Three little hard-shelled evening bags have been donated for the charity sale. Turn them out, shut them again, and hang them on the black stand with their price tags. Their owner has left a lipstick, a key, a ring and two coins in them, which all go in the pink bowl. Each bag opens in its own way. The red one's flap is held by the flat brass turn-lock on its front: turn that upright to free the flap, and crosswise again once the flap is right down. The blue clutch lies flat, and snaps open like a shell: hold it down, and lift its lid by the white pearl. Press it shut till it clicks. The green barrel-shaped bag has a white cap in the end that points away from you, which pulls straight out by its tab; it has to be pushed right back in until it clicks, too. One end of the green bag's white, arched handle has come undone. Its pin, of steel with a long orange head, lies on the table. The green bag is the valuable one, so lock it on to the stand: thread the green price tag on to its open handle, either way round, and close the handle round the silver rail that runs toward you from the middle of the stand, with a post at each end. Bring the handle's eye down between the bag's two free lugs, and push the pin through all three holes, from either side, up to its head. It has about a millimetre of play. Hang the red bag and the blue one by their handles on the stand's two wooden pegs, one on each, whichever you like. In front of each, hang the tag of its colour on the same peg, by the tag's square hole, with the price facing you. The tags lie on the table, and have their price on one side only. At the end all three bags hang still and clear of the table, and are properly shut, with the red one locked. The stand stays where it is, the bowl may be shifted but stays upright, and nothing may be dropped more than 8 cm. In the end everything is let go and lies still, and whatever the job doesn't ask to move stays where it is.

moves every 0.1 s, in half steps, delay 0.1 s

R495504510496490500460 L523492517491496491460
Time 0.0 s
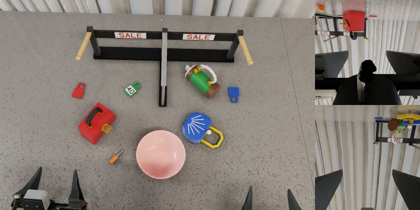C566 R563660272509508599400503508084 L439664283508506600400503507084

R489508521492480500460 L548486531485492483460
R484502525492474502460 L546470535489488479460
R480492525496470502470 L540460538493482476460
R480488527498468500483 L547464541488484475461
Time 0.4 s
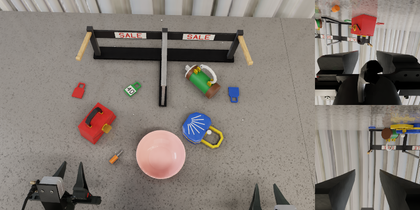C566 R562665275499517599400501498035 L448664288507518598401511505031

R480488525498470500493 L546470537486486475478
R480486525498472498500 L546474537484486475500
R482488527498470498500 L550478537482486475500
R484492527496472500500 L548482535483488479500
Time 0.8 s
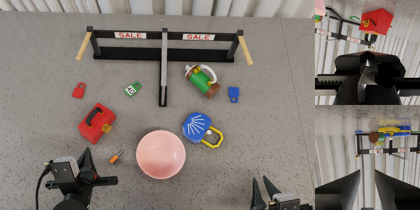C566 R559666279481522596402498481024 L458659295504527596403525497000

R484492527496472500500 L548484535483488479500
R484494527496472500500 L552484537481486477500
R486496525496474500500 L548486533481488479500
R484498525494470500500 L550488531481488479500
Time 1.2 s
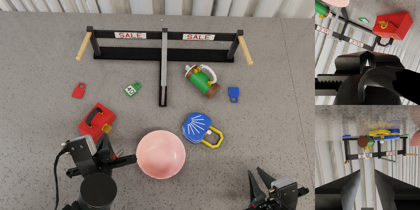C566 R557667284465527590406494466023 L469655302502538593408537487000

R484500527492468500500 L556490531479488477500
R483502523494472500500 L548494525481490481500
R483506523492472500500 L549500521479488479500
R482506527490468501500 L561504520475488478500
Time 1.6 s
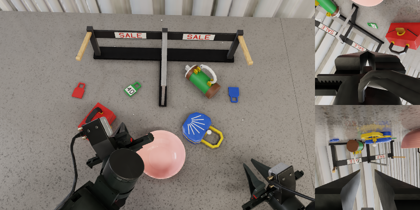C566 R554668289450531581413490451023 L480652308502548588415547476000

R485504521492474500500 L547506513481492481500
R481506519492470502500 L547514507479490481500
R480508525488466505500 L559516506475488478500
R483506517492474502500 L546514503481492483500
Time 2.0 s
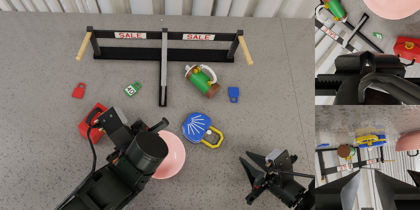C566 R552669294437535569423486438023 L490652311505559581424555465000

R481508515490472503500 L542522495479490481500
R479508523488466505500 L554526495477488477500
R483504517492474504500 L546522495481492483500
R483506511490474505500 L544528491481490483500
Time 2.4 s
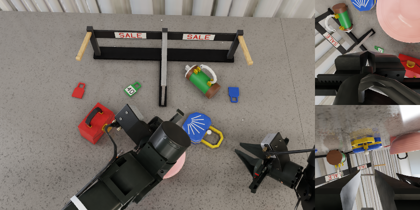C566 R550671298426539555435480427023 L501655310510568573434559454000

R481506521488468505500 L551530489479488479500
R483506515490474505500 L543528489481492483500
R481508509490474507500 L543532487479490483500
R481504517490472507500 L549530489479488481500
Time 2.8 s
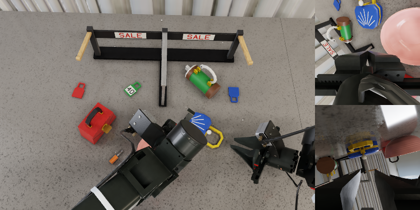C566 R548673302418541540447474419023 L509659308515574565445561443000

R483504515490476507500 L543530489481490485500
R484502507490478507500 L535528488483492487500
R487500511490480507500 L532524492485492487500
R487502509490480505500 L532524492485494487500
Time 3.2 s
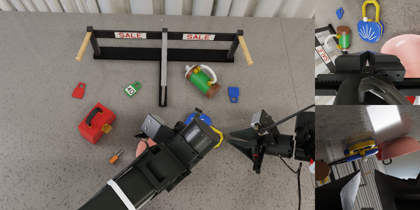C566 R546674307412541525461469413023 L518664306521579557456560433000

R488502505490484505500 L526522494487494491500
R490502503492488504500 L520518495492496495500
R490504505492486504500 L510514497494498498500
R491506509492484502500 L504510500
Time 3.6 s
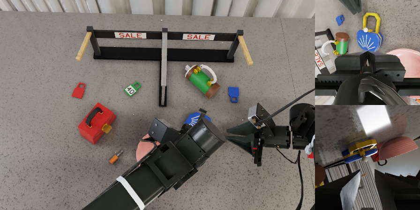C566 R545674308410540516469466411023 L522666305525581553461558429000

R490506507490484503500 L500506502
R490504505488484503500 L496508502
R490504505488484505500 L496508502
R492504500490490505500 L496508502
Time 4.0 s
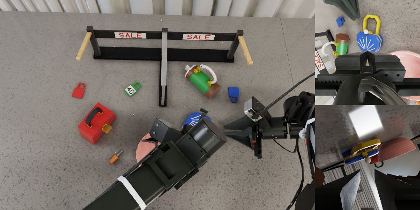C566 R543675311409541506477463410023 L523666305525581552462558428000

R494502494492496502500 L496506502
R496500496 L498504502
hold
hold
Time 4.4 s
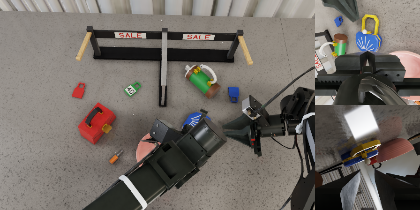C566 R543676311408540503480461410023 L523667305524582552461557428000

hold
hold
hold
hold
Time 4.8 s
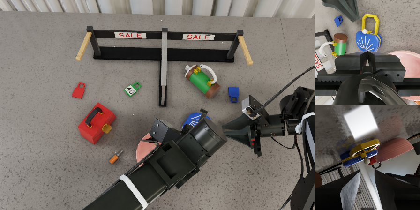C566 R543676311408540502481460410023 L523667305524582552461557428000

hold
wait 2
L526514494
L552528491
L565536486
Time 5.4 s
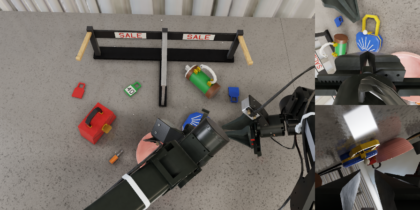C566 R543676311408540502481460411023 L525669305523582552461557428000

L554546495
L540554503
L522540507
L510536505
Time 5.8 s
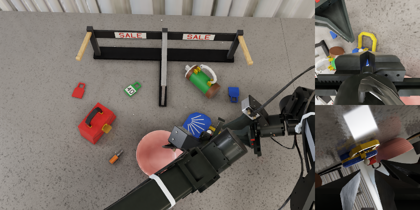C566 R543676311408540502481460411023 L534678304523582552460557428000

L506536504
L504530502
R488504501 L502522500
R476510501 L502512500
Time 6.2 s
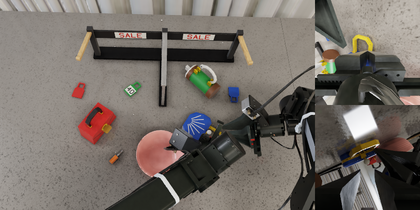C566 R542676311408539502481459411023 L535683304523582552460557428000

R472512502 L502514500
R478506503 L502514500
R486502503 L500514498
R490500503 L498512496
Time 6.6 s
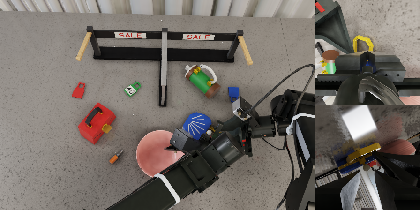C566 R537679311408539501481459411023 L536684305524581553461558429000

R488500503 L498510496
R486502503 L498510496
R484502503 L498510494
R490500503 L498510494
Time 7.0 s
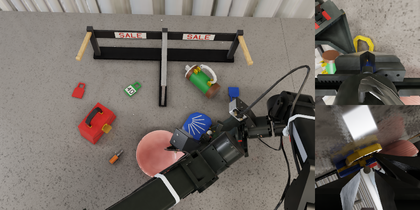C566 R535680311408539501481458411023 L536685305524581553461558429000

R496498502 L498508496
L498508496
L498506496
R500496500 L498506496
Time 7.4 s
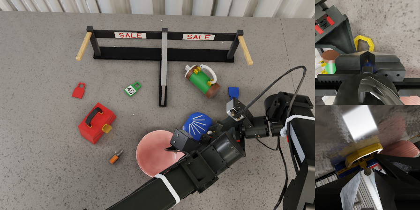C566 R534680311408539501481459411023 L536685305524581553462559428000

R500496500 L498506496
R500496502502500502484 L498504496
R500498500502498502484 L498504496
R500500500500498500491 L498504496
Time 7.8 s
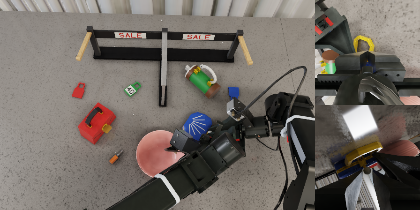C566 R534679311408539502481459411014 L536685305524581553462559429000

L498504496
L498504498
L498504498
L498502498
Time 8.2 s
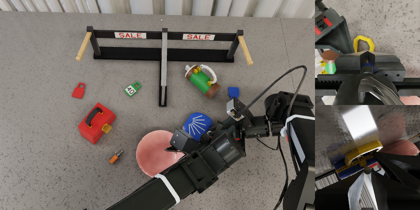C566 R534679311408539501482459411012 L536685305524581553462559428000

L498504498
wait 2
R500492500
R498482502
R494474502
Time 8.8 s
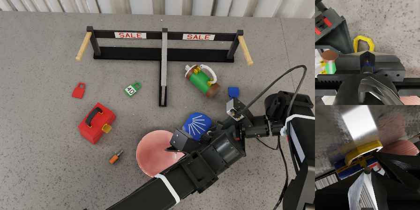C566 R534679311408539501482459411012 L536685305524581553462559428000

R492466504
R490454507 L496476492
R487442509 L491450487
R483434511 L485426479
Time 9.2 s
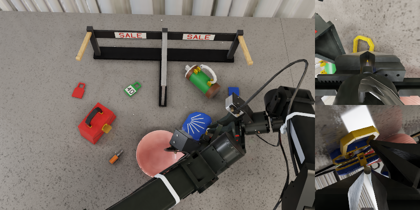C566 R532674312408540500483459410012 L535685304523582552461556427000

R483432511 L489404483506498496500
R473452514 L491392487511498489530
R465474516 L481398485513498489530
R475488514 L486428497513498491521
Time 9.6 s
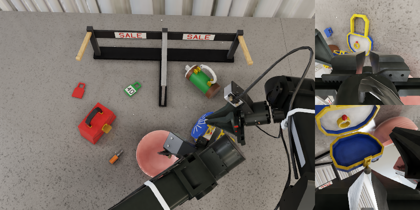C566 R529665315409540500482460410012 L530674297521585548458552426018

R473492518 L473442514516502495500
R467494524 L455444525520504499500
R471496522 L464442526520504497500
R483496511500502504514 L464444534524506497500
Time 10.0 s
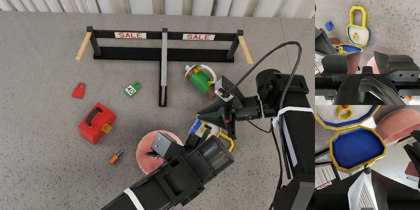C566 R523664318409541500482460410012 L521668296519585550455553428029

R496496506500502504509 L458452539524510501500
R500496504500502504505 L453450545524510501500
L476450538522506497500
R506494502 L486454531520506495500
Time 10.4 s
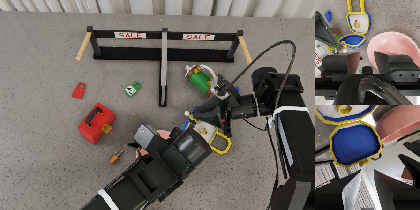C566 R522664318408539501482460410021 L511665300518583553449554433029

R510490503 L486456529520506495500
R510488503 L482454531520506495500
R508490501 L488454529520504493500
R506492502 L494456526520504493500
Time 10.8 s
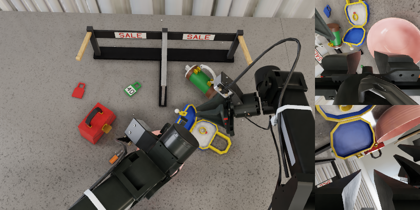C566 R523662319408539501482459411021 L506664302518582555445555437029

R506494502 L498458526518504493500
R506496502 L500458526518502493500
R504496500 L498458524518502493500
R506494500 L498456524518502493500
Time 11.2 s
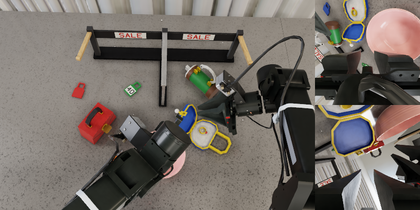C566 R524661319408539501482459411021 L503664303518581556443555439029

R504496502 L499456524518502493500
R504498502 L505458522517500491500
L509460519515500491500
L511460519515500491500
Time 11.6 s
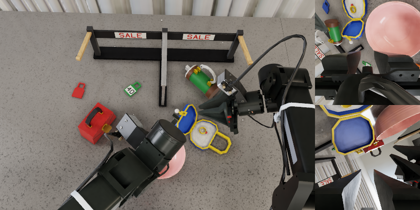C566 R525660320408539501482459411021 L501663304518580557442555440029

L511460519515498491500
L511460519515498489500
L511460519515498489500
L507468516512498493500
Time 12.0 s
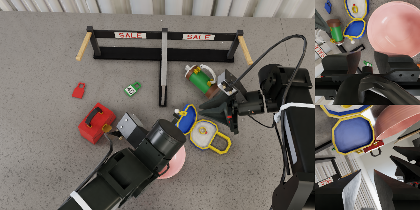C566 R525660320408539501482459411021 L503661305520578559443559442029

L503480510508498498500
L500490506
L500496502
hold
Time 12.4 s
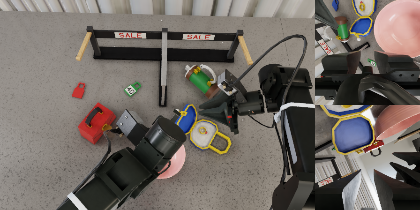C566 R525660320408539501482459411021 L503659306521576562444561444029

hold
hold
hold
R508512494507500486515 L480500495511510509500
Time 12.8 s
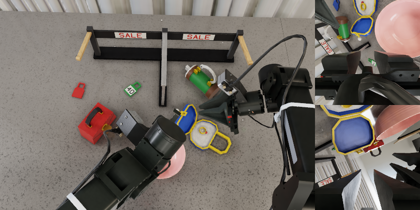C566 R525660320408539501482459411021 L503658306521576562444561444029

R517526489512500471515 L459500491521518519500
R525534486517500459510 L447494491527524522500
R527534488519500457500 L448492495530524524500
R529536490519500457500 L447492493530526524500
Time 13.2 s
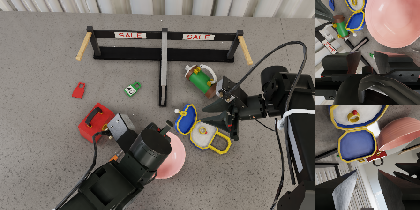C566 R528665317415553504477469408035 L495658304521570568433561458029

R527536490517498457500 L449494493530526524500
R527536490517500457500 L451494491530526524500
R527536490519500457500 L455494489530526524500
R520544495519500459500 L457494487530528524500
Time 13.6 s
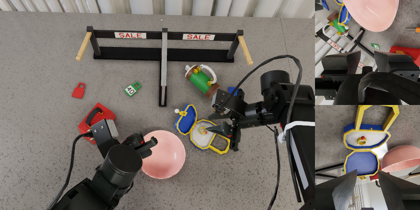C566 R533671314431572508473485405035 L484658302521560577419555480029

R514550499518500463500 L461494484530528524500
R496554506512502475500 L463496482530528524500
R483552515507502488500 L467496480530528524500
R479538517506502496500 L469496478530530524500
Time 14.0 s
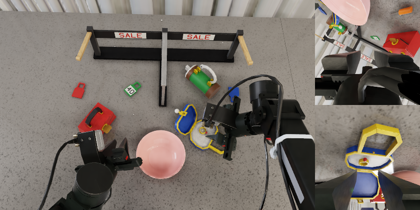C566 R534681312445582514473498404035 L475659298525550583410543502029

R483532513 L471496478530530524500
R493518508 L472500476530530524500
R498508506 L474500472530530524500
R502502504 L489496481519520515500
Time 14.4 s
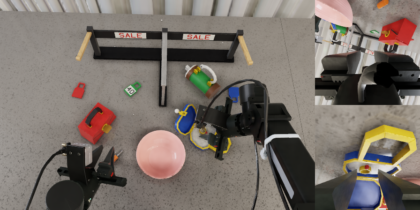C566 R531686314445582515473499404035 L468660294532539586406527522029

R502502502500504498474 L493496482519520513500
R502502502500504498474 L489500483519520513500
R502502502500502498483 L489500481519520515500
R502502502500502498490 L499496488513514509500
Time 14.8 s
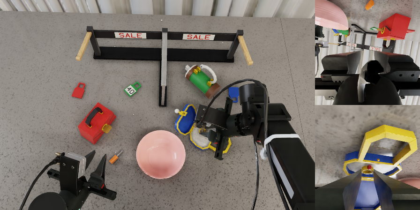C566 R531686314445582515472499404020 L463660290538532587407513536029

R502502502500500498490 L499496490510512505500
R502502502500500498490 L497498488508512505500
L495498486510514507500
L497500486510514507500
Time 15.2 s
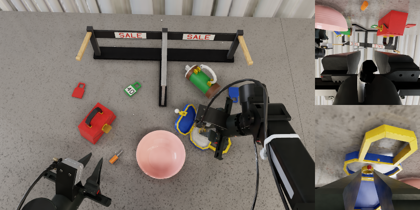C566 R531686314446583515472499404020 L462660289540529587409507540029

L497502486508514507500
L499500488508512505500
L503498492506510504500
L506498494502506500500
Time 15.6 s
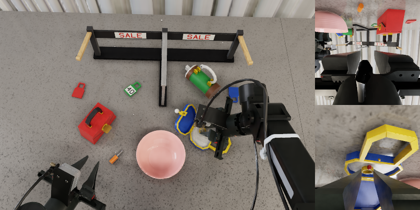C566 R531686314446583515472499404020 L460661287543527586411499545029

L506496496
L506498498
L506498498
L506498498
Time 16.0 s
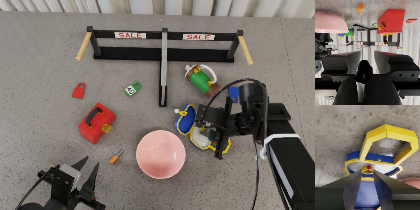C566 R531686314446583515472499404020 L460661287544527586411499546029

L506498498
L504498498
hold
hold
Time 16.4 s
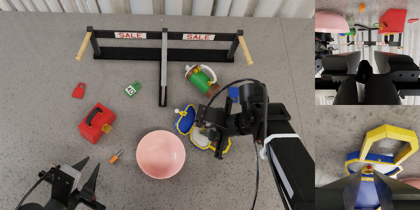C566 R531686314446583515472499404020 L461660287545526585412500547029

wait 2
R516462493
R529422488
R519410483502506500490
R497416482504508502490
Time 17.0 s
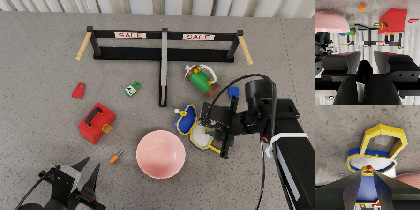C566 R534680313448584515471498404020 L461660287545526585412500547029

R460448474500518500490
R438468472496526500490
R447476483500522502490
R447480487500524502490
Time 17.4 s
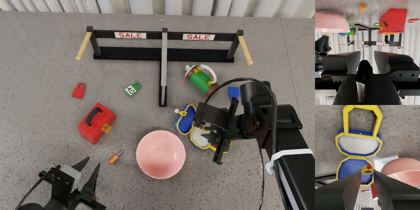C566 R527672308452586519461498408020 L461660287545526585412500547029

R441484484500528500490
R431482480500528500490
R431480482502530500490
R433480482500532500490
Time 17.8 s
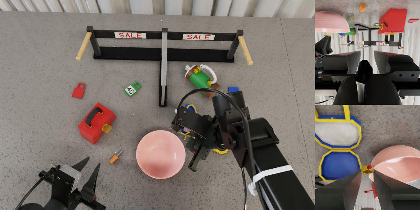C566 R517671304458588523449498414020 L461660287545526585412500547029

R433480482500530502490
R433488482500532502490
R433494480500534500490
R449494487502524502490
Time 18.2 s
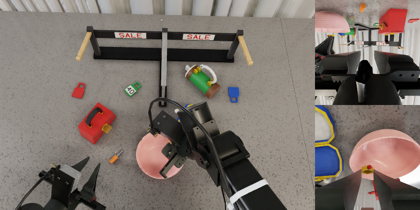C566 R505671299466590528434499425020 L461660287545526585412500547029

R468510496502518504490
R482528501502512504490
R482532501502508504490
R482522503504504506490
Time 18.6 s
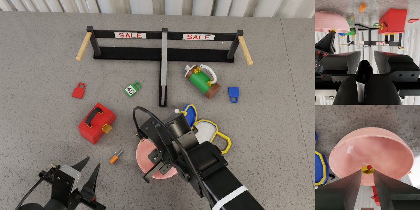C566 R500677296471591530427500432020 L461660287545526585412500547029

R489514509506504506490
R491510509504502506490
R492508506504500506490
R492506504504500506490
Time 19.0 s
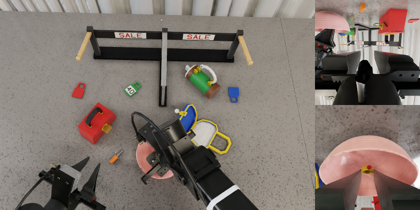C566 R499682297472591532426500433020 L461660287545526585412500547029

R492504504504500506490
R490504507
R490504507
R492500506
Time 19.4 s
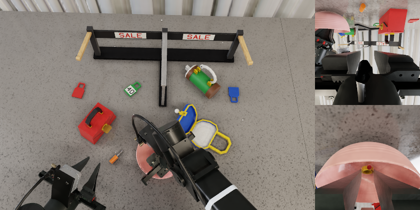C566 R499684297471590532426500433020 L461660287545526585412500547029

R492492504502500504514
R492490504502500504513
R492488504502500504510
R492488504504500506500
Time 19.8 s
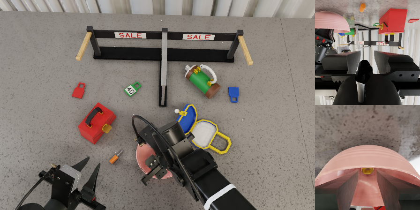C566 R499685297472591532426500433031 L461660287545526585412500547029

R492488504504500506500
R492488504
R496492500
R496496500
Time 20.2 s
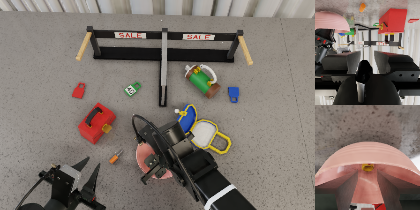C566 R499684297470590533426500433031 L461660287545526585412500547029

hold
hold
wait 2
R502458500
R502418500
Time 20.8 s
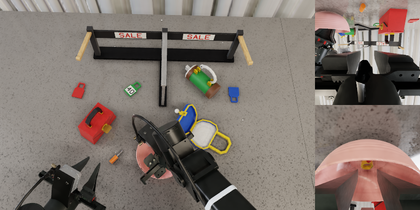C566 R498683297470589533426500433031 L461660287545526585412500547029

R510406507502498502500
R523426511502494504500
R544462525502486504500
R555476539508480507500
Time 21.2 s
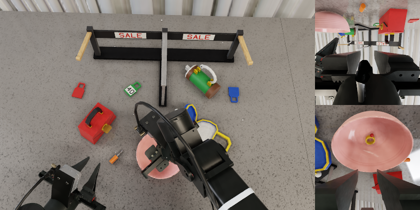C566 R500668300466588534427499431031 L461660287545526585412500547029

R542486533508482507500
R538490536511480509500
R543490541513476511500
R549492547513478511500
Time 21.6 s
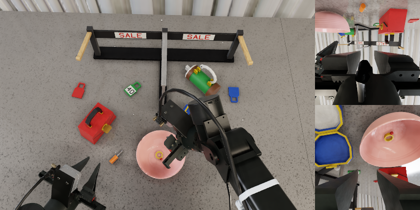C566 R509666307457584535434498425031 L461660287545526585412500547029

R545494545513476511500
R537496540511476511500
R530498534511480509500
R514508527506486508500
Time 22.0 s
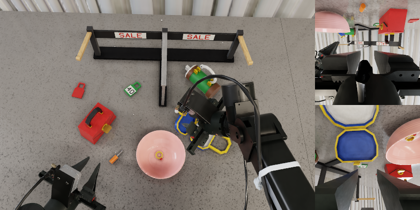C566 R518665315447577535443498418031 L461660287545526585412500547029

R499514522504488506500
R495514520504490504500
R493512514504494502500
R493510510
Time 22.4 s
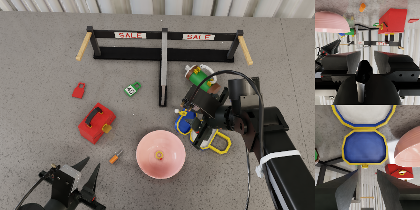C566 R519667319443575534448499415031 L461660287545526585412500547029

R491512509
R488516507
R488518505
R492516504
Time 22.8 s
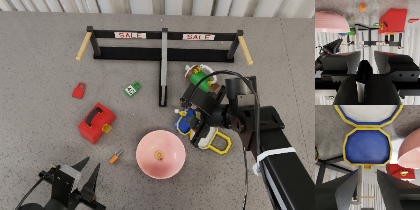C566 R517669321442574534449500414031 L461660287545526585412500547029

R496512502498500500492
R500510502498502500492
R500508500498500500495
R502506500
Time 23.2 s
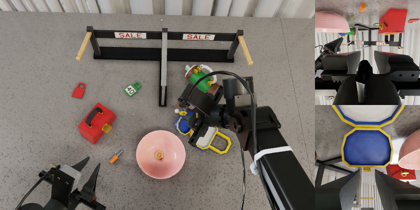C566 R517669321442574535449500414025 L461660287545526585412500547029

R502506500
R500506500
R500504498498500498483
R500502500500500498483
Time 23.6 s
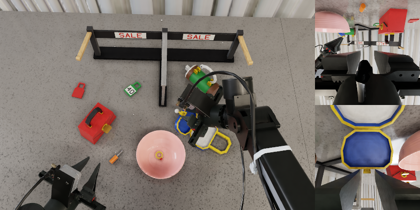C566 R517670321442574534449499414021 L461660287545526585412500547029

R500500500500500500491
hold
hold
hold
R500500500500500500504
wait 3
R508494498509500511500
R516490493516500525500
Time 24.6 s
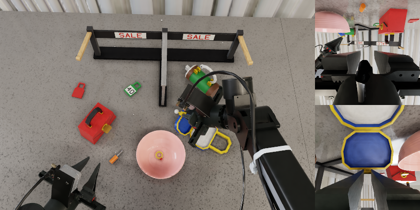C566 R517670321442574534449499414012 L461660287545526585412500547029

R519486489520500535500
R519486491522500537500
R519488491522500537500
R519490491522500537500
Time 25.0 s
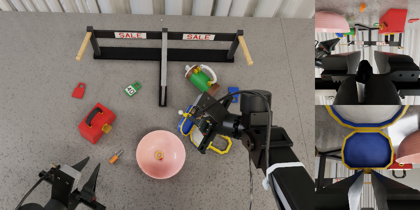C566 R520669319428555542449499414012 L461660287545526585412500547029

R517492491522500535500
R519492491522500535500
R519494489522500535500
R519496489522500537500
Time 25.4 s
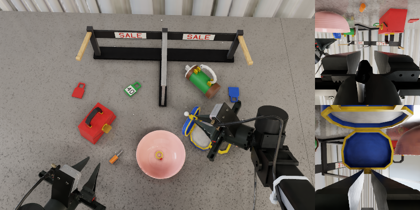C566 R523668317418531548449500414012 L461660287545526585412500547029

R519498491522500537500
R521498491522500537500
R514496493513502523517
R506494496505504510517
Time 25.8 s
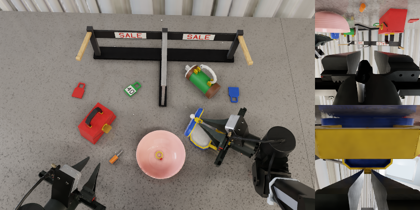C566 R527668315413506549450500413014 L461660287545526585412500547029

R502494500500502502512
hold
hold
hold
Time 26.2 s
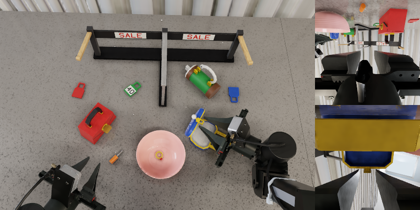C566 R527668315414503550450501414027 L461660287545526585412500547029

hold
R512500493
R519500489
R521500487
R517498487
R513498487
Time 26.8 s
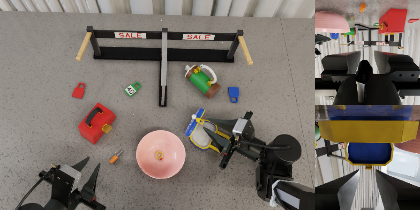C566 R530668314414504552448500414027 L461660287545526585412500547029

R513498489
R511498489
R513498489
R507498492
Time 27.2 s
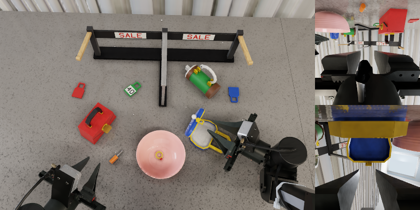C566 R533668312414503551449500414027 L461660287545526585412500547029

R504498494
R500498496
R500498496
hold
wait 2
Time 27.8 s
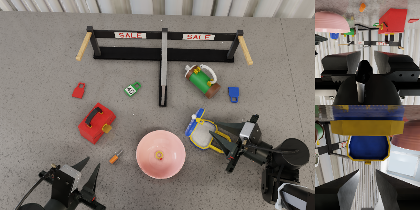C566 R534668311414503551449500414027 L461660287545526585412500547029

hold
hold
R494488502491500487500
R490476505484500475500
R489474509480500465500
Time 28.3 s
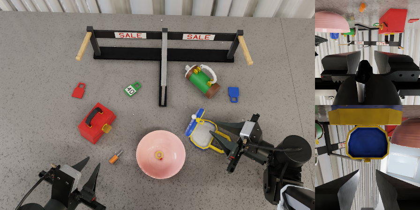C566 R533665311414508550450500414027 L461660287545526585412500547029

R486488505476500463500
R486494501474500462500
R488494501476500461500
R488496501476500461500
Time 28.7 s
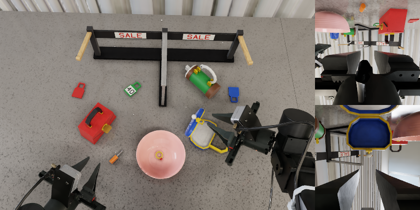C566 R531659313418532548450500414027 L461660287545526585412500547029

R488498501478498463500
R490504501478498463500
R490510501478498461500
R488516501476498461500
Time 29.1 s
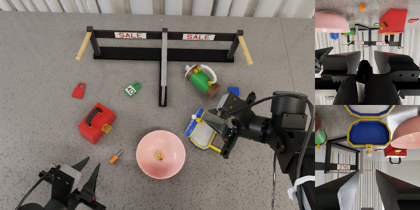C566 R529657315428556542450500413027 L461660287545526585412500547029

R488518503476498463500
R486528505480500469500
R484532505484500475500
R484528505489500483500
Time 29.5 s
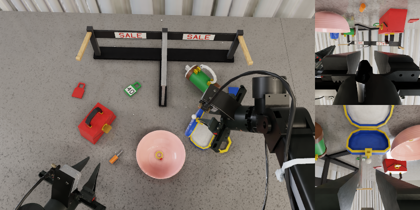C566 R526660316441574533451500413027 L461660287545526585412500547029

R490516505493500490500
R492512504
R492512506
R488514507
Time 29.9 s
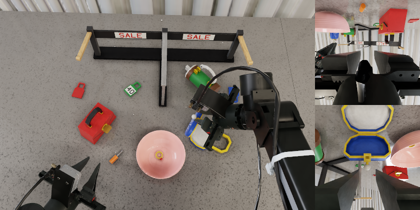C566 R524663316446579530451500413027 L461660287545526585412500547029

R490514507
R488516507
R490516507
R492512504
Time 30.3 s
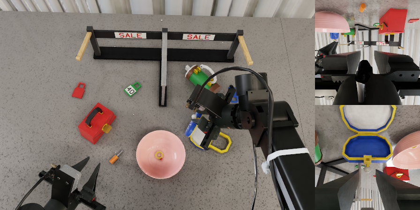C566 R523665318446579530451500413027 L461660287545526585412500547029

R496508502
R498506502
R498504500
R498504500
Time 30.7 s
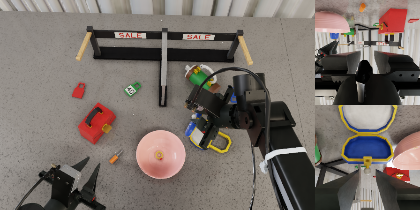C566 R522666318446579530451500413027 L461660287545526585412500547029

R498504502498498500480
R498504502498498500480
R498500500500500500488
hold
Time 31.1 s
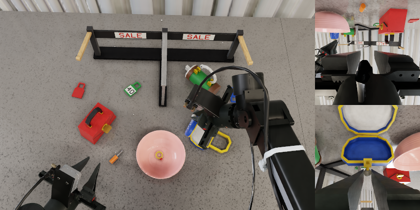C566 R522667318446579529451499413012 L461660287545526585412500547029

hold
hold
hold
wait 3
R523498487
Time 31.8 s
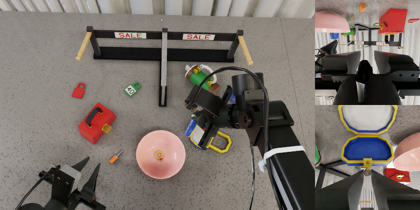C566 R522667318446579530451500413012 L461660287545526585412500547029

R547498475
R560510468
R556522468
R544536473
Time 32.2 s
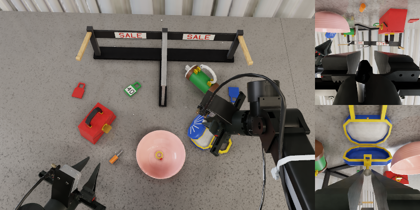C566 R531668313447579530450499414012 L461660287545526585412500547029

R533536482
R521532489
R516526493
R510522495
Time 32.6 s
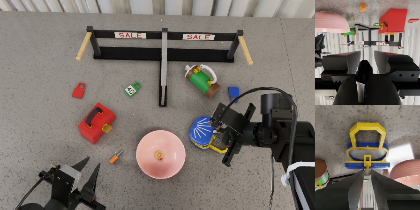C566 R537675309447580529450498413012 L461660287545526585412500547029

R508518496
R504512498
R502510500
R502512500
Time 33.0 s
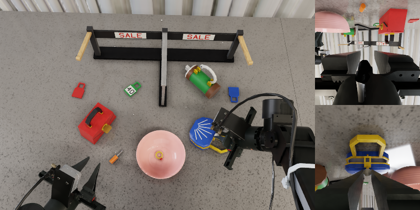C566 R539678308447579530450499413012 L461660287545526585412500547029

R502512500
R502514500
R502516500
R502516500
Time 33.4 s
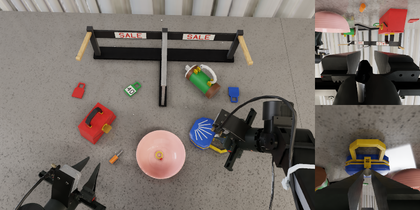C566 R539680308446579530451500413012 L461660287545526585412500547029

R502510500
R502508500
R502508500
R502508500
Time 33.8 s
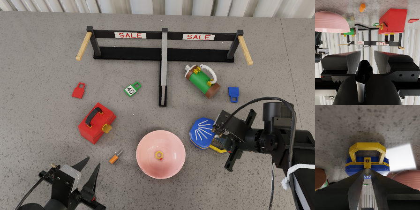C566 R539681308446578530451500413012 L461660287545526585412500547029

R502508500
R502508500
R502506498
R502506498
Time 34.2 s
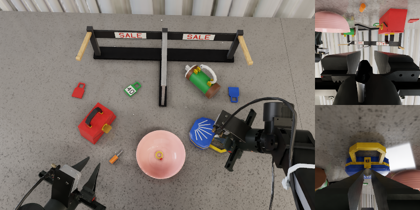C566 R539681308445578530451500413012 L461660287545526585412500547029

R502506498
R502506500
R502506500498500496540
R502504498498500496540
R498498498500498500540
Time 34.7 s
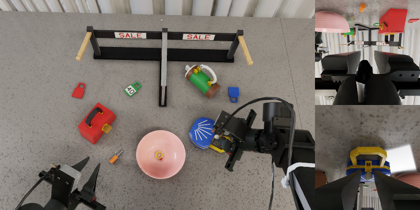C566 R540682308447579529451499413032 L461660287545526585412500547029

R496490500502498504532
R496490500502498504520
R494490500502500502509
R496494500
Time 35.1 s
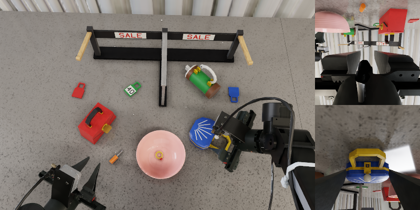C566 R540682308446579529452499413073 L461660287545526585412500547029

hold
hold
hold
R514508493
R525514486
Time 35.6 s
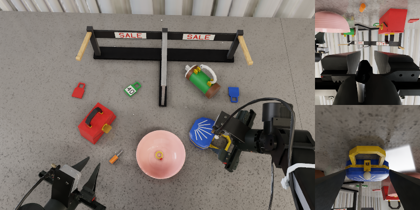C566 R540682307446579529452500413074 L461660287545526585412500547029

R521522491
R510524497
R502520502
R500518500
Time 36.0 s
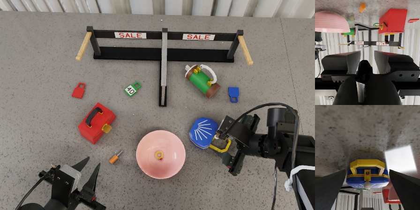C566 R543685306447579530451500413074 L461660287545526585412500547029

R498510500500498502495
R500506500498498502495
hold
hold
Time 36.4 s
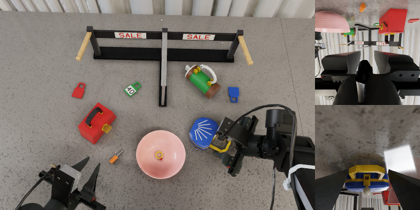C566 R543687306446579529451499413070 L461660287545526585412500547029

hold
hold
R500500500500500500460
R500500500500500500460
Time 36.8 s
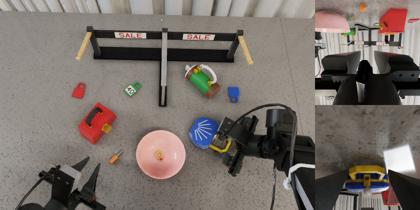C566 R543687306446579529451499413063 L461660287545526585412500547029

R500500500500500500460
R500500500500500500460
R500500500500500500460
R500500500500500500460
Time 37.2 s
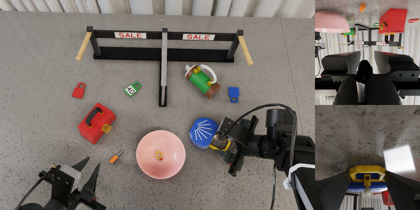C566 R543687306446579529451499413054 L461660287545526585412500547029

R502470504502506500490
R506440508504512500490
R507444510506510500490
R513452519508520501490
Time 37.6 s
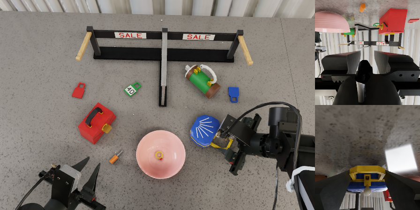C566 R543682307447578532449500414054 L461660287545526585412500547029

R520462525508532503490
R524456537514542503490
R527454540516544503490
R527458540516544503490
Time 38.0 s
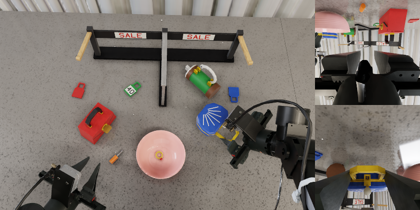C566 R547675311453576545434504425054 L461660287545526585412500547029

R527456540516542505490
R527456540516544505490
R527454540516544503490
R527454542518544503490
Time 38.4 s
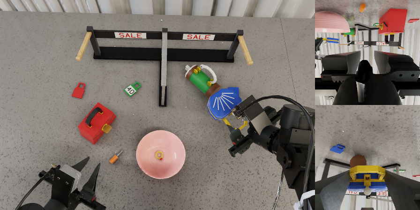C566 R552668318467570563416508447054 L461660287545526585412500547029

R529454542518544503490
R529452540518544505490
R531450540520544505490
R522460529524502468490
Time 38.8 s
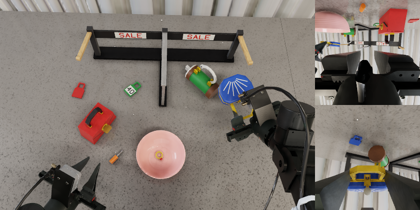C566 R555663323481566573406509467054 L461660287545526585412500547029

R515470517524462430490
R507478510522434404490
R505480510524428398490
R504482508522426396490
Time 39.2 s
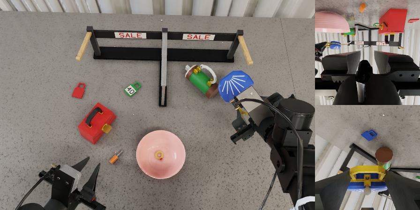C566 R557661325487563576427546449054 L461660287545526585412500547029

R504482508522426396490
R504482508522426396490
R502482508522426396490
R502482508522424396490
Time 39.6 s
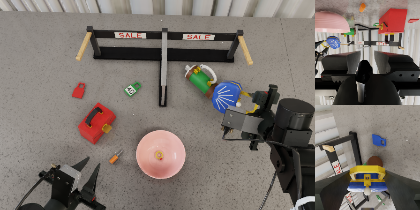C566 R558660326488563577497577436054 L461660287545526585412500547029

R502482508522424396490
R500482508522424396490
R500484506522426396490
R500484506522426398490
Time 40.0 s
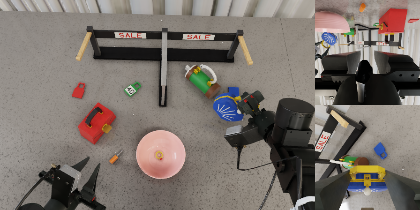C566 R558660326488563577568561461054 L461660287545526585412500547029

R500484506522426396490
R510486531514452433490
R517486551508478467490
R520490557505496490490
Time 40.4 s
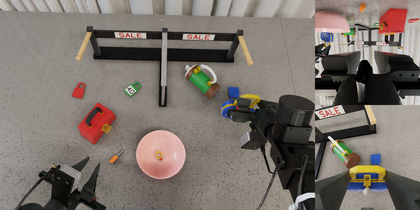C566 R558658330488562578598522498054 L461660287545526585412500547029

R514494533
R512494527
R512492529
R514492529
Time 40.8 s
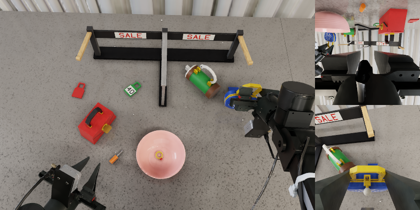C566 R560658336488561578598519500054 L461660287545526585412500547029

R511494523
R509494521
R507494520
R509494517
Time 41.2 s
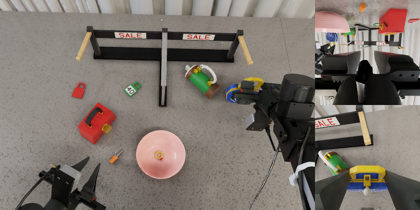C566 R561658341488561578598519500054 L461660287545526585412500547029

R509494517
R509494517
R507494512
R504494508
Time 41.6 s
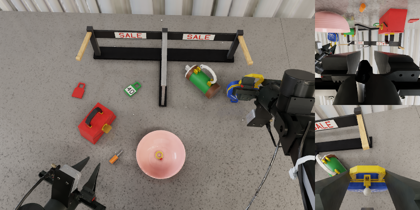C566 R562658343488561578598519500054 L461660287545526585412500547029

R504494504
R504494504
R504494504
R504494504
R504494504
R502494504
R502496502
hold
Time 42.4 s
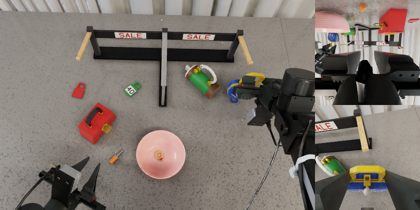C566 R562658344488561578598519500054 L461660287545526585412500547029

hold
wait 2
R497500520
R494500538498498500490
R490502557
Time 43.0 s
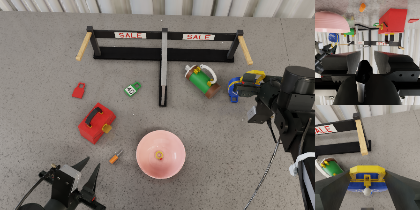C566 R563657346489560579598519499054 L461660287545526585412500547029

R484506563
R484508563
R487508553
R491510541
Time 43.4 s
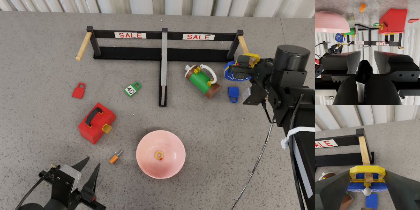C566 R560656360488560579598518501054 L461660287545526585412500547029

R490510533
R492512529
R493512522
R495512518
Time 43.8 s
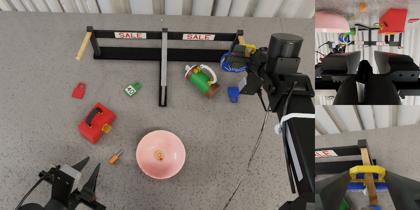C566 R559657366488560579598518500054 L461660287545526585412500547029

R495510514
R495510508
R496516504
R496520502
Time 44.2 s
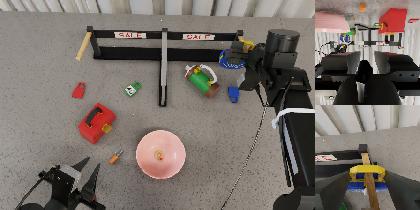C566 R559657368488561579598518500054 L461660287545526585412500547029

R496524504
R496518504
R496516502496500502521
R496512500496500502521
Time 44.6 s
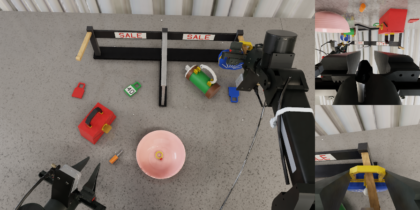C566 R558659369488561578598518500055 L461660287545526585412500547029

R498510498498500500518
R498514496
R498514496
R498508498
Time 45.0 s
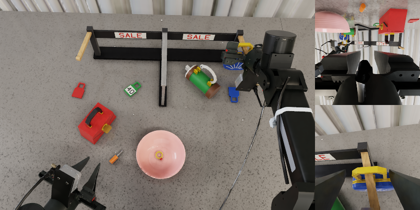C566 R558660369489561579598519500073 L461660287545526585412500547029

R498506498
R500506498
R500506498
R500504498
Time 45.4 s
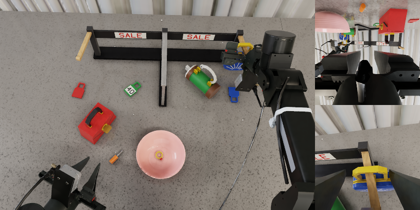C566 R558660369488561578598519500073 L461660287545526585412500547029

hold
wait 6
R506500472
R512500441
R514490431
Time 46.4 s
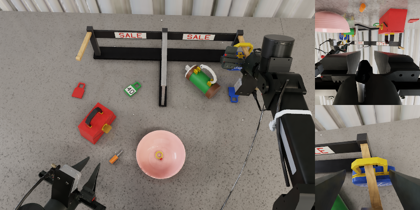C566 R558662365488563577598519500073 L461660287545526585412500547029

R518478433
R516478433
R514480433
R514480433
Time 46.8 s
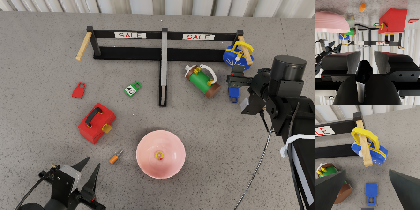C566 R561661351489563577598519499073 L461660287545526585412500547029

R516482431
R516482433
R510484461498526536500
R505488488492554571500
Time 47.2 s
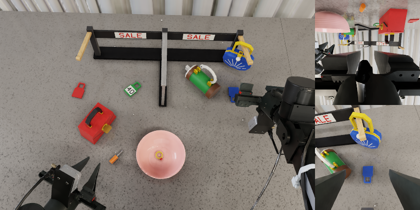C566 R563659338489562577598522497073 L461660287545526585412500547029

R502494500488570595500
R500496500486576601500
R500494498486576603500
R500496498486578603500
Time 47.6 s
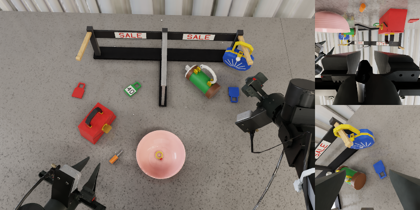C566 R564659337489562577565564458073 L461660287545526585412500547029

R500494500486578603500
R500494500486578603500
R500494500486578603500
R498492500488578603500
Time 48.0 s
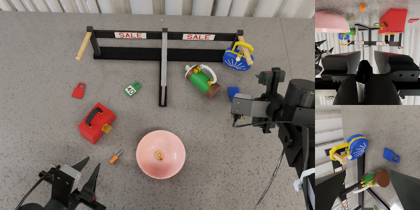C566 R564660336489563577493577436073 L461660287545526585412500547029

R498492500488578603500
R500492502488578603500
R494506498489564575469
R490522495489548547469
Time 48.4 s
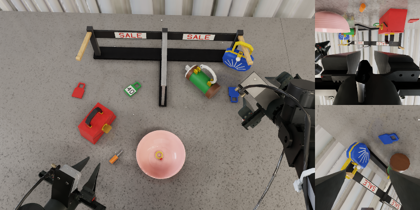C566 R564660336489564576427546451068 L461660287545526585412500547029

R488534493488538529480
R490536495487534523495
R492536495485534521500
R490538493485534521500
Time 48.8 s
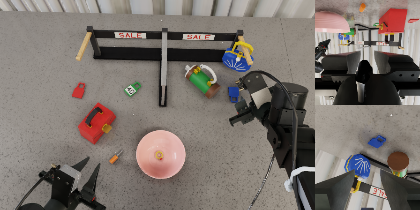C566 R561667334495569572410527467043 L461660287545526585412500547029

R490538493485534521500
R490536493487534521500
R496520496493524514500
R496516498495522512500
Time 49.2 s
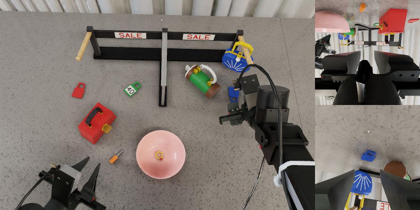C566 R559675332499576565402514483042 L461660287545526585412500547029

R496516500495520512500
R494520498493520512500
R498508502497514508500
R498502504498512506500
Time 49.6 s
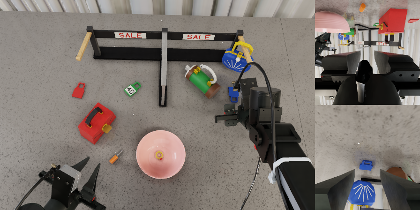C566 R557680330501580560400506493042 L461660287545526585412500547029

R498504504498512506500
R498508502498514506500
R498508502498514506500
R498506502498514506500
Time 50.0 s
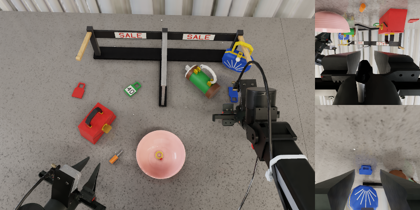C566 R557682330502582558400502500042 L461660287545526585412500547029

R498506502498512506500
R500498504500506504500
R502494506
R502492508
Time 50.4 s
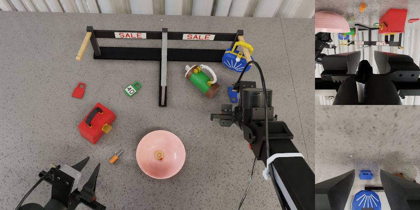C566 R556684329503583556400500505042 L461660287545526585412500547029

R502492508
R502492506
R502492506
R500494506
R500494506
R500496504
hold
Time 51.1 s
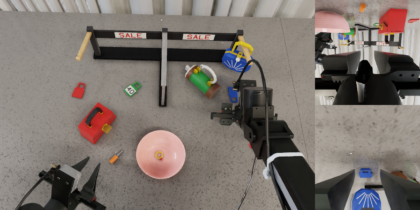C566 R556683330502583556400499505042 L461660287545526585412500547029

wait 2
R501508518
R502514532
R504518534
R504512526
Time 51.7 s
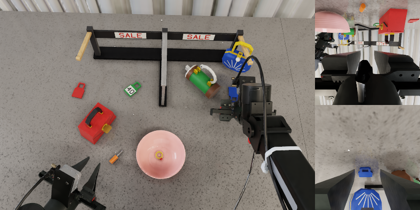C566 R556685334503582557400499506042 L461660287545526585412500547029

R503508522
R501510518
R501512514
R502510508
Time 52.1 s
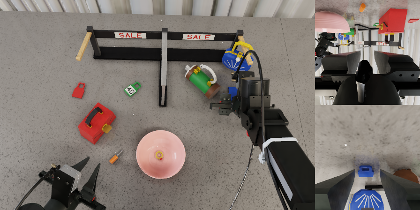C566 R557686338503582557400499506042 L461660287545526585412500547029

R502508508
R503508510
R501510512
R500508506
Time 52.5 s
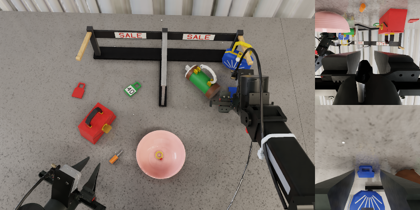C566 R557687341503582557400499506042 L461660287545526585412500547029

R500506500498500498494
R500504496498500498494
R500504498
R500504498
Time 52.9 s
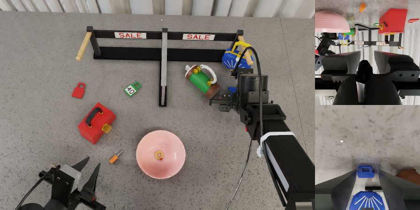C566 R557687342503582557400499506037 L461660287545526585412500547029

R502504496
R500504496
R500504498498500500463
R502504498500500500463
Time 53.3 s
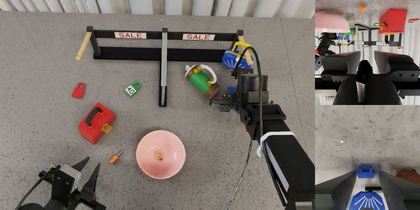C566 R557688341503582557400499506031 L461660287545526585412500547029

R500502498500500500476
R500502500500500500480
R500502498500500500480
R500500498500500500480
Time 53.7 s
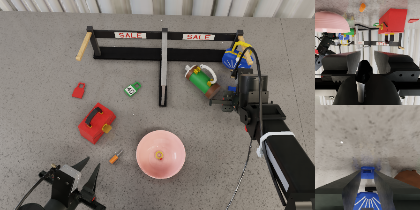C566 R557688341503582557400499506021 L461660287545526585412500547029

hold
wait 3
R498490472 L510492503494506494493
R497478444 L520484507485512491493
R496468434500498500490 L528480506483516487495
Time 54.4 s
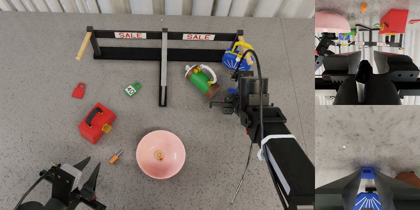C566 R557688338503583556400499506021 L462660287547528584412503548025

R481458451510484497490 L534478506477518483500
R468454464516470497490 L538476506473520482500
R456454477522460495490 L543472507471522480500
R453454483524458495490 L542474505471522478500
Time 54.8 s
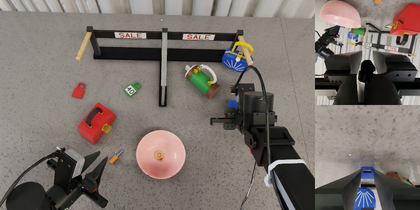C566 R554682327499581559400501496021 L468655289559534574419518556023

R451454485524458495490 L542474505469522478500
R451454485524458497490 L542472505471524478500
R451454485524456497490 L542474505471524480500
R453454485524456495490 L542474505469524480500
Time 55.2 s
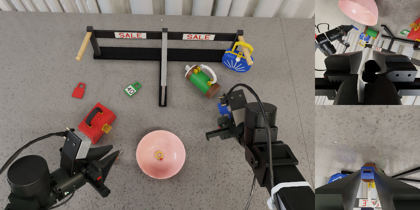C566 R546676322485574566404506472021 L476649291573537558431539561023

R451454483526456494490 L542472505469522480500
R451454481526456496490 L542472503469524480500
R451454481524456497490 L542472503469524478500
R451452481524456495490 L542470503469524478500
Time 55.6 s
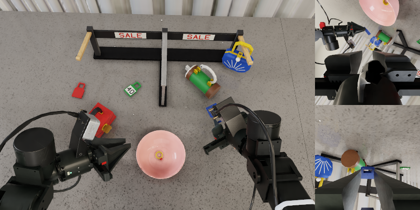C566 R538670318469566569415513449021 L483644293584536540446558561023

R451454479524456495490 L542470501471524480500
R450454477524456497490 L542470503471522480500
R450454477524456497490 L526482500479514487500
R448454475524456497490 L510492497490508493500
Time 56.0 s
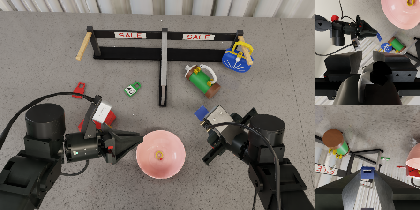C566 R530663314454559566431523432021 L490639295592531523461574555023

R450456473524456495490 L502498496
R450456471522456495490
R450454473522456497490
R450452473522454497490
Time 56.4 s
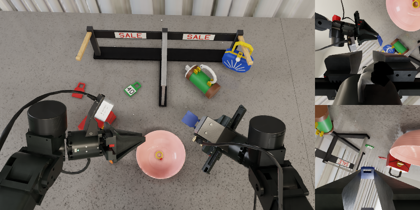C566 R521657309438553558454535419021 L491638294593530520464576554023

R452454471522454497490
R452456469522456497490
R454460471522460497490
R460464474518464497490
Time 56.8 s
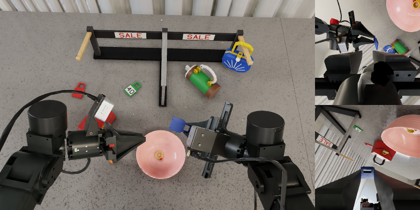C566 R514651305427549548474545415021 L491638294593530520464576554023

R469468478514470499490
R479478485508480501490
R481482487508484501490
R481480489508484500490
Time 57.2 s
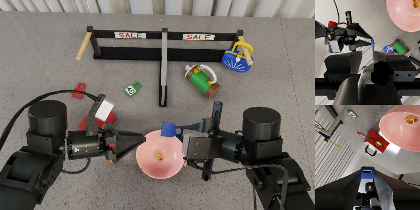C566 R510647302421547540488551415021 L491638294594530520465576554023

R481478487508484501490
R483480487506484502490
R483482489506484502490
R483480489506484502490
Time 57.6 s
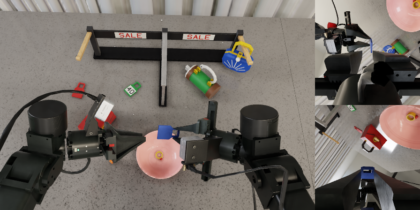C566 R507645300419547535496555417021 L491638294594530520465576554023

R483482489506486502490
R487484491504492502490
R494488494502494504490
R496488496
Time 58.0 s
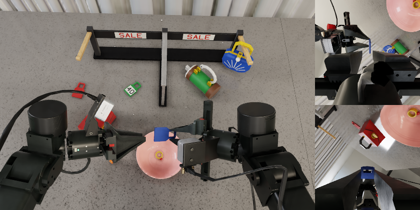C566 R506644299418547532500557418021 L491638294594530520465576554023

R496488496
R496490498
R496490498
R498492498
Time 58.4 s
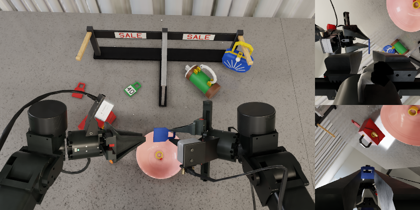C566 R505644299417546531500557418021 L491638294594530520465576554023

R498494498
hold
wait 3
L512502503
L522504505
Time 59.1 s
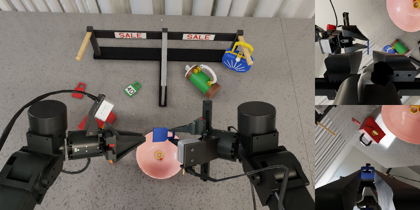C566 R505643299416545531500557418021 L492638294594530519465576554023

L524506506
L516504507500498502500
L512508505
L512508505
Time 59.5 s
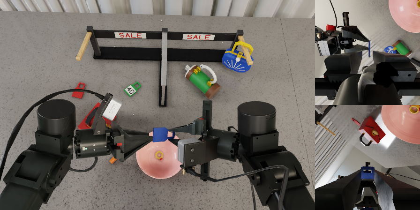C566 R505643299416545531500557418021 L495639295594530519465577554023

L514506507
L514508507
L514508507
L508506505500498502495
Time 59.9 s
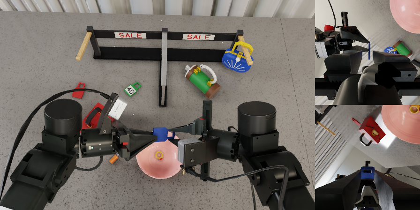C566 R505643299416545531500557418021 L498639295594530519465576554023

L502504504500498502495
hold
hold
hold
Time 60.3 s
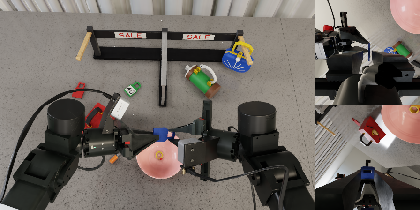C566 R505643299416545531500557418021 L498640295593530519464576554018

hold
L500502502502500500482
L500500500502500500482
L502500500500500500494
hold
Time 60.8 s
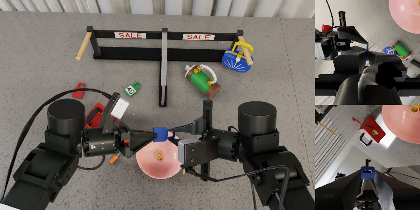C566 R505643299416545531500557418021 L498640296593531520463576554003

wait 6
R500502502500500498530
R500502502500500498530
R500502500500500500525
R502502500500500500507 L496502504
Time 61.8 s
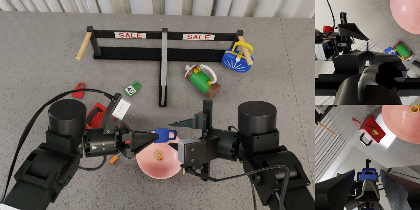C566 R505643299416545531500557418049 L499640295594530518465576554003

L496502504
L496502502
hold
R502494494499510488500
R503486490501518478500
R505478486500524472500 L498502502543512509498
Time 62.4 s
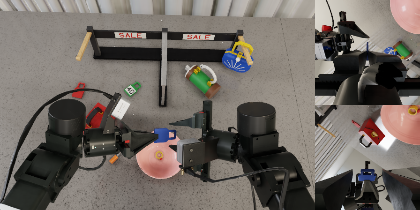C566 R505643298419549533500557418050 L499640295593530519464576554003

R509476487498526470500 L498502502585526519498
R511480485496526470500 L500502502612534525498
R511480485496526470500 L500500502620538527499
R509488489468546502500 L500500502620538527499
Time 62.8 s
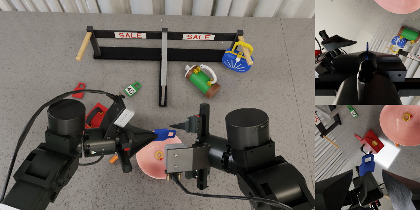C566 R506638295435562544500558418050 L498640296593531520469538587003

R508496496444568534500 L500500500620538527499
R504500500429582555500 L500498500620538527499
R502498500426584561500 L500498500620538527498
R500496498426584563500 L500498500620540527498
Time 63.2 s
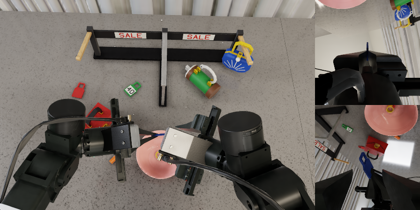C566 R507638294442567546453518414050 L498641296593531520495456590003

R500496498426584563500 L500498500620540527498
R498494498424584563500 L502498498618538525498
R498494500424584563500 L502498498618538525498
R498494500426584563500 L502498498618538525498
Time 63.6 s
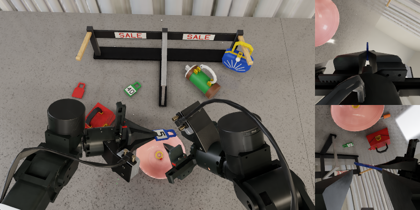C566 R506638294442567546422468447050 L498640297593530520519412543003

R498492502428584563500 L502498496618538527498
R498492502428586563500 L502498496618538527498
R498492504426586563500 L500500494616538527498
R500492504426584561500 L500500494575526517498
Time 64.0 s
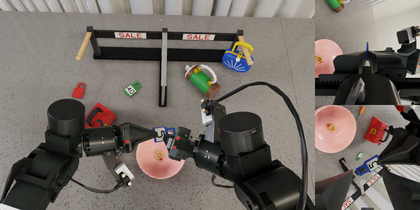C566 R506638293441567545430430513050 L498640297593530521535412468003

R500492504428584561500 L500500496533512508498
R500494504428584561500 L502500496506504502498
R502494506428586561500 L502500496
R496494506456566529500 L500500496
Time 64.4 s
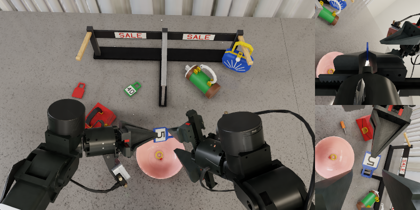C566 R505637293441567545479433572050 L498640297593530520536424445003

R488494505482544497500
R488494505496532474500
R492498504498528468500
R502502504499520478500
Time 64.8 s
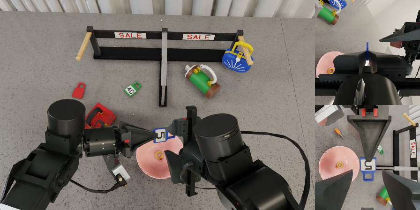C566 R502636294453573550499443582050 L498640297593530520536424446003

R504502502501518480500
R500500502501520478500
R496498502501518480500
R500500502501520478500
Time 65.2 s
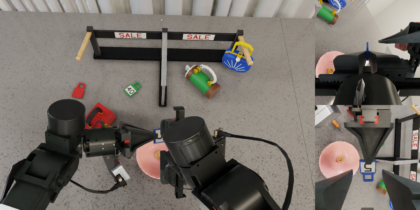C566 R500636293468578553500444583050 L499640296593530520536424446003

R500498502501520476500
R500500502501518478500
R506500502501512486500
R510500501501508492500
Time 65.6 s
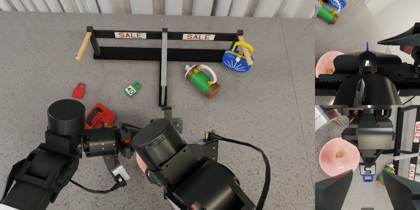C566 R498636293482581555500444583050 L499640296593530520536424446003

R510498503502504496500
R508498503
R506498504
R506498504
R506500502
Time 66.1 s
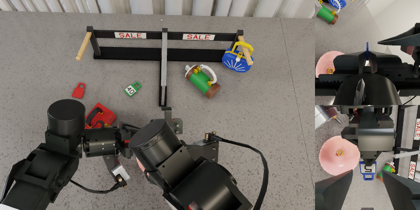C566 R499636293484582556501444583050 L499640296593530520536424446003

R504500502
hold
hold
hold
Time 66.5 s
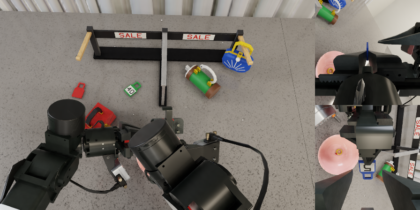C566 R499636294485582556501443582050 L499640296593530520536424446003

R498510506
R497518512
R495520514
R495512510
R495510508
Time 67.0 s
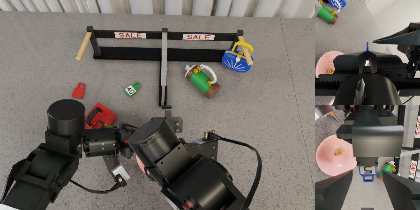C566 R499638295486582556502444583050 L499640296593530520536424446003

R497512508
R497516510
R495514510
R493514510
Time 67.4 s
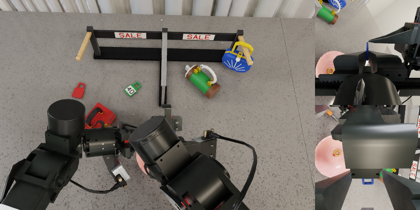C566 R499640297486581556502443582050 L499640296593530520536424446003

R492510506500498500495
R494506502500498500495
R496502500
hold
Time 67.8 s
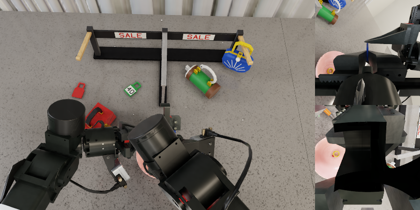C566 R499642298487582556502443582046 L499640296593530520536424446003

hold
hold
R498502500500498500460
R498502500500498500460
R500500500500500500468
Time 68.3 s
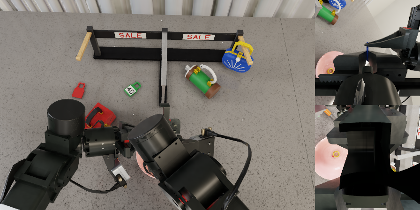C566 R498642298486581556501443582032 L498640297593530520536424446003

R500500500500500500469
R500500500500500500469
R500500500500500500470
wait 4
L502500500500500500514
L500500500500500500514
L500500500500500500511
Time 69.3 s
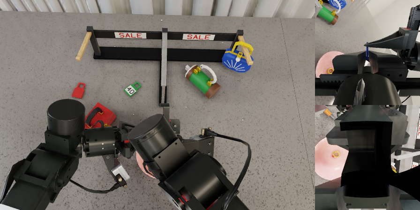C566 R498642298486581556501443582031 L499640296593530520536424446010

hold
hold
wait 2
L472492496
L443484490
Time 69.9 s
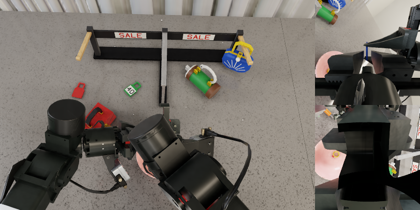C566 R498642298486581556501443582031 L498639296593530519536424446016

L429478482
L431478478
R519506513509494487490 L459490483457490493500
R538512526518490475490 L485500489415478481500
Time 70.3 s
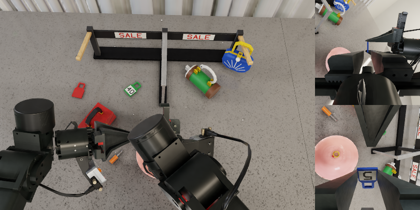C566 R499642298487581557500443582031 L486635295593530521536422449016

R552512535526486466490 L500504494388468475500
R554506537530486466490 L500502498382464473500
R553504539530484466490 L500502498378462474500
R551504539530484466490 L500502498378462474500
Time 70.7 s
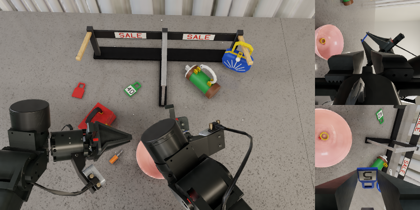C566 R509647304497574568479433572031 L485635294593530520526406521016

R551504539530484464490 L500502498378462474500
R551502539530484464490 L500502500378462474500
R551500539530484464490 L490512497414462475500
R551500539530484466490 L480522495449462479500
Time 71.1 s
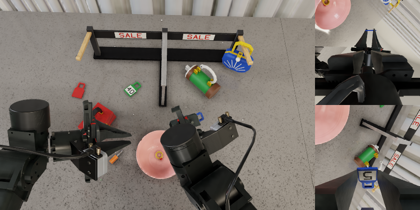C566 R517650309503564577461430559031 L484636293593530520505434575016

R549498539530484466490 L474526498473462482500
R549498539532486464490 L472524502481464483500
R546496537532484464490 L472524502483464483500
R548496537532484464490 L472522500483462483500
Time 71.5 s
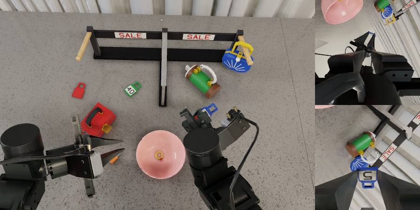C566 R527654316507549587441432544031 L480641291590525535480452585016

R545494539532482466490 L472522500483462483500
R543494539530482466490 L472522500483462485500
R540496538530482466490 L470524500483462485500
R542498535530482466490 L470524500485462483500
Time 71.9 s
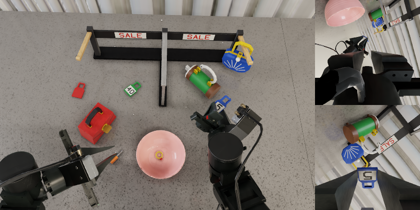C566 R537656322508533594424441527031 L475646290582523553457464583016

R542498535532480464490 L470526500485462483500
R540496536532480464490 L470524500485462483500
R538494534532482464490 L470524498483462483500
R538494534532482464490 L470524498483462483500
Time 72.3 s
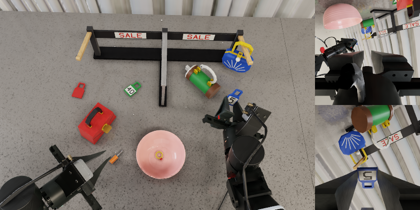C566 R548659329503514599410458509031 L469653288569522569434479572016

R540496532532480464490 L468526498483462483500
R540498532532480464490 L468528498483462483500
R538496532532480464490 L468530496483462483500
R536494530532482464490 L468530496483462485500
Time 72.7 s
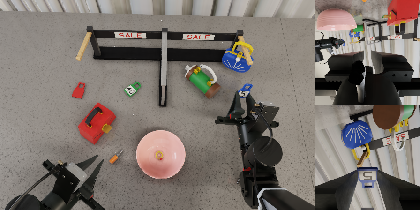C566 R556662335495501600403475496031 L465657287556523580420492559016

R519490517522486475490 L476520499489474491500
R511492519517488481490 L486508501496488494500
R510494525517488481490 L496500502
R514502525513490483490
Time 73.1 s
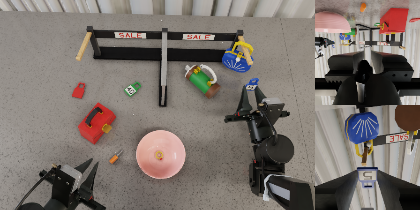C566 R561662340487489599401491486031 L461660287546526585412500548016

R511500517511492485490
R499496516507494492490 L498496500
R495496516504496496490 L498496500
R493498516
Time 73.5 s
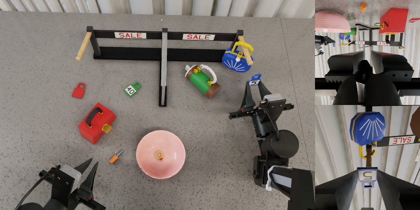C566 R564662344483485597401499483031 L461660287546526585412500548016

R493502516
R491504517
R493502516
R493502510
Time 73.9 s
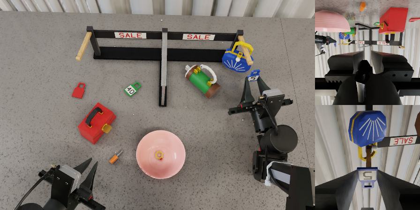C566 R563662347483485597402499482031 L461660287546525585412500548016

R496504504
R496504502
R496502502
hold
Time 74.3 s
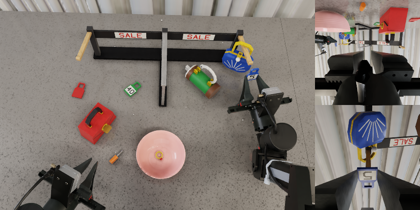C566 R563662348482485597402499482031 L461660287546525585412500548016

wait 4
R498502506
R497502512
R499502508
R499502508
R499500512
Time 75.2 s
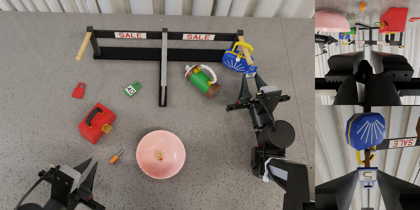C566 R562663349481485597402499481031 L461660287546525585412500548016

R499502510
R499502510
R499502512
R499500510
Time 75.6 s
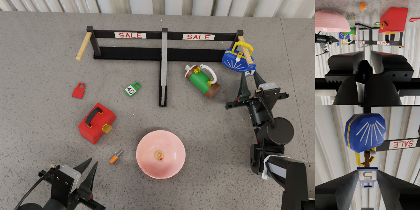C566 R562663352481485597402500481031 L461660287546525585412500548016

R500502504
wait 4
R504500502
R504500502
hold
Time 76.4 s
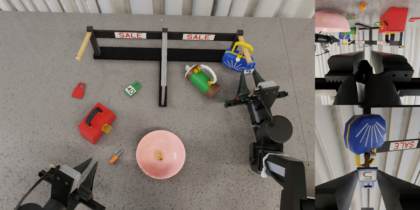C566 R562663353481485597402499481031 L461660287546525585412500548016

hold
hold
hold
R502498502
R502498502500502500490
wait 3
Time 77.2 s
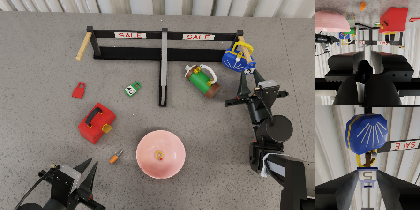C566 R562663353482485597402499482031 L461660287546525585412500548016

hold
R500500502
hold
R500498502
R500500502
R498500504
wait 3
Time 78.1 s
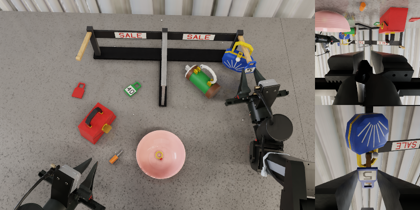C566 R562663353482485597402500482031 L461660287546525585412500548016

hold
hold
R500502502
R500502504
hold
R500500502
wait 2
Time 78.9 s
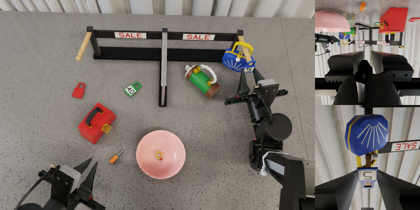C566 R562663354482485597402500482031 L461660287546525585412500548016

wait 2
R500500504
R498500506
R499500508
R499502508
R499504510
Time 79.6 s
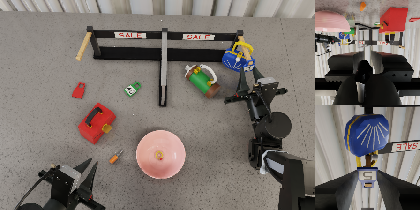C566 R562663355482485597402500482031 L461660287546525585412500548016

R499504510
R497504510
R497502510
R499502508500500500516
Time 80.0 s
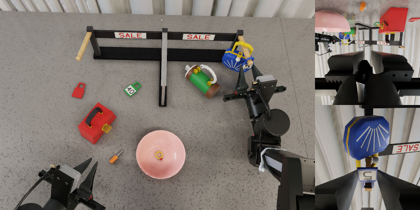C566 R561663357483485597402500482031 L461660287546525585412500548016

R500502504500500500516
R500502500500500500514
hold
hold
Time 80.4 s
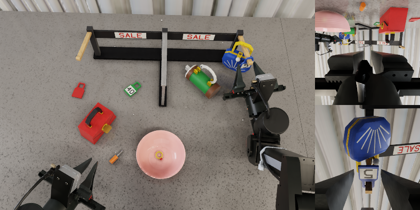C566 R561663358483485597402500483045 L461660287546525585412500548016

hold
hold
hold
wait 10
R502500472498500502500 L485518517502502500540
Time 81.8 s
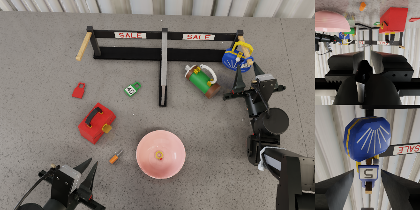C566 R561663358483485597401500483046 L461660287546525585412500548016

R506500441 L468538532502506500540
R508490437 L466538532504508500540
R493478446499496508478 L470530532510512499529
R473480452489494517478 L466530536512512499517
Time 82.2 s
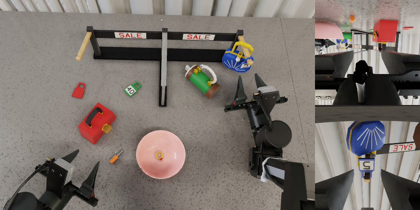C566 R562665348484488598401498483042 L455668292547527584413502549067

R463482458487492519486 L468528534510512501506
R458486467483492521500 L468526534512512501500
R456490471482494525500 L464532538512512501500
R458488475481494523500 L464530536512510501500
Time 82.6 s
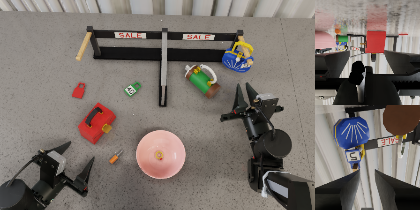C566 R555662341480494598403486479024 L448676298552524582416502554078

R452488471478494527500 L481510521510508501500
R444486465474494532500 L496496506506504502500
R461490478481496523500 L504496500
R460492476481496523500
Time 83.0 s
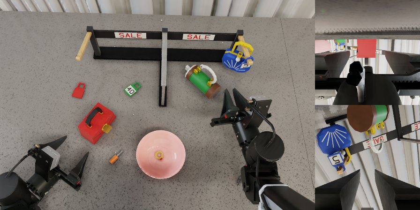C566 R545660335475503597408469478024 L444679302555521581417499556078

R452492469476494528500
R458486475483494521500
R458488475481494521500
R452490467476494528500
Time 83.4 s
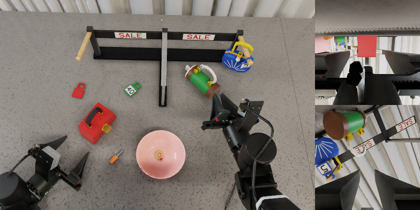C566 R537658330471511595414454479024 L444678302555521581417499556078

R460488474483496521500
R460490474481496523500
R452490469476496528500
R460486474483496521500
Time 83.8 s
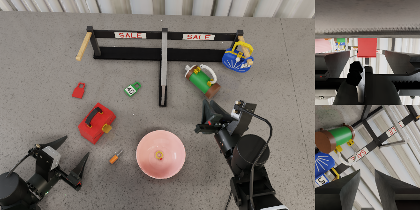C566 R529657325466519592422440483024 L444679302555521581417499556078

R458486475483496521500
R450482469480494527500
R458478477485494521500
R460478476483496523500
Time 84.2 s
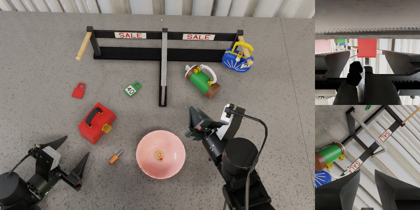C566 R520656319459524588431428488024 L444679302555521581417499556078

R450478469478494527500
R458480477485496521500
R458480475483496523500
R448478469480494527500
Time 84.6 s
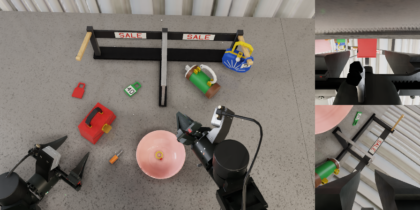C566 R511654314453530583443418497024 L444679302555521581417499556078

R460478476485494521500
R460478474483496523500
R448476467478494527500
R458474477485496521500
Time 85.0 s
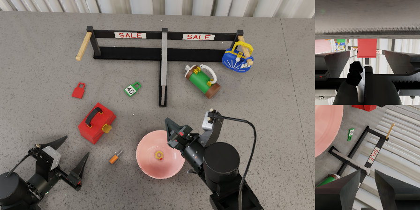C566 R503652309446532578453412504024 L444679302555521581417499556078

R465478478487496521500
R465480478485496521500
R458476475485496523500
R475478486491498515500
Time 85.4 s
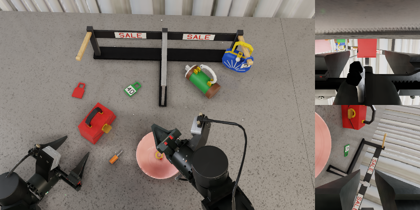C566 R495651304440533573464407512024 L444679302555521581417499556078

R481480487493498512500
R481480489493498512500
R477480487493498512500
R481480489495498512500
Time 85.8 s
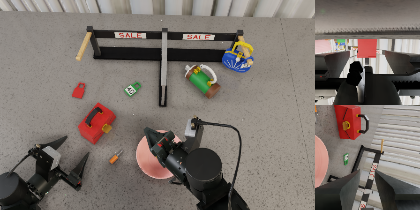C566 R490649302436533569471406519024 L444679302555521581417499556078

R485482491497498510500
R487482491497498508500
R485480491497498508500
R485480491497498510500
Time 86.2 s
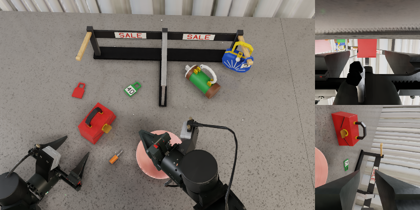C566 R488649300434533568475406522024 L444679302555521581417499556078

R490482495499498508500
R494484498
R498484500
R498482500
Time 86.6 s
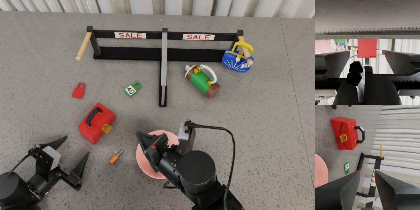C566 R487648299433533566477406524024 L444679302555521581417499556078

R498484500
R498484500
R498486500
R500490500
R500494500
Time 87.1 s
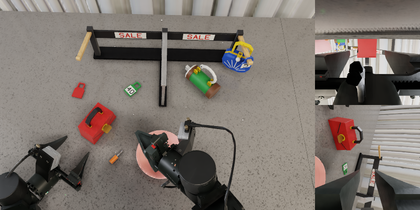C566 R487647299432532567478405523024 L444679302555521581417499556078

hold
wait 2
L516506525
L533514548
L525506541
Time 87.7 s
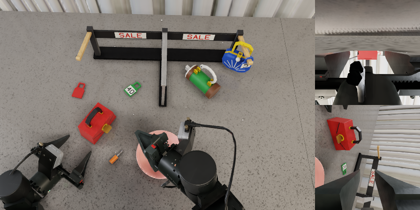C566 R486646299432531567478405522024 L447680304556522580418500557078

L516500533
L516502533
L516506527
L509502517
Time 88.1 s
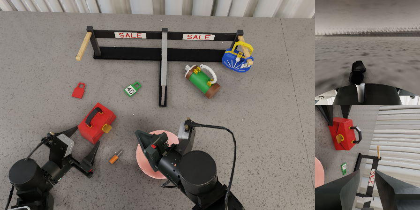C566 R486646299432531567478405522024 L451682311555521580418499557078

L502500508502500498493
L500498504502500498493
hold
hold
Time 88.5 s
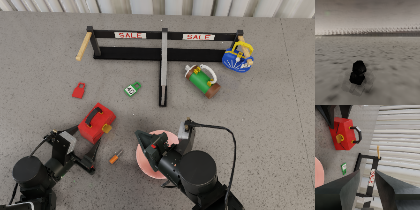C566 R486646299432531567478405522024 L452682312555521581418499557072

hold
hold
L500500500500500498460
L500500500500500500460
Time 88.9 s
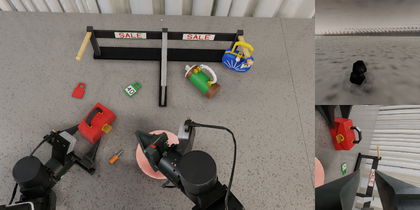C566 R486646299432531567478405522024 L452682312555520581417499556058

L500500500500500500460
L500500500500500500460
L500500500500500500460
L500500500500500500460
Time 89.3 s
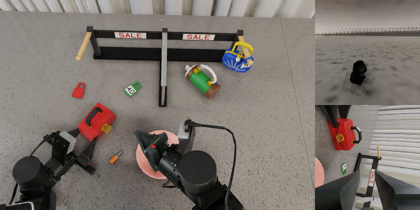C566 R486646299432531567478405522024 L452682312555520581417499556050

R489506511 L504470500498502498490
R477512523 L508440500496504496490
R479512519 L508446500498504496490
R477510521 L520452499491510489490
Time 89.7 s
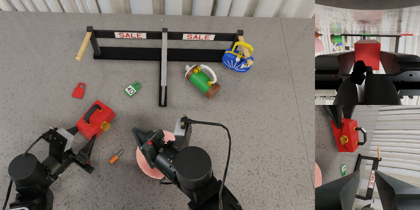C566 R484647301432531566478405523024 L452676312556521580418501557050

R474508528 L530454500485516483490
R479510521 L526454502491514485490
R481510519 L526462500491512485490
R481508521 L526464498489512485490
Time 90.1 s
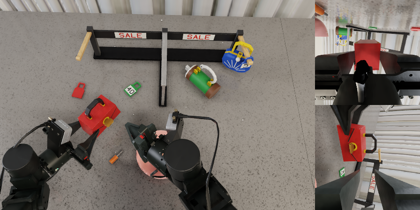C566 R480649305432531566478405522024 L456669312563523574422515561050

R481510523 L528456500493514486490
R489508515 L518468501498510492490
R494504506 L514474501498508492490
R498502502 L514474501498506492490
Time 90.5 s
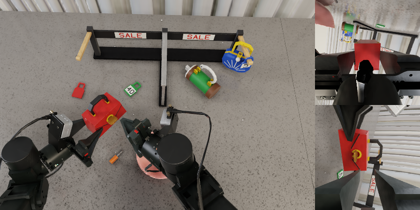C566 R477650308432531566478405522024 L459665312568523570427522564050

R498504502 L516470501500508492490
R500504502 L516470501500508492490
R500504502 L514472501500508494490
R500504502 L514472501500508494490
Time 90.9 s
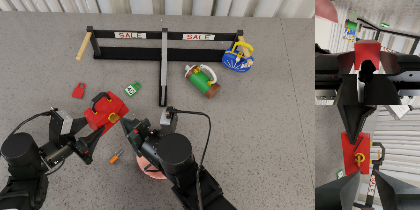C566 R477650308432531566478405522024 L461663313571522567430528565050

L514472501502508494490
L510476499504506496490
L506482500504504498490
L504484500
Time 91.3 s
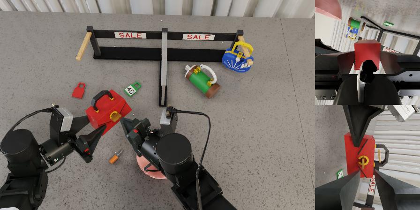C566 R477650308432531566478405522024 L462661313573522565432532566050

L504484502506502500490
L504484502506502500490
L504484502508502500490
L502486502506502500490
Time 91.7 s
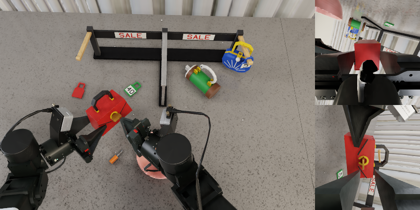C566 R477650308432531566478405522024 L463661313573522564432532566050

L502490502
L500496500
hold
hold
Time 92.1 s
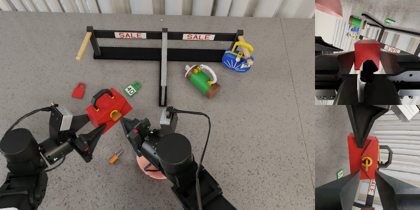C566 R477650308432531566478405522024 L463659313574520564433531568050

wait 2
R491504509
R481510517498502502500
R485506513
R487498513
R487496515
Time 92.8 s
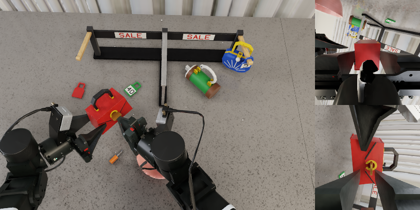C566 R475653310432532566479405524024 L463659313574520564433531568050

R487500515
R489500513
R489498513
R487498513
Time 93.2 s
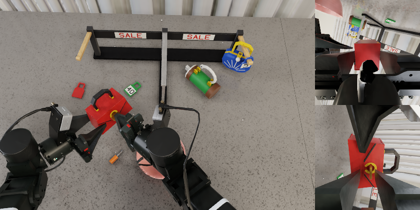C566 R472654313432532567479405524024 L463659313574520564433531568050

R491498509
R494496504500502500494
R498494502500502500494
R498496502
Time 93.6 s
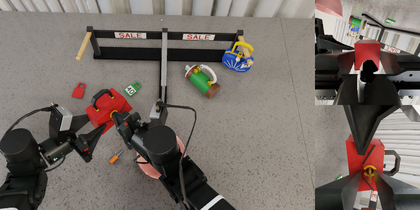C566 R471654314433532567479405524021 L463659313574520564433531568050

hold
hold
hold
R500500502500500500481
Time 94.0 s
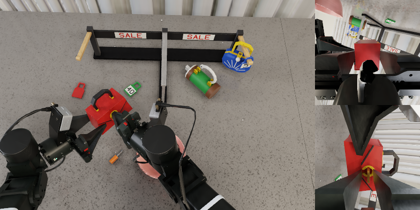C566 R471654314433532567479405524019 L463659313574520564433531568050

R500500500500500500481
R500498500500500500492
hold
hold
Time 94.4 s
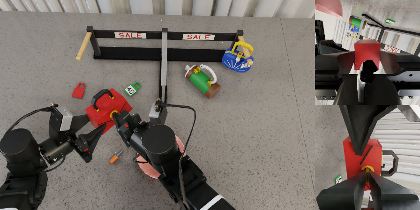C566 R471653314433531567479405524004 L463659313574520564433531568050

hold
R502502500530486470497
R502502500560474438497
R500502500581464419497
R500502500587462412497
R502502500587462412497
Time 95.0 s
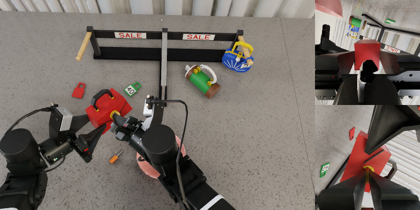C566 R471654314433532567447416486004 L463659313574520564433531568050

R502502500587462412497
R502500500587462412497
R500500500589462410497
R500500500559474442497
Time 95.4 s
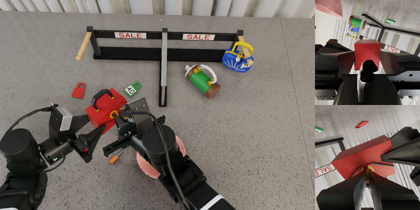C566 R471654314433532567426472439004 L463659313574520564433531568050

R502500500526488472497
R500500500508496494497
hold
hold
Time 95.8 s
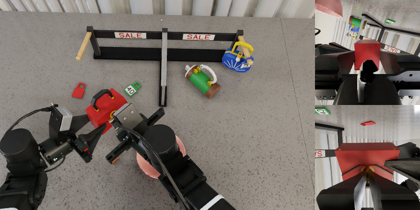C566 R472654314433532567429498430004 L463659313574520564433531568050

hold
R500500500500500500526
R500500500500500500526
R500500500500500500520
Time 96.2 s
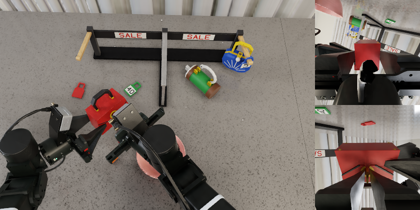C566 R472654314433532567429498430017 L463659313574520564433531568050

hold
hold
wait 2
R508520496
R513540491
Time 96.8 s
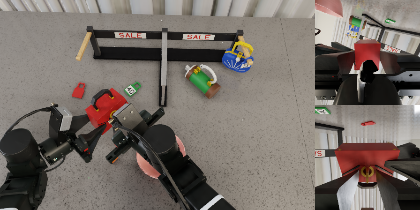C566 R472655314433532567429498430028 L463659313574520564433531568050

R510536495
R500518502
R492504506
R490502507
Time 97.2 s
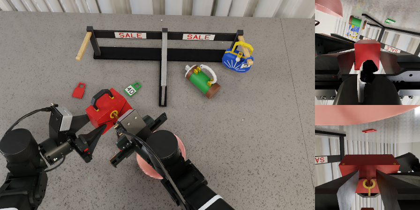C566 R473661313434532567428498430028 L463659313574520564433531568050

R490494507
R492484506
R494478506
R494474504 L504498498
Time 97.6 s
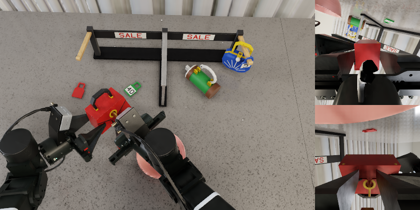C566 R472660315434533567428498430028 L462659313573520565432530567050

R492462506 L504498496
R492452506 L506500496
R490446507 L506500496
R490446507 L506500496
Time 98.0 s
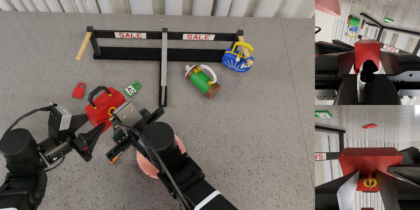C566 R471655316434533567428498430028 L462659313573520565432530567050

R483456515498500498500 L504500498
R473466522494500494500
R466478530485498485500 L506504494506502506490
R462492534477498477500 L507506488513502511490
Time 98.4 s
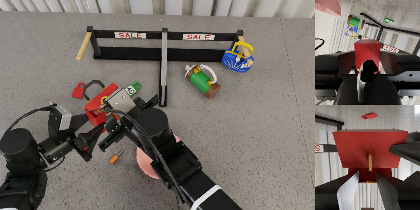C566 R467647320434536566429498430028 L463659312574520564434531568050

R470510530470500470500 L492512499517492519490
R477524521468500468500 L488510503521488521490
R498524494474496474493 L488512503523488523490
R518516473481494481493 L490512501528488524490
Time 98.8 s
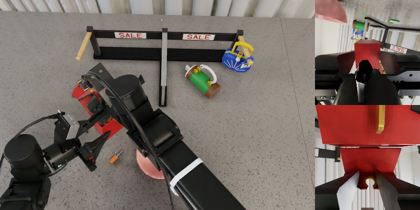C566 R462646326441557558429498430027 L465661309574521563433517573050

R533508458489492487500 L492508499530490524490
R541500447493488490500 L492504500530490524490
R545500445496488492500 L490504503528488524490
R543500449496488492500 L488508503525486522490
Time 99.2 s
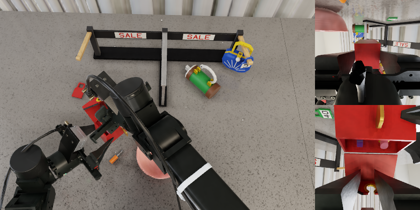C566 R468648318443564552432500427022 L467663306573520566433498575050

R541508455498492492500 L486508503523486521490
R536512464498494494500 L484506507519488519490
R530512474 L485504509517488515490
R517504487 L485502509511488509490
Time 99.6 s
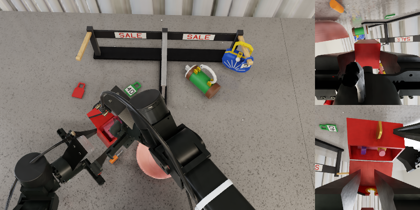C566 R476651310445568548435501424022 L468665304571519568435481573050

R511500489502500500500 L485502509508486507490
R511500487 L483500511508486507490
R513500487 L483502511508486507490
R513498491500500500500 L483502511508488507490
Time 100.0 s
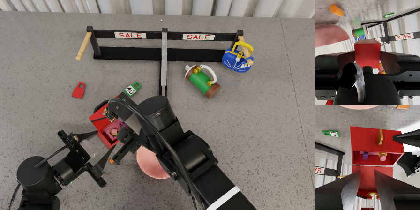C566 R479652308445568548435502424022 L468665303570519569435476572050

R511498491 L485502511506488508490
R513502489 L485502511506488506490
R511502489500498500500 L485502511506486506490
R508498494 L483502511506486506490
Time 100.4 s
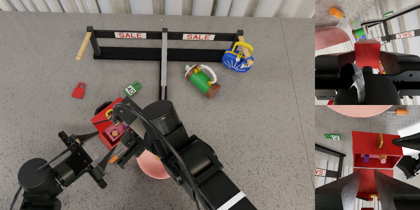C566 R481653307446569548435502424022 L468666303569518570436471571050

R502494496 L481500513504488504490
R498494496 L481498513502488502490
R498494496 L483498513502488502490
R498494496 L483498513500488502490
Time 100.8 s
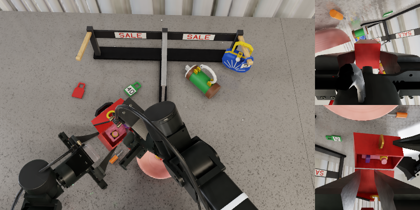C566 R482653306446569548435502424022 L468666303569518571436469570050

R498494498 L487498511500490500490
L492500506
L496500504
hold
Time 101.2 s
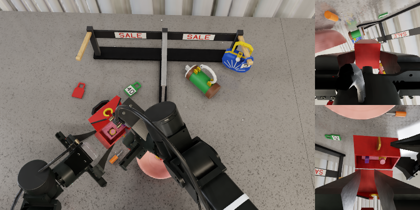C566 R482652306445569548436502424022 L466666304565518573433468567050

hold
hold
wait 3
R494502506491504489500
R487504511481506479500
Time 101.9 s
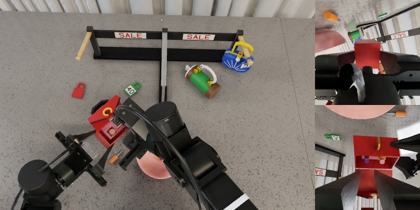C566 R481652306446569548435502424022 L466666304565518574433469567050

R483524517478508475500
R485544513479508477500
R491538511485506485500
R495530508492504493500
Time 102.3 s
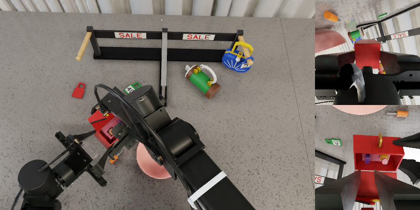C566 R478654310456579542434502425022 L466666304565518574433469567050

R495526508
R493528510
R493522510
R494522506
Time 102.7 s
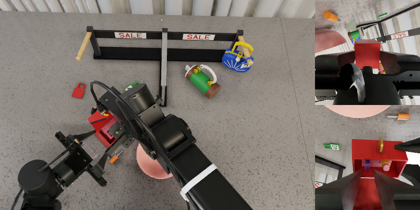C566 R476658311457581540433502425022 L466666304565518574433469567050

R496522506
R496524506
R496526506
R498522504
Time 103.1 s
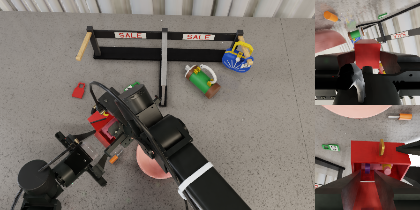C566 R476660312457581540433502425022 L466666304565518574433469567050

R500516502
R500512500
R500510500
R502510500
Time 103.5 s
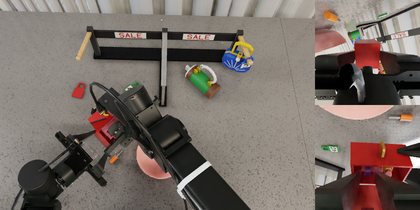C566 R475661312457581540433502426022 L466666304565518574433469567050

R502508502498502498485
R500506502500500498485
R500504500500500500492
hold
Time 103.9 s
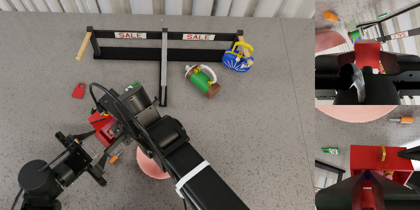C566 R475662312458581540433502426008 L466666304565518574433469567050

hold
hold
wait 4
R504488498
R506478496
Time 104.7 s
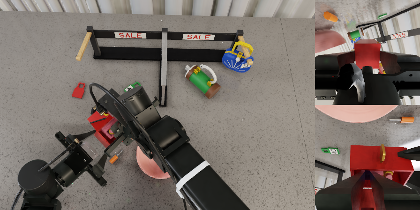C566 R475662312458581540433502426008 L466666304565518574433469567050

R507466492
R509456491
R513440487
R519428483
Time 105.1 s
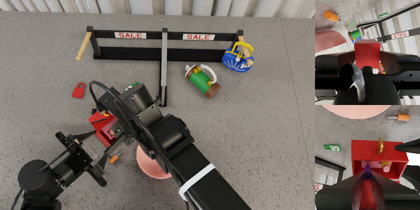C566 R477657311458581540433502426008 L466666304565518573433469567050

R531450476
R540480471
R550516469
R554530469
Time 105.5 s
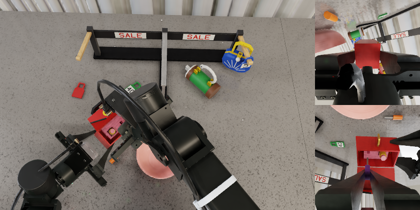C566 R483649306458582540432501427008 L466666304565518574433469567050

R556528470
R552528473
R550532473
R543532477
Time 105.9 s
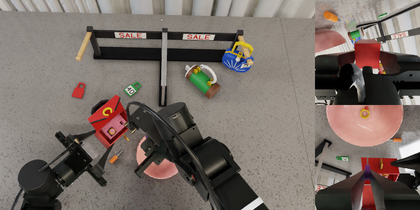C566 R495657299459582539432501427008 L466666304565518574433469567050

R527538486
R514540493
R508540498502498500500
R502520502
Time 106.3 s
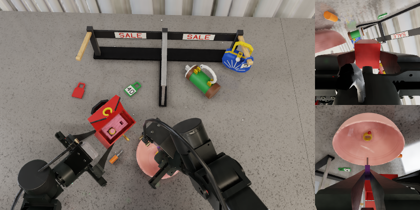C566 R501666295459582539432501427008 L466666304565518574433469567050

R498514504
R498518504
R498522502
R498518504
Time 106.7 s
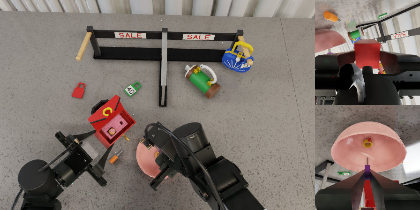C566 R501670295459582539432501427008 L466666304565518574433469567050

R498514504
R498512504
R498514504
R498514504
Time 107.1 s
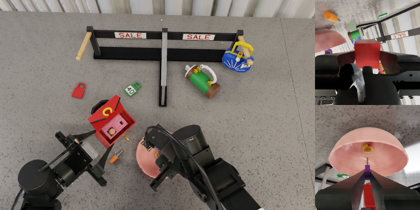C566 R501673295459582540432501427008 L466666304565518574433469567050

R498510504
R498504504502498502522
R498500504502498502522
R498498502502498500515
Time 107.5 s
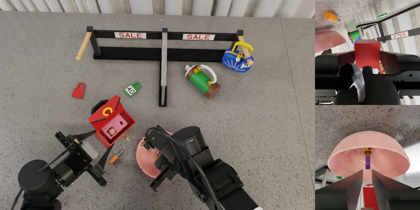C566 R501675295459582540432501427021 L466666304565518574433469567050

hold
hold
hold
hold
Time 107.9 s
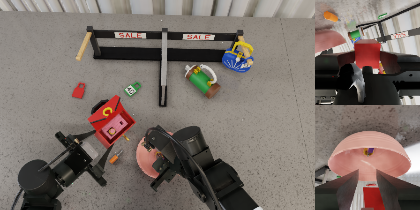C566 R501675295458582540432502426029 L466666304565518574433469567050

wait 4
R496472502
R492446502500498502500
R462436506504496504500
R434442506504492504500
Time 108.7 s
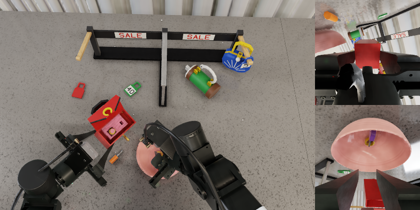C566 R499668297457580541433502426029 L466666304565518574433469567050

R424456509504490504500
R435468512502494502500
R441472512504494502500
R437472512504494502500
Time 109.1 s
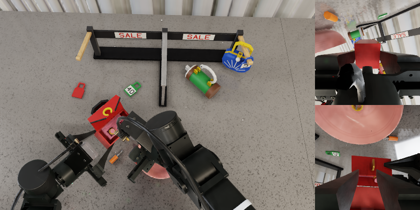C566 R485659300452577541439504421029 L466666304565518574433469567050

R437476514504494502500
R451484511
R465504514500500500500
R473520518
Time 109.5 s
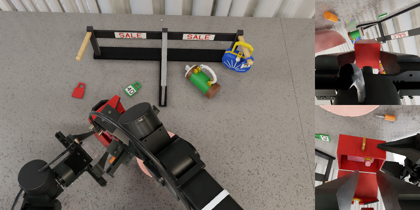C566 R474654303449575542442506419029 L466666304565518574433469567050

R483520515
R487520511
R491516509
R491520509
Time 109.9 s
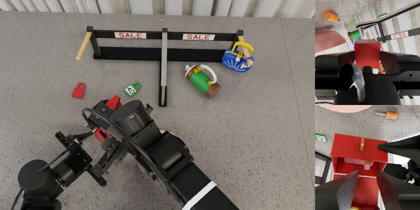C566 R471657305449575541442506419029 L466666304565518574433469567050

R494518506
R496520504
R496520504
R496522504
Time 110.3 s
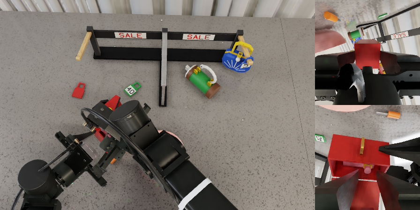C566 R470660306449575542442506419029 L466666304565518574433469567050

R498522502
R498518502
R498512500500500500496
R500508500
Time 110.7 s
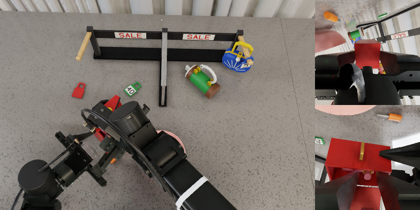C566 R469662307449575542442506419029 L466666304565518574433469567050

R500508498
R502506498
R502506498
R502506498
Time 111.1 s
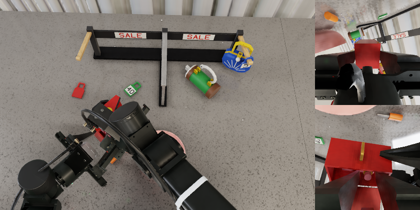C566 R469662307448575542442506419026 L466666304565519574433469567050

R502506498498500500485
R502504498498500500485
R502504500498502498491
hold
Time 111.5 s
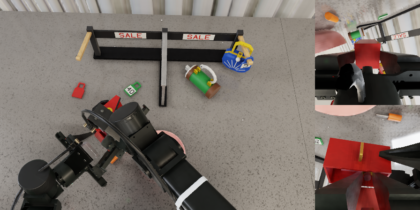C566 R469663307448574542443506418015 L466666304565519574433469567050

R504502500
hold
R502502500500500500507
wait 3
R502492496
R504480494
R507468492
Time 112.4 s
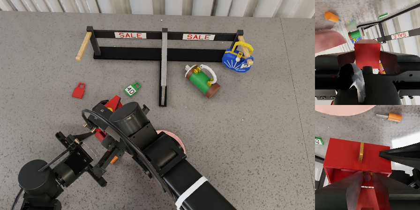C566 R469662306449575542442506419015 L467666304566518573433469568050

R507458490
R513438485 L494506502
R517422481 L494506502
R531442482 L496506500
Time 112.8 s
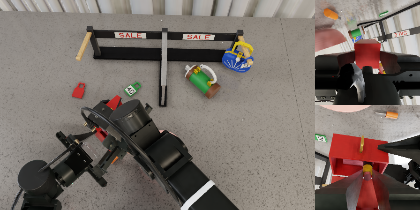C566 R471656304450576541442506419015 L466665304565517574433468567050

R541468485 L504504496
R553500487 L508502494
R559516486 L508502496
R557516488504496504500 L506500496
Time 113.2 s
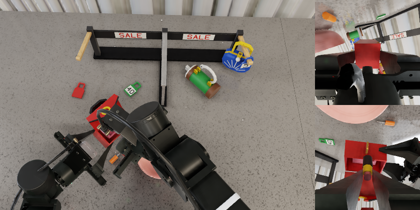C566 R481653300451577540441505419015 L466666305564518575432469566050

R532500498506496506500
R528504496508496505500
R540514494508496505500
R548520493506496506500
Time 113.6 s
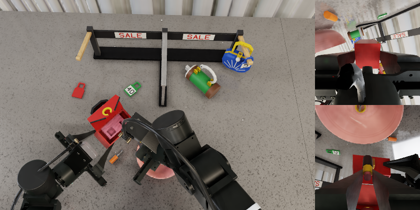C566 R491659298451578540441504419015 L466666304565518574432469567050

R532526500506496506500
R512528501508496505500
R502528502508496505500
R498508506508496505500
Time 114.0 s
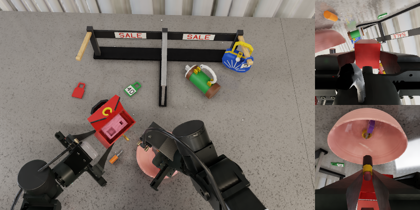C566 R498668296452578540441504420015 L466666304565518574433469567050

R495502508508496507500
R491504509508496505500
R490508507506496506500
R491504509506498506500
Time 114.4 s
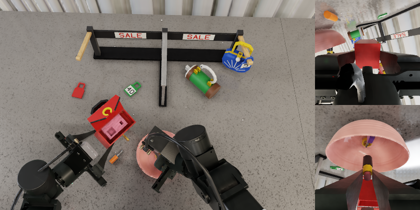C566 R499672296451577540441505419015 L466666304565518574433469567050

R492502506506498506500
R490502507506498504500
R492502506504496504500
R493502508504498504500
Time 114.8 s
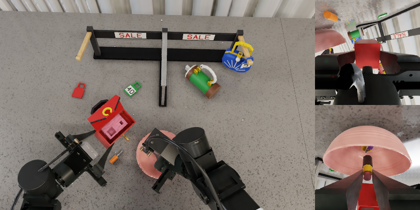C566 R499675296451577541441505419015 L466666304565518574433469567050

R492498506504498504500
R492492506506498506515
R492488506506498504515
R492488506506496504511
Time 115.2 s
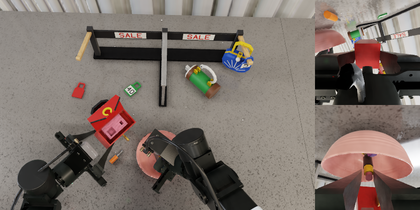C566 R499676296451577540441505419023 L466666304565518574433469567050

R492486506506496504500
R492486506504498504500
R492488504
R494490504
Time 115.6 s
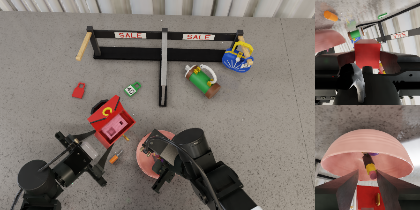C566 R498676296450576541441505419030 L466666304565518574433469567050

R498494502
hold
hold
hold
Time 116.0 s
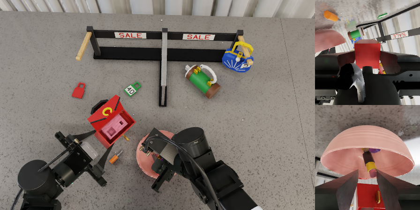C566 R498675297449576541442505419030 L466666304565518574433469567050

hold
R494470502500502502470
R490440505500502502470
R490424505498504500482
R496458498496504498500
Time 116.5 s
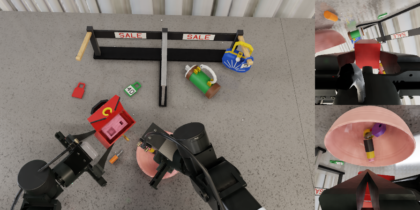C566 R496667298448574543442506419000 L466666304565518574433469567050

R492468499492508497500
R482460505490512497500
R473440512492514499500
R482466507492512499500
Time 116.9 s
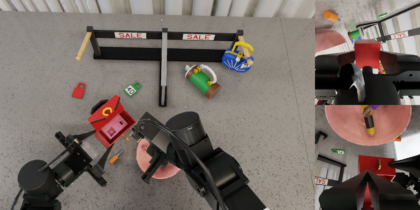C566 R491654301449574544438504422000 L466666304565518574433469567050

R484470507490512497500
R479462511490514497500
R471446514492516499500
R482468507492512497500
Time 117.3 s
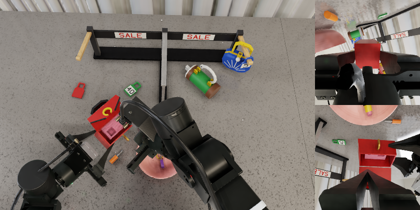C566 R487645303451575545434502425000 L466666304565518574433469567050

R479480517492510497500 L504500498
R468480530494508496500 L506498494
R462478534494506496500 L506498494
R462482536494504496500 L507498492
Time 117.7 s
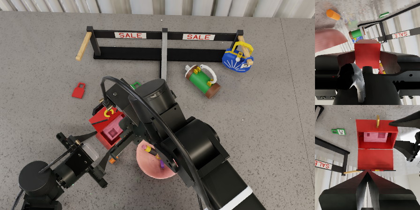C566 R479636309453575546431500428000 L467665303566518573433468568050

R461486543494504494500 L511498487
R474498530496504494500 L509498491
R485524517494504494500 L504498498
R487536517496504496500 L500500500
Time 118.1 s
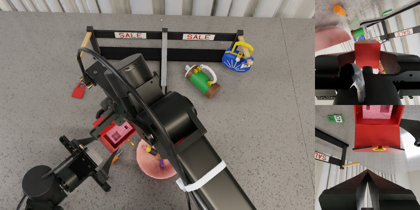C566 R473633315453576545430500428000 L470665301566518573434468568050

R483552519
R485566517
R500552502 L494502504
R515526491 L491502509
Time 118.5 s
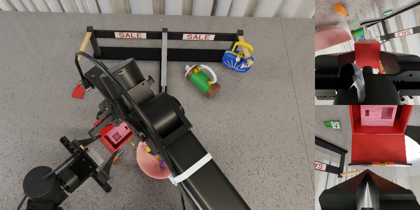C566 R471644317455578544430499429000 L470666300566519573434469568050

R529510478 L489498513
R532512474 L489496515
R534516472 L491494515
R534516470 L491494513
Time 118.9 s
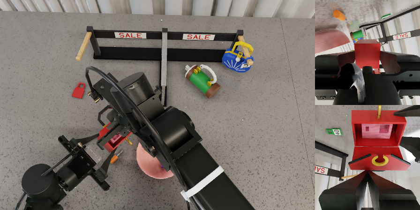C566 R476645312455577545430500429000 L468666302565519574433470567050

R536498470506500504524 L487490517493500490490
R540482469511500511524 L485484523483500481490
R527488480521500519518 L489482523474502474490
R511504489526500524500 L493486518470502472490
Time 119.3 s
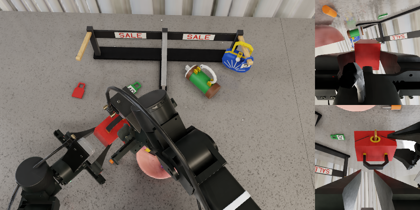C566 R484643305450571549429499430023 L465664306566519573430480569050

R496516502528500526500 L495486516470502470490
R489514509530500528500 L495486518470502470490
R483510517528502528500 L495488516472502472490
R481508519524502525500 L495490514477502477490
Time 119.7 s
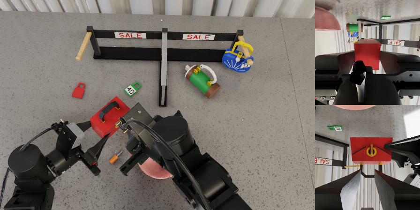C566 R483647304441556558430500429023 L464661309569519569429502570050

R481506517519502521500 L497492510479502481490
R489504513511500513500 L498496506487502489490
R491508509509500509500 L500496506489502489490
R490512507509500509500 L498496506489500489490
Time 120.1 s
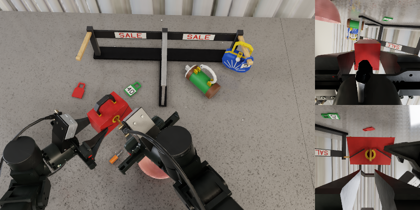C566 R480648307436542564430501429023 L463660311571520567430517569050

R491516509509502509500 L499492508489500489490
R491516509509502511500 L497492508489502489490
R489514509509502511500 L497494508489502489490
R492510506504502508500 L498496506492502493490
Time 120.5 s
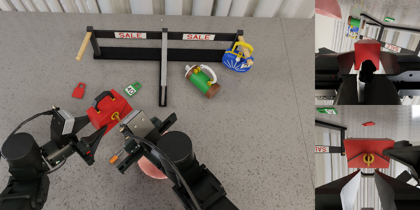C566 R478650308433534566430501429023 L463659312573519566431526568050

R496506504 L500498504496500496490
R500506502
R502510500
R502510500
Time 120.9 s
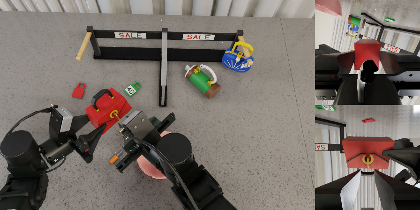C566 R478650309432531567430500429023 L463659313573519566432529567050

R502512500
R500510502
R500506502
hold
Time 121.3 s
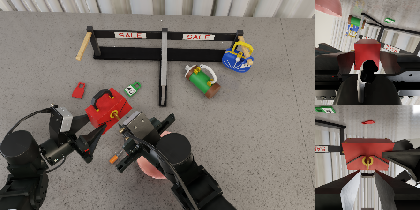C566 R478651309433532567430500429023 L463659313573519566432530567050

hold
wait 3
R491504509
R483510517502500502500
R485506515
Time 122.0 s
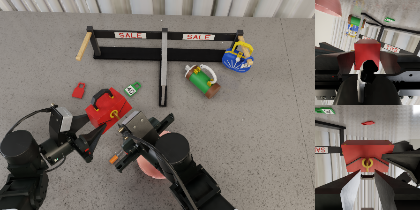C566 R477652309433532567430500429023 L463659313573519566432530567050

R487502515
R487496515
R487500515
R489502513
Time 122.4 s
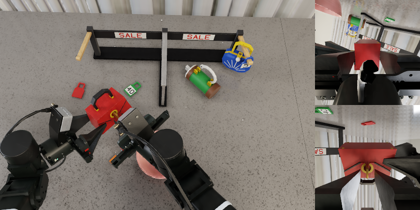C566 R474654312432531567430500429023 L463659313573519566432530567050

R489502513
R489500511
R491498509
R494498506502500500495
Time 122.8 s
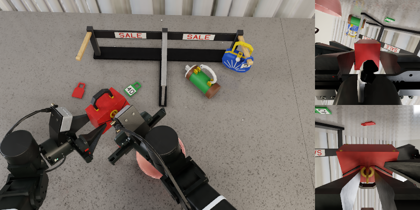C566 R472654314432531567430500429023 L463659313573519566432530567050

R498498504500500500495
hold
hold
hold
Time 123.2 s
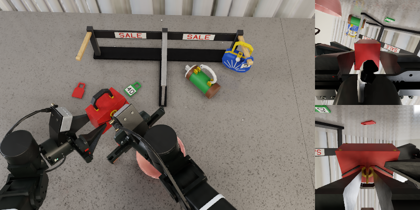C566 R472654314432531567430500429019 L463659313573519566432530567050

hold
R500500500500500500481
R500500500500500500481
R500500500500500500492
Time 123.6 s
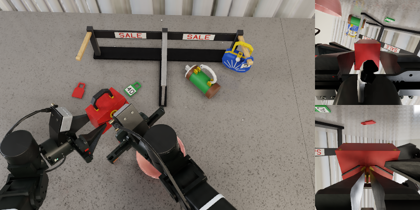C566 R472654314432531567430500429006 L463659313573519566432530567050

hold
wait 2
R500500500470512530497
R500500500440524562497
R498500500419532581497
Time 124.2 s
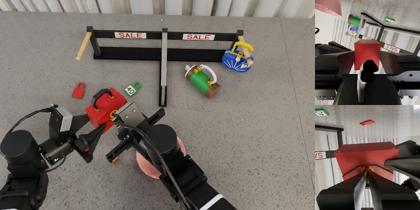C566 R472654314432531567427485433004 L463659313573519566432529567050

R498500498415536585497
R498498498413536586497
R500498500413536588497
R500500500413536588497
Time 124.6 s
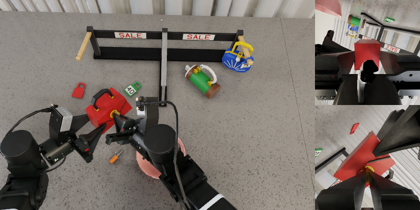C566 R471654314432531566440424474004 L463659313573519566432529567050

R500500502413536586497
R500500502443524556497
R502500500476510526497
R502502500494504506497
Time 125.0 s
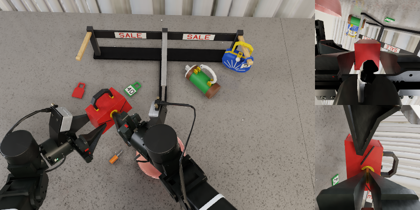C566 R471653314432530566477405520004 L463659313573519566432529567050

hold
hold
hold
R502502502500500498518
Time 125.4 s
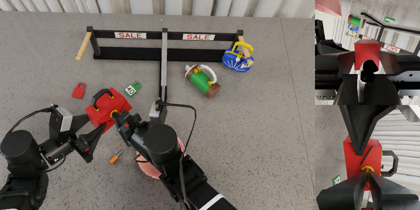C566 R471653314432530566480405522004 L463659313573519566432529567050

R502502502500500498518
R500502500500500498514
hold
hold
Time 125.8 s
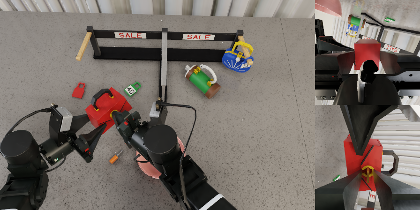C566 R471653314432530567479405522020 L463659313573519566432530567050

hold
hold
R519490481
R540482459
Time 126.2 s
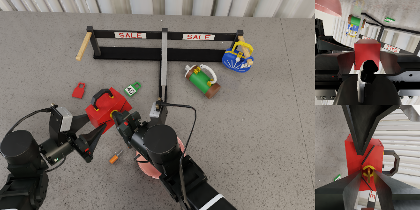C566 R472654314432531567479405522020 L463659313573519566432530567050

R553474447 L500518506506512504490
R555472446 L501534512513524509490
R532486466523488479500 L499544514519530513490
R511496485545480455500 L499542512521532513490
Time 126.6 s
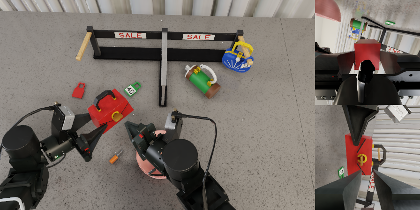C566 R480649305432530567477405520020 L463663315578519560438526574050

R500504494560474438500 L501544512523532513490
R502502496564472436500 L501546512521532513490
R502502498566472434500 L503548510519532513490
R502500498566472434500 L502550508517532513490
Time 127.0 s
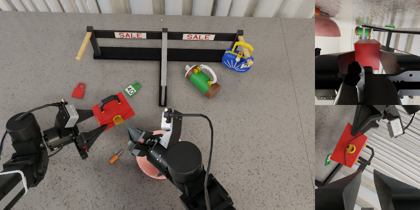C566 R481649305432531567445418482020 L462671318587518546452510587050

R500500498566472436500 L502550502515528509490
R500500498566472436500 L502550498510524505490
R529502490543484453526 L501536492504516502490
R559506484520498471526 L501524490500508500490
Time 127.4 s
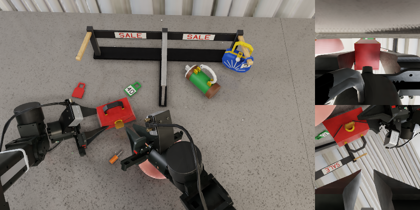C566 R482650304433531567427457447025 L462679321591520535465498593050

R577504481505506482516 L503516490498504496490
R549502485501504490500 L503512492496504494490
R547506483499502490500 L503506490496504494527
R559510480499504490500 L503504490494502496527
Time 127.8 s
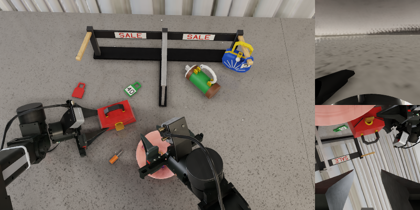C566 R494651302439536570421470446045 L462681321592520534466496594052

R575508479499506488500 L501504492494502496522
R547504483500504492500 L500508494
R545506481500502492500 L500508494494500498500
R559508480499504490500 L500508494
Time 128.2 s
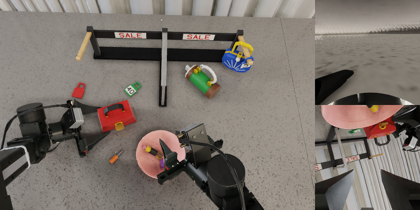C566 R505652299444539573417475449045 L462681320593519533467497594074

R575508479501506486500 L500508496
R547506483501502492500 L500506498
R545508481500502492500 L500504498
R557506478499504490500
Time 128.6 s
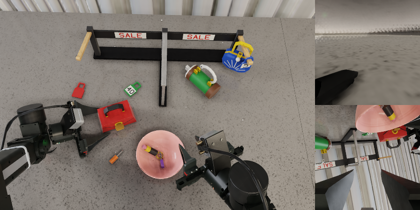C566 R517653297450543575414482453045 L462682320593519532467499594074

R573506477499506488500
R545506483500502492500
R543508481500502492500
R555508479501504490500
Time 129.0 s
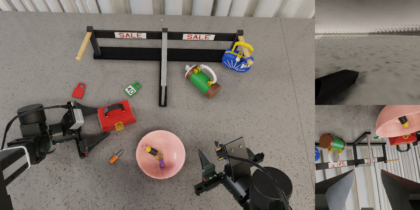C566 R528654294456546577411488457045 L462682320593519532467499594074

R567506478501506488500
R543506481500502492500
R533504484500500494500
R531504484500500494500
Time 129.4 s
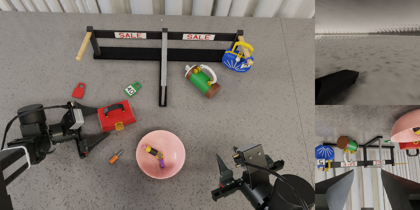C566 R539655291463548579408494460045 L462682320593519532467499594074

R533502486
R525504488500500496500
R517502489
R513500491500500498500
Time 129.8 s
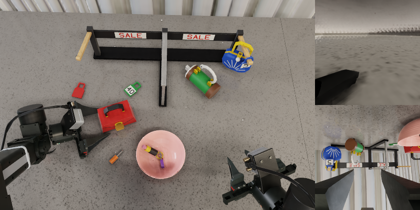C566 R545656290466550580408497462045 L462682320593519532467499594074

R511500491
R509500491502498500500
R509498491502498500500
R509500491502500500500
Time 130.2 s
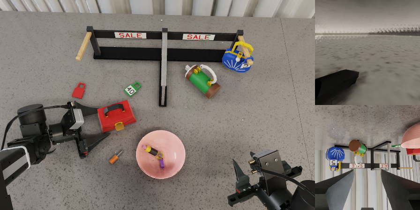C566 R548656289468551580407499463045 L462682320593519532467499594074

R504498494
R498498496
R496498496
R496498496
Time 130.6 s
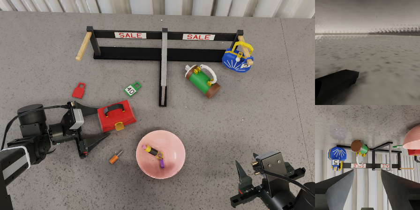C566 R550657288469551580407500463045 L462682320593519532467499594074

R496498496
R496498498
R498498498
hold
hold
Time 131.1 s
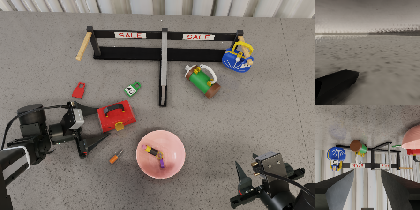C566 R549656288468550580407500463045 L462682320593519532467499594074

hold
hold
L477474491498496502500
L455446481496494504500
L461440480495482508500
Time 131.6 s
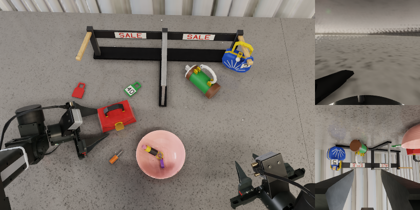C566 R549656288467550580407500463045 L458678319592521534465500594074

L485452481491472511500
L503468490487464511500
L506470498487462511500
L508474500487460509500
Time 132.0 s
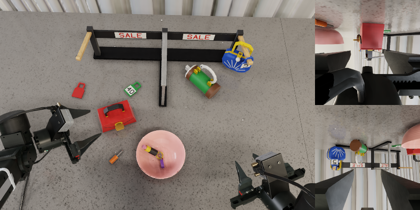C566 R549656288467550580407500463045 L457671315583529547450503587074

L508476500489460509500
L508476500489460509500
L508476500489458511500
L510478499487458509500
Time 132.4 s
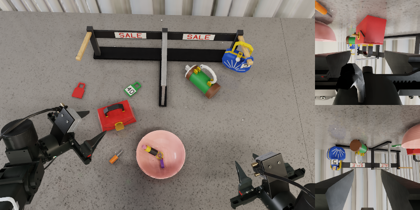C566 R549656288467550580407500463045 L460666314565540565428504570074

L510484497487458509500
L508486498487458509500
L506484498487458509500
L506482500488456507500
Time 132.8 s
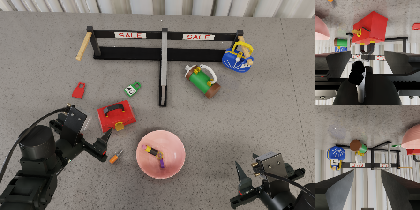C566 R549656288467550580407500463045 L462665313548549573415504553074

L508480500490456507500
L508484500490456505500
L506484502492456504500
L506486504492454502500
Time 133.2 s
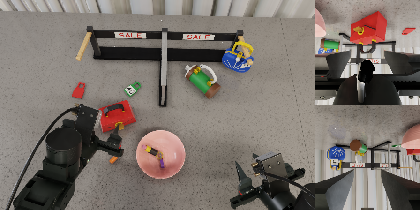C566 R549656288467550580407500463045 L465663313526556578405502530075

L508490505492454502500
L510494505494454500500
L510496505494454500500
L508496505496458498500
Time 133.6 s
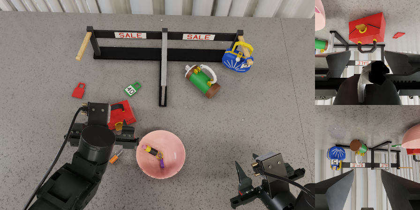C566 R549656288467550580407500463045 L469662314501562578400500501074

L504496506498462498500
L504496506498468500500
L504496506498470500500
L506498504498470500500
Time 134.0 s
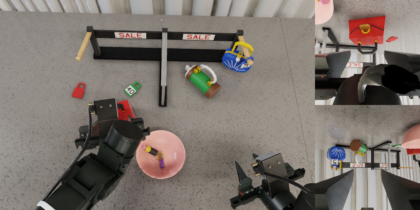C566 R549656288467550580407500463045 L471663315487564576401500483074

L506498504500470500500
L502496502500478500500
L496494500502488500500
L494492500502494502500
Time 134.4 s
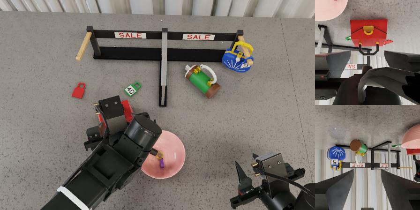C566 R549656288467550580407500463045 L473663315477566572405500469074

L496492502
L496492502
L496492502
L498494500
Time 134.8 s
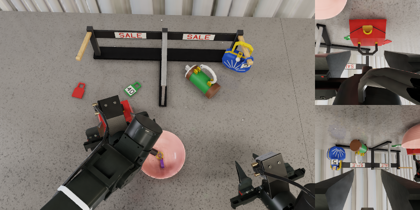C566 R549656288467550580407500463045 L472663315475565572405500468075

L500496500
hold
hold
hold
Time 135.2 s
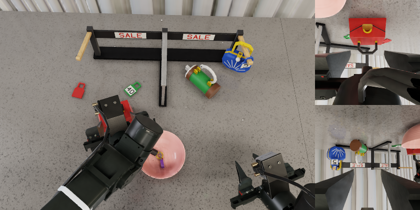C566 R549656288467550580407500463045 L472663315475565572405499468075

hold
L492514525
L485530547502496500500
L485536553
L493534543
L498522526
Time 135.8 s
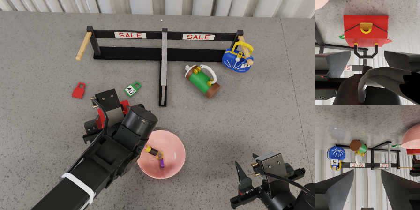C566 R549656288467550580407500463045 L469667322472564572407499465074

L499516514
L500508506
L504508502
L504508500
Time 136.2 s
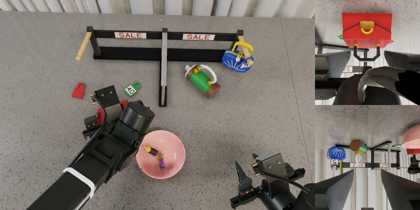C566 R549656288467550580407500463045 L468669325473564572406500465074

L504506502
L504506502
L504506500498502498460
L502504500498502498460
L500502500500500500460
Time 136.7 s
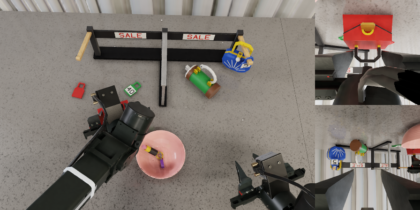C566 R549656288467550580407500463045 L469669325474564572406500466053

L502502500500500500460
L500502500500500500460
L500502500500500500460
L496480500500502500490
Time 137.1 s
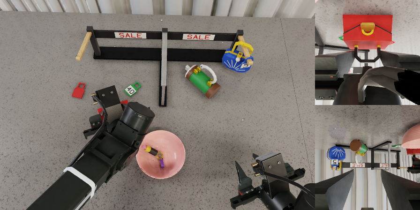C566 R549656288467550580407500463045 L469669325474564572406500466053

L492460502500504500490
L472454508500516500490
L451452517504526502490
L437460526504534504490
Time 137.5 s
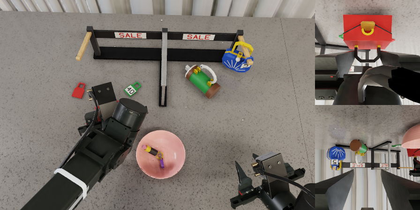C566 R549656288467550580407500463046 L466666325479566572404500472053

L442466528504540504490
L444468528506542502490
L446468527508542501490
L446466531508544501490
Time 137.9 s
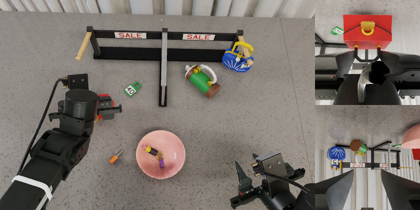C566 R549656288467550580407500463046 L453663329495567574400500493053

L446466533506544504490
L461464545508540503490
L473472548506532502490
L490480535504524500490
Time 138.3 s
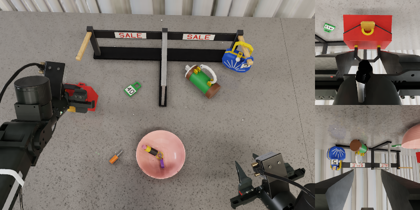C566 R549656288467550580407500463046 L441659336511566574401500515053

L504482532504514500490
L512482533506508500490
L512484533506504500490
L510484527506504500490
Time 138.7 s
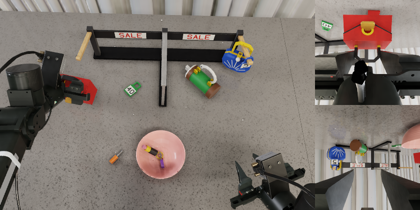C566 R549656288467550580407500463046 L441659342517566573403500522053

L509482523506502500490
L509482521
L507484522
L505484522
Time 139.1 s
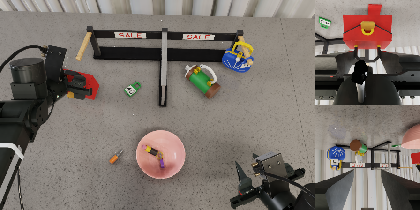C566 R549656288467550580407500463046 L442659345517566573403500523053

L505486520
L505484514
L503484510
L502484508
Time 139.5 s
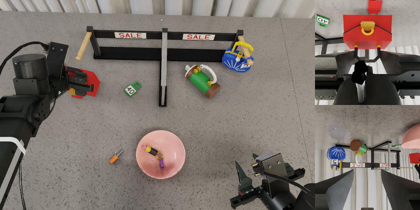C566 R549656288467550580407500463046 L442659348517566573403500523053

L502484506
L502484506
L502484506
L502488504
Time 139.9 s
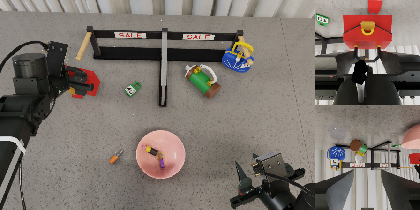C566 R549656288467550580407500463046 L443658348517566574403500523053

L502492504
L500492502
L500494502
hold
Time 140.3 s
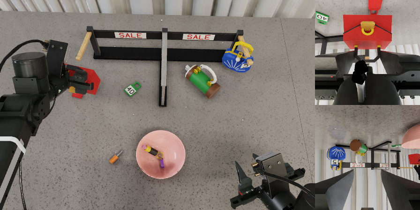C566 R549656288467550580407500463046 L443658348518565574403500523053

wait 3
L505496518498500500490
L508496534494500500490
L513502551492500502490
L513514555490498501490
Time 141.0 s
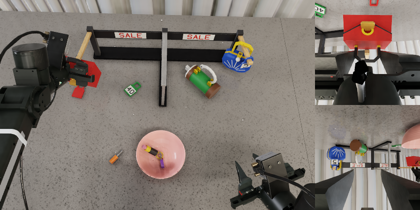C566 R549656288467550580407500463046 L444654354518564575403499523053

L513516555492498500490
L511514547
L508514538
L505514520
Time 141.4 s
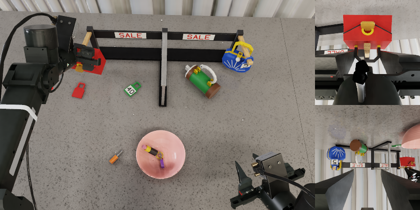C566 R549656288467550580407500463046 L447655365517565574403500523053

L503516516
L503516518
L503518520
L505518516
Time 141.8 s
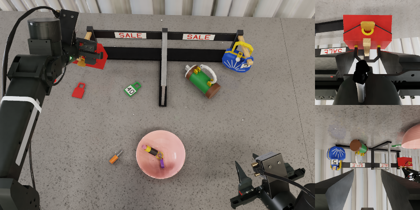C566 R549656288467550580407500463046 L447655369517566574403500523053

L503516512
L502522508
L500528504
L500530504
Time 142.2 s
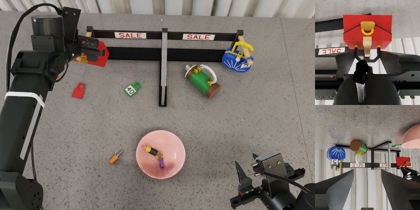C566 R549656288467550580407500463046 L448656371517566573403500523053

L500524502498500500520
L500520500498500500520
L500516500498500500517
L500518496
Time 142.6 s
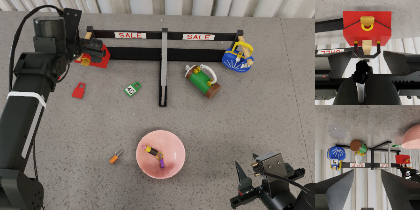C566 R549656288467550580407500463046 L448657372517565574403500523072

L500518494494500500500
L500520494492500500500
L500518494494500500500
L500514496
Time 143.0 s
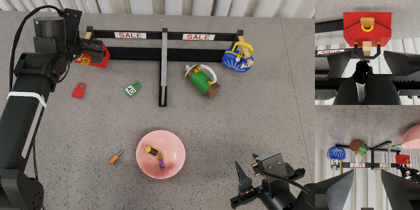C566 R549656288467550580407500463046 L448658371517565574403500523072

L500510500
hold
hold
hold
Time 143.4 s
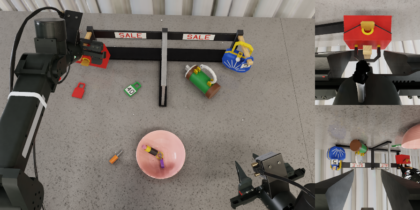C566 R549656288467550580407500463046 L448659371517566573403500523072

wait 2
L492498470
L486498441
L482490431
L478488433502500502474
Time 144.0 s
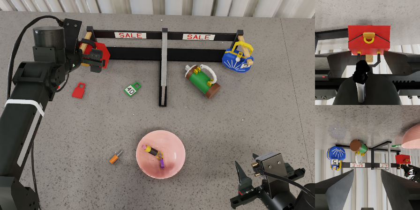C566 R549656288467550580407500463046 L447661364517568571403501523072

L478494431502500502474
L480498437500502502485
L477512447498502502500
L471530452492504502500
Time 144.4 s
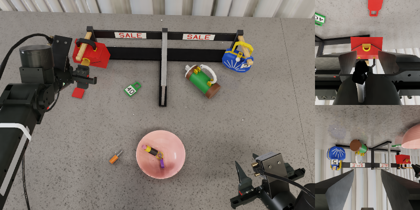C566 R549656288467550580407500463046 L443661351516569571403500522047

L471536458490504503500
L469540460490504505500
L469544460490504505500
L472544464488504505500
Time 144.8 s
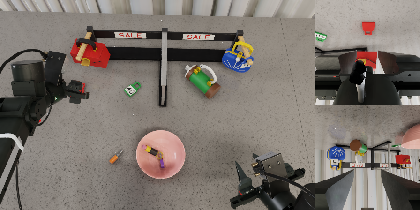C566 R549656288467550580407500463046 L437670343516575565403500523047

L481524477494502502500
L485518481496502502500
L487520479496504502500
L487518481496504502500
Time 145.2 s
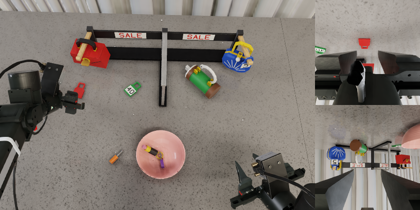C566 R549656288467550580407500463046 L433677338515579560403500524047

L487512485496502502500
L489510487
L493510486498502500500
L493508488498502500500
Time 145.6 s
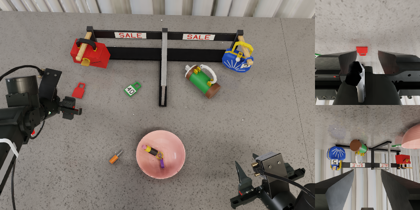C566 R549656288467550580407500463046 L431680336514581557403500524047

L494504492
L493506490498502502500
L495506490
L498502492
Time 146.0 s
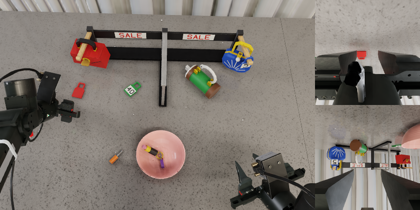C566 R549656288467550580407500463046 L430682334514582556403500525047

L498500494
L498494498
L498494498
L498494498
L500496498
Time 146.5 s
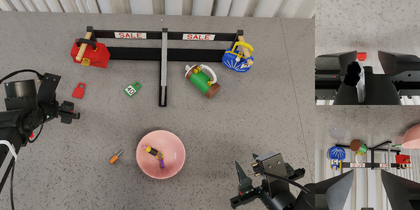C566 R549656288467550580407500463046 L429682334514582555403500525047

hold
hold
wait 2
L515506517
L528512528
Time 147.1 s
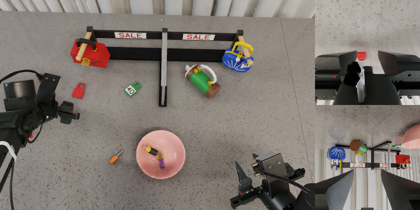C566 R549656288467550580407500463046 L430682334514582556403499526047

L534516534
L524514525
L513512523
L507510522
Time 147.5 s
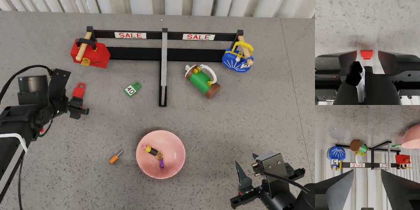C566 R549656288467550580407500463046 L435684338515582556404499527047

L507510520
L507510518
L503508512
L501508512
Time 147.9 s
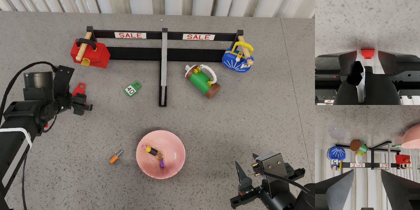C566 R549656288467550580407500463046 L437685341515582556404499526047

L501508514
L503510516
L503510512
L500508508
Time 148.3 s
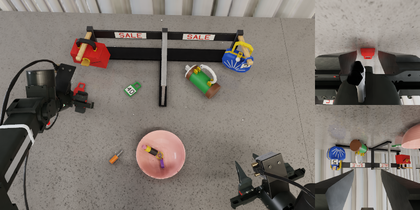C566 R549656288467550580407500463046 L437686343515582556404499526047

L498504504
L498504504
L498504502
L498506502
L498504502498498498460
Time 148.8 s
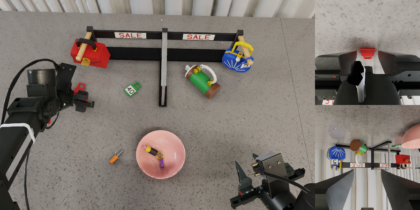C566 R549656288467550580407500463046 L437687344514582556403499526047

L500502502500500498460
L502502498498500498468
L500502498498500500471
L500502498498500500471
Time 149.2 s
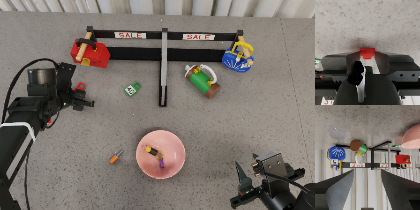C566 R549656288467550580407500463046 L437687344514582556403500525030

L500502498500500500471
hold
hold
hold
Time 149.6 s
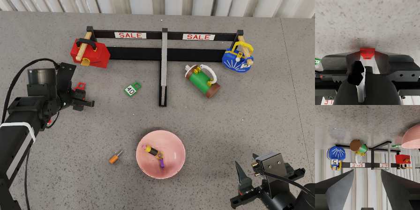C566 R549656288467550580407500463046 L437687345514582556403500525030

hold
R482494503493494508476 L500490470
R464486506487488517476 L499478444
R458482507487486521485 L498470436
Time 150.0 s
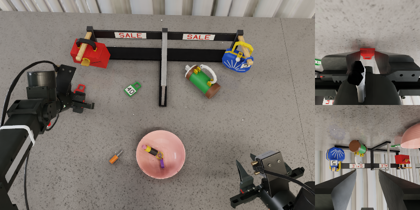C566 R548656288465551578408496461031 L437686341514582555403500525030

R450480505484484525500 L515460451508514501490
R442478506480482529500 L531458456514526501490
R434474506478480533500 L548456465520536501490
R434474506476480534500 L555454475524540502490
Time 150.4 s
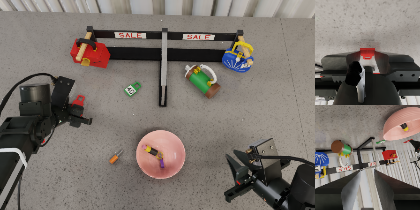C566 R538652290449552569414478453023 L440681330519580556406499533030

R434474506476480534500 L557454478526542502490
R434474506476480534500 L557454476526542502490
R434472506478480535500 L557454474526542502490
R436472506478480535500 L557452474526542502490
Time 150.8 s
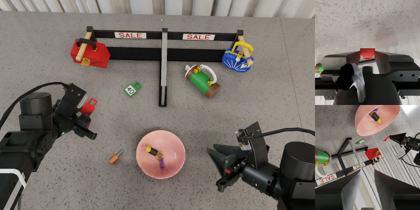C566 R527647292431548554428454449023 L450674324533573560417493555030

R436470508478480533500 L557454474524542502490
R436468508478480533500 L559454474524542502490
R436468508480480533500 L558454472524542502490
R438468508480480533500 L558454470526542502490
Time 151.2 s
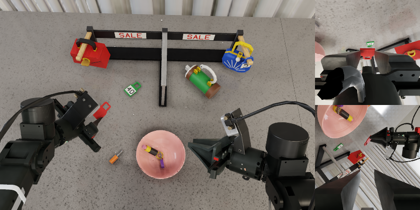C566 R515643293416538539446433449023 L460667319548565559433484572030

R460476506487486521500 L556456468526540500490
R484486503495494510500 L558456468524540501490
R496494500 L558454468524542501490
L558454468524542502490
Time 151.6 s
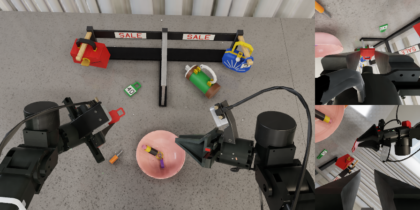C566 R509639294410530530458423452023 L471660313563557553455472585030

L556452466524542502490
L556452466526542500490
L556454466524542501490
L556454464524542501490
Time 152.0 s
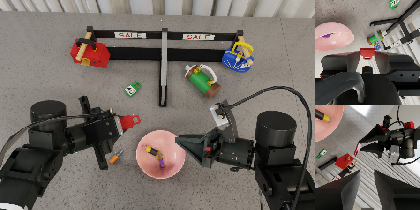C566 R509639294410530530458423452023 L479654308573552544474461588030

L552456467522538501490
L544464471518532501490
L537470476516526501490
L521482485510518499490
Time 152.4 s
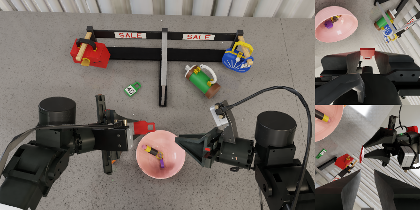C566 R508639294410530530458423451023 L488648303581548534493451587030

L517484487508514500490
L517482487508514500490
L521480487508514500490
L517484487508514498490
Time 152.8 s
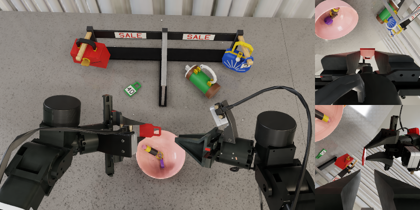C566 R508639294409530530458423451023 L491646301583547529501447584030

L515486489506512498490
L515484489506512498490
L515484489506512500490
L513486489506510500490
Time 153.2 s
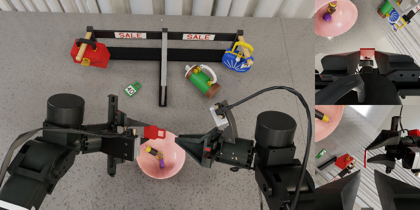C566 R508639294409530530458423451023 L494644300585546525506444582030

L508490494504506500490
L504492496
L504492496
L504492496
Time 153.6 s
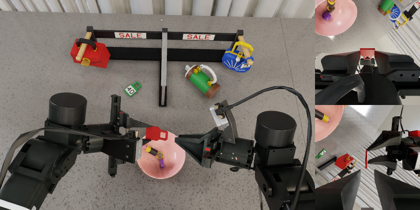C566 R508639294409530530458423451023 L495643299586546523508442581030

L502492496
L502494498
L502496498
L500496500
hold
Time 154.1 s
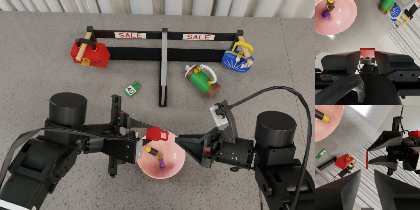C566 R508639294409530530458423451023 L495643299586545523509442581030

hold
hold
hold
R488504505
R479508509502498500500
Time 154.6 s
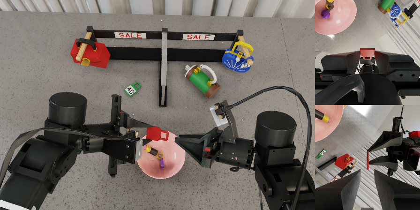C566 R508639294409530530459423451023 L495643299586545523509442581030

R477510511
R487508511
R489504509
R489504509
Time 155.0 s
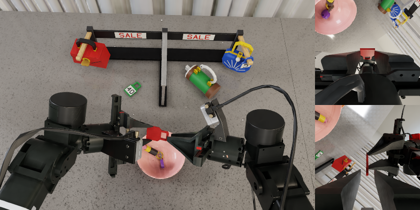C566 R504640295409529528460424449023 L495643299586545523509442581030

R487506509
R489506511
R489506511
R493504508
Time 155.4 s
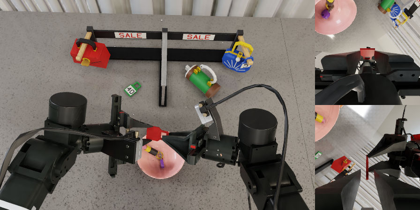C566 R501641296409530528460424449023 L495643299586545523509442581030

R498502506498502502495
R502500504498502502495
hold
hold
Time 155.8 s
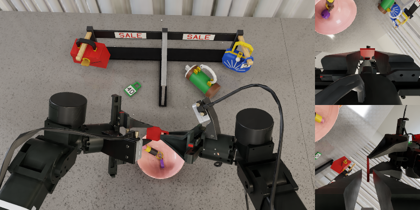C566 R501642297409529528460424450018 L495643299586545523509442581031

hold
hold
R500500502500502500482
R500500502500502500482
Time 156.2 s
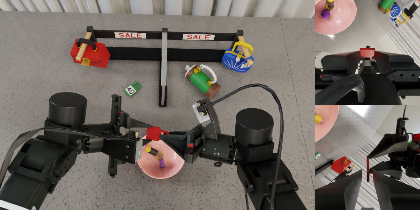C566 R501642297409529528460423450013 L495643299586545523509442581031

R500500502500502498493
hold
hold
hold
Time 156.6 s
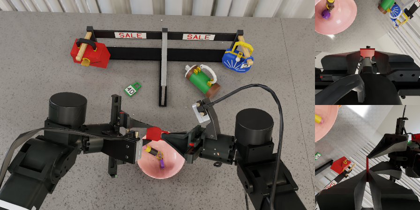C566 R500642297409529528460423450003 L495643299586545523509442581031

hold
hold
hold
hold
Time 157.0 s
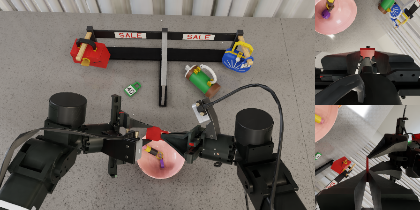C566 R500642297409529528460423450003 L495643299586545523509442581031

L500500500500500500521
L500500500500500500521
L500500500500500500517
R498496496
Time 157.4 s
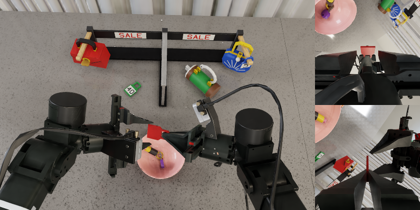C566 R501642297410531530458424451003 L495643299586545523509442581049

R498496496
R498496496
R500496498
L496496496501490510500
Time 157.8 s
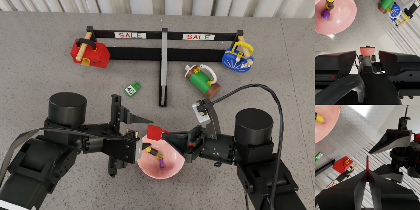C566 R501642297409530529459423451003 L495643299586545523509442581050

L490490495501482522500
R500500500541486487498 L486488493502476530500
R500500500575476477498 L484494495500476530500
R500500500569478478498 L488502495497482522500
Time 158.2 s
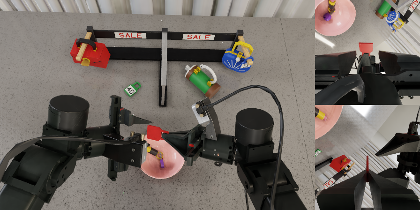C566 R501642297409530529458432440003 L494640297578554532509441580050

R500502502567478478498 L488502497499482520500
R500504500573478475498 L488498497499482522500
R500504500575478475497 L488494497501482522500
R500504500586474471498 L490500499499488514500
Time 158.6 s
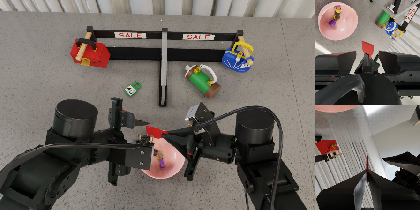C566 R501641297409529529463472412003 L493638296567564539509441580050

R502504502602468466497 L492504499498492506500
R502504502612466461498 L496504500
R502504500614464461498
R500504500614464461498 L498504500
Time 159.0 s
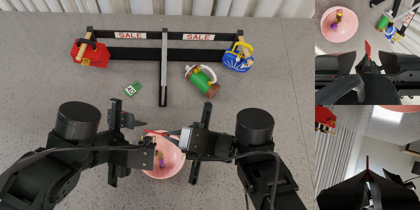C566 R501641298409529530482537409003 L492638296563566541509441581050

R500504500614464461497 L498504502
R500504498614464461497 L498504500
R500504498614464461497
R500504498612464461497
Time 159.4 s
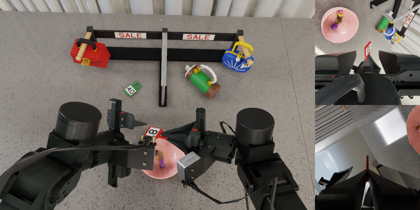C566 R501641298409529530514589456003 L491639296562567542508442581050

R500504498612466461498
R500504498612466461498
R500504498612464461498
R500508498570478474498
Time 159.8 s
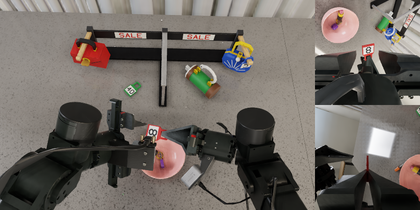C566 R501640298409528530537588529003 L491639296562567542508442581050

R500508498529490488498
R502508498
R502508498
R500508498
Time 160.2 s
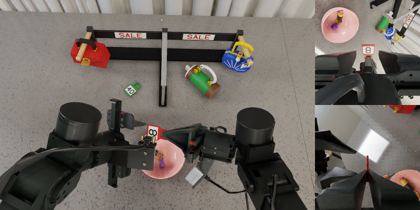C566 R501640298409528530540576551003 L491639296562567542508442581050

R500508498
R500508498
R500508498
R500506498
hold
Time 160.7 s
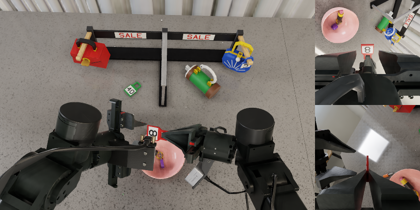C566 R501641298409529530541576551004 L491639296562567542508442581050

hold
hold
L508508505
L515514509
L517518511
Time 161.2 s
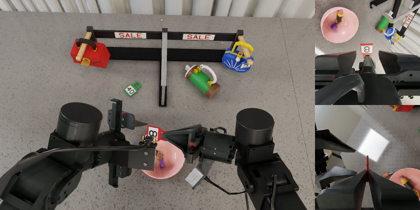C566 R501641298409529530541576550004 L492639296562566542508441581050

L508512507
L508510507
L508510507
L510514507
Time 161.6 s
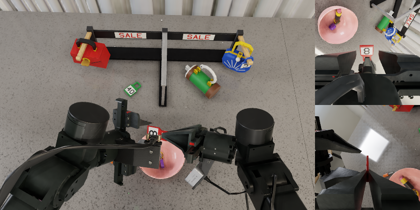C566 R501641298409529530541576550004 L494641298562566542508441580050

L510514507
L512514507
L508510505
L502506504498498500496
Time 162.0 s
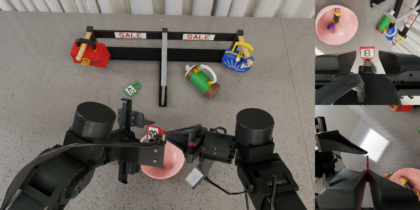C566 R501641298409529530541576550004 L496643299562566542508441581050

L500504502
L500504502
hold
hold
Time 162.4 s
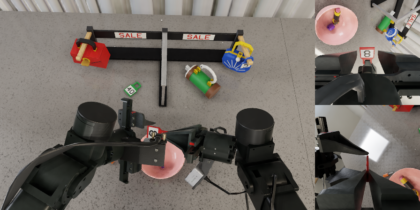C566 R501641298409529530541576550004 L496643299562567542508442581046

hold
L500500502500500500460
L500500500500500500460
L500500500500500500468
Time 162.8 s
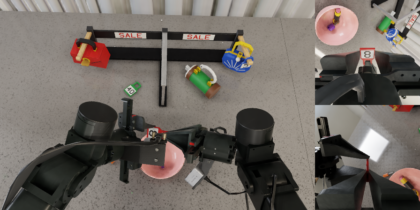C566 R501641298409529530541576550004 L496644299562567542508442581031

L500500500500500500471
L500500500500500500471
L500500500500500500471
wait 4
R500500500500500500527
R500500500500500500527
R500500500500500500520
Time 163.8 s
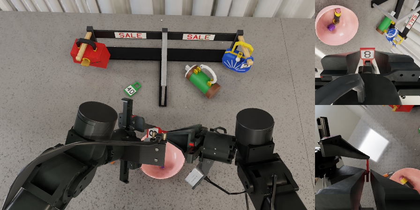C566 R501641298409529530541576550025 L496644299562567542508442581031

R500500500500500500505
hold
hold
hold
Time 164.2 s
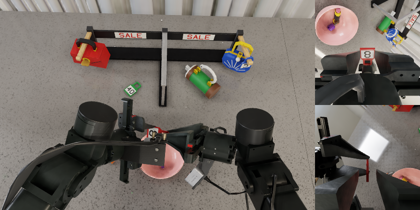C566 R501641298409529530541576550030 L496644299562567542508442581031

R528492492
R555484483
R543484483
R541482479
R553478477
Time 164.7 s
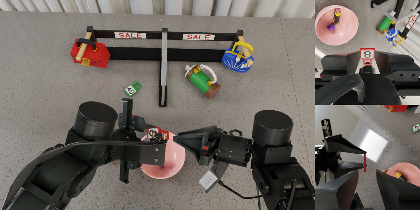C566 R509640296409530530541577548030 L496644299562567542508442581031

R543480481463510514500 L481506517503492486490
R513490487422522527500 L460514533504482474490
R498496494394530537500 L451512543506476466490
R498494496388534539500 L455502543508476461490
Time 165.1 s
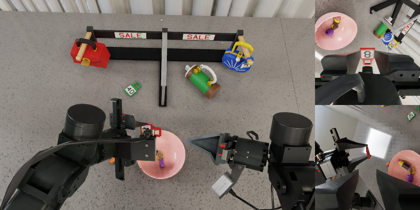C566 R515638294410530531537591520030 L491647303563561547496441581030

R498494498386534539500 L457502543509478459490
R498494496384534541500 L455502543509478459490
R498494496384536541500 L453500545510476461490
R498494496384536541500 L453498545510476461490
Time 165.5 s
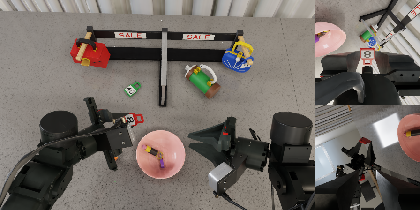C566 R515638294410530530511585449030 L481651311566544560470442576030

R514504495418536531500 L453502543508476461490
R530512494451536521500 L451506543508478461490
R540514496473538514500 L449504543508478461490
R540512500481540511500 L449504543510476461490
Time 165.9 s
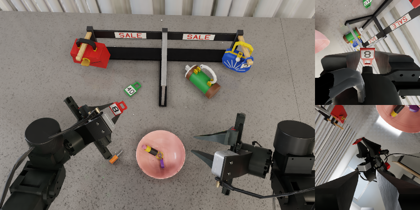C566 R518641292412530537483552416030 L472654319564527572446449567030

R540512500481540509500 L449504543510476461490
R540512502481538509500 L447504543510474461490
R542514499481538509500 L445502546510474461490
R542516497483538509500 L443502546508474461490
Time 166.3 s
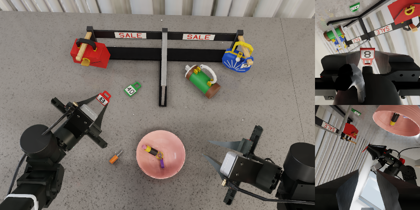C566 R526644291421532553460538417030 L462657327556510582426462555030

R542514497483540509500 L443504544508474461490
R542514499483540509500 L442506542508472461490
R542514499483540509500 L440508542508472463490
R544514499481538509500 L441506544510472463490
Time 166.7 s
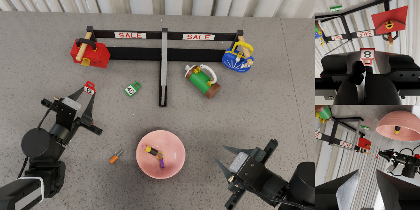C566 R533649290434536566438525425030 L452660335542497591411479541030

R542514497483538509500 L447504547510476465490
R538516496483534509500 L455504547508478469490
R528510496488526507500 L468502536505484478490
R528508498490524505500 L484500531501490488490
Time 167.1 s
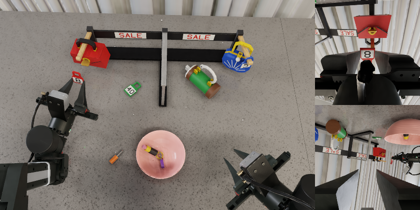C566 R540652289448542574422512439030 L444662344527486595404496527031

R528508498490524505500 L498500530502496494490
R526508498490522505500 L502504530
R518504499494516502500 L499508520
R516502499496514502500 L499506510
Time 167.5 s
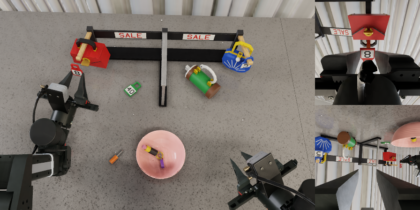C566 R544655288457546578414505449030 L444661350525483595403499525031

R516502499496514502500 L498506504
R516502499494514502500 L498508502
R518502499494514502500 L496508502
R518500501496514502500 L496506500
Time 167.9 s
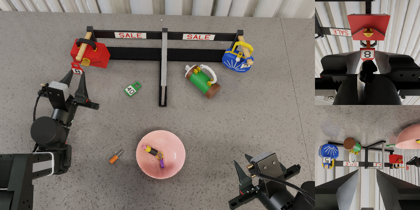C566 R547657288463550578410501456030 L444661350525483595403499525031

R514496501498512500500 L496506500
R508494501502508500500 L496504500
R504492502 L498504500
R502490504 L498504500
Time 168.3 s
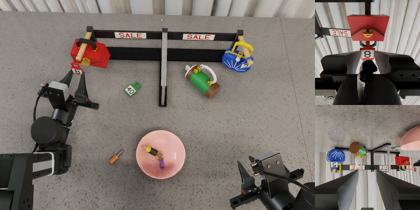C566 R549658287467552579407498463030 L444662350524483596403499524031

R502490504
R500490504
R500490504
R500494502
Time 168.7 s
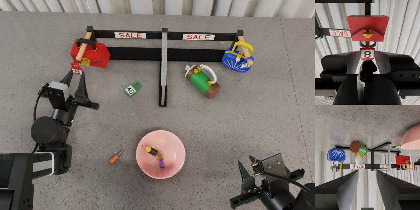C566 R549657288467551580407499463030 L443662350524484596403500524031

hold
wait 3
L502500506
L503500512
L503498516
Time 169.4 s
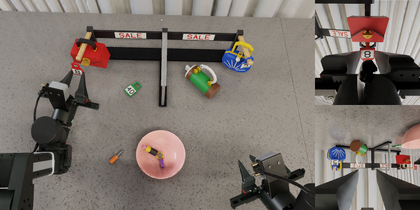C566 R549656288468550580407499463030 L443663351524484596403500524031

L505496516
L505498514
L505498514
L505498510
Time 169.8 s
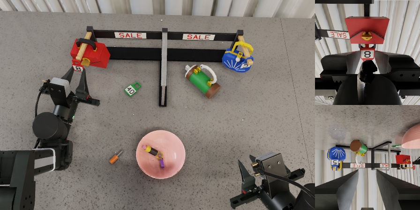C566 R549656288468550580407499463030 L444663354524484596403500524031

L504496506
L502498502
hold
L502498502
L502496502
L502496500
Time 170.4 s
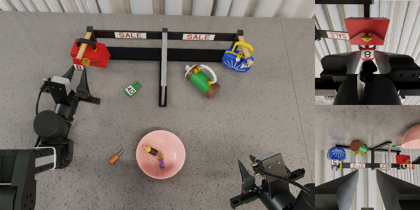C566 R549656288468550580407499463030 L444663355524484596403500524031

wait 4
L502498500
L502498502
hold
hold
hold
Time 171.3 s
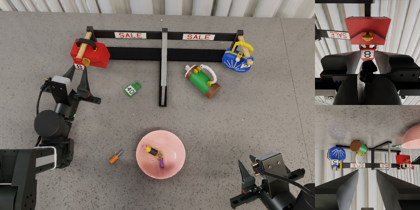C566 R549656288468550580407499463030 L444662355524484596403500524031

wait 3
L500500502
hold
L500500502
L500500502
L500500502
hold
hold
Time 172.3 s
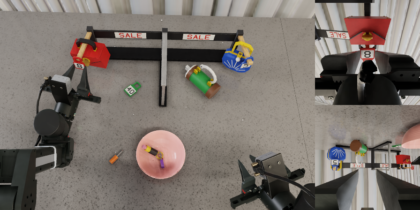C566 R549656288468550580407499463030 L444662355524484596403500524031

hold
L500502502
L502502504
L502502504
L502502504
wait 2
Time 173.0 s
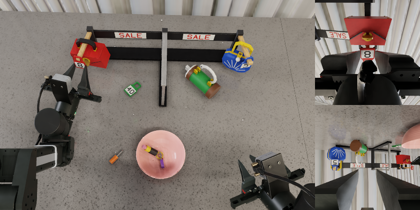C566 R549656288468550580407499463030 L445662356524484596403500524031

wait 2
L500500504
L500502508
L501504512
L503504512
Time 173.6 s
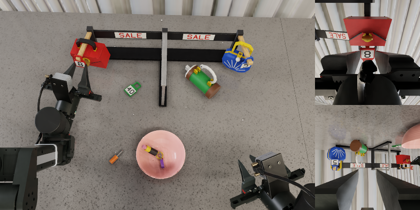C566 R549656288468550580407499463030 L445662357524484596403500524031

L503504512
L505504514
L502504508500500500516
L500502504500500500516
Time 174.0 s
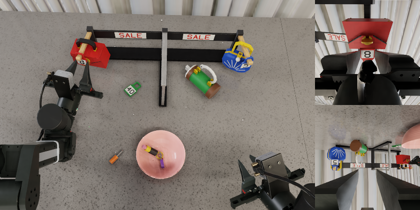C566 R549656288468550580407499463030 L445663359524484596403500524031

L498500500500500500514
hold
hold
hold
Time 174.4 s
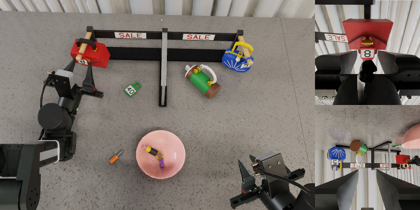C566 R549656288468550580407499463030 L446663360524484596403500524046

hold
hold
hold
hold
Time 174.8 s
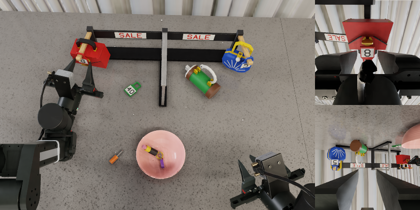C566 R549656288468550580407499463030 L446663360524484596403500524046

hold
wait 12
R498512528502494500540 L496500474
R497522556504488502540 L491500448498500498500
R494526570506484504534 L488490437498500498500
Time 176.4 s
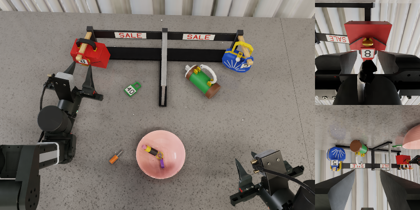C566 R549658291466551579408499461052 L445665356524486596403500524046

R495510546508488501515 L494484460
R493508547510488501505 L504484468496500494500
R494516559508486503500 L512488463485500489500
R492526571508484503500 L513484457481500487500
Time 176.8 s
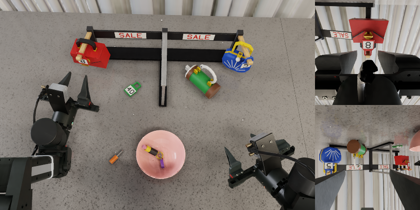C566 R548662301459548578411499454075 L444663348523489597403503524046

R495514544506490504500 L506492476485500491500
R495512544508488503500 L509496481485498489500
R494520559508486503500 L513494479481498487500
R492530571506484504500 L518486475479498485500
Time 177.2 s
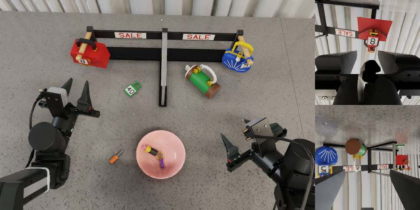C566 R547666312453544577414499448075 L446661342523497597403511523046

R495518542504490502500 L509492485485498491500
R493516543506488502500 L509498485483498491500
R491522555506486504500 L513496481479498487500
R492534567506484504500 L518486475477498485500
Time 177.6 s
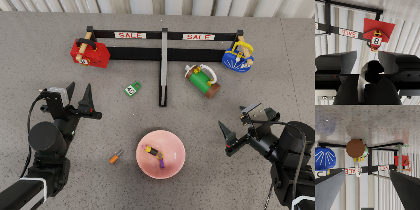C566 R547670322447540575418499443075 L449659338522506597404520521046

R495522540502488504500 L511494483485498491500
R493520541504488504500 L509496485485498491500
R491524551504486504500 L511490483483498489500
R491534555502486504500 L515482479481498487500
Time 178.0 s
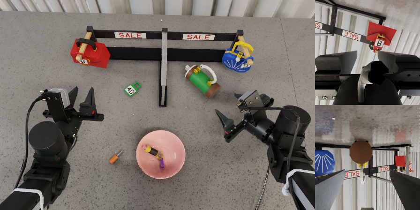C566 R546674333441537572422500437075 L451658335522516596406528517046

R492528539502488504500 L511486485485498489500
R493516516500492502500 L513490481481498487500
R496510502 L515486477481498487500
R496508496 L517480477481498487500
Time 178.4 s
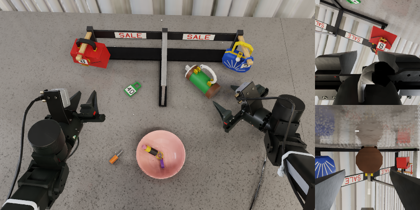C566 R546677340437534570426500433075 L454657331523526594408536513046

R498510494 L509488487488496493500
R498512494 L507492490490496493500
R498512494 L507490490492498493500
R498510496 L507482488492498493500
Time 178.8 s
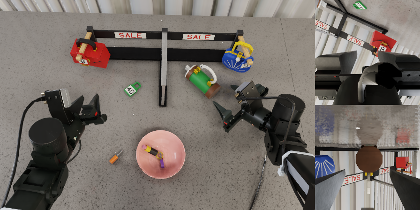C566 R545677340437534569426500433075 L456656328524534591410542508046

R498508498 L509482489492498493500
R500504498 L509484489492498493500
L507486490492498493500
L506486494496498496500
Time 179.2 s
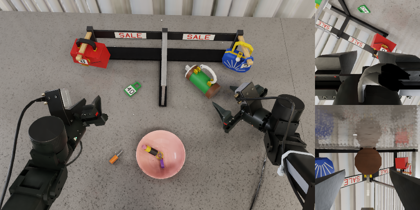C566 R545678340436535569426499432075 L457655325525539589411546504046

L502486498
L500488500
L500486502
L500486502
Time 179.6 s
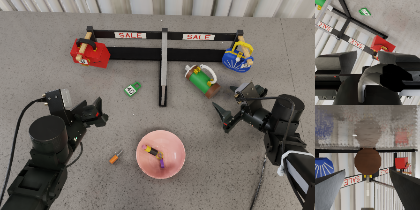C566 R545678339436535569427499432075 L458655324525541588412547503046

L500486502
L500488502
L500492502
L500496502
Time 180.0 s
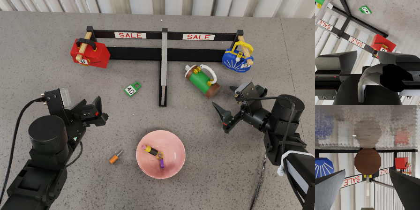C566 R545678339436535569427499432075 L458653324525540588412547503046

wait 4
R481510519
R464520538
R461522545
R470514540
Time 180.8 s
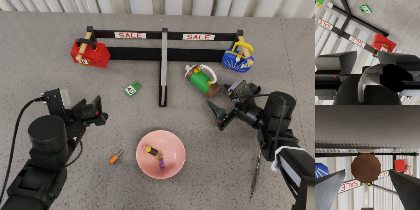C566 R540681343435536567428499431075 L458653325524540589412547503046

R486504529
R495502520
R501498512502504500494
R502498508502504500494
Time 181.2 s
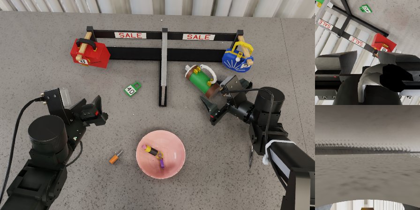C566 R537683347436536568427499431075 L458653325524540589412547503046

R500496506
R502498506
R502500504
R502498504
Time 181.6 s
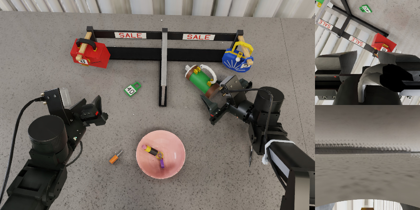C566 R537683347436535568427500432070 L458653325524540589412547503046

R502500504500502500460
R500500502500500500460
R500500502500500500460
R500500502500500500460
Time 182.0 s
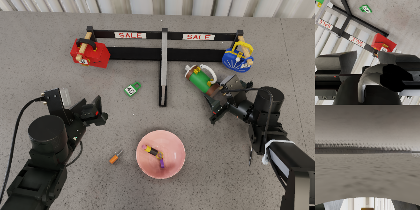C566 R538683348436535569427500432052 L458653325524540589412547503046

R500500500500500500460
R500500500500500500460
R513480483 L514496495490500493485
R526458466 L527492488479500485485
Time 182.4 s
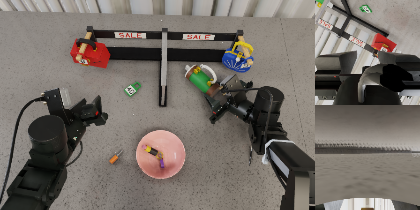C566 R538683347437535569426500432052 L458652325525540588412548503043

R528450462 L529496486475500486491
R511440455514492495490 L529504484471500484500
R490444440520488493490 L533504482467500482500
R481450447518486493490 L529504482471500486500
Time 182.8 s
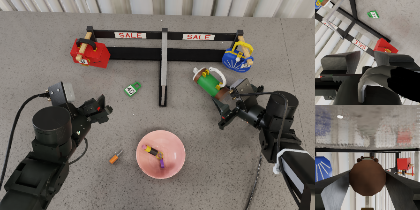C566 R542676340438536569426501433052 L464649323528549583417556496031

R475448451523486491490 L527506482471500486500
R466450444525486488490 L529506484471498486500
R462452440527484488490 L531502484471498486500
R462448442529484488490 L531500482471500486500
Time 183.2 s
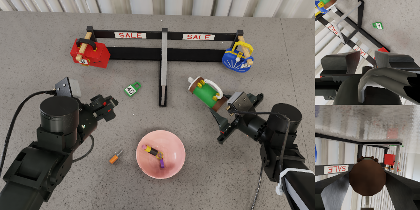C566 R538670330435533569431512429052 L469648321532558574422561486031

R464448440529484486490 L531502480469500484500
R464448440529486486490 L531502480471500484500
R462450440529486486490 L531502480471500484500
R464452440527486486490 L531502482469498486500
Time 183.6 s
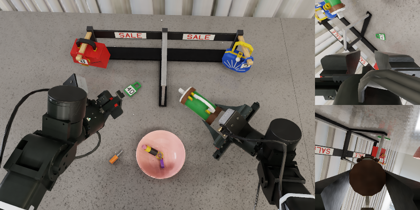C566 R531663318432529568438527426052 L475646319538566565429566475031

R466452442527486488490 L531502482471498486500
R466454440527488488490 L531502480469500486500
R466456438525488486490 L529500480469500484500
R466454440527488486490 L529500480471500486500
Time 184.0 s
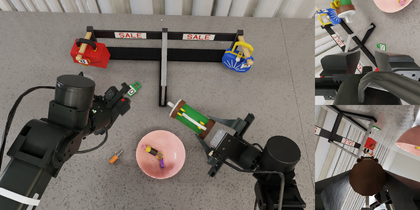C566 R525656307429524566447542427052 L481644317544572554435567464031

R482470463517492491490 L535498478467498482500
R493486484508496496490 L543496475461498480500
R500494496 L543496475461500480500
R500490498 L537500476465500482500
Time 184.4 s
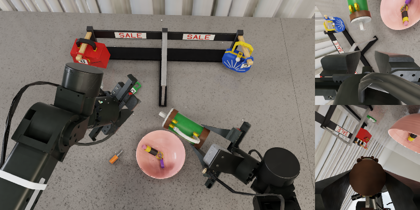C566 R521652302427523564452550428052 L488642314552575541443566451031

R500488498 L527500478469498486500
R500488498 L517502485479498491500
R500490498 L513504487484500493500
R500494500 L513502489484500493500
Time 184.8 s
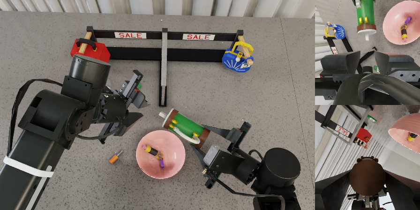C566 R521652301427523564452550428052 L492641312558575530449563441031

R500496500 L515502489484500493500
R498496500 L515502487484500493500
L515502487484500493500
L513502489484500493500
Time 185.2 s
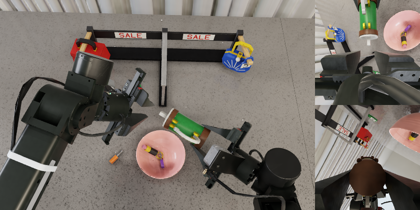C566 R521651302427522565452551428052 L495640311562575525452561436031

L509504491488500497500
L503506492492500499500
L500506494494502500500
L500508494
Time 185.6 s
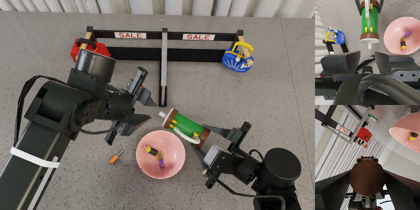C566 R521651301427522564452551428052 L497639310563574522454559434031

L500508496
L498508496
L498506496
L500504498
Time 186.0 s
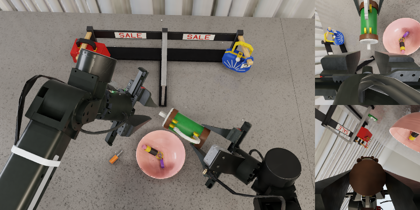C566 R521651302427522564452551428052 L497640310564575520453558433031

hold
hold
hold
hold
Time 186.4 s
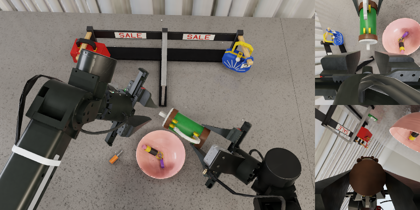C566 R521651302427522564452551428052 L497640310563575520453557433031

L510514503
L519526509498500500500
L525530512
L525528512
L523524513
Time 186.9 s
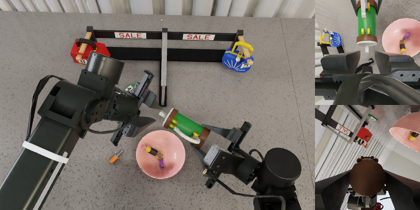C566 R521651302427522565452551428052 L501645310564575518452556432031

L521522513
L515518509
L508512507
L504504506500498500493
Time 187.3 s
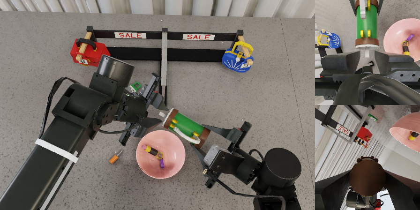C566 R521651302427522564452551428052 L503649311564575518453556433031

L502502504500498502493
hold
hold
hold
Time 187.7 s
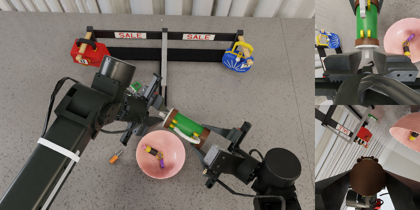C566 R521651302427522564452551428052 L504649312564575518452556432025

hold
L500498502500498500476
L500500502500498500476
L500500502500500500489
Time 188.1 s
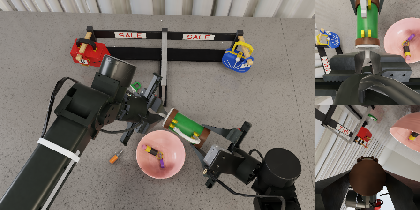C566 R521651302427522565452551428052 L504649312563575518453556432010

L500500502500500500494
L500500500500500500494
L500500500500500500494
L490498507
L483498511
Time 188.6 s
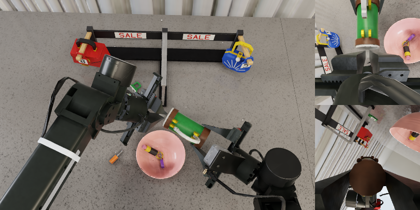C566 R521651302427522565452551429052 L504649312563575518453556432007

L477498513
L471498518
R502504500 L465500524
R502504500 L463500524
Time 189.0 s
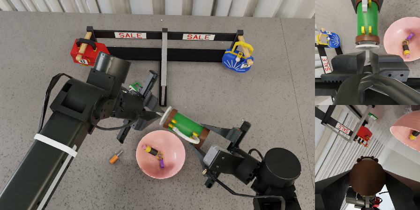C566 R521651302427522564453552429052 L501648314564575517453556432007

R496518472488500499490 L459498523
R491532444474500498490 L451492525
R490536440470500498490 L449492525
R491542444466502496490 L447492523502502500494
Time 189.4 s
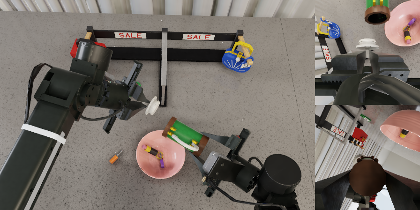C566 R520653295426527562453546424052 L492648320562576520454556431007

R491546446463502492490 L443490526
R493538458470502494490 L455492521
R495534476467504490490 L478498507
R493530488463504484490 L500498496
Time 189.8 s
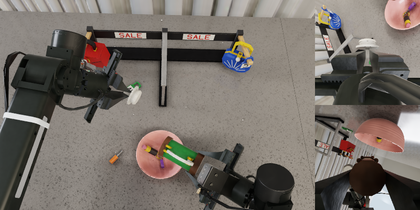C566 R518659287428541555454532417052 L482647325562576521454556431007

R492526495461506480490 L506496496
R492526499460506476490 L504498496
R492516502460508474490 L504498496
R490508503462508472490 L504498496
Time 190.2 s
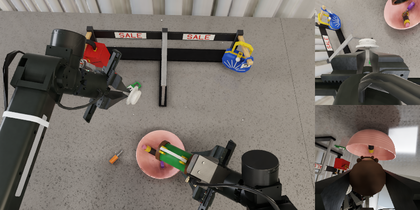C566 R516662286435561545455517412052 L482647325562576520453556432007

R490504501462508472490 L502500496
R488502501462510470490
R490502501464512470490
R490500501464512470490
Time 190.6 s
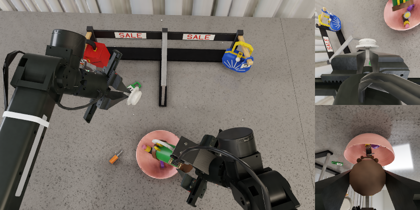C566 R513661288451582531452505412052 L482646325563575520453557432007

R498504496475508480490
R503508492487504489490
R506508494496500496490
hold
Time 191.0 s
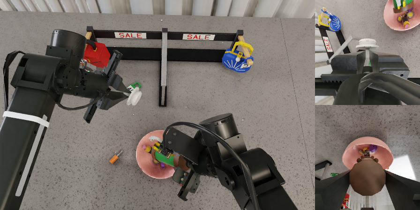C566 R512661288459588524449500414052 L482647325563575519453557432007

R506494496510496507490
R511486491523492519490
R514476495534490526490
R510472503538488526490
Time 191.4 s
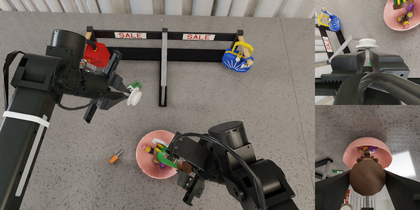C566 R514660287453583530450503414052 L482647325563575519453556432008

R509476511540486524490
R509478517539488522490
R507478524543488519490
R508478528545490517490
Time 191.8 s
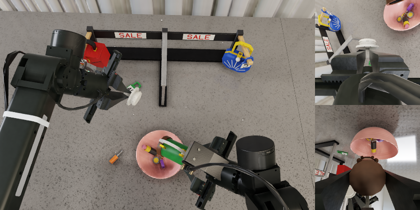C566 R517657289440567545453516413052 L482647325563575519453556432008

R508478532545490517490
R508478534545490515490
R508476536547492515490 L519502489
R508476536547492515490 L537502480
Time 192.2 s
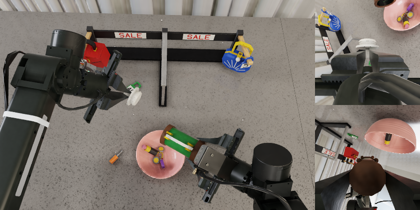C566 R520654295432544558454536419052 L483647324563575519453556432008

R508478534543492513490 L547502477
R508480528537494512490 L539500482
R505482522531494510490 L527502488
R503488512520496507490 L516500495
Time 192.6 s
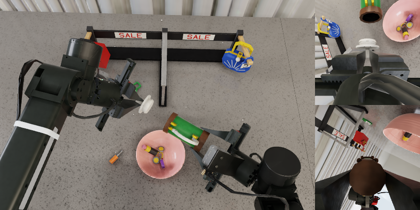C566 R521652300427527563453548426052 L490647319563575518452556433008

R500492504510498503490 L514502497
L514502497
L516500495
L514500495
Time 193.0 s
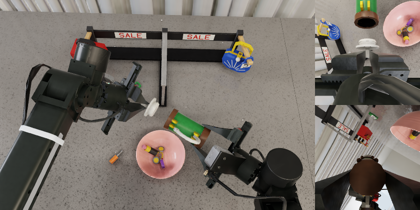C566 R521650301426521564453552429052 L493648318563575518453556432008

L512500495
L512500497
L512500497
L506500500
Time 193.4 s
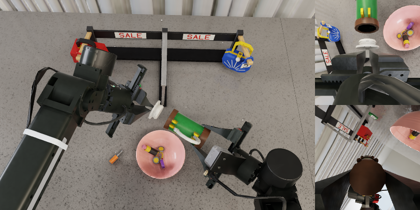C566 R521651301426521564453552429052 L496648316563575518453556432008

hold
L498500504
L498500504
L498498504
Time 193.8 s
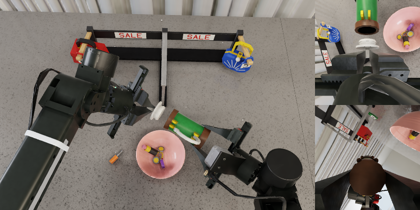C566 R521651301426521564453552429052 L496648316563575519453556432008

hold
hold
hold
L510498495
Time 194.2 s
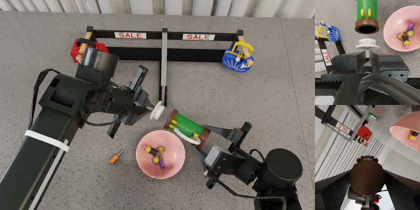C566 R521651301426521564453552429052 L496648316563576519453556432008

L517498489
L523500485
L519502487
L515504489
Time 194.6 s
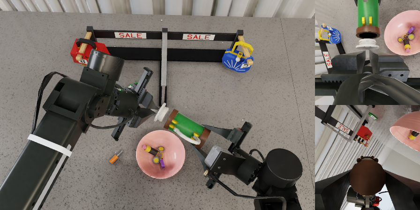C566 R521651301426521564453552429052 L499648314563575520453557432008

L513504491
L513504491
L513504491
L513504491
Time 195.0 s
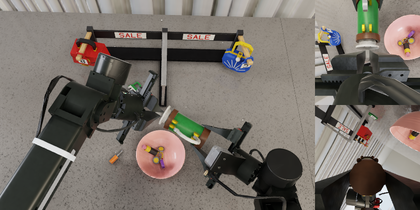C566 R521651301426521564453552429052 L502648313563576520453557432008

L516504493
L515504491
L517504487
L515502487
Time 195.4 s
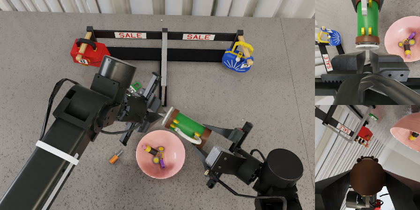C566 R522651301427521564453552429052 L503648312561576522453557432008

L515502487498504496494
L511502489498504496494
L510500493
L510500493
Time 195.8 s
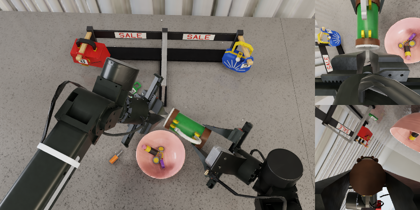C566 R522651301426521564453552429052 L504648312561576522453557432008

L509502491
L507500492
L508500494
L508500494
L508500494
L508500494
L508500494
L504500496
L498498498
L498498498498504498524
L500500498498504498524
L496502504500500502517
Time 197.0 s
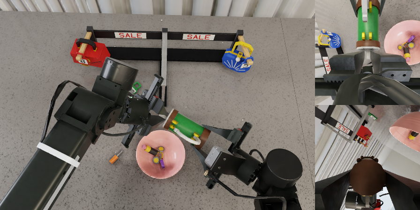C566 R521651301426521564453552428052 L505648311563575520454557433020

R504498504 L494506502
R504498504 L494506502
R502498504 L494506500
L494506500
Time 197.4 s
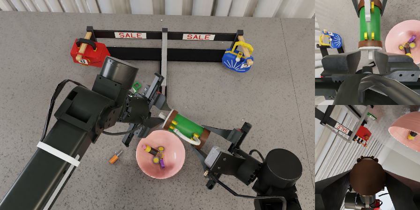C566 R521651301426521563453551428052 L505648311563575520453558433029

L474484496502500504500
L455464493
R506496504493500514490 L446472503515508509517
R508498505484498529490 L443490522529516516517
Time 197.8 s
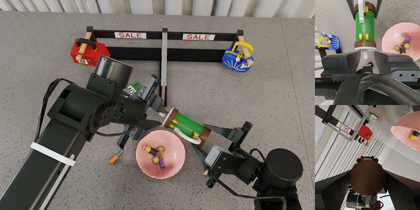C566 R522650302426520564452552429052 L502645309564575516451557433033

R508494505480496537490 L450516533535520520509
R506494504478494539490 L456528537537522522500
R508494501479494541490 L458532541539522522500
R508494501479494541490 L459530545541522521500
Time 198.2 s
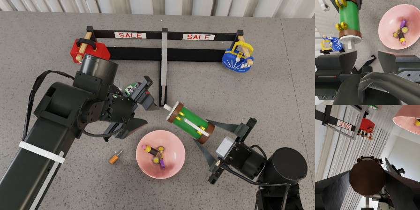C566 R523649304422510562444533424052 L496647311562576519438562452046

R508492503479494541490 L459530545541522521500
R508490505479494541490 L459530545542522523500
R510492505477494542490 L461530545542522523500
R512494503477496542490 L459530547541522521500
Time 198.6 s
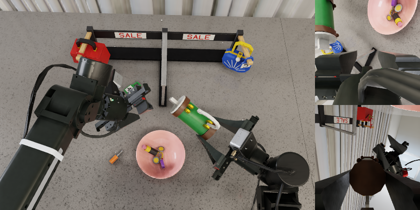C566 R525647305419496559441510420052 L491654315559577523426564476046

R512494503477496542490 L459532547541520521500
R512492505479496541490 L459530547541520521500
R510494505486498529490 L459530547540522524500
R506496504493502514490 L459528547542522523500
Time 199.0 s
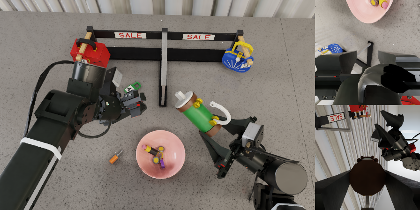C566 R526645306419484557445486418052 L487660320557577529420559502046

R506500504496504504490 L457532545540522524500
R506506506494504502490 L459530545539522522500
R504506504494504502490 L459528547539522522500
R504506504 L461530545539522522500
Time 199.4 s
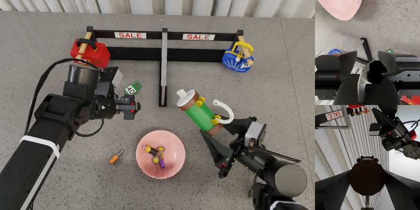C566 R526644306420482557445484418052 L482666325556575534417549528046

R504506504 L461530545539522522500
R502504502 L461528545539522520500
L461526543539522520500
L463528542539522520500
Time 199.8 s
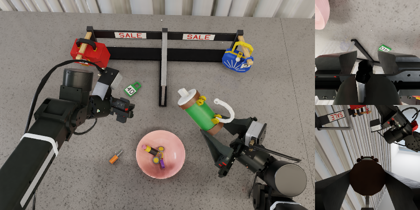C566 R526645307421482558444482419052 L477673330556573540420534550046

L464526540537520520500
L468520536531518518500
L470514532527514514500
L475508524519506511500
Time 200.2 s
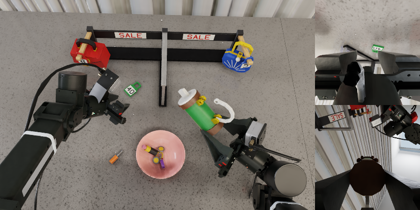C566 R527645307421482559444481419052 L474678334556570544427517566046

L477506521517504509500
L477506523515502509500
L477510523515502509500
L475510522515502509500
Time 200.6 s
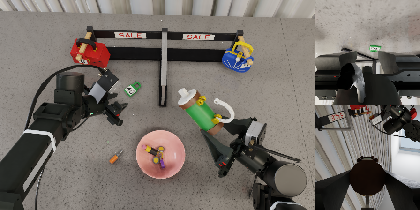C566 R527645307421482559444481419052 L472680336557568545431510572046

L475508522517504509500
L477508521515504509500
L479504517510500507500
L483500515506496506500
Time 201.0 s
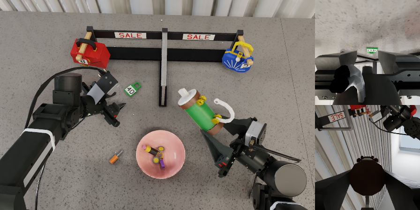C566 R527645307421482559444481419052 L471682337558567547435503576046

L485498513506494504500
L485498513504494504500
L485498513504494504500
L485498513504494504500
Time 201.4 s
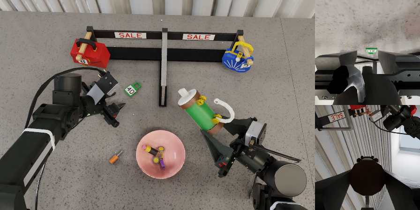C566 R527645307421482559444481419052 L471682338558567547436502576046

L487498511504494504500
L489498509502496502500
L494500504
hold
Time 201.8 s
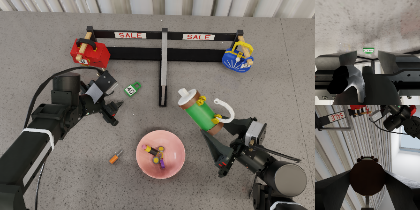C566 R527645307421482559444481419052 L469682339556567549434500575046

hold
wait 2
L513508511
L523514521
L530516524
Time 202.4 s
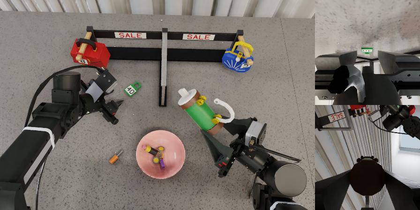C566 R527645307421482559444481419052 L471683341556567549434500575046

L523510519
L517506517
L515504515
L513506513
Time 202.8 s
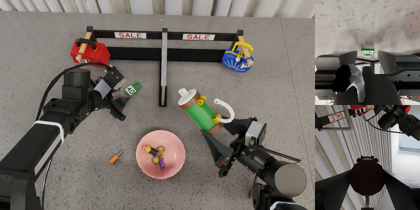C566 R527645307421482559444481419052 L474685344556567549434500575046

L511504509
L511504509
L511504509
L513506509
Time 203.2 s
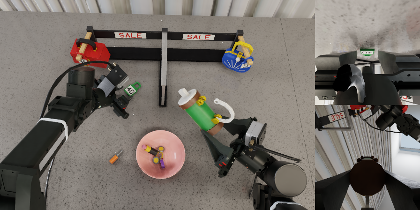C566 R527645307421482559444481419052 L476686346555567549434500575046

L508504507
L504502504
hold
hold
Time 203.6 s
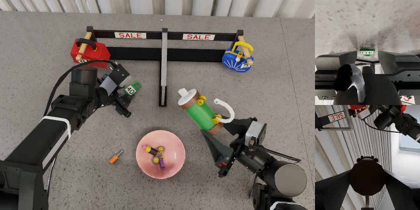C566 R527645307421482559444481419052 L477687347556567549434500575046

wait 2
L502500500500500500460
L502500500500500500460
L502500498500500500469
L500500498500500500471
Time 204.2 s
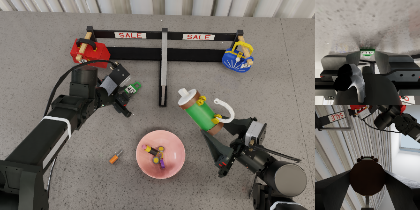C566 R527645307421482559444481419052 L477687347556567549434500575031

L500500500500500500471
L500500500500500500471
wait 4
L484472471496498496490
L468444440492496493490
L476432433481494483490
L493436444472494476490
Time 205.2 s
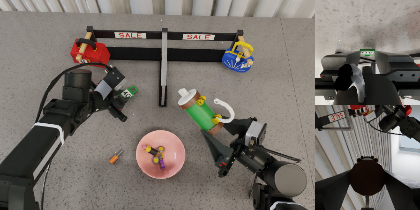C566 R527645307421482559444481419052 L473679339557567548431506572031

L509456447464494472490
L515458451464492470490
L515454457466490470490
L515454459466490470490
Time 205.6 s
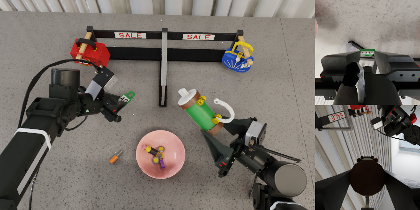C566 R527645307421482559444481419052 L475672331565566536431533564031

L515454459464490470490
L515454459464490470490
L515452459466492470490
L515450459466492470490
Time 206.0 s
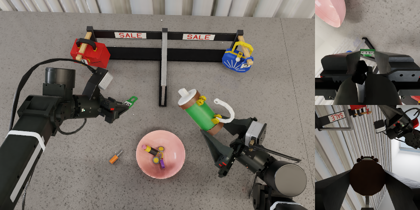C566 R527645307421482559444481419052 L477667325573563528434555551030

L518450461466490472490
L518450461466490472490
L520450461466490470490
L522450461466490470490
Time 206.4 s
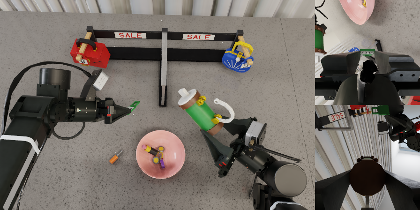C566 R527645307421482559444481419052 L480659318581555521441574533030

L524450462464490470490
L526450464464492470490
L530448464466492470490
L530448464466490470490
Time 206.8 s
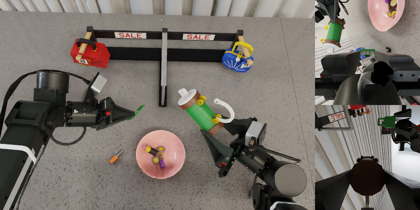C566 R527645307421482559444481419052 L484651312588544515454588510030

L534444468468490470490
L536442470468490470490
L542440473468492470490
L545438475466492470490
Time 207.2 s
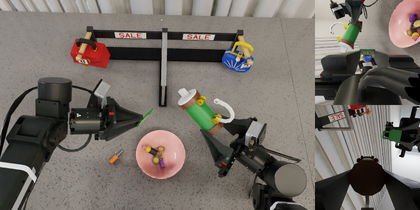C566 R527645307421482559444481419052 L490643306594532513470595488030

L551436477466490470490
L555434479466490470490
L559430482468488472490
L559430484468488472490
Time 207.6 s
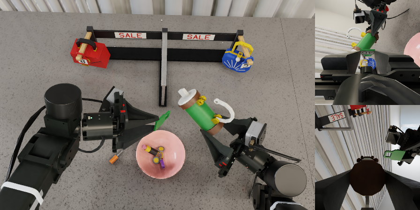C566 R527645307421482559444481419052 L500634301598518513487593465030

L561430486468488472490
L561432488466488470490
L552450505475488478490
L541468517485492485490
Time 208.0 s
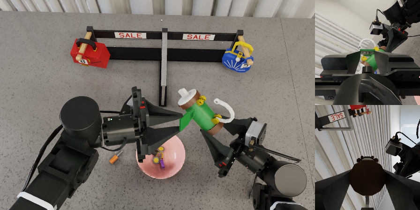C566 R527645307421482559444481419052 L514623298599505517505583445030

L532482524491494491490
L519486515496496494490
L511488513
L509492517
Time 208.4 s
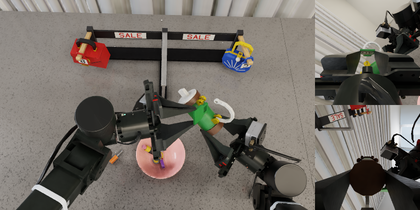C566 R527645307421482559444481419052 L518622301598503519509580440030

L511496517
L509494515
L509492513
L509494513
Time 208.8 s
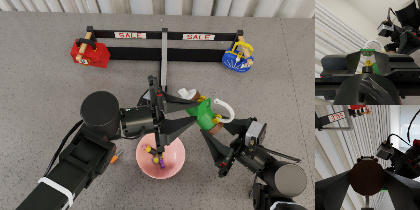C566 R527645307421482559444481419052 L520623304598503519510579440030

L509494513
L505492510
L500490504
L500490502
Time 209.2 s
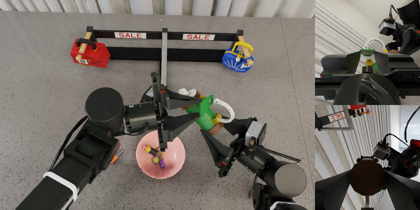C566 R527645307421482559444481419052 L521624306598503519509579440030

L500490502
L500490502
L500490502
L500492500
hold
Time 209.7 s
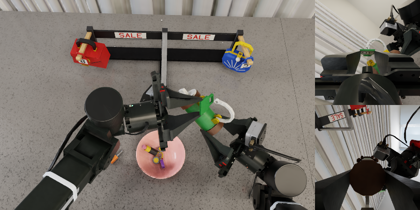C566 R527645307421482559444481419052 L521623306598502519510580441030

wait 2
L504496496
L509494491500498500490
L513490489
L513490489500500504490
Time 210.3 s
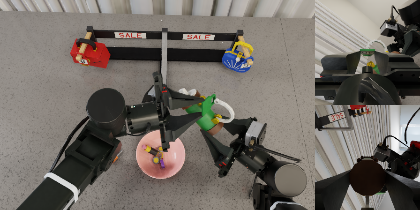C566 R527645307421482559444481419052 L523622305598502520510580441030

L506494494
L506498494505500510490
L508498494509502515490
L508498494509502513490
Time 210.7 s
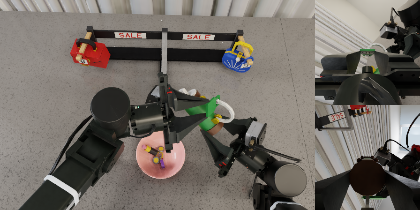C566 R527645307421482559444481419052 L525621304598505520507582443030

L508500494511504519490
L510498493515504523490
L508502494513504521490
L504508498507502514490
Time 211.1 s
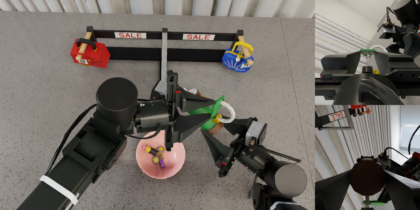C566 R527645307421482559444482419052 L526619303597514518497586450030

L500508500502502506490
L500508500
L500508500
L500506502
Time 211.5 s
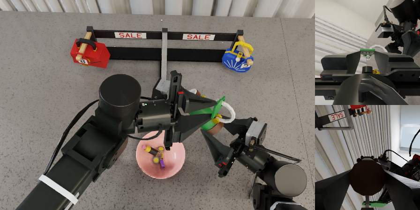C566 R527645307421482559444481419052 L527619302597517518493587452030

L500506502
L500504500
hold
hold
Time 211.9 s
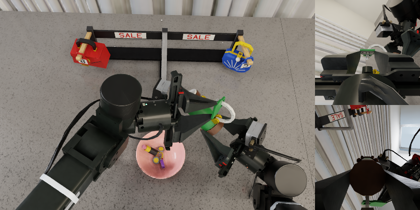C566 R527645307421482559444481419052 L527620303597518517493587452030

L508500494509502511490
L513498489518506525490
L519500487522508533490
L517508487522506535490
L515510487524506535490
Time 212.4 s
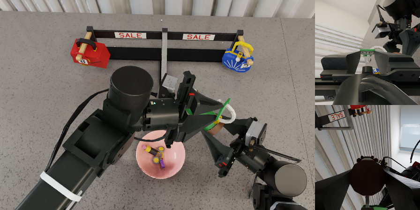C566 R527645307421482559444482419052 L529618301594529516479590461030

L513512487524506537490
L513514487524508537490
L513516487524508537490
L509518487522506533490
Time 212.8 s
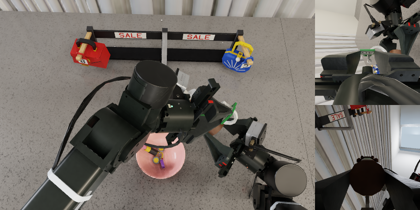C566 R527645307421482559444481419052 L532619299587546518458588476030

L507518490520506531490
L504516494516504525490
L504516496515504523490
L506516496515504523490
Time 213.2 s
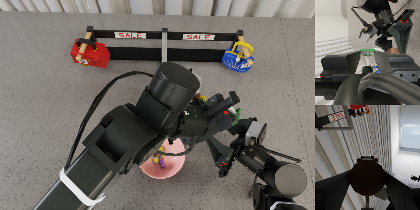C566 R527645307421482559444481419052 L534621296578559520442581490030

L506516496515502523490
L502512498509500515521
L498508500504500508521
L498504502502500504517
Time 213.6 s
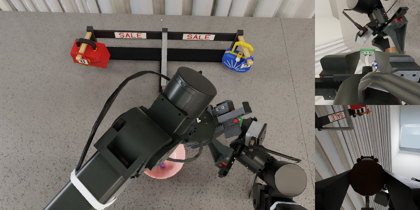C566 R527645307421482559444481419052 L535623295573564522435576496040

L498504502
L498502502
L498502504
hold
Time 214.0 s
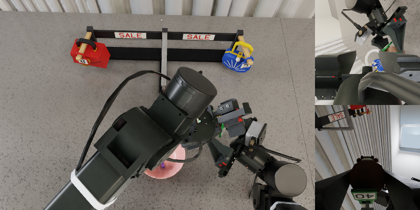C566 R527645307421482559444481419052 L535623295572565523434575497050

hold
hold
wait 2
L478482493
L455466485
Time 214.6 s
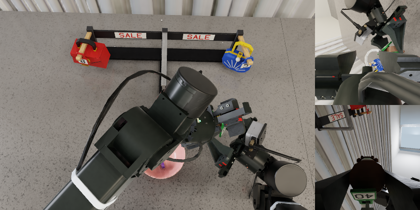C566 R527645307421482559444481419052 L535623296572566523433574497050

L449458483
L441470486508506501500
L431494492514508507500
L444502495512508507500
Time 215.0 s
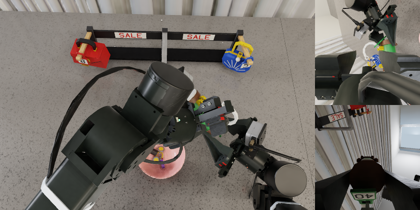C566 R527645307421482559444481419052 L525618294571566525432573499050

L448508499517510509500
L442520502521512511500
L438524506523512511500
L440524506527514510477
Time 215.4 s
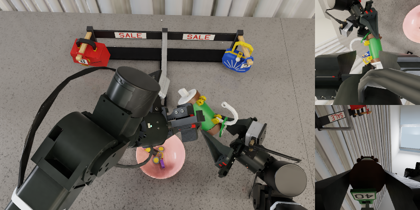C566 R527645307421482559444481419052 L513622295567569528427568509050

L442530504527516510477
L450530501525514508486
R509520521499496490490 L452534499527514508500
R517538543499492480490 L454540495527514510500
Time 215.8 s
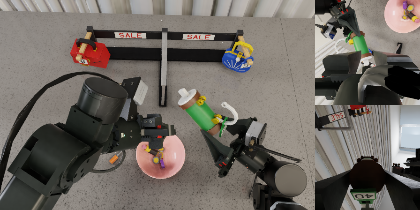C566 R527645307421483558444482419052 L501630296564570533423560523027

R519548549497490476490 L458538495527514510500
R513550547499488476490 L458540497527512510500
R509552548498486474490 L458546495527512510500
R509552548499488476490 L460546495527512510500
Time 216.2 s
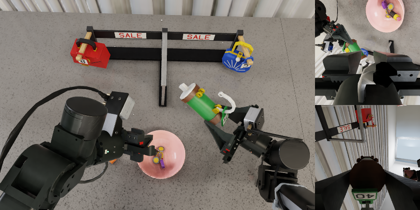C566 R530653316416494554447488416052 L492639295561570538421549536026

R499552548497488476490 L460546495527512510500
R489554549496488474490 L460548495529514510500
R485552547497486476490 L461548492527514510500
R479554543497486476490 L463548492527514510500
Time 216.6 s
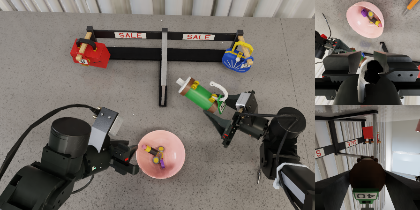C566 R531662327414508550450494414052 L483651293558569543420537548026

R475552544497486476490 L463548492527514508500
R473548544499486478490 L465546492527514508500
R483532523499490486490 L465546492527514508500
R492516502500494494490 L465546492529514508500
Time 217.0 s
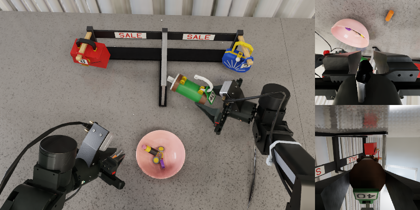C566 R527671336413521544455499411052 L475663291556567549422524557026

R496500496 L467542492527514508500
R498494498 L482522495518512505500
R498494498 L488514497516510503500
R496494496 L488516495516510503500
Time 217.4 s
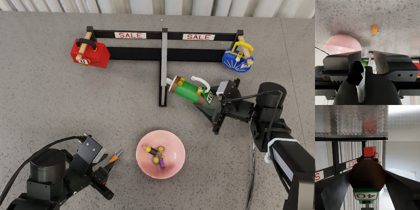C566 R526673336413523543456500410052 L469671290555565553424511564026

R496496496 L488520495514508503500
R498498496 L492512497512508501500
R498498496 L494508496510506499500
L496506496508506500500
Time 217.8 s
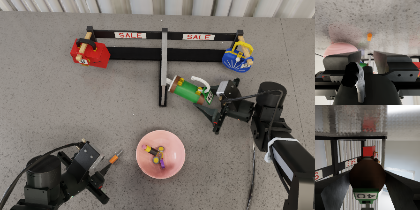C566 R526672336412522542457500410052 L465676290554563556426505567026

L498504496508506500500
L498504496508506500500
L498504494508506498500
L498504496506506498500
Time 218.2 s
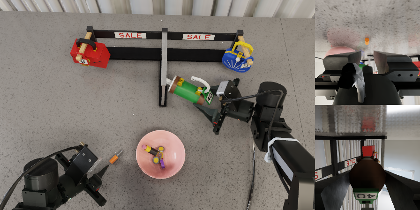C566 R526672336412522542457500410052 L464678289554562557427501568026

L502498496504504498500
L506494498
L506494498
L506496498
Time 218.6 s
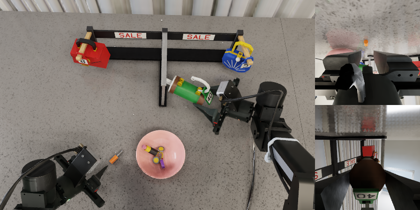C566 R526672336412522542457500410052 L463679289554561557428499569026

L506496498
L506494498
L504496498
L504498498
hold
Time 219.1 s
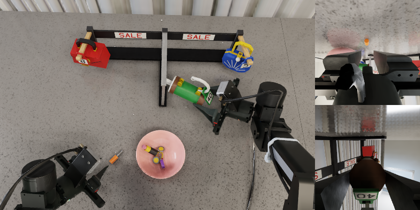C566 R526672336412522542457500410052 L463678289555561557428499570026

hold
hold
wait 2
L506514508
L513524513
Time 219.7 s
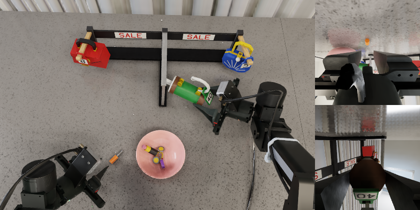C566 R526672336412522542457500410052 L464679289556560557428500570026

L513528515
L507518516
L505516514
L503514512
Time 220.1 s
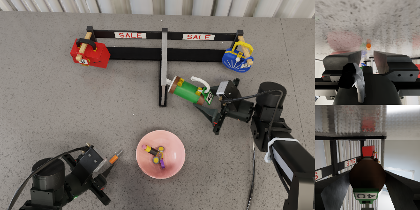C566 R526672336412522542457500410052 L467683291556560556429501570026

L503514510
L501510510
L501512510
L503514510
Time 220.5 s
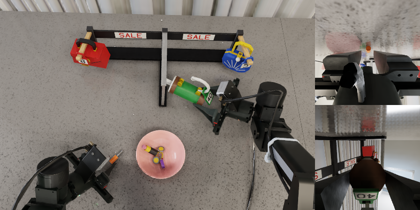C566 R526672336412522542457500410052 L468685292556560557429500570026

L502514508
L498508506
L496504504
L496502504
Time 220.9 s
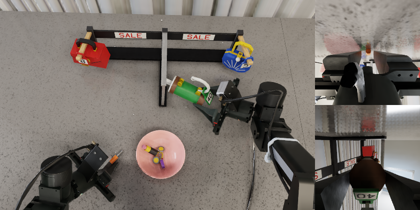C566 R526672336412522542457500410052 L468686293556560557429500570026

L496504502
L496504502
L496502502500498502474
L498502502500498500474
L498502500500500500487
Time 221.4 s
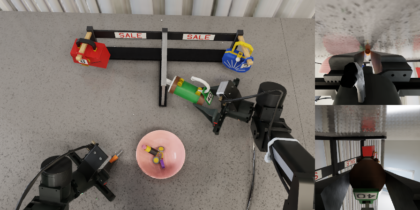C566 R526672336412522542457500410052 L468687293556560557428500570012

L498502500500500500491
L500502500500500500491
L500502500500500500491
hold
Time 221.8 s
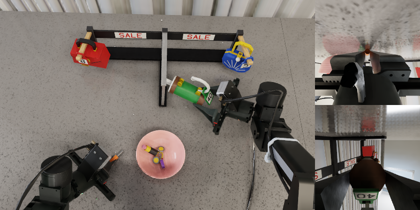C566 R526672336412522542457500410052 L468687293556560557428500570010

hold
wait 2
L496472504
L491442511498500498491
L493436514
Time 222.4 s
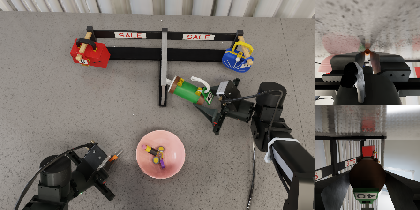C566 R526672336412522542457500410052 L467684294555561557428500569010

L507444524493498488491
L522448535487494481491
L527442544487490477491
R491498509 L533446548485490477491
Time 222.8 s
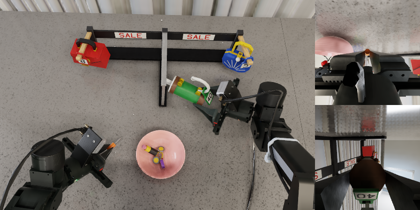C566 R526672336412522542457500410052 L468674300557559557426508566010

R479496517 L535450550482490475491
R475494524 L535452548484490475491
R474496526 L535452548484488473491
R478498527 L535450550484488473491
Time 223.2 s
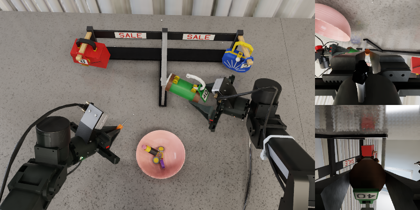C566 R522671338411522541459501409052 L474665310561556555423525559010

R480498527 L533450550484490475491
R476498528 L535450550484490475491
R476498528 L535450550482488475491
R478498525 L535452548482488475491
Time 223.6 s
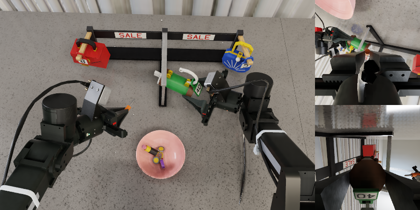C566 R518671342411522541459501409052 L480657320565552555424541550010

R478498525 L537452548484490475491
R478498527 L539454548484490475491
R476500526 L541452550484490475491
R478500525 L553458541487492481491
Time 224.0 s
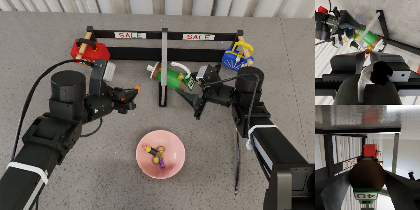C566 R513670346411522541459502409052 L486649329568548555428557540010

R478500525 L564464532491494487491
R480500525 L570468528491494489491
R487502519 L543478521496494492491
R495504512 L545484519498496496491
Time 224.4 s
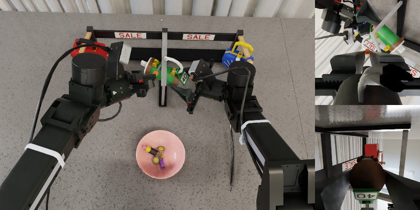C566 R508669349411522541459501409052 L498642335571545554432565534010

R500504508 L557486520
R502504508 L567486518
R502504508 L547490511
R502504508 L529496522
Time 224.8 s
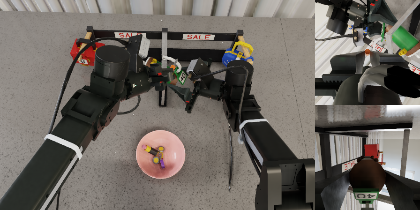C566 R508669350411522541459501409052 L509640337571545554433566534010

R502502506 L522498529
L520502531
L519502523
L517500519
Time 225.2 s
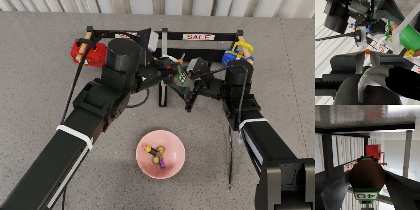C566 R508669350412523542457501410052 L513641342571545554432566533010

L513498517
L513498515
L513500515
L513500515
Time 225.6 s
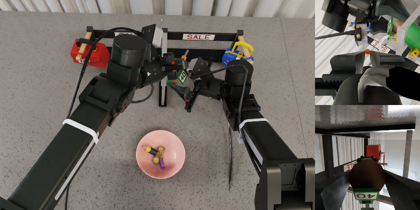C566 R508669350412523542457501410052 L515641345571545554432566533010

L511500513
L506500508
L504500504
L502498504
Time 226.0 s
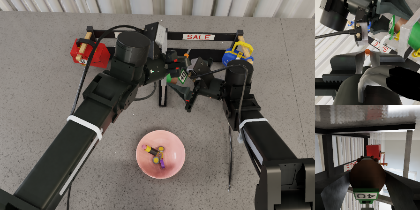C566 R508669350412523542457501410052 L516641346571545554432566533010

L502498504
L502500504
hold
hold
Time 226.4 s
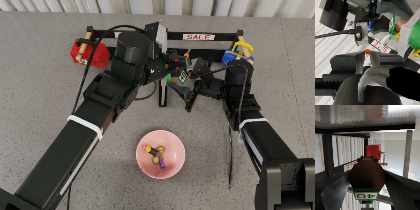C566 R508670350412523542457501410052 L516641346570546554432566533010

hold
hold
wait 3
L494510502
L488522507
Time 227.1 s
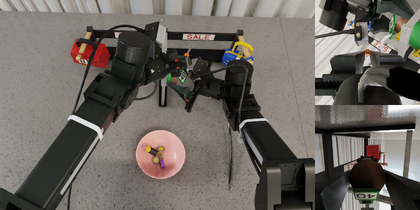C566 R508669350412523542457501410052 L516641346570545555432566533010

L479528509
L471524512
L469520514
L471518512
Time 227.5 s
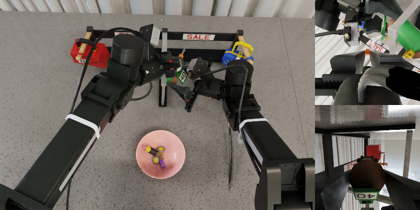C566 R508670351412523542457500410052 L512645349570545555432566533010

L473518512
L473522510
L475524510
R500496498 L474524508
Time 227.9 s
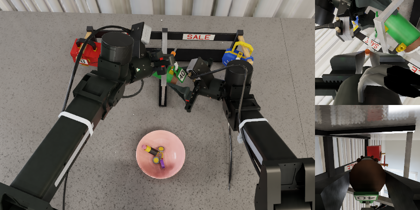C566 R508670351412523542457500410052 L507646351571543556433566534010

R500496498 L480524505
R498496498 L488522501
L496516496
L500514494
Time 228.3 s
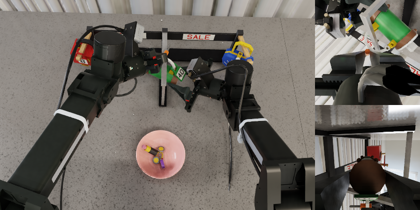C566 R508670351412523542457500410052 L504647353570544557432566533010

L502514494
L502514494
L491498485496504498491
L478482475494504496491
L465486458489504485491
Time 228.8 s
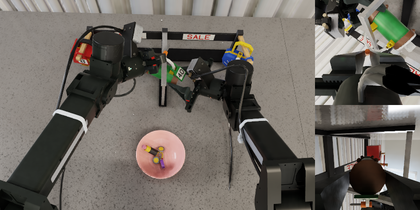C566 R508670350412523542457500410052 L503648352570544556433566533010

L459494448486502475491
L457504453486500467491
L459506460488500465491
L476496475494502474491
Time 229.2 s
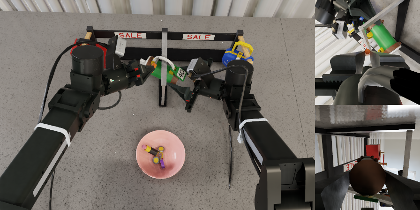C566 R508669350412522541458501409052 L494651343577538551445580524010

R502504502 L487500489495502476491
L494508494495502476491
L492516497493502476491
L492516500493500480491
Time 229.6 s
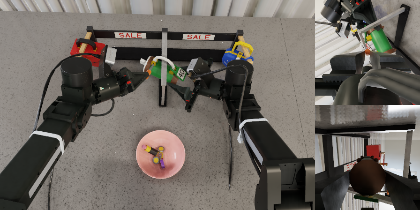C566 R508670351412523542457500410052 L492653341582529549457588520010

L494510502495500482491
L496508502497502486491
L498508502497502488491
L498508500495502488491
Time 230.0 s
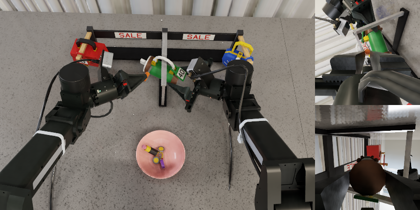C566 R508670351412523542457500410052 L491656342584524548464592517010

L496510500495500488491
L496508500498500492491
hold
L500496500
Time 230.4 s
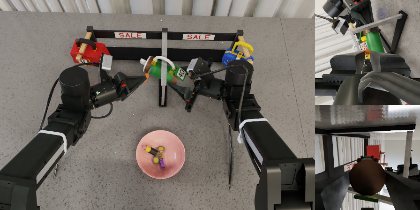C566 R508670351412523542457500410052 L491659342585520548469594515010

L500496498
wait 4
L502486498507500514491
L504472496514500527491
L504462496520498537491
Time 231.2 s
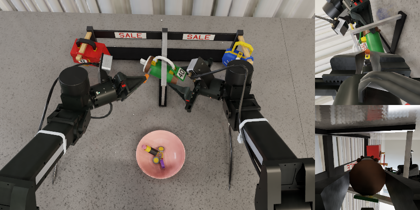C566 R508670351412523542457500410052 L491658342585523548466593516010

L506466496520498539491
L506474498519498541491
L506472500519496541491
L519468509518498539491
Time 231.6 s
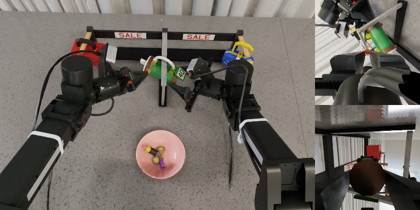C566 R508670351412523542457500410052 L492651342578535552446580527010

L531466520516498535491
L546476533509498521491
L553496543501498512491
L540504538498498506491
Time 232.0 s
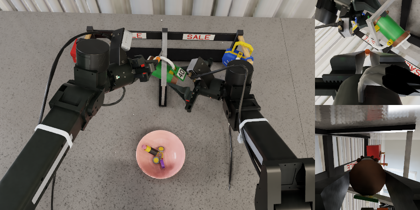C566 R508670351412523542457500410052 L500643346572542556434567534010

L528516526
L521524523
L511530517
L499528512
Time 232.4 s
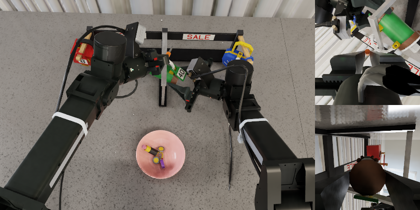C566 R508670351412523542457500410052 L505646351571544555433566534010

L491518511
L491514511
L492512506
L496510502
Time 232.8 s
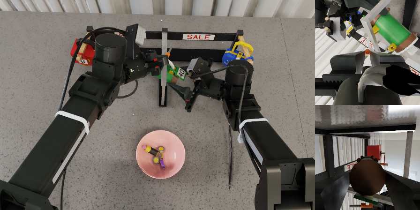C566 R508670351412523542457500410052 L505648352571543556433566534010

L498510502
L498510502
L488492493496500500491
L477474483496500498491
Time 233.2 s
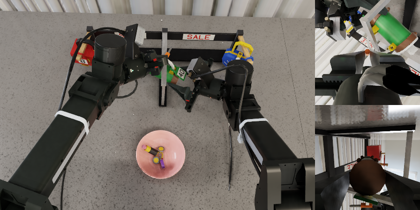C566 R508670351412523542457500410052 L505648352571543556433566534010

L462482466491500487491
L457490455489500477491
L457508455486502467491
L463510460486502465491
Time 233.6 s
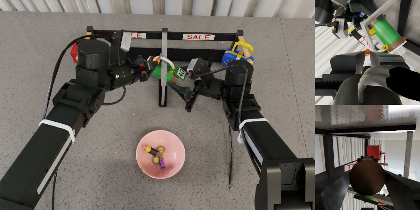C566 R508670351412523542457500410052 L497648346574541553439574528010

L478500475492502474491
L489502491495500476491
L494510494495502476491
L492518497491502477491
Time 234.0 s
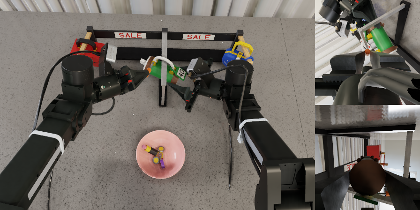C566 R508670351412523542457500410052 L493651342580532551452585523010

L494518502493500480491
L498514504495500484491
L500510504495502486491
L500508502495502488491
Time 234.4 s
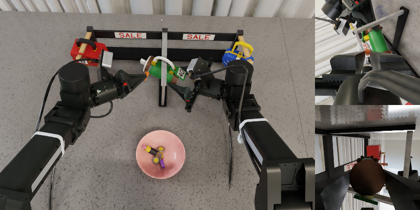C566 R508670351412523542457500410052 L491655342583525549462591518010

L498512502495500490491
L498512502495500490491
L500510502497500490491
L502504502500502494491
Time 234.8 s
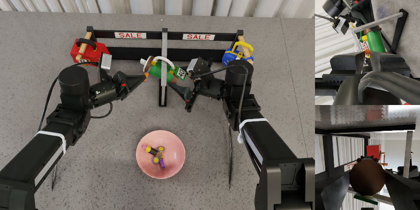C566 R508670351412523542457500410052 L491658342585521549469594515010

hold
hold
hold
L500496502
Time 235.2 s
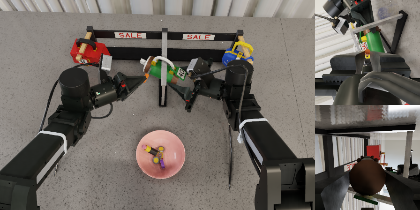C566 R508670351412523542457500410052 L491658342585520548470594515010

hold
hold
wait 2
L502500504
L505500510
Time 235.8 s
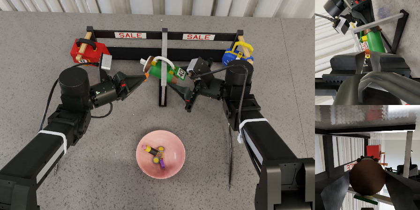C566 R508670351412523542457500410052 L491658342585520548470594516010

L505502512
L505504512498498500491
L504504506
L502504504
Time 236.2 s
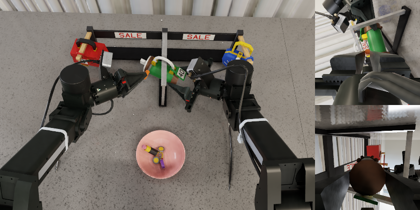C566 R508670351412523542457500410052 L491658344585519548470594516010

hold
hold
hold
hold
hold
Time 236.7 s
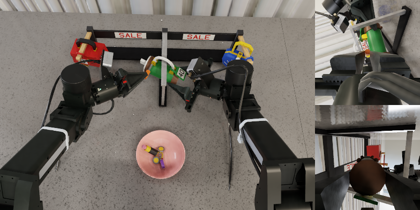C566 R508670351412523542457500410052 L492658345585519548470594515010

hold
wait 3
L502500500
L502500502
L502502502498500500491
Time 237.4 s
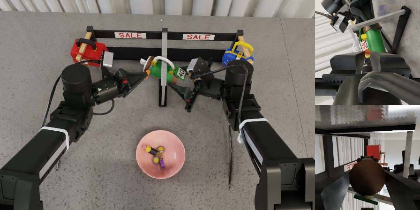C566 R508670351412523542457500410052 L492658345585520549470594515010

hold
hold
hold
hold
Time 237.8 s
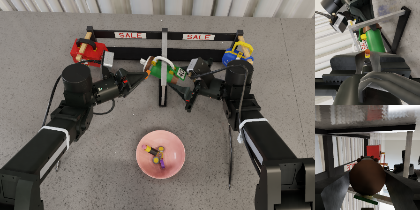C566 R508670351412523542457500410052 L492658345585520548470594514010

L502498500
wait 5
L500498502
hold
L500500504
hold
L502500502
L502500502
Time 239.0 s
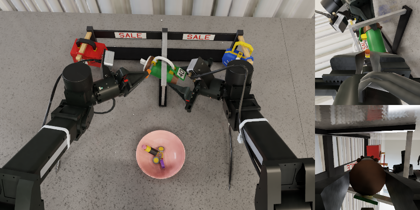C566 R508670351412523542457500410052 L492658345585520548470594514010

hold
hold
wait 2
L500500502
L502500504
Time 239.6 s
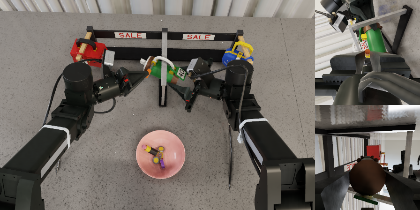C566 R508670351412523542457500410052 L493658346585520548470594514010

L502500504
L502500504
hold
hold
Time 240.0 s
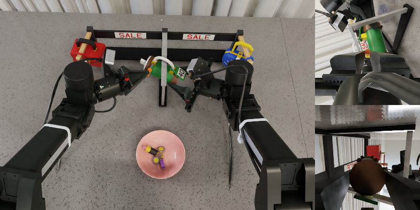C566 R508670351412523542457500410052 L493658346585520548470594514010

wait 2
L502500504
L504500508
L505500510
L505500510
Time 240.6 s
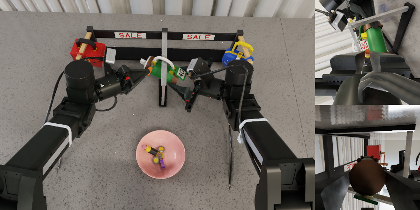C566 R508670351412523542457500410052 L493658347585520548470594514010

L505500510
L505500510
L505500510
L505500512
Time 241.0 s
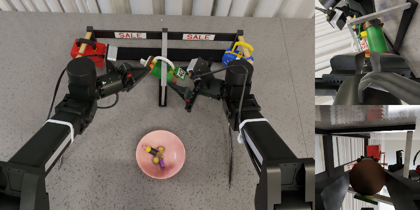C566 R508670351412523542457500410052 L494658350585520548470594514010

L505500512
L505500510
L502500506
hold
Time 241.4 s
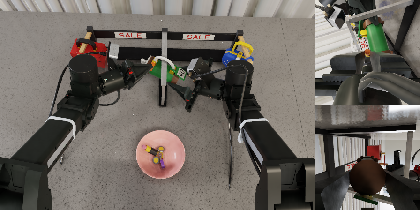C566 R508670351412523542457501410052 L495658351585520548470594514010

hold
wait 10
R498504498 L500504502
R498508498 L500508502
R498510498 L500510502
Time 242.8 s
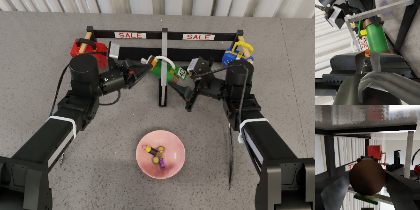C566 R509670351412523543456500410052 L495659351585520548470594514010

R498512498 L500512502
R498510496 L500510500
R498508496 L500506500
R498504496 L500504500500500500514
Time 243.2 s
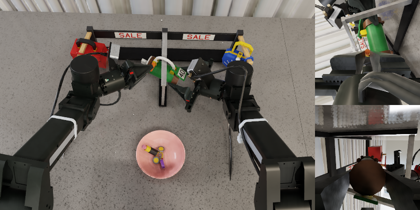C566 R509671351413523543456501410052 L495660352585520548470594514010

R498504496 L500504500500500500510
R498506496 L500504500500500500507
R502504500 L500504498
R502504500 L500504498
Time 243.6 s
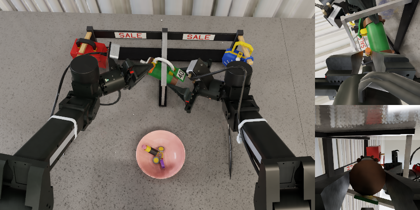C566 R508671351412523542457500410052 L495660352585519549470594515020

R502504500 L500504498
R502504502 L477498479498500500511
L454492463498500500511
L441486456500500502507
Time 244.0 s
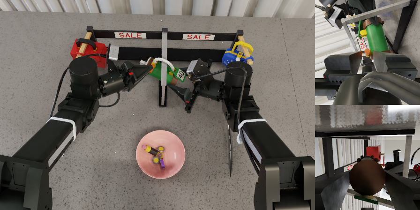C566 R508671350412522542458501409052 L493660350585520548470594513026

L456480467
L476476461506506500500
L483480459504506500500
L484480461
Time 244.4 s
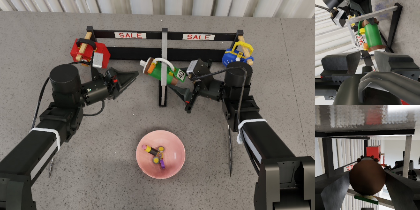C566 R508671350412522541458501409052 L485659344584521549469594512030

L486480469
L490484473
L493484476
L495484478
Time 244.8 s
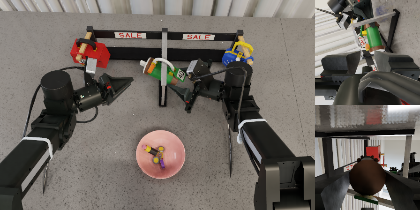C566 R508671350412522541458501409052 L482657339584521549469594513030

L495486480
L495486480
L495486480
L497486484
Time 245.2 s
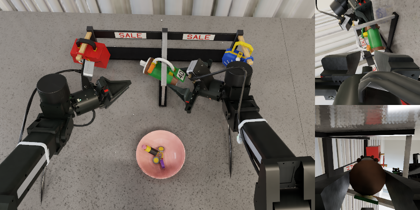C566 R508671350412522541458501409052 L480656336585521549469594513030

L499488490
L501490492
L501490492
L502490494
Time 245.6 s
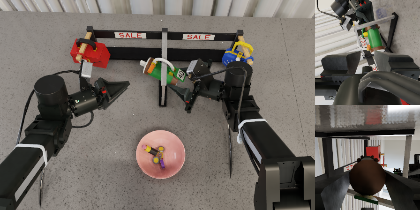C566 R508671350412522541458500409052 L480656336585521549469594513030

L502488494
L502490496
L502494498
hold
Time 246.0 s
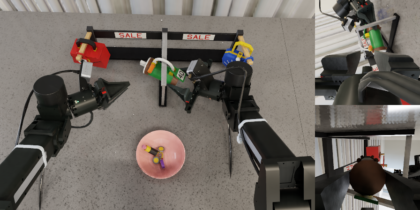C566 R508671350412522541458501409052 L480655335585520548470594514030

hold
hold
L519510517500500500470
L540520534500500500470
L553528543500500500484
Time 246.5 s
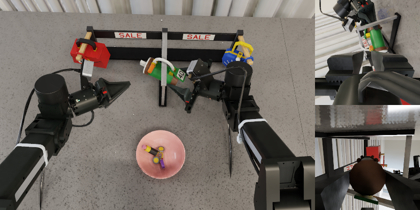C566 R508671350412522541458501409052 L482655336586520548470594516008

L551528543
L541516540
L536510536
L522508527
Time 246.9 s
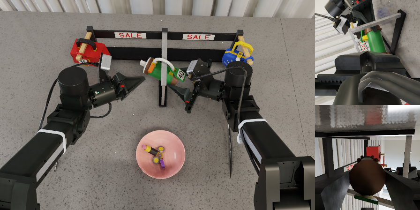C566 R508671350412522541458501409052 L491659343586520547469594516000

L511508521
L505508518
L505506516
L505508510
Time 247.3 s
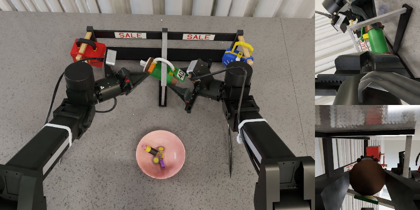C566 R508671350412522541458501409052 L493659346586519547470594517000

L504510506
L502510504
L502510504
L493510490
L487510477
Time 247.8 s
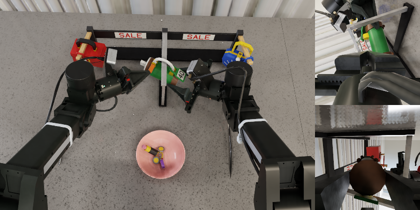C566 R508671351412522542457501410052 L494659347586519547470594517000

L468502466
L458486467
L460482470
L470484476
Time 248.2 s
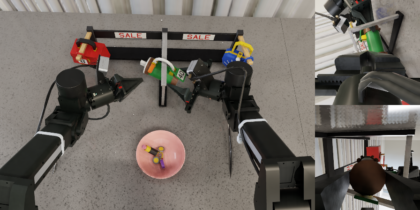C566 R508671351412522542457501410052 L488659341585520548469594514000

L479486477
L479488481
L483492483
L485494487
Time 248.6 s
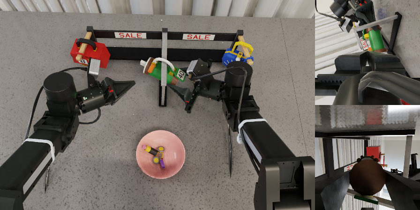C566 R508671351412522542457501410052 L484656338585520548470594515000

L487494489
L489494489
L489494489
L489494489
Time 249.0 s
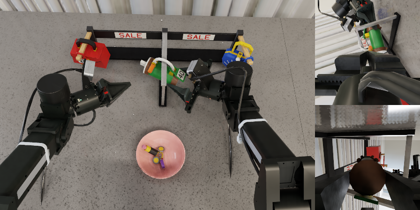C566 R508671351412522542457501410052 L481655336585520548470594515000

L494496492
L498498494
hold
hold
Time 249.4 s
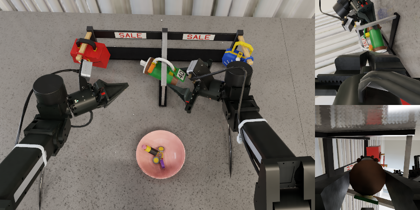C566 R508671351412522542457501410052 L480655335585520548470594515000

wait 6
R500498498 L482502475
R500496498 L467502450498498500500
R500494500 L463498448
R500496500500500502525 L463498448
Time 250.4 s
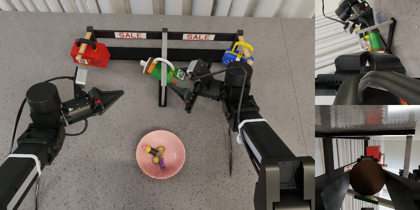C566 R508671351412522542457501410052 L476655329585520549470594514000

R500496498500500502525 L462502442
R500494498500500502521 L465502446
R525486486502498502505 L465502446
R551480477 L462502440
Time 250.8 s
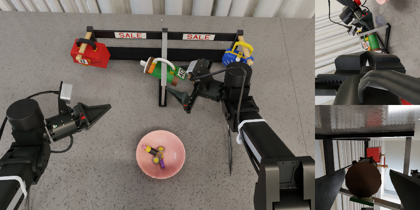C566 R508672350412523542457499410075 L469655319585520549470594514000

R556476472 L465502446
R552472461 L482500469
R541474443 L497502490
R521478457 L500500498
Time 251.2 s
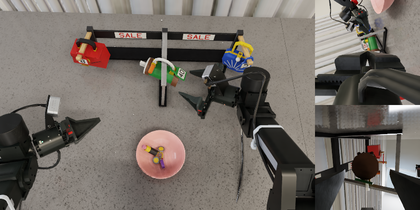C566 R518670344412523543456498410075 L463655311585520549470594514000

R513476451
R508478441
R504474440
R504476466506498500500
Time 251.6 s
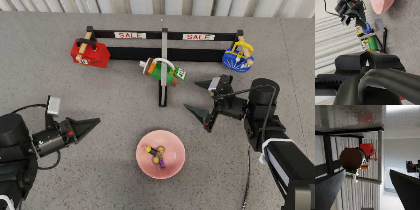C566 R520667334412523542457498410075 L463655311585520549470594514000

R504482472
R504486470
R504484468
R502484474
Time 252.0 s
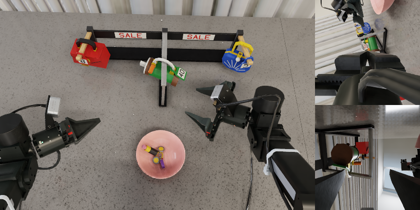C566 R521666329412523542457498410075 L463655311585520549470594514000

R503484478
R503486482
R503484482
R501484482
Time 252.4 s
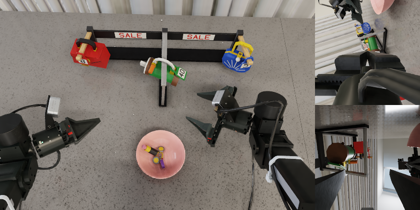C566 R521665325412523542457498410075 L463655311585520549470594514000

R501484480
R501486486
R501488492
R502488496
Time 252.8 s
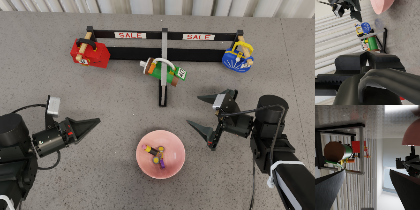C566 R521664323412523542457498410075 L463655311585520549470594514000

R500488496
R500488496
R500488496
R500490498
R502496500
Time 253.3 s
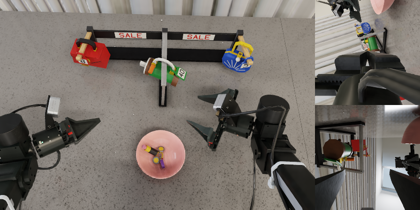C566 R521663322412522542457499410075 L463655311585520549470594514000

hold
hold
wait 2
L500500500500500502540
L500500500500500502540
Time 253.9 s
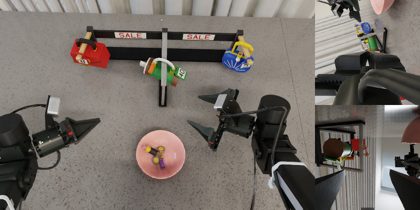C566 R521663322412522541457500410075 L463655311585520549470594514005

L500500500500500500540
L500500502500500500519
L500500502500500500506
hold
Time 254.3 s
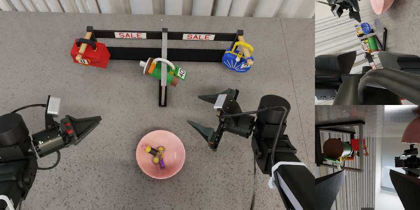C566 R521663322412522541457500410075 L463655311585520549470594515049

hold
hold
hold
hold
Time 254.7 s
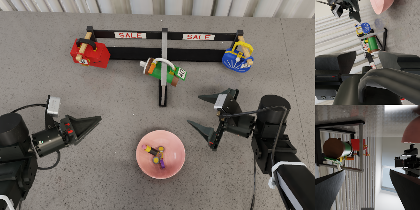C566 R521663322412522541457500409075 L463654311585520549470594515049

hold
hold
hold
hold
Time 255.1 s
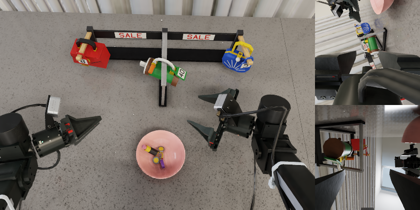C566 R521663322412522541457500409075 L463655311585520548470594514049

hold
hold
hold
hold
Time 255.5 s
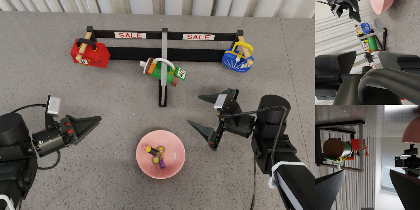C566 R521663322412522541457500409075 L463655311585520548470594514049

done
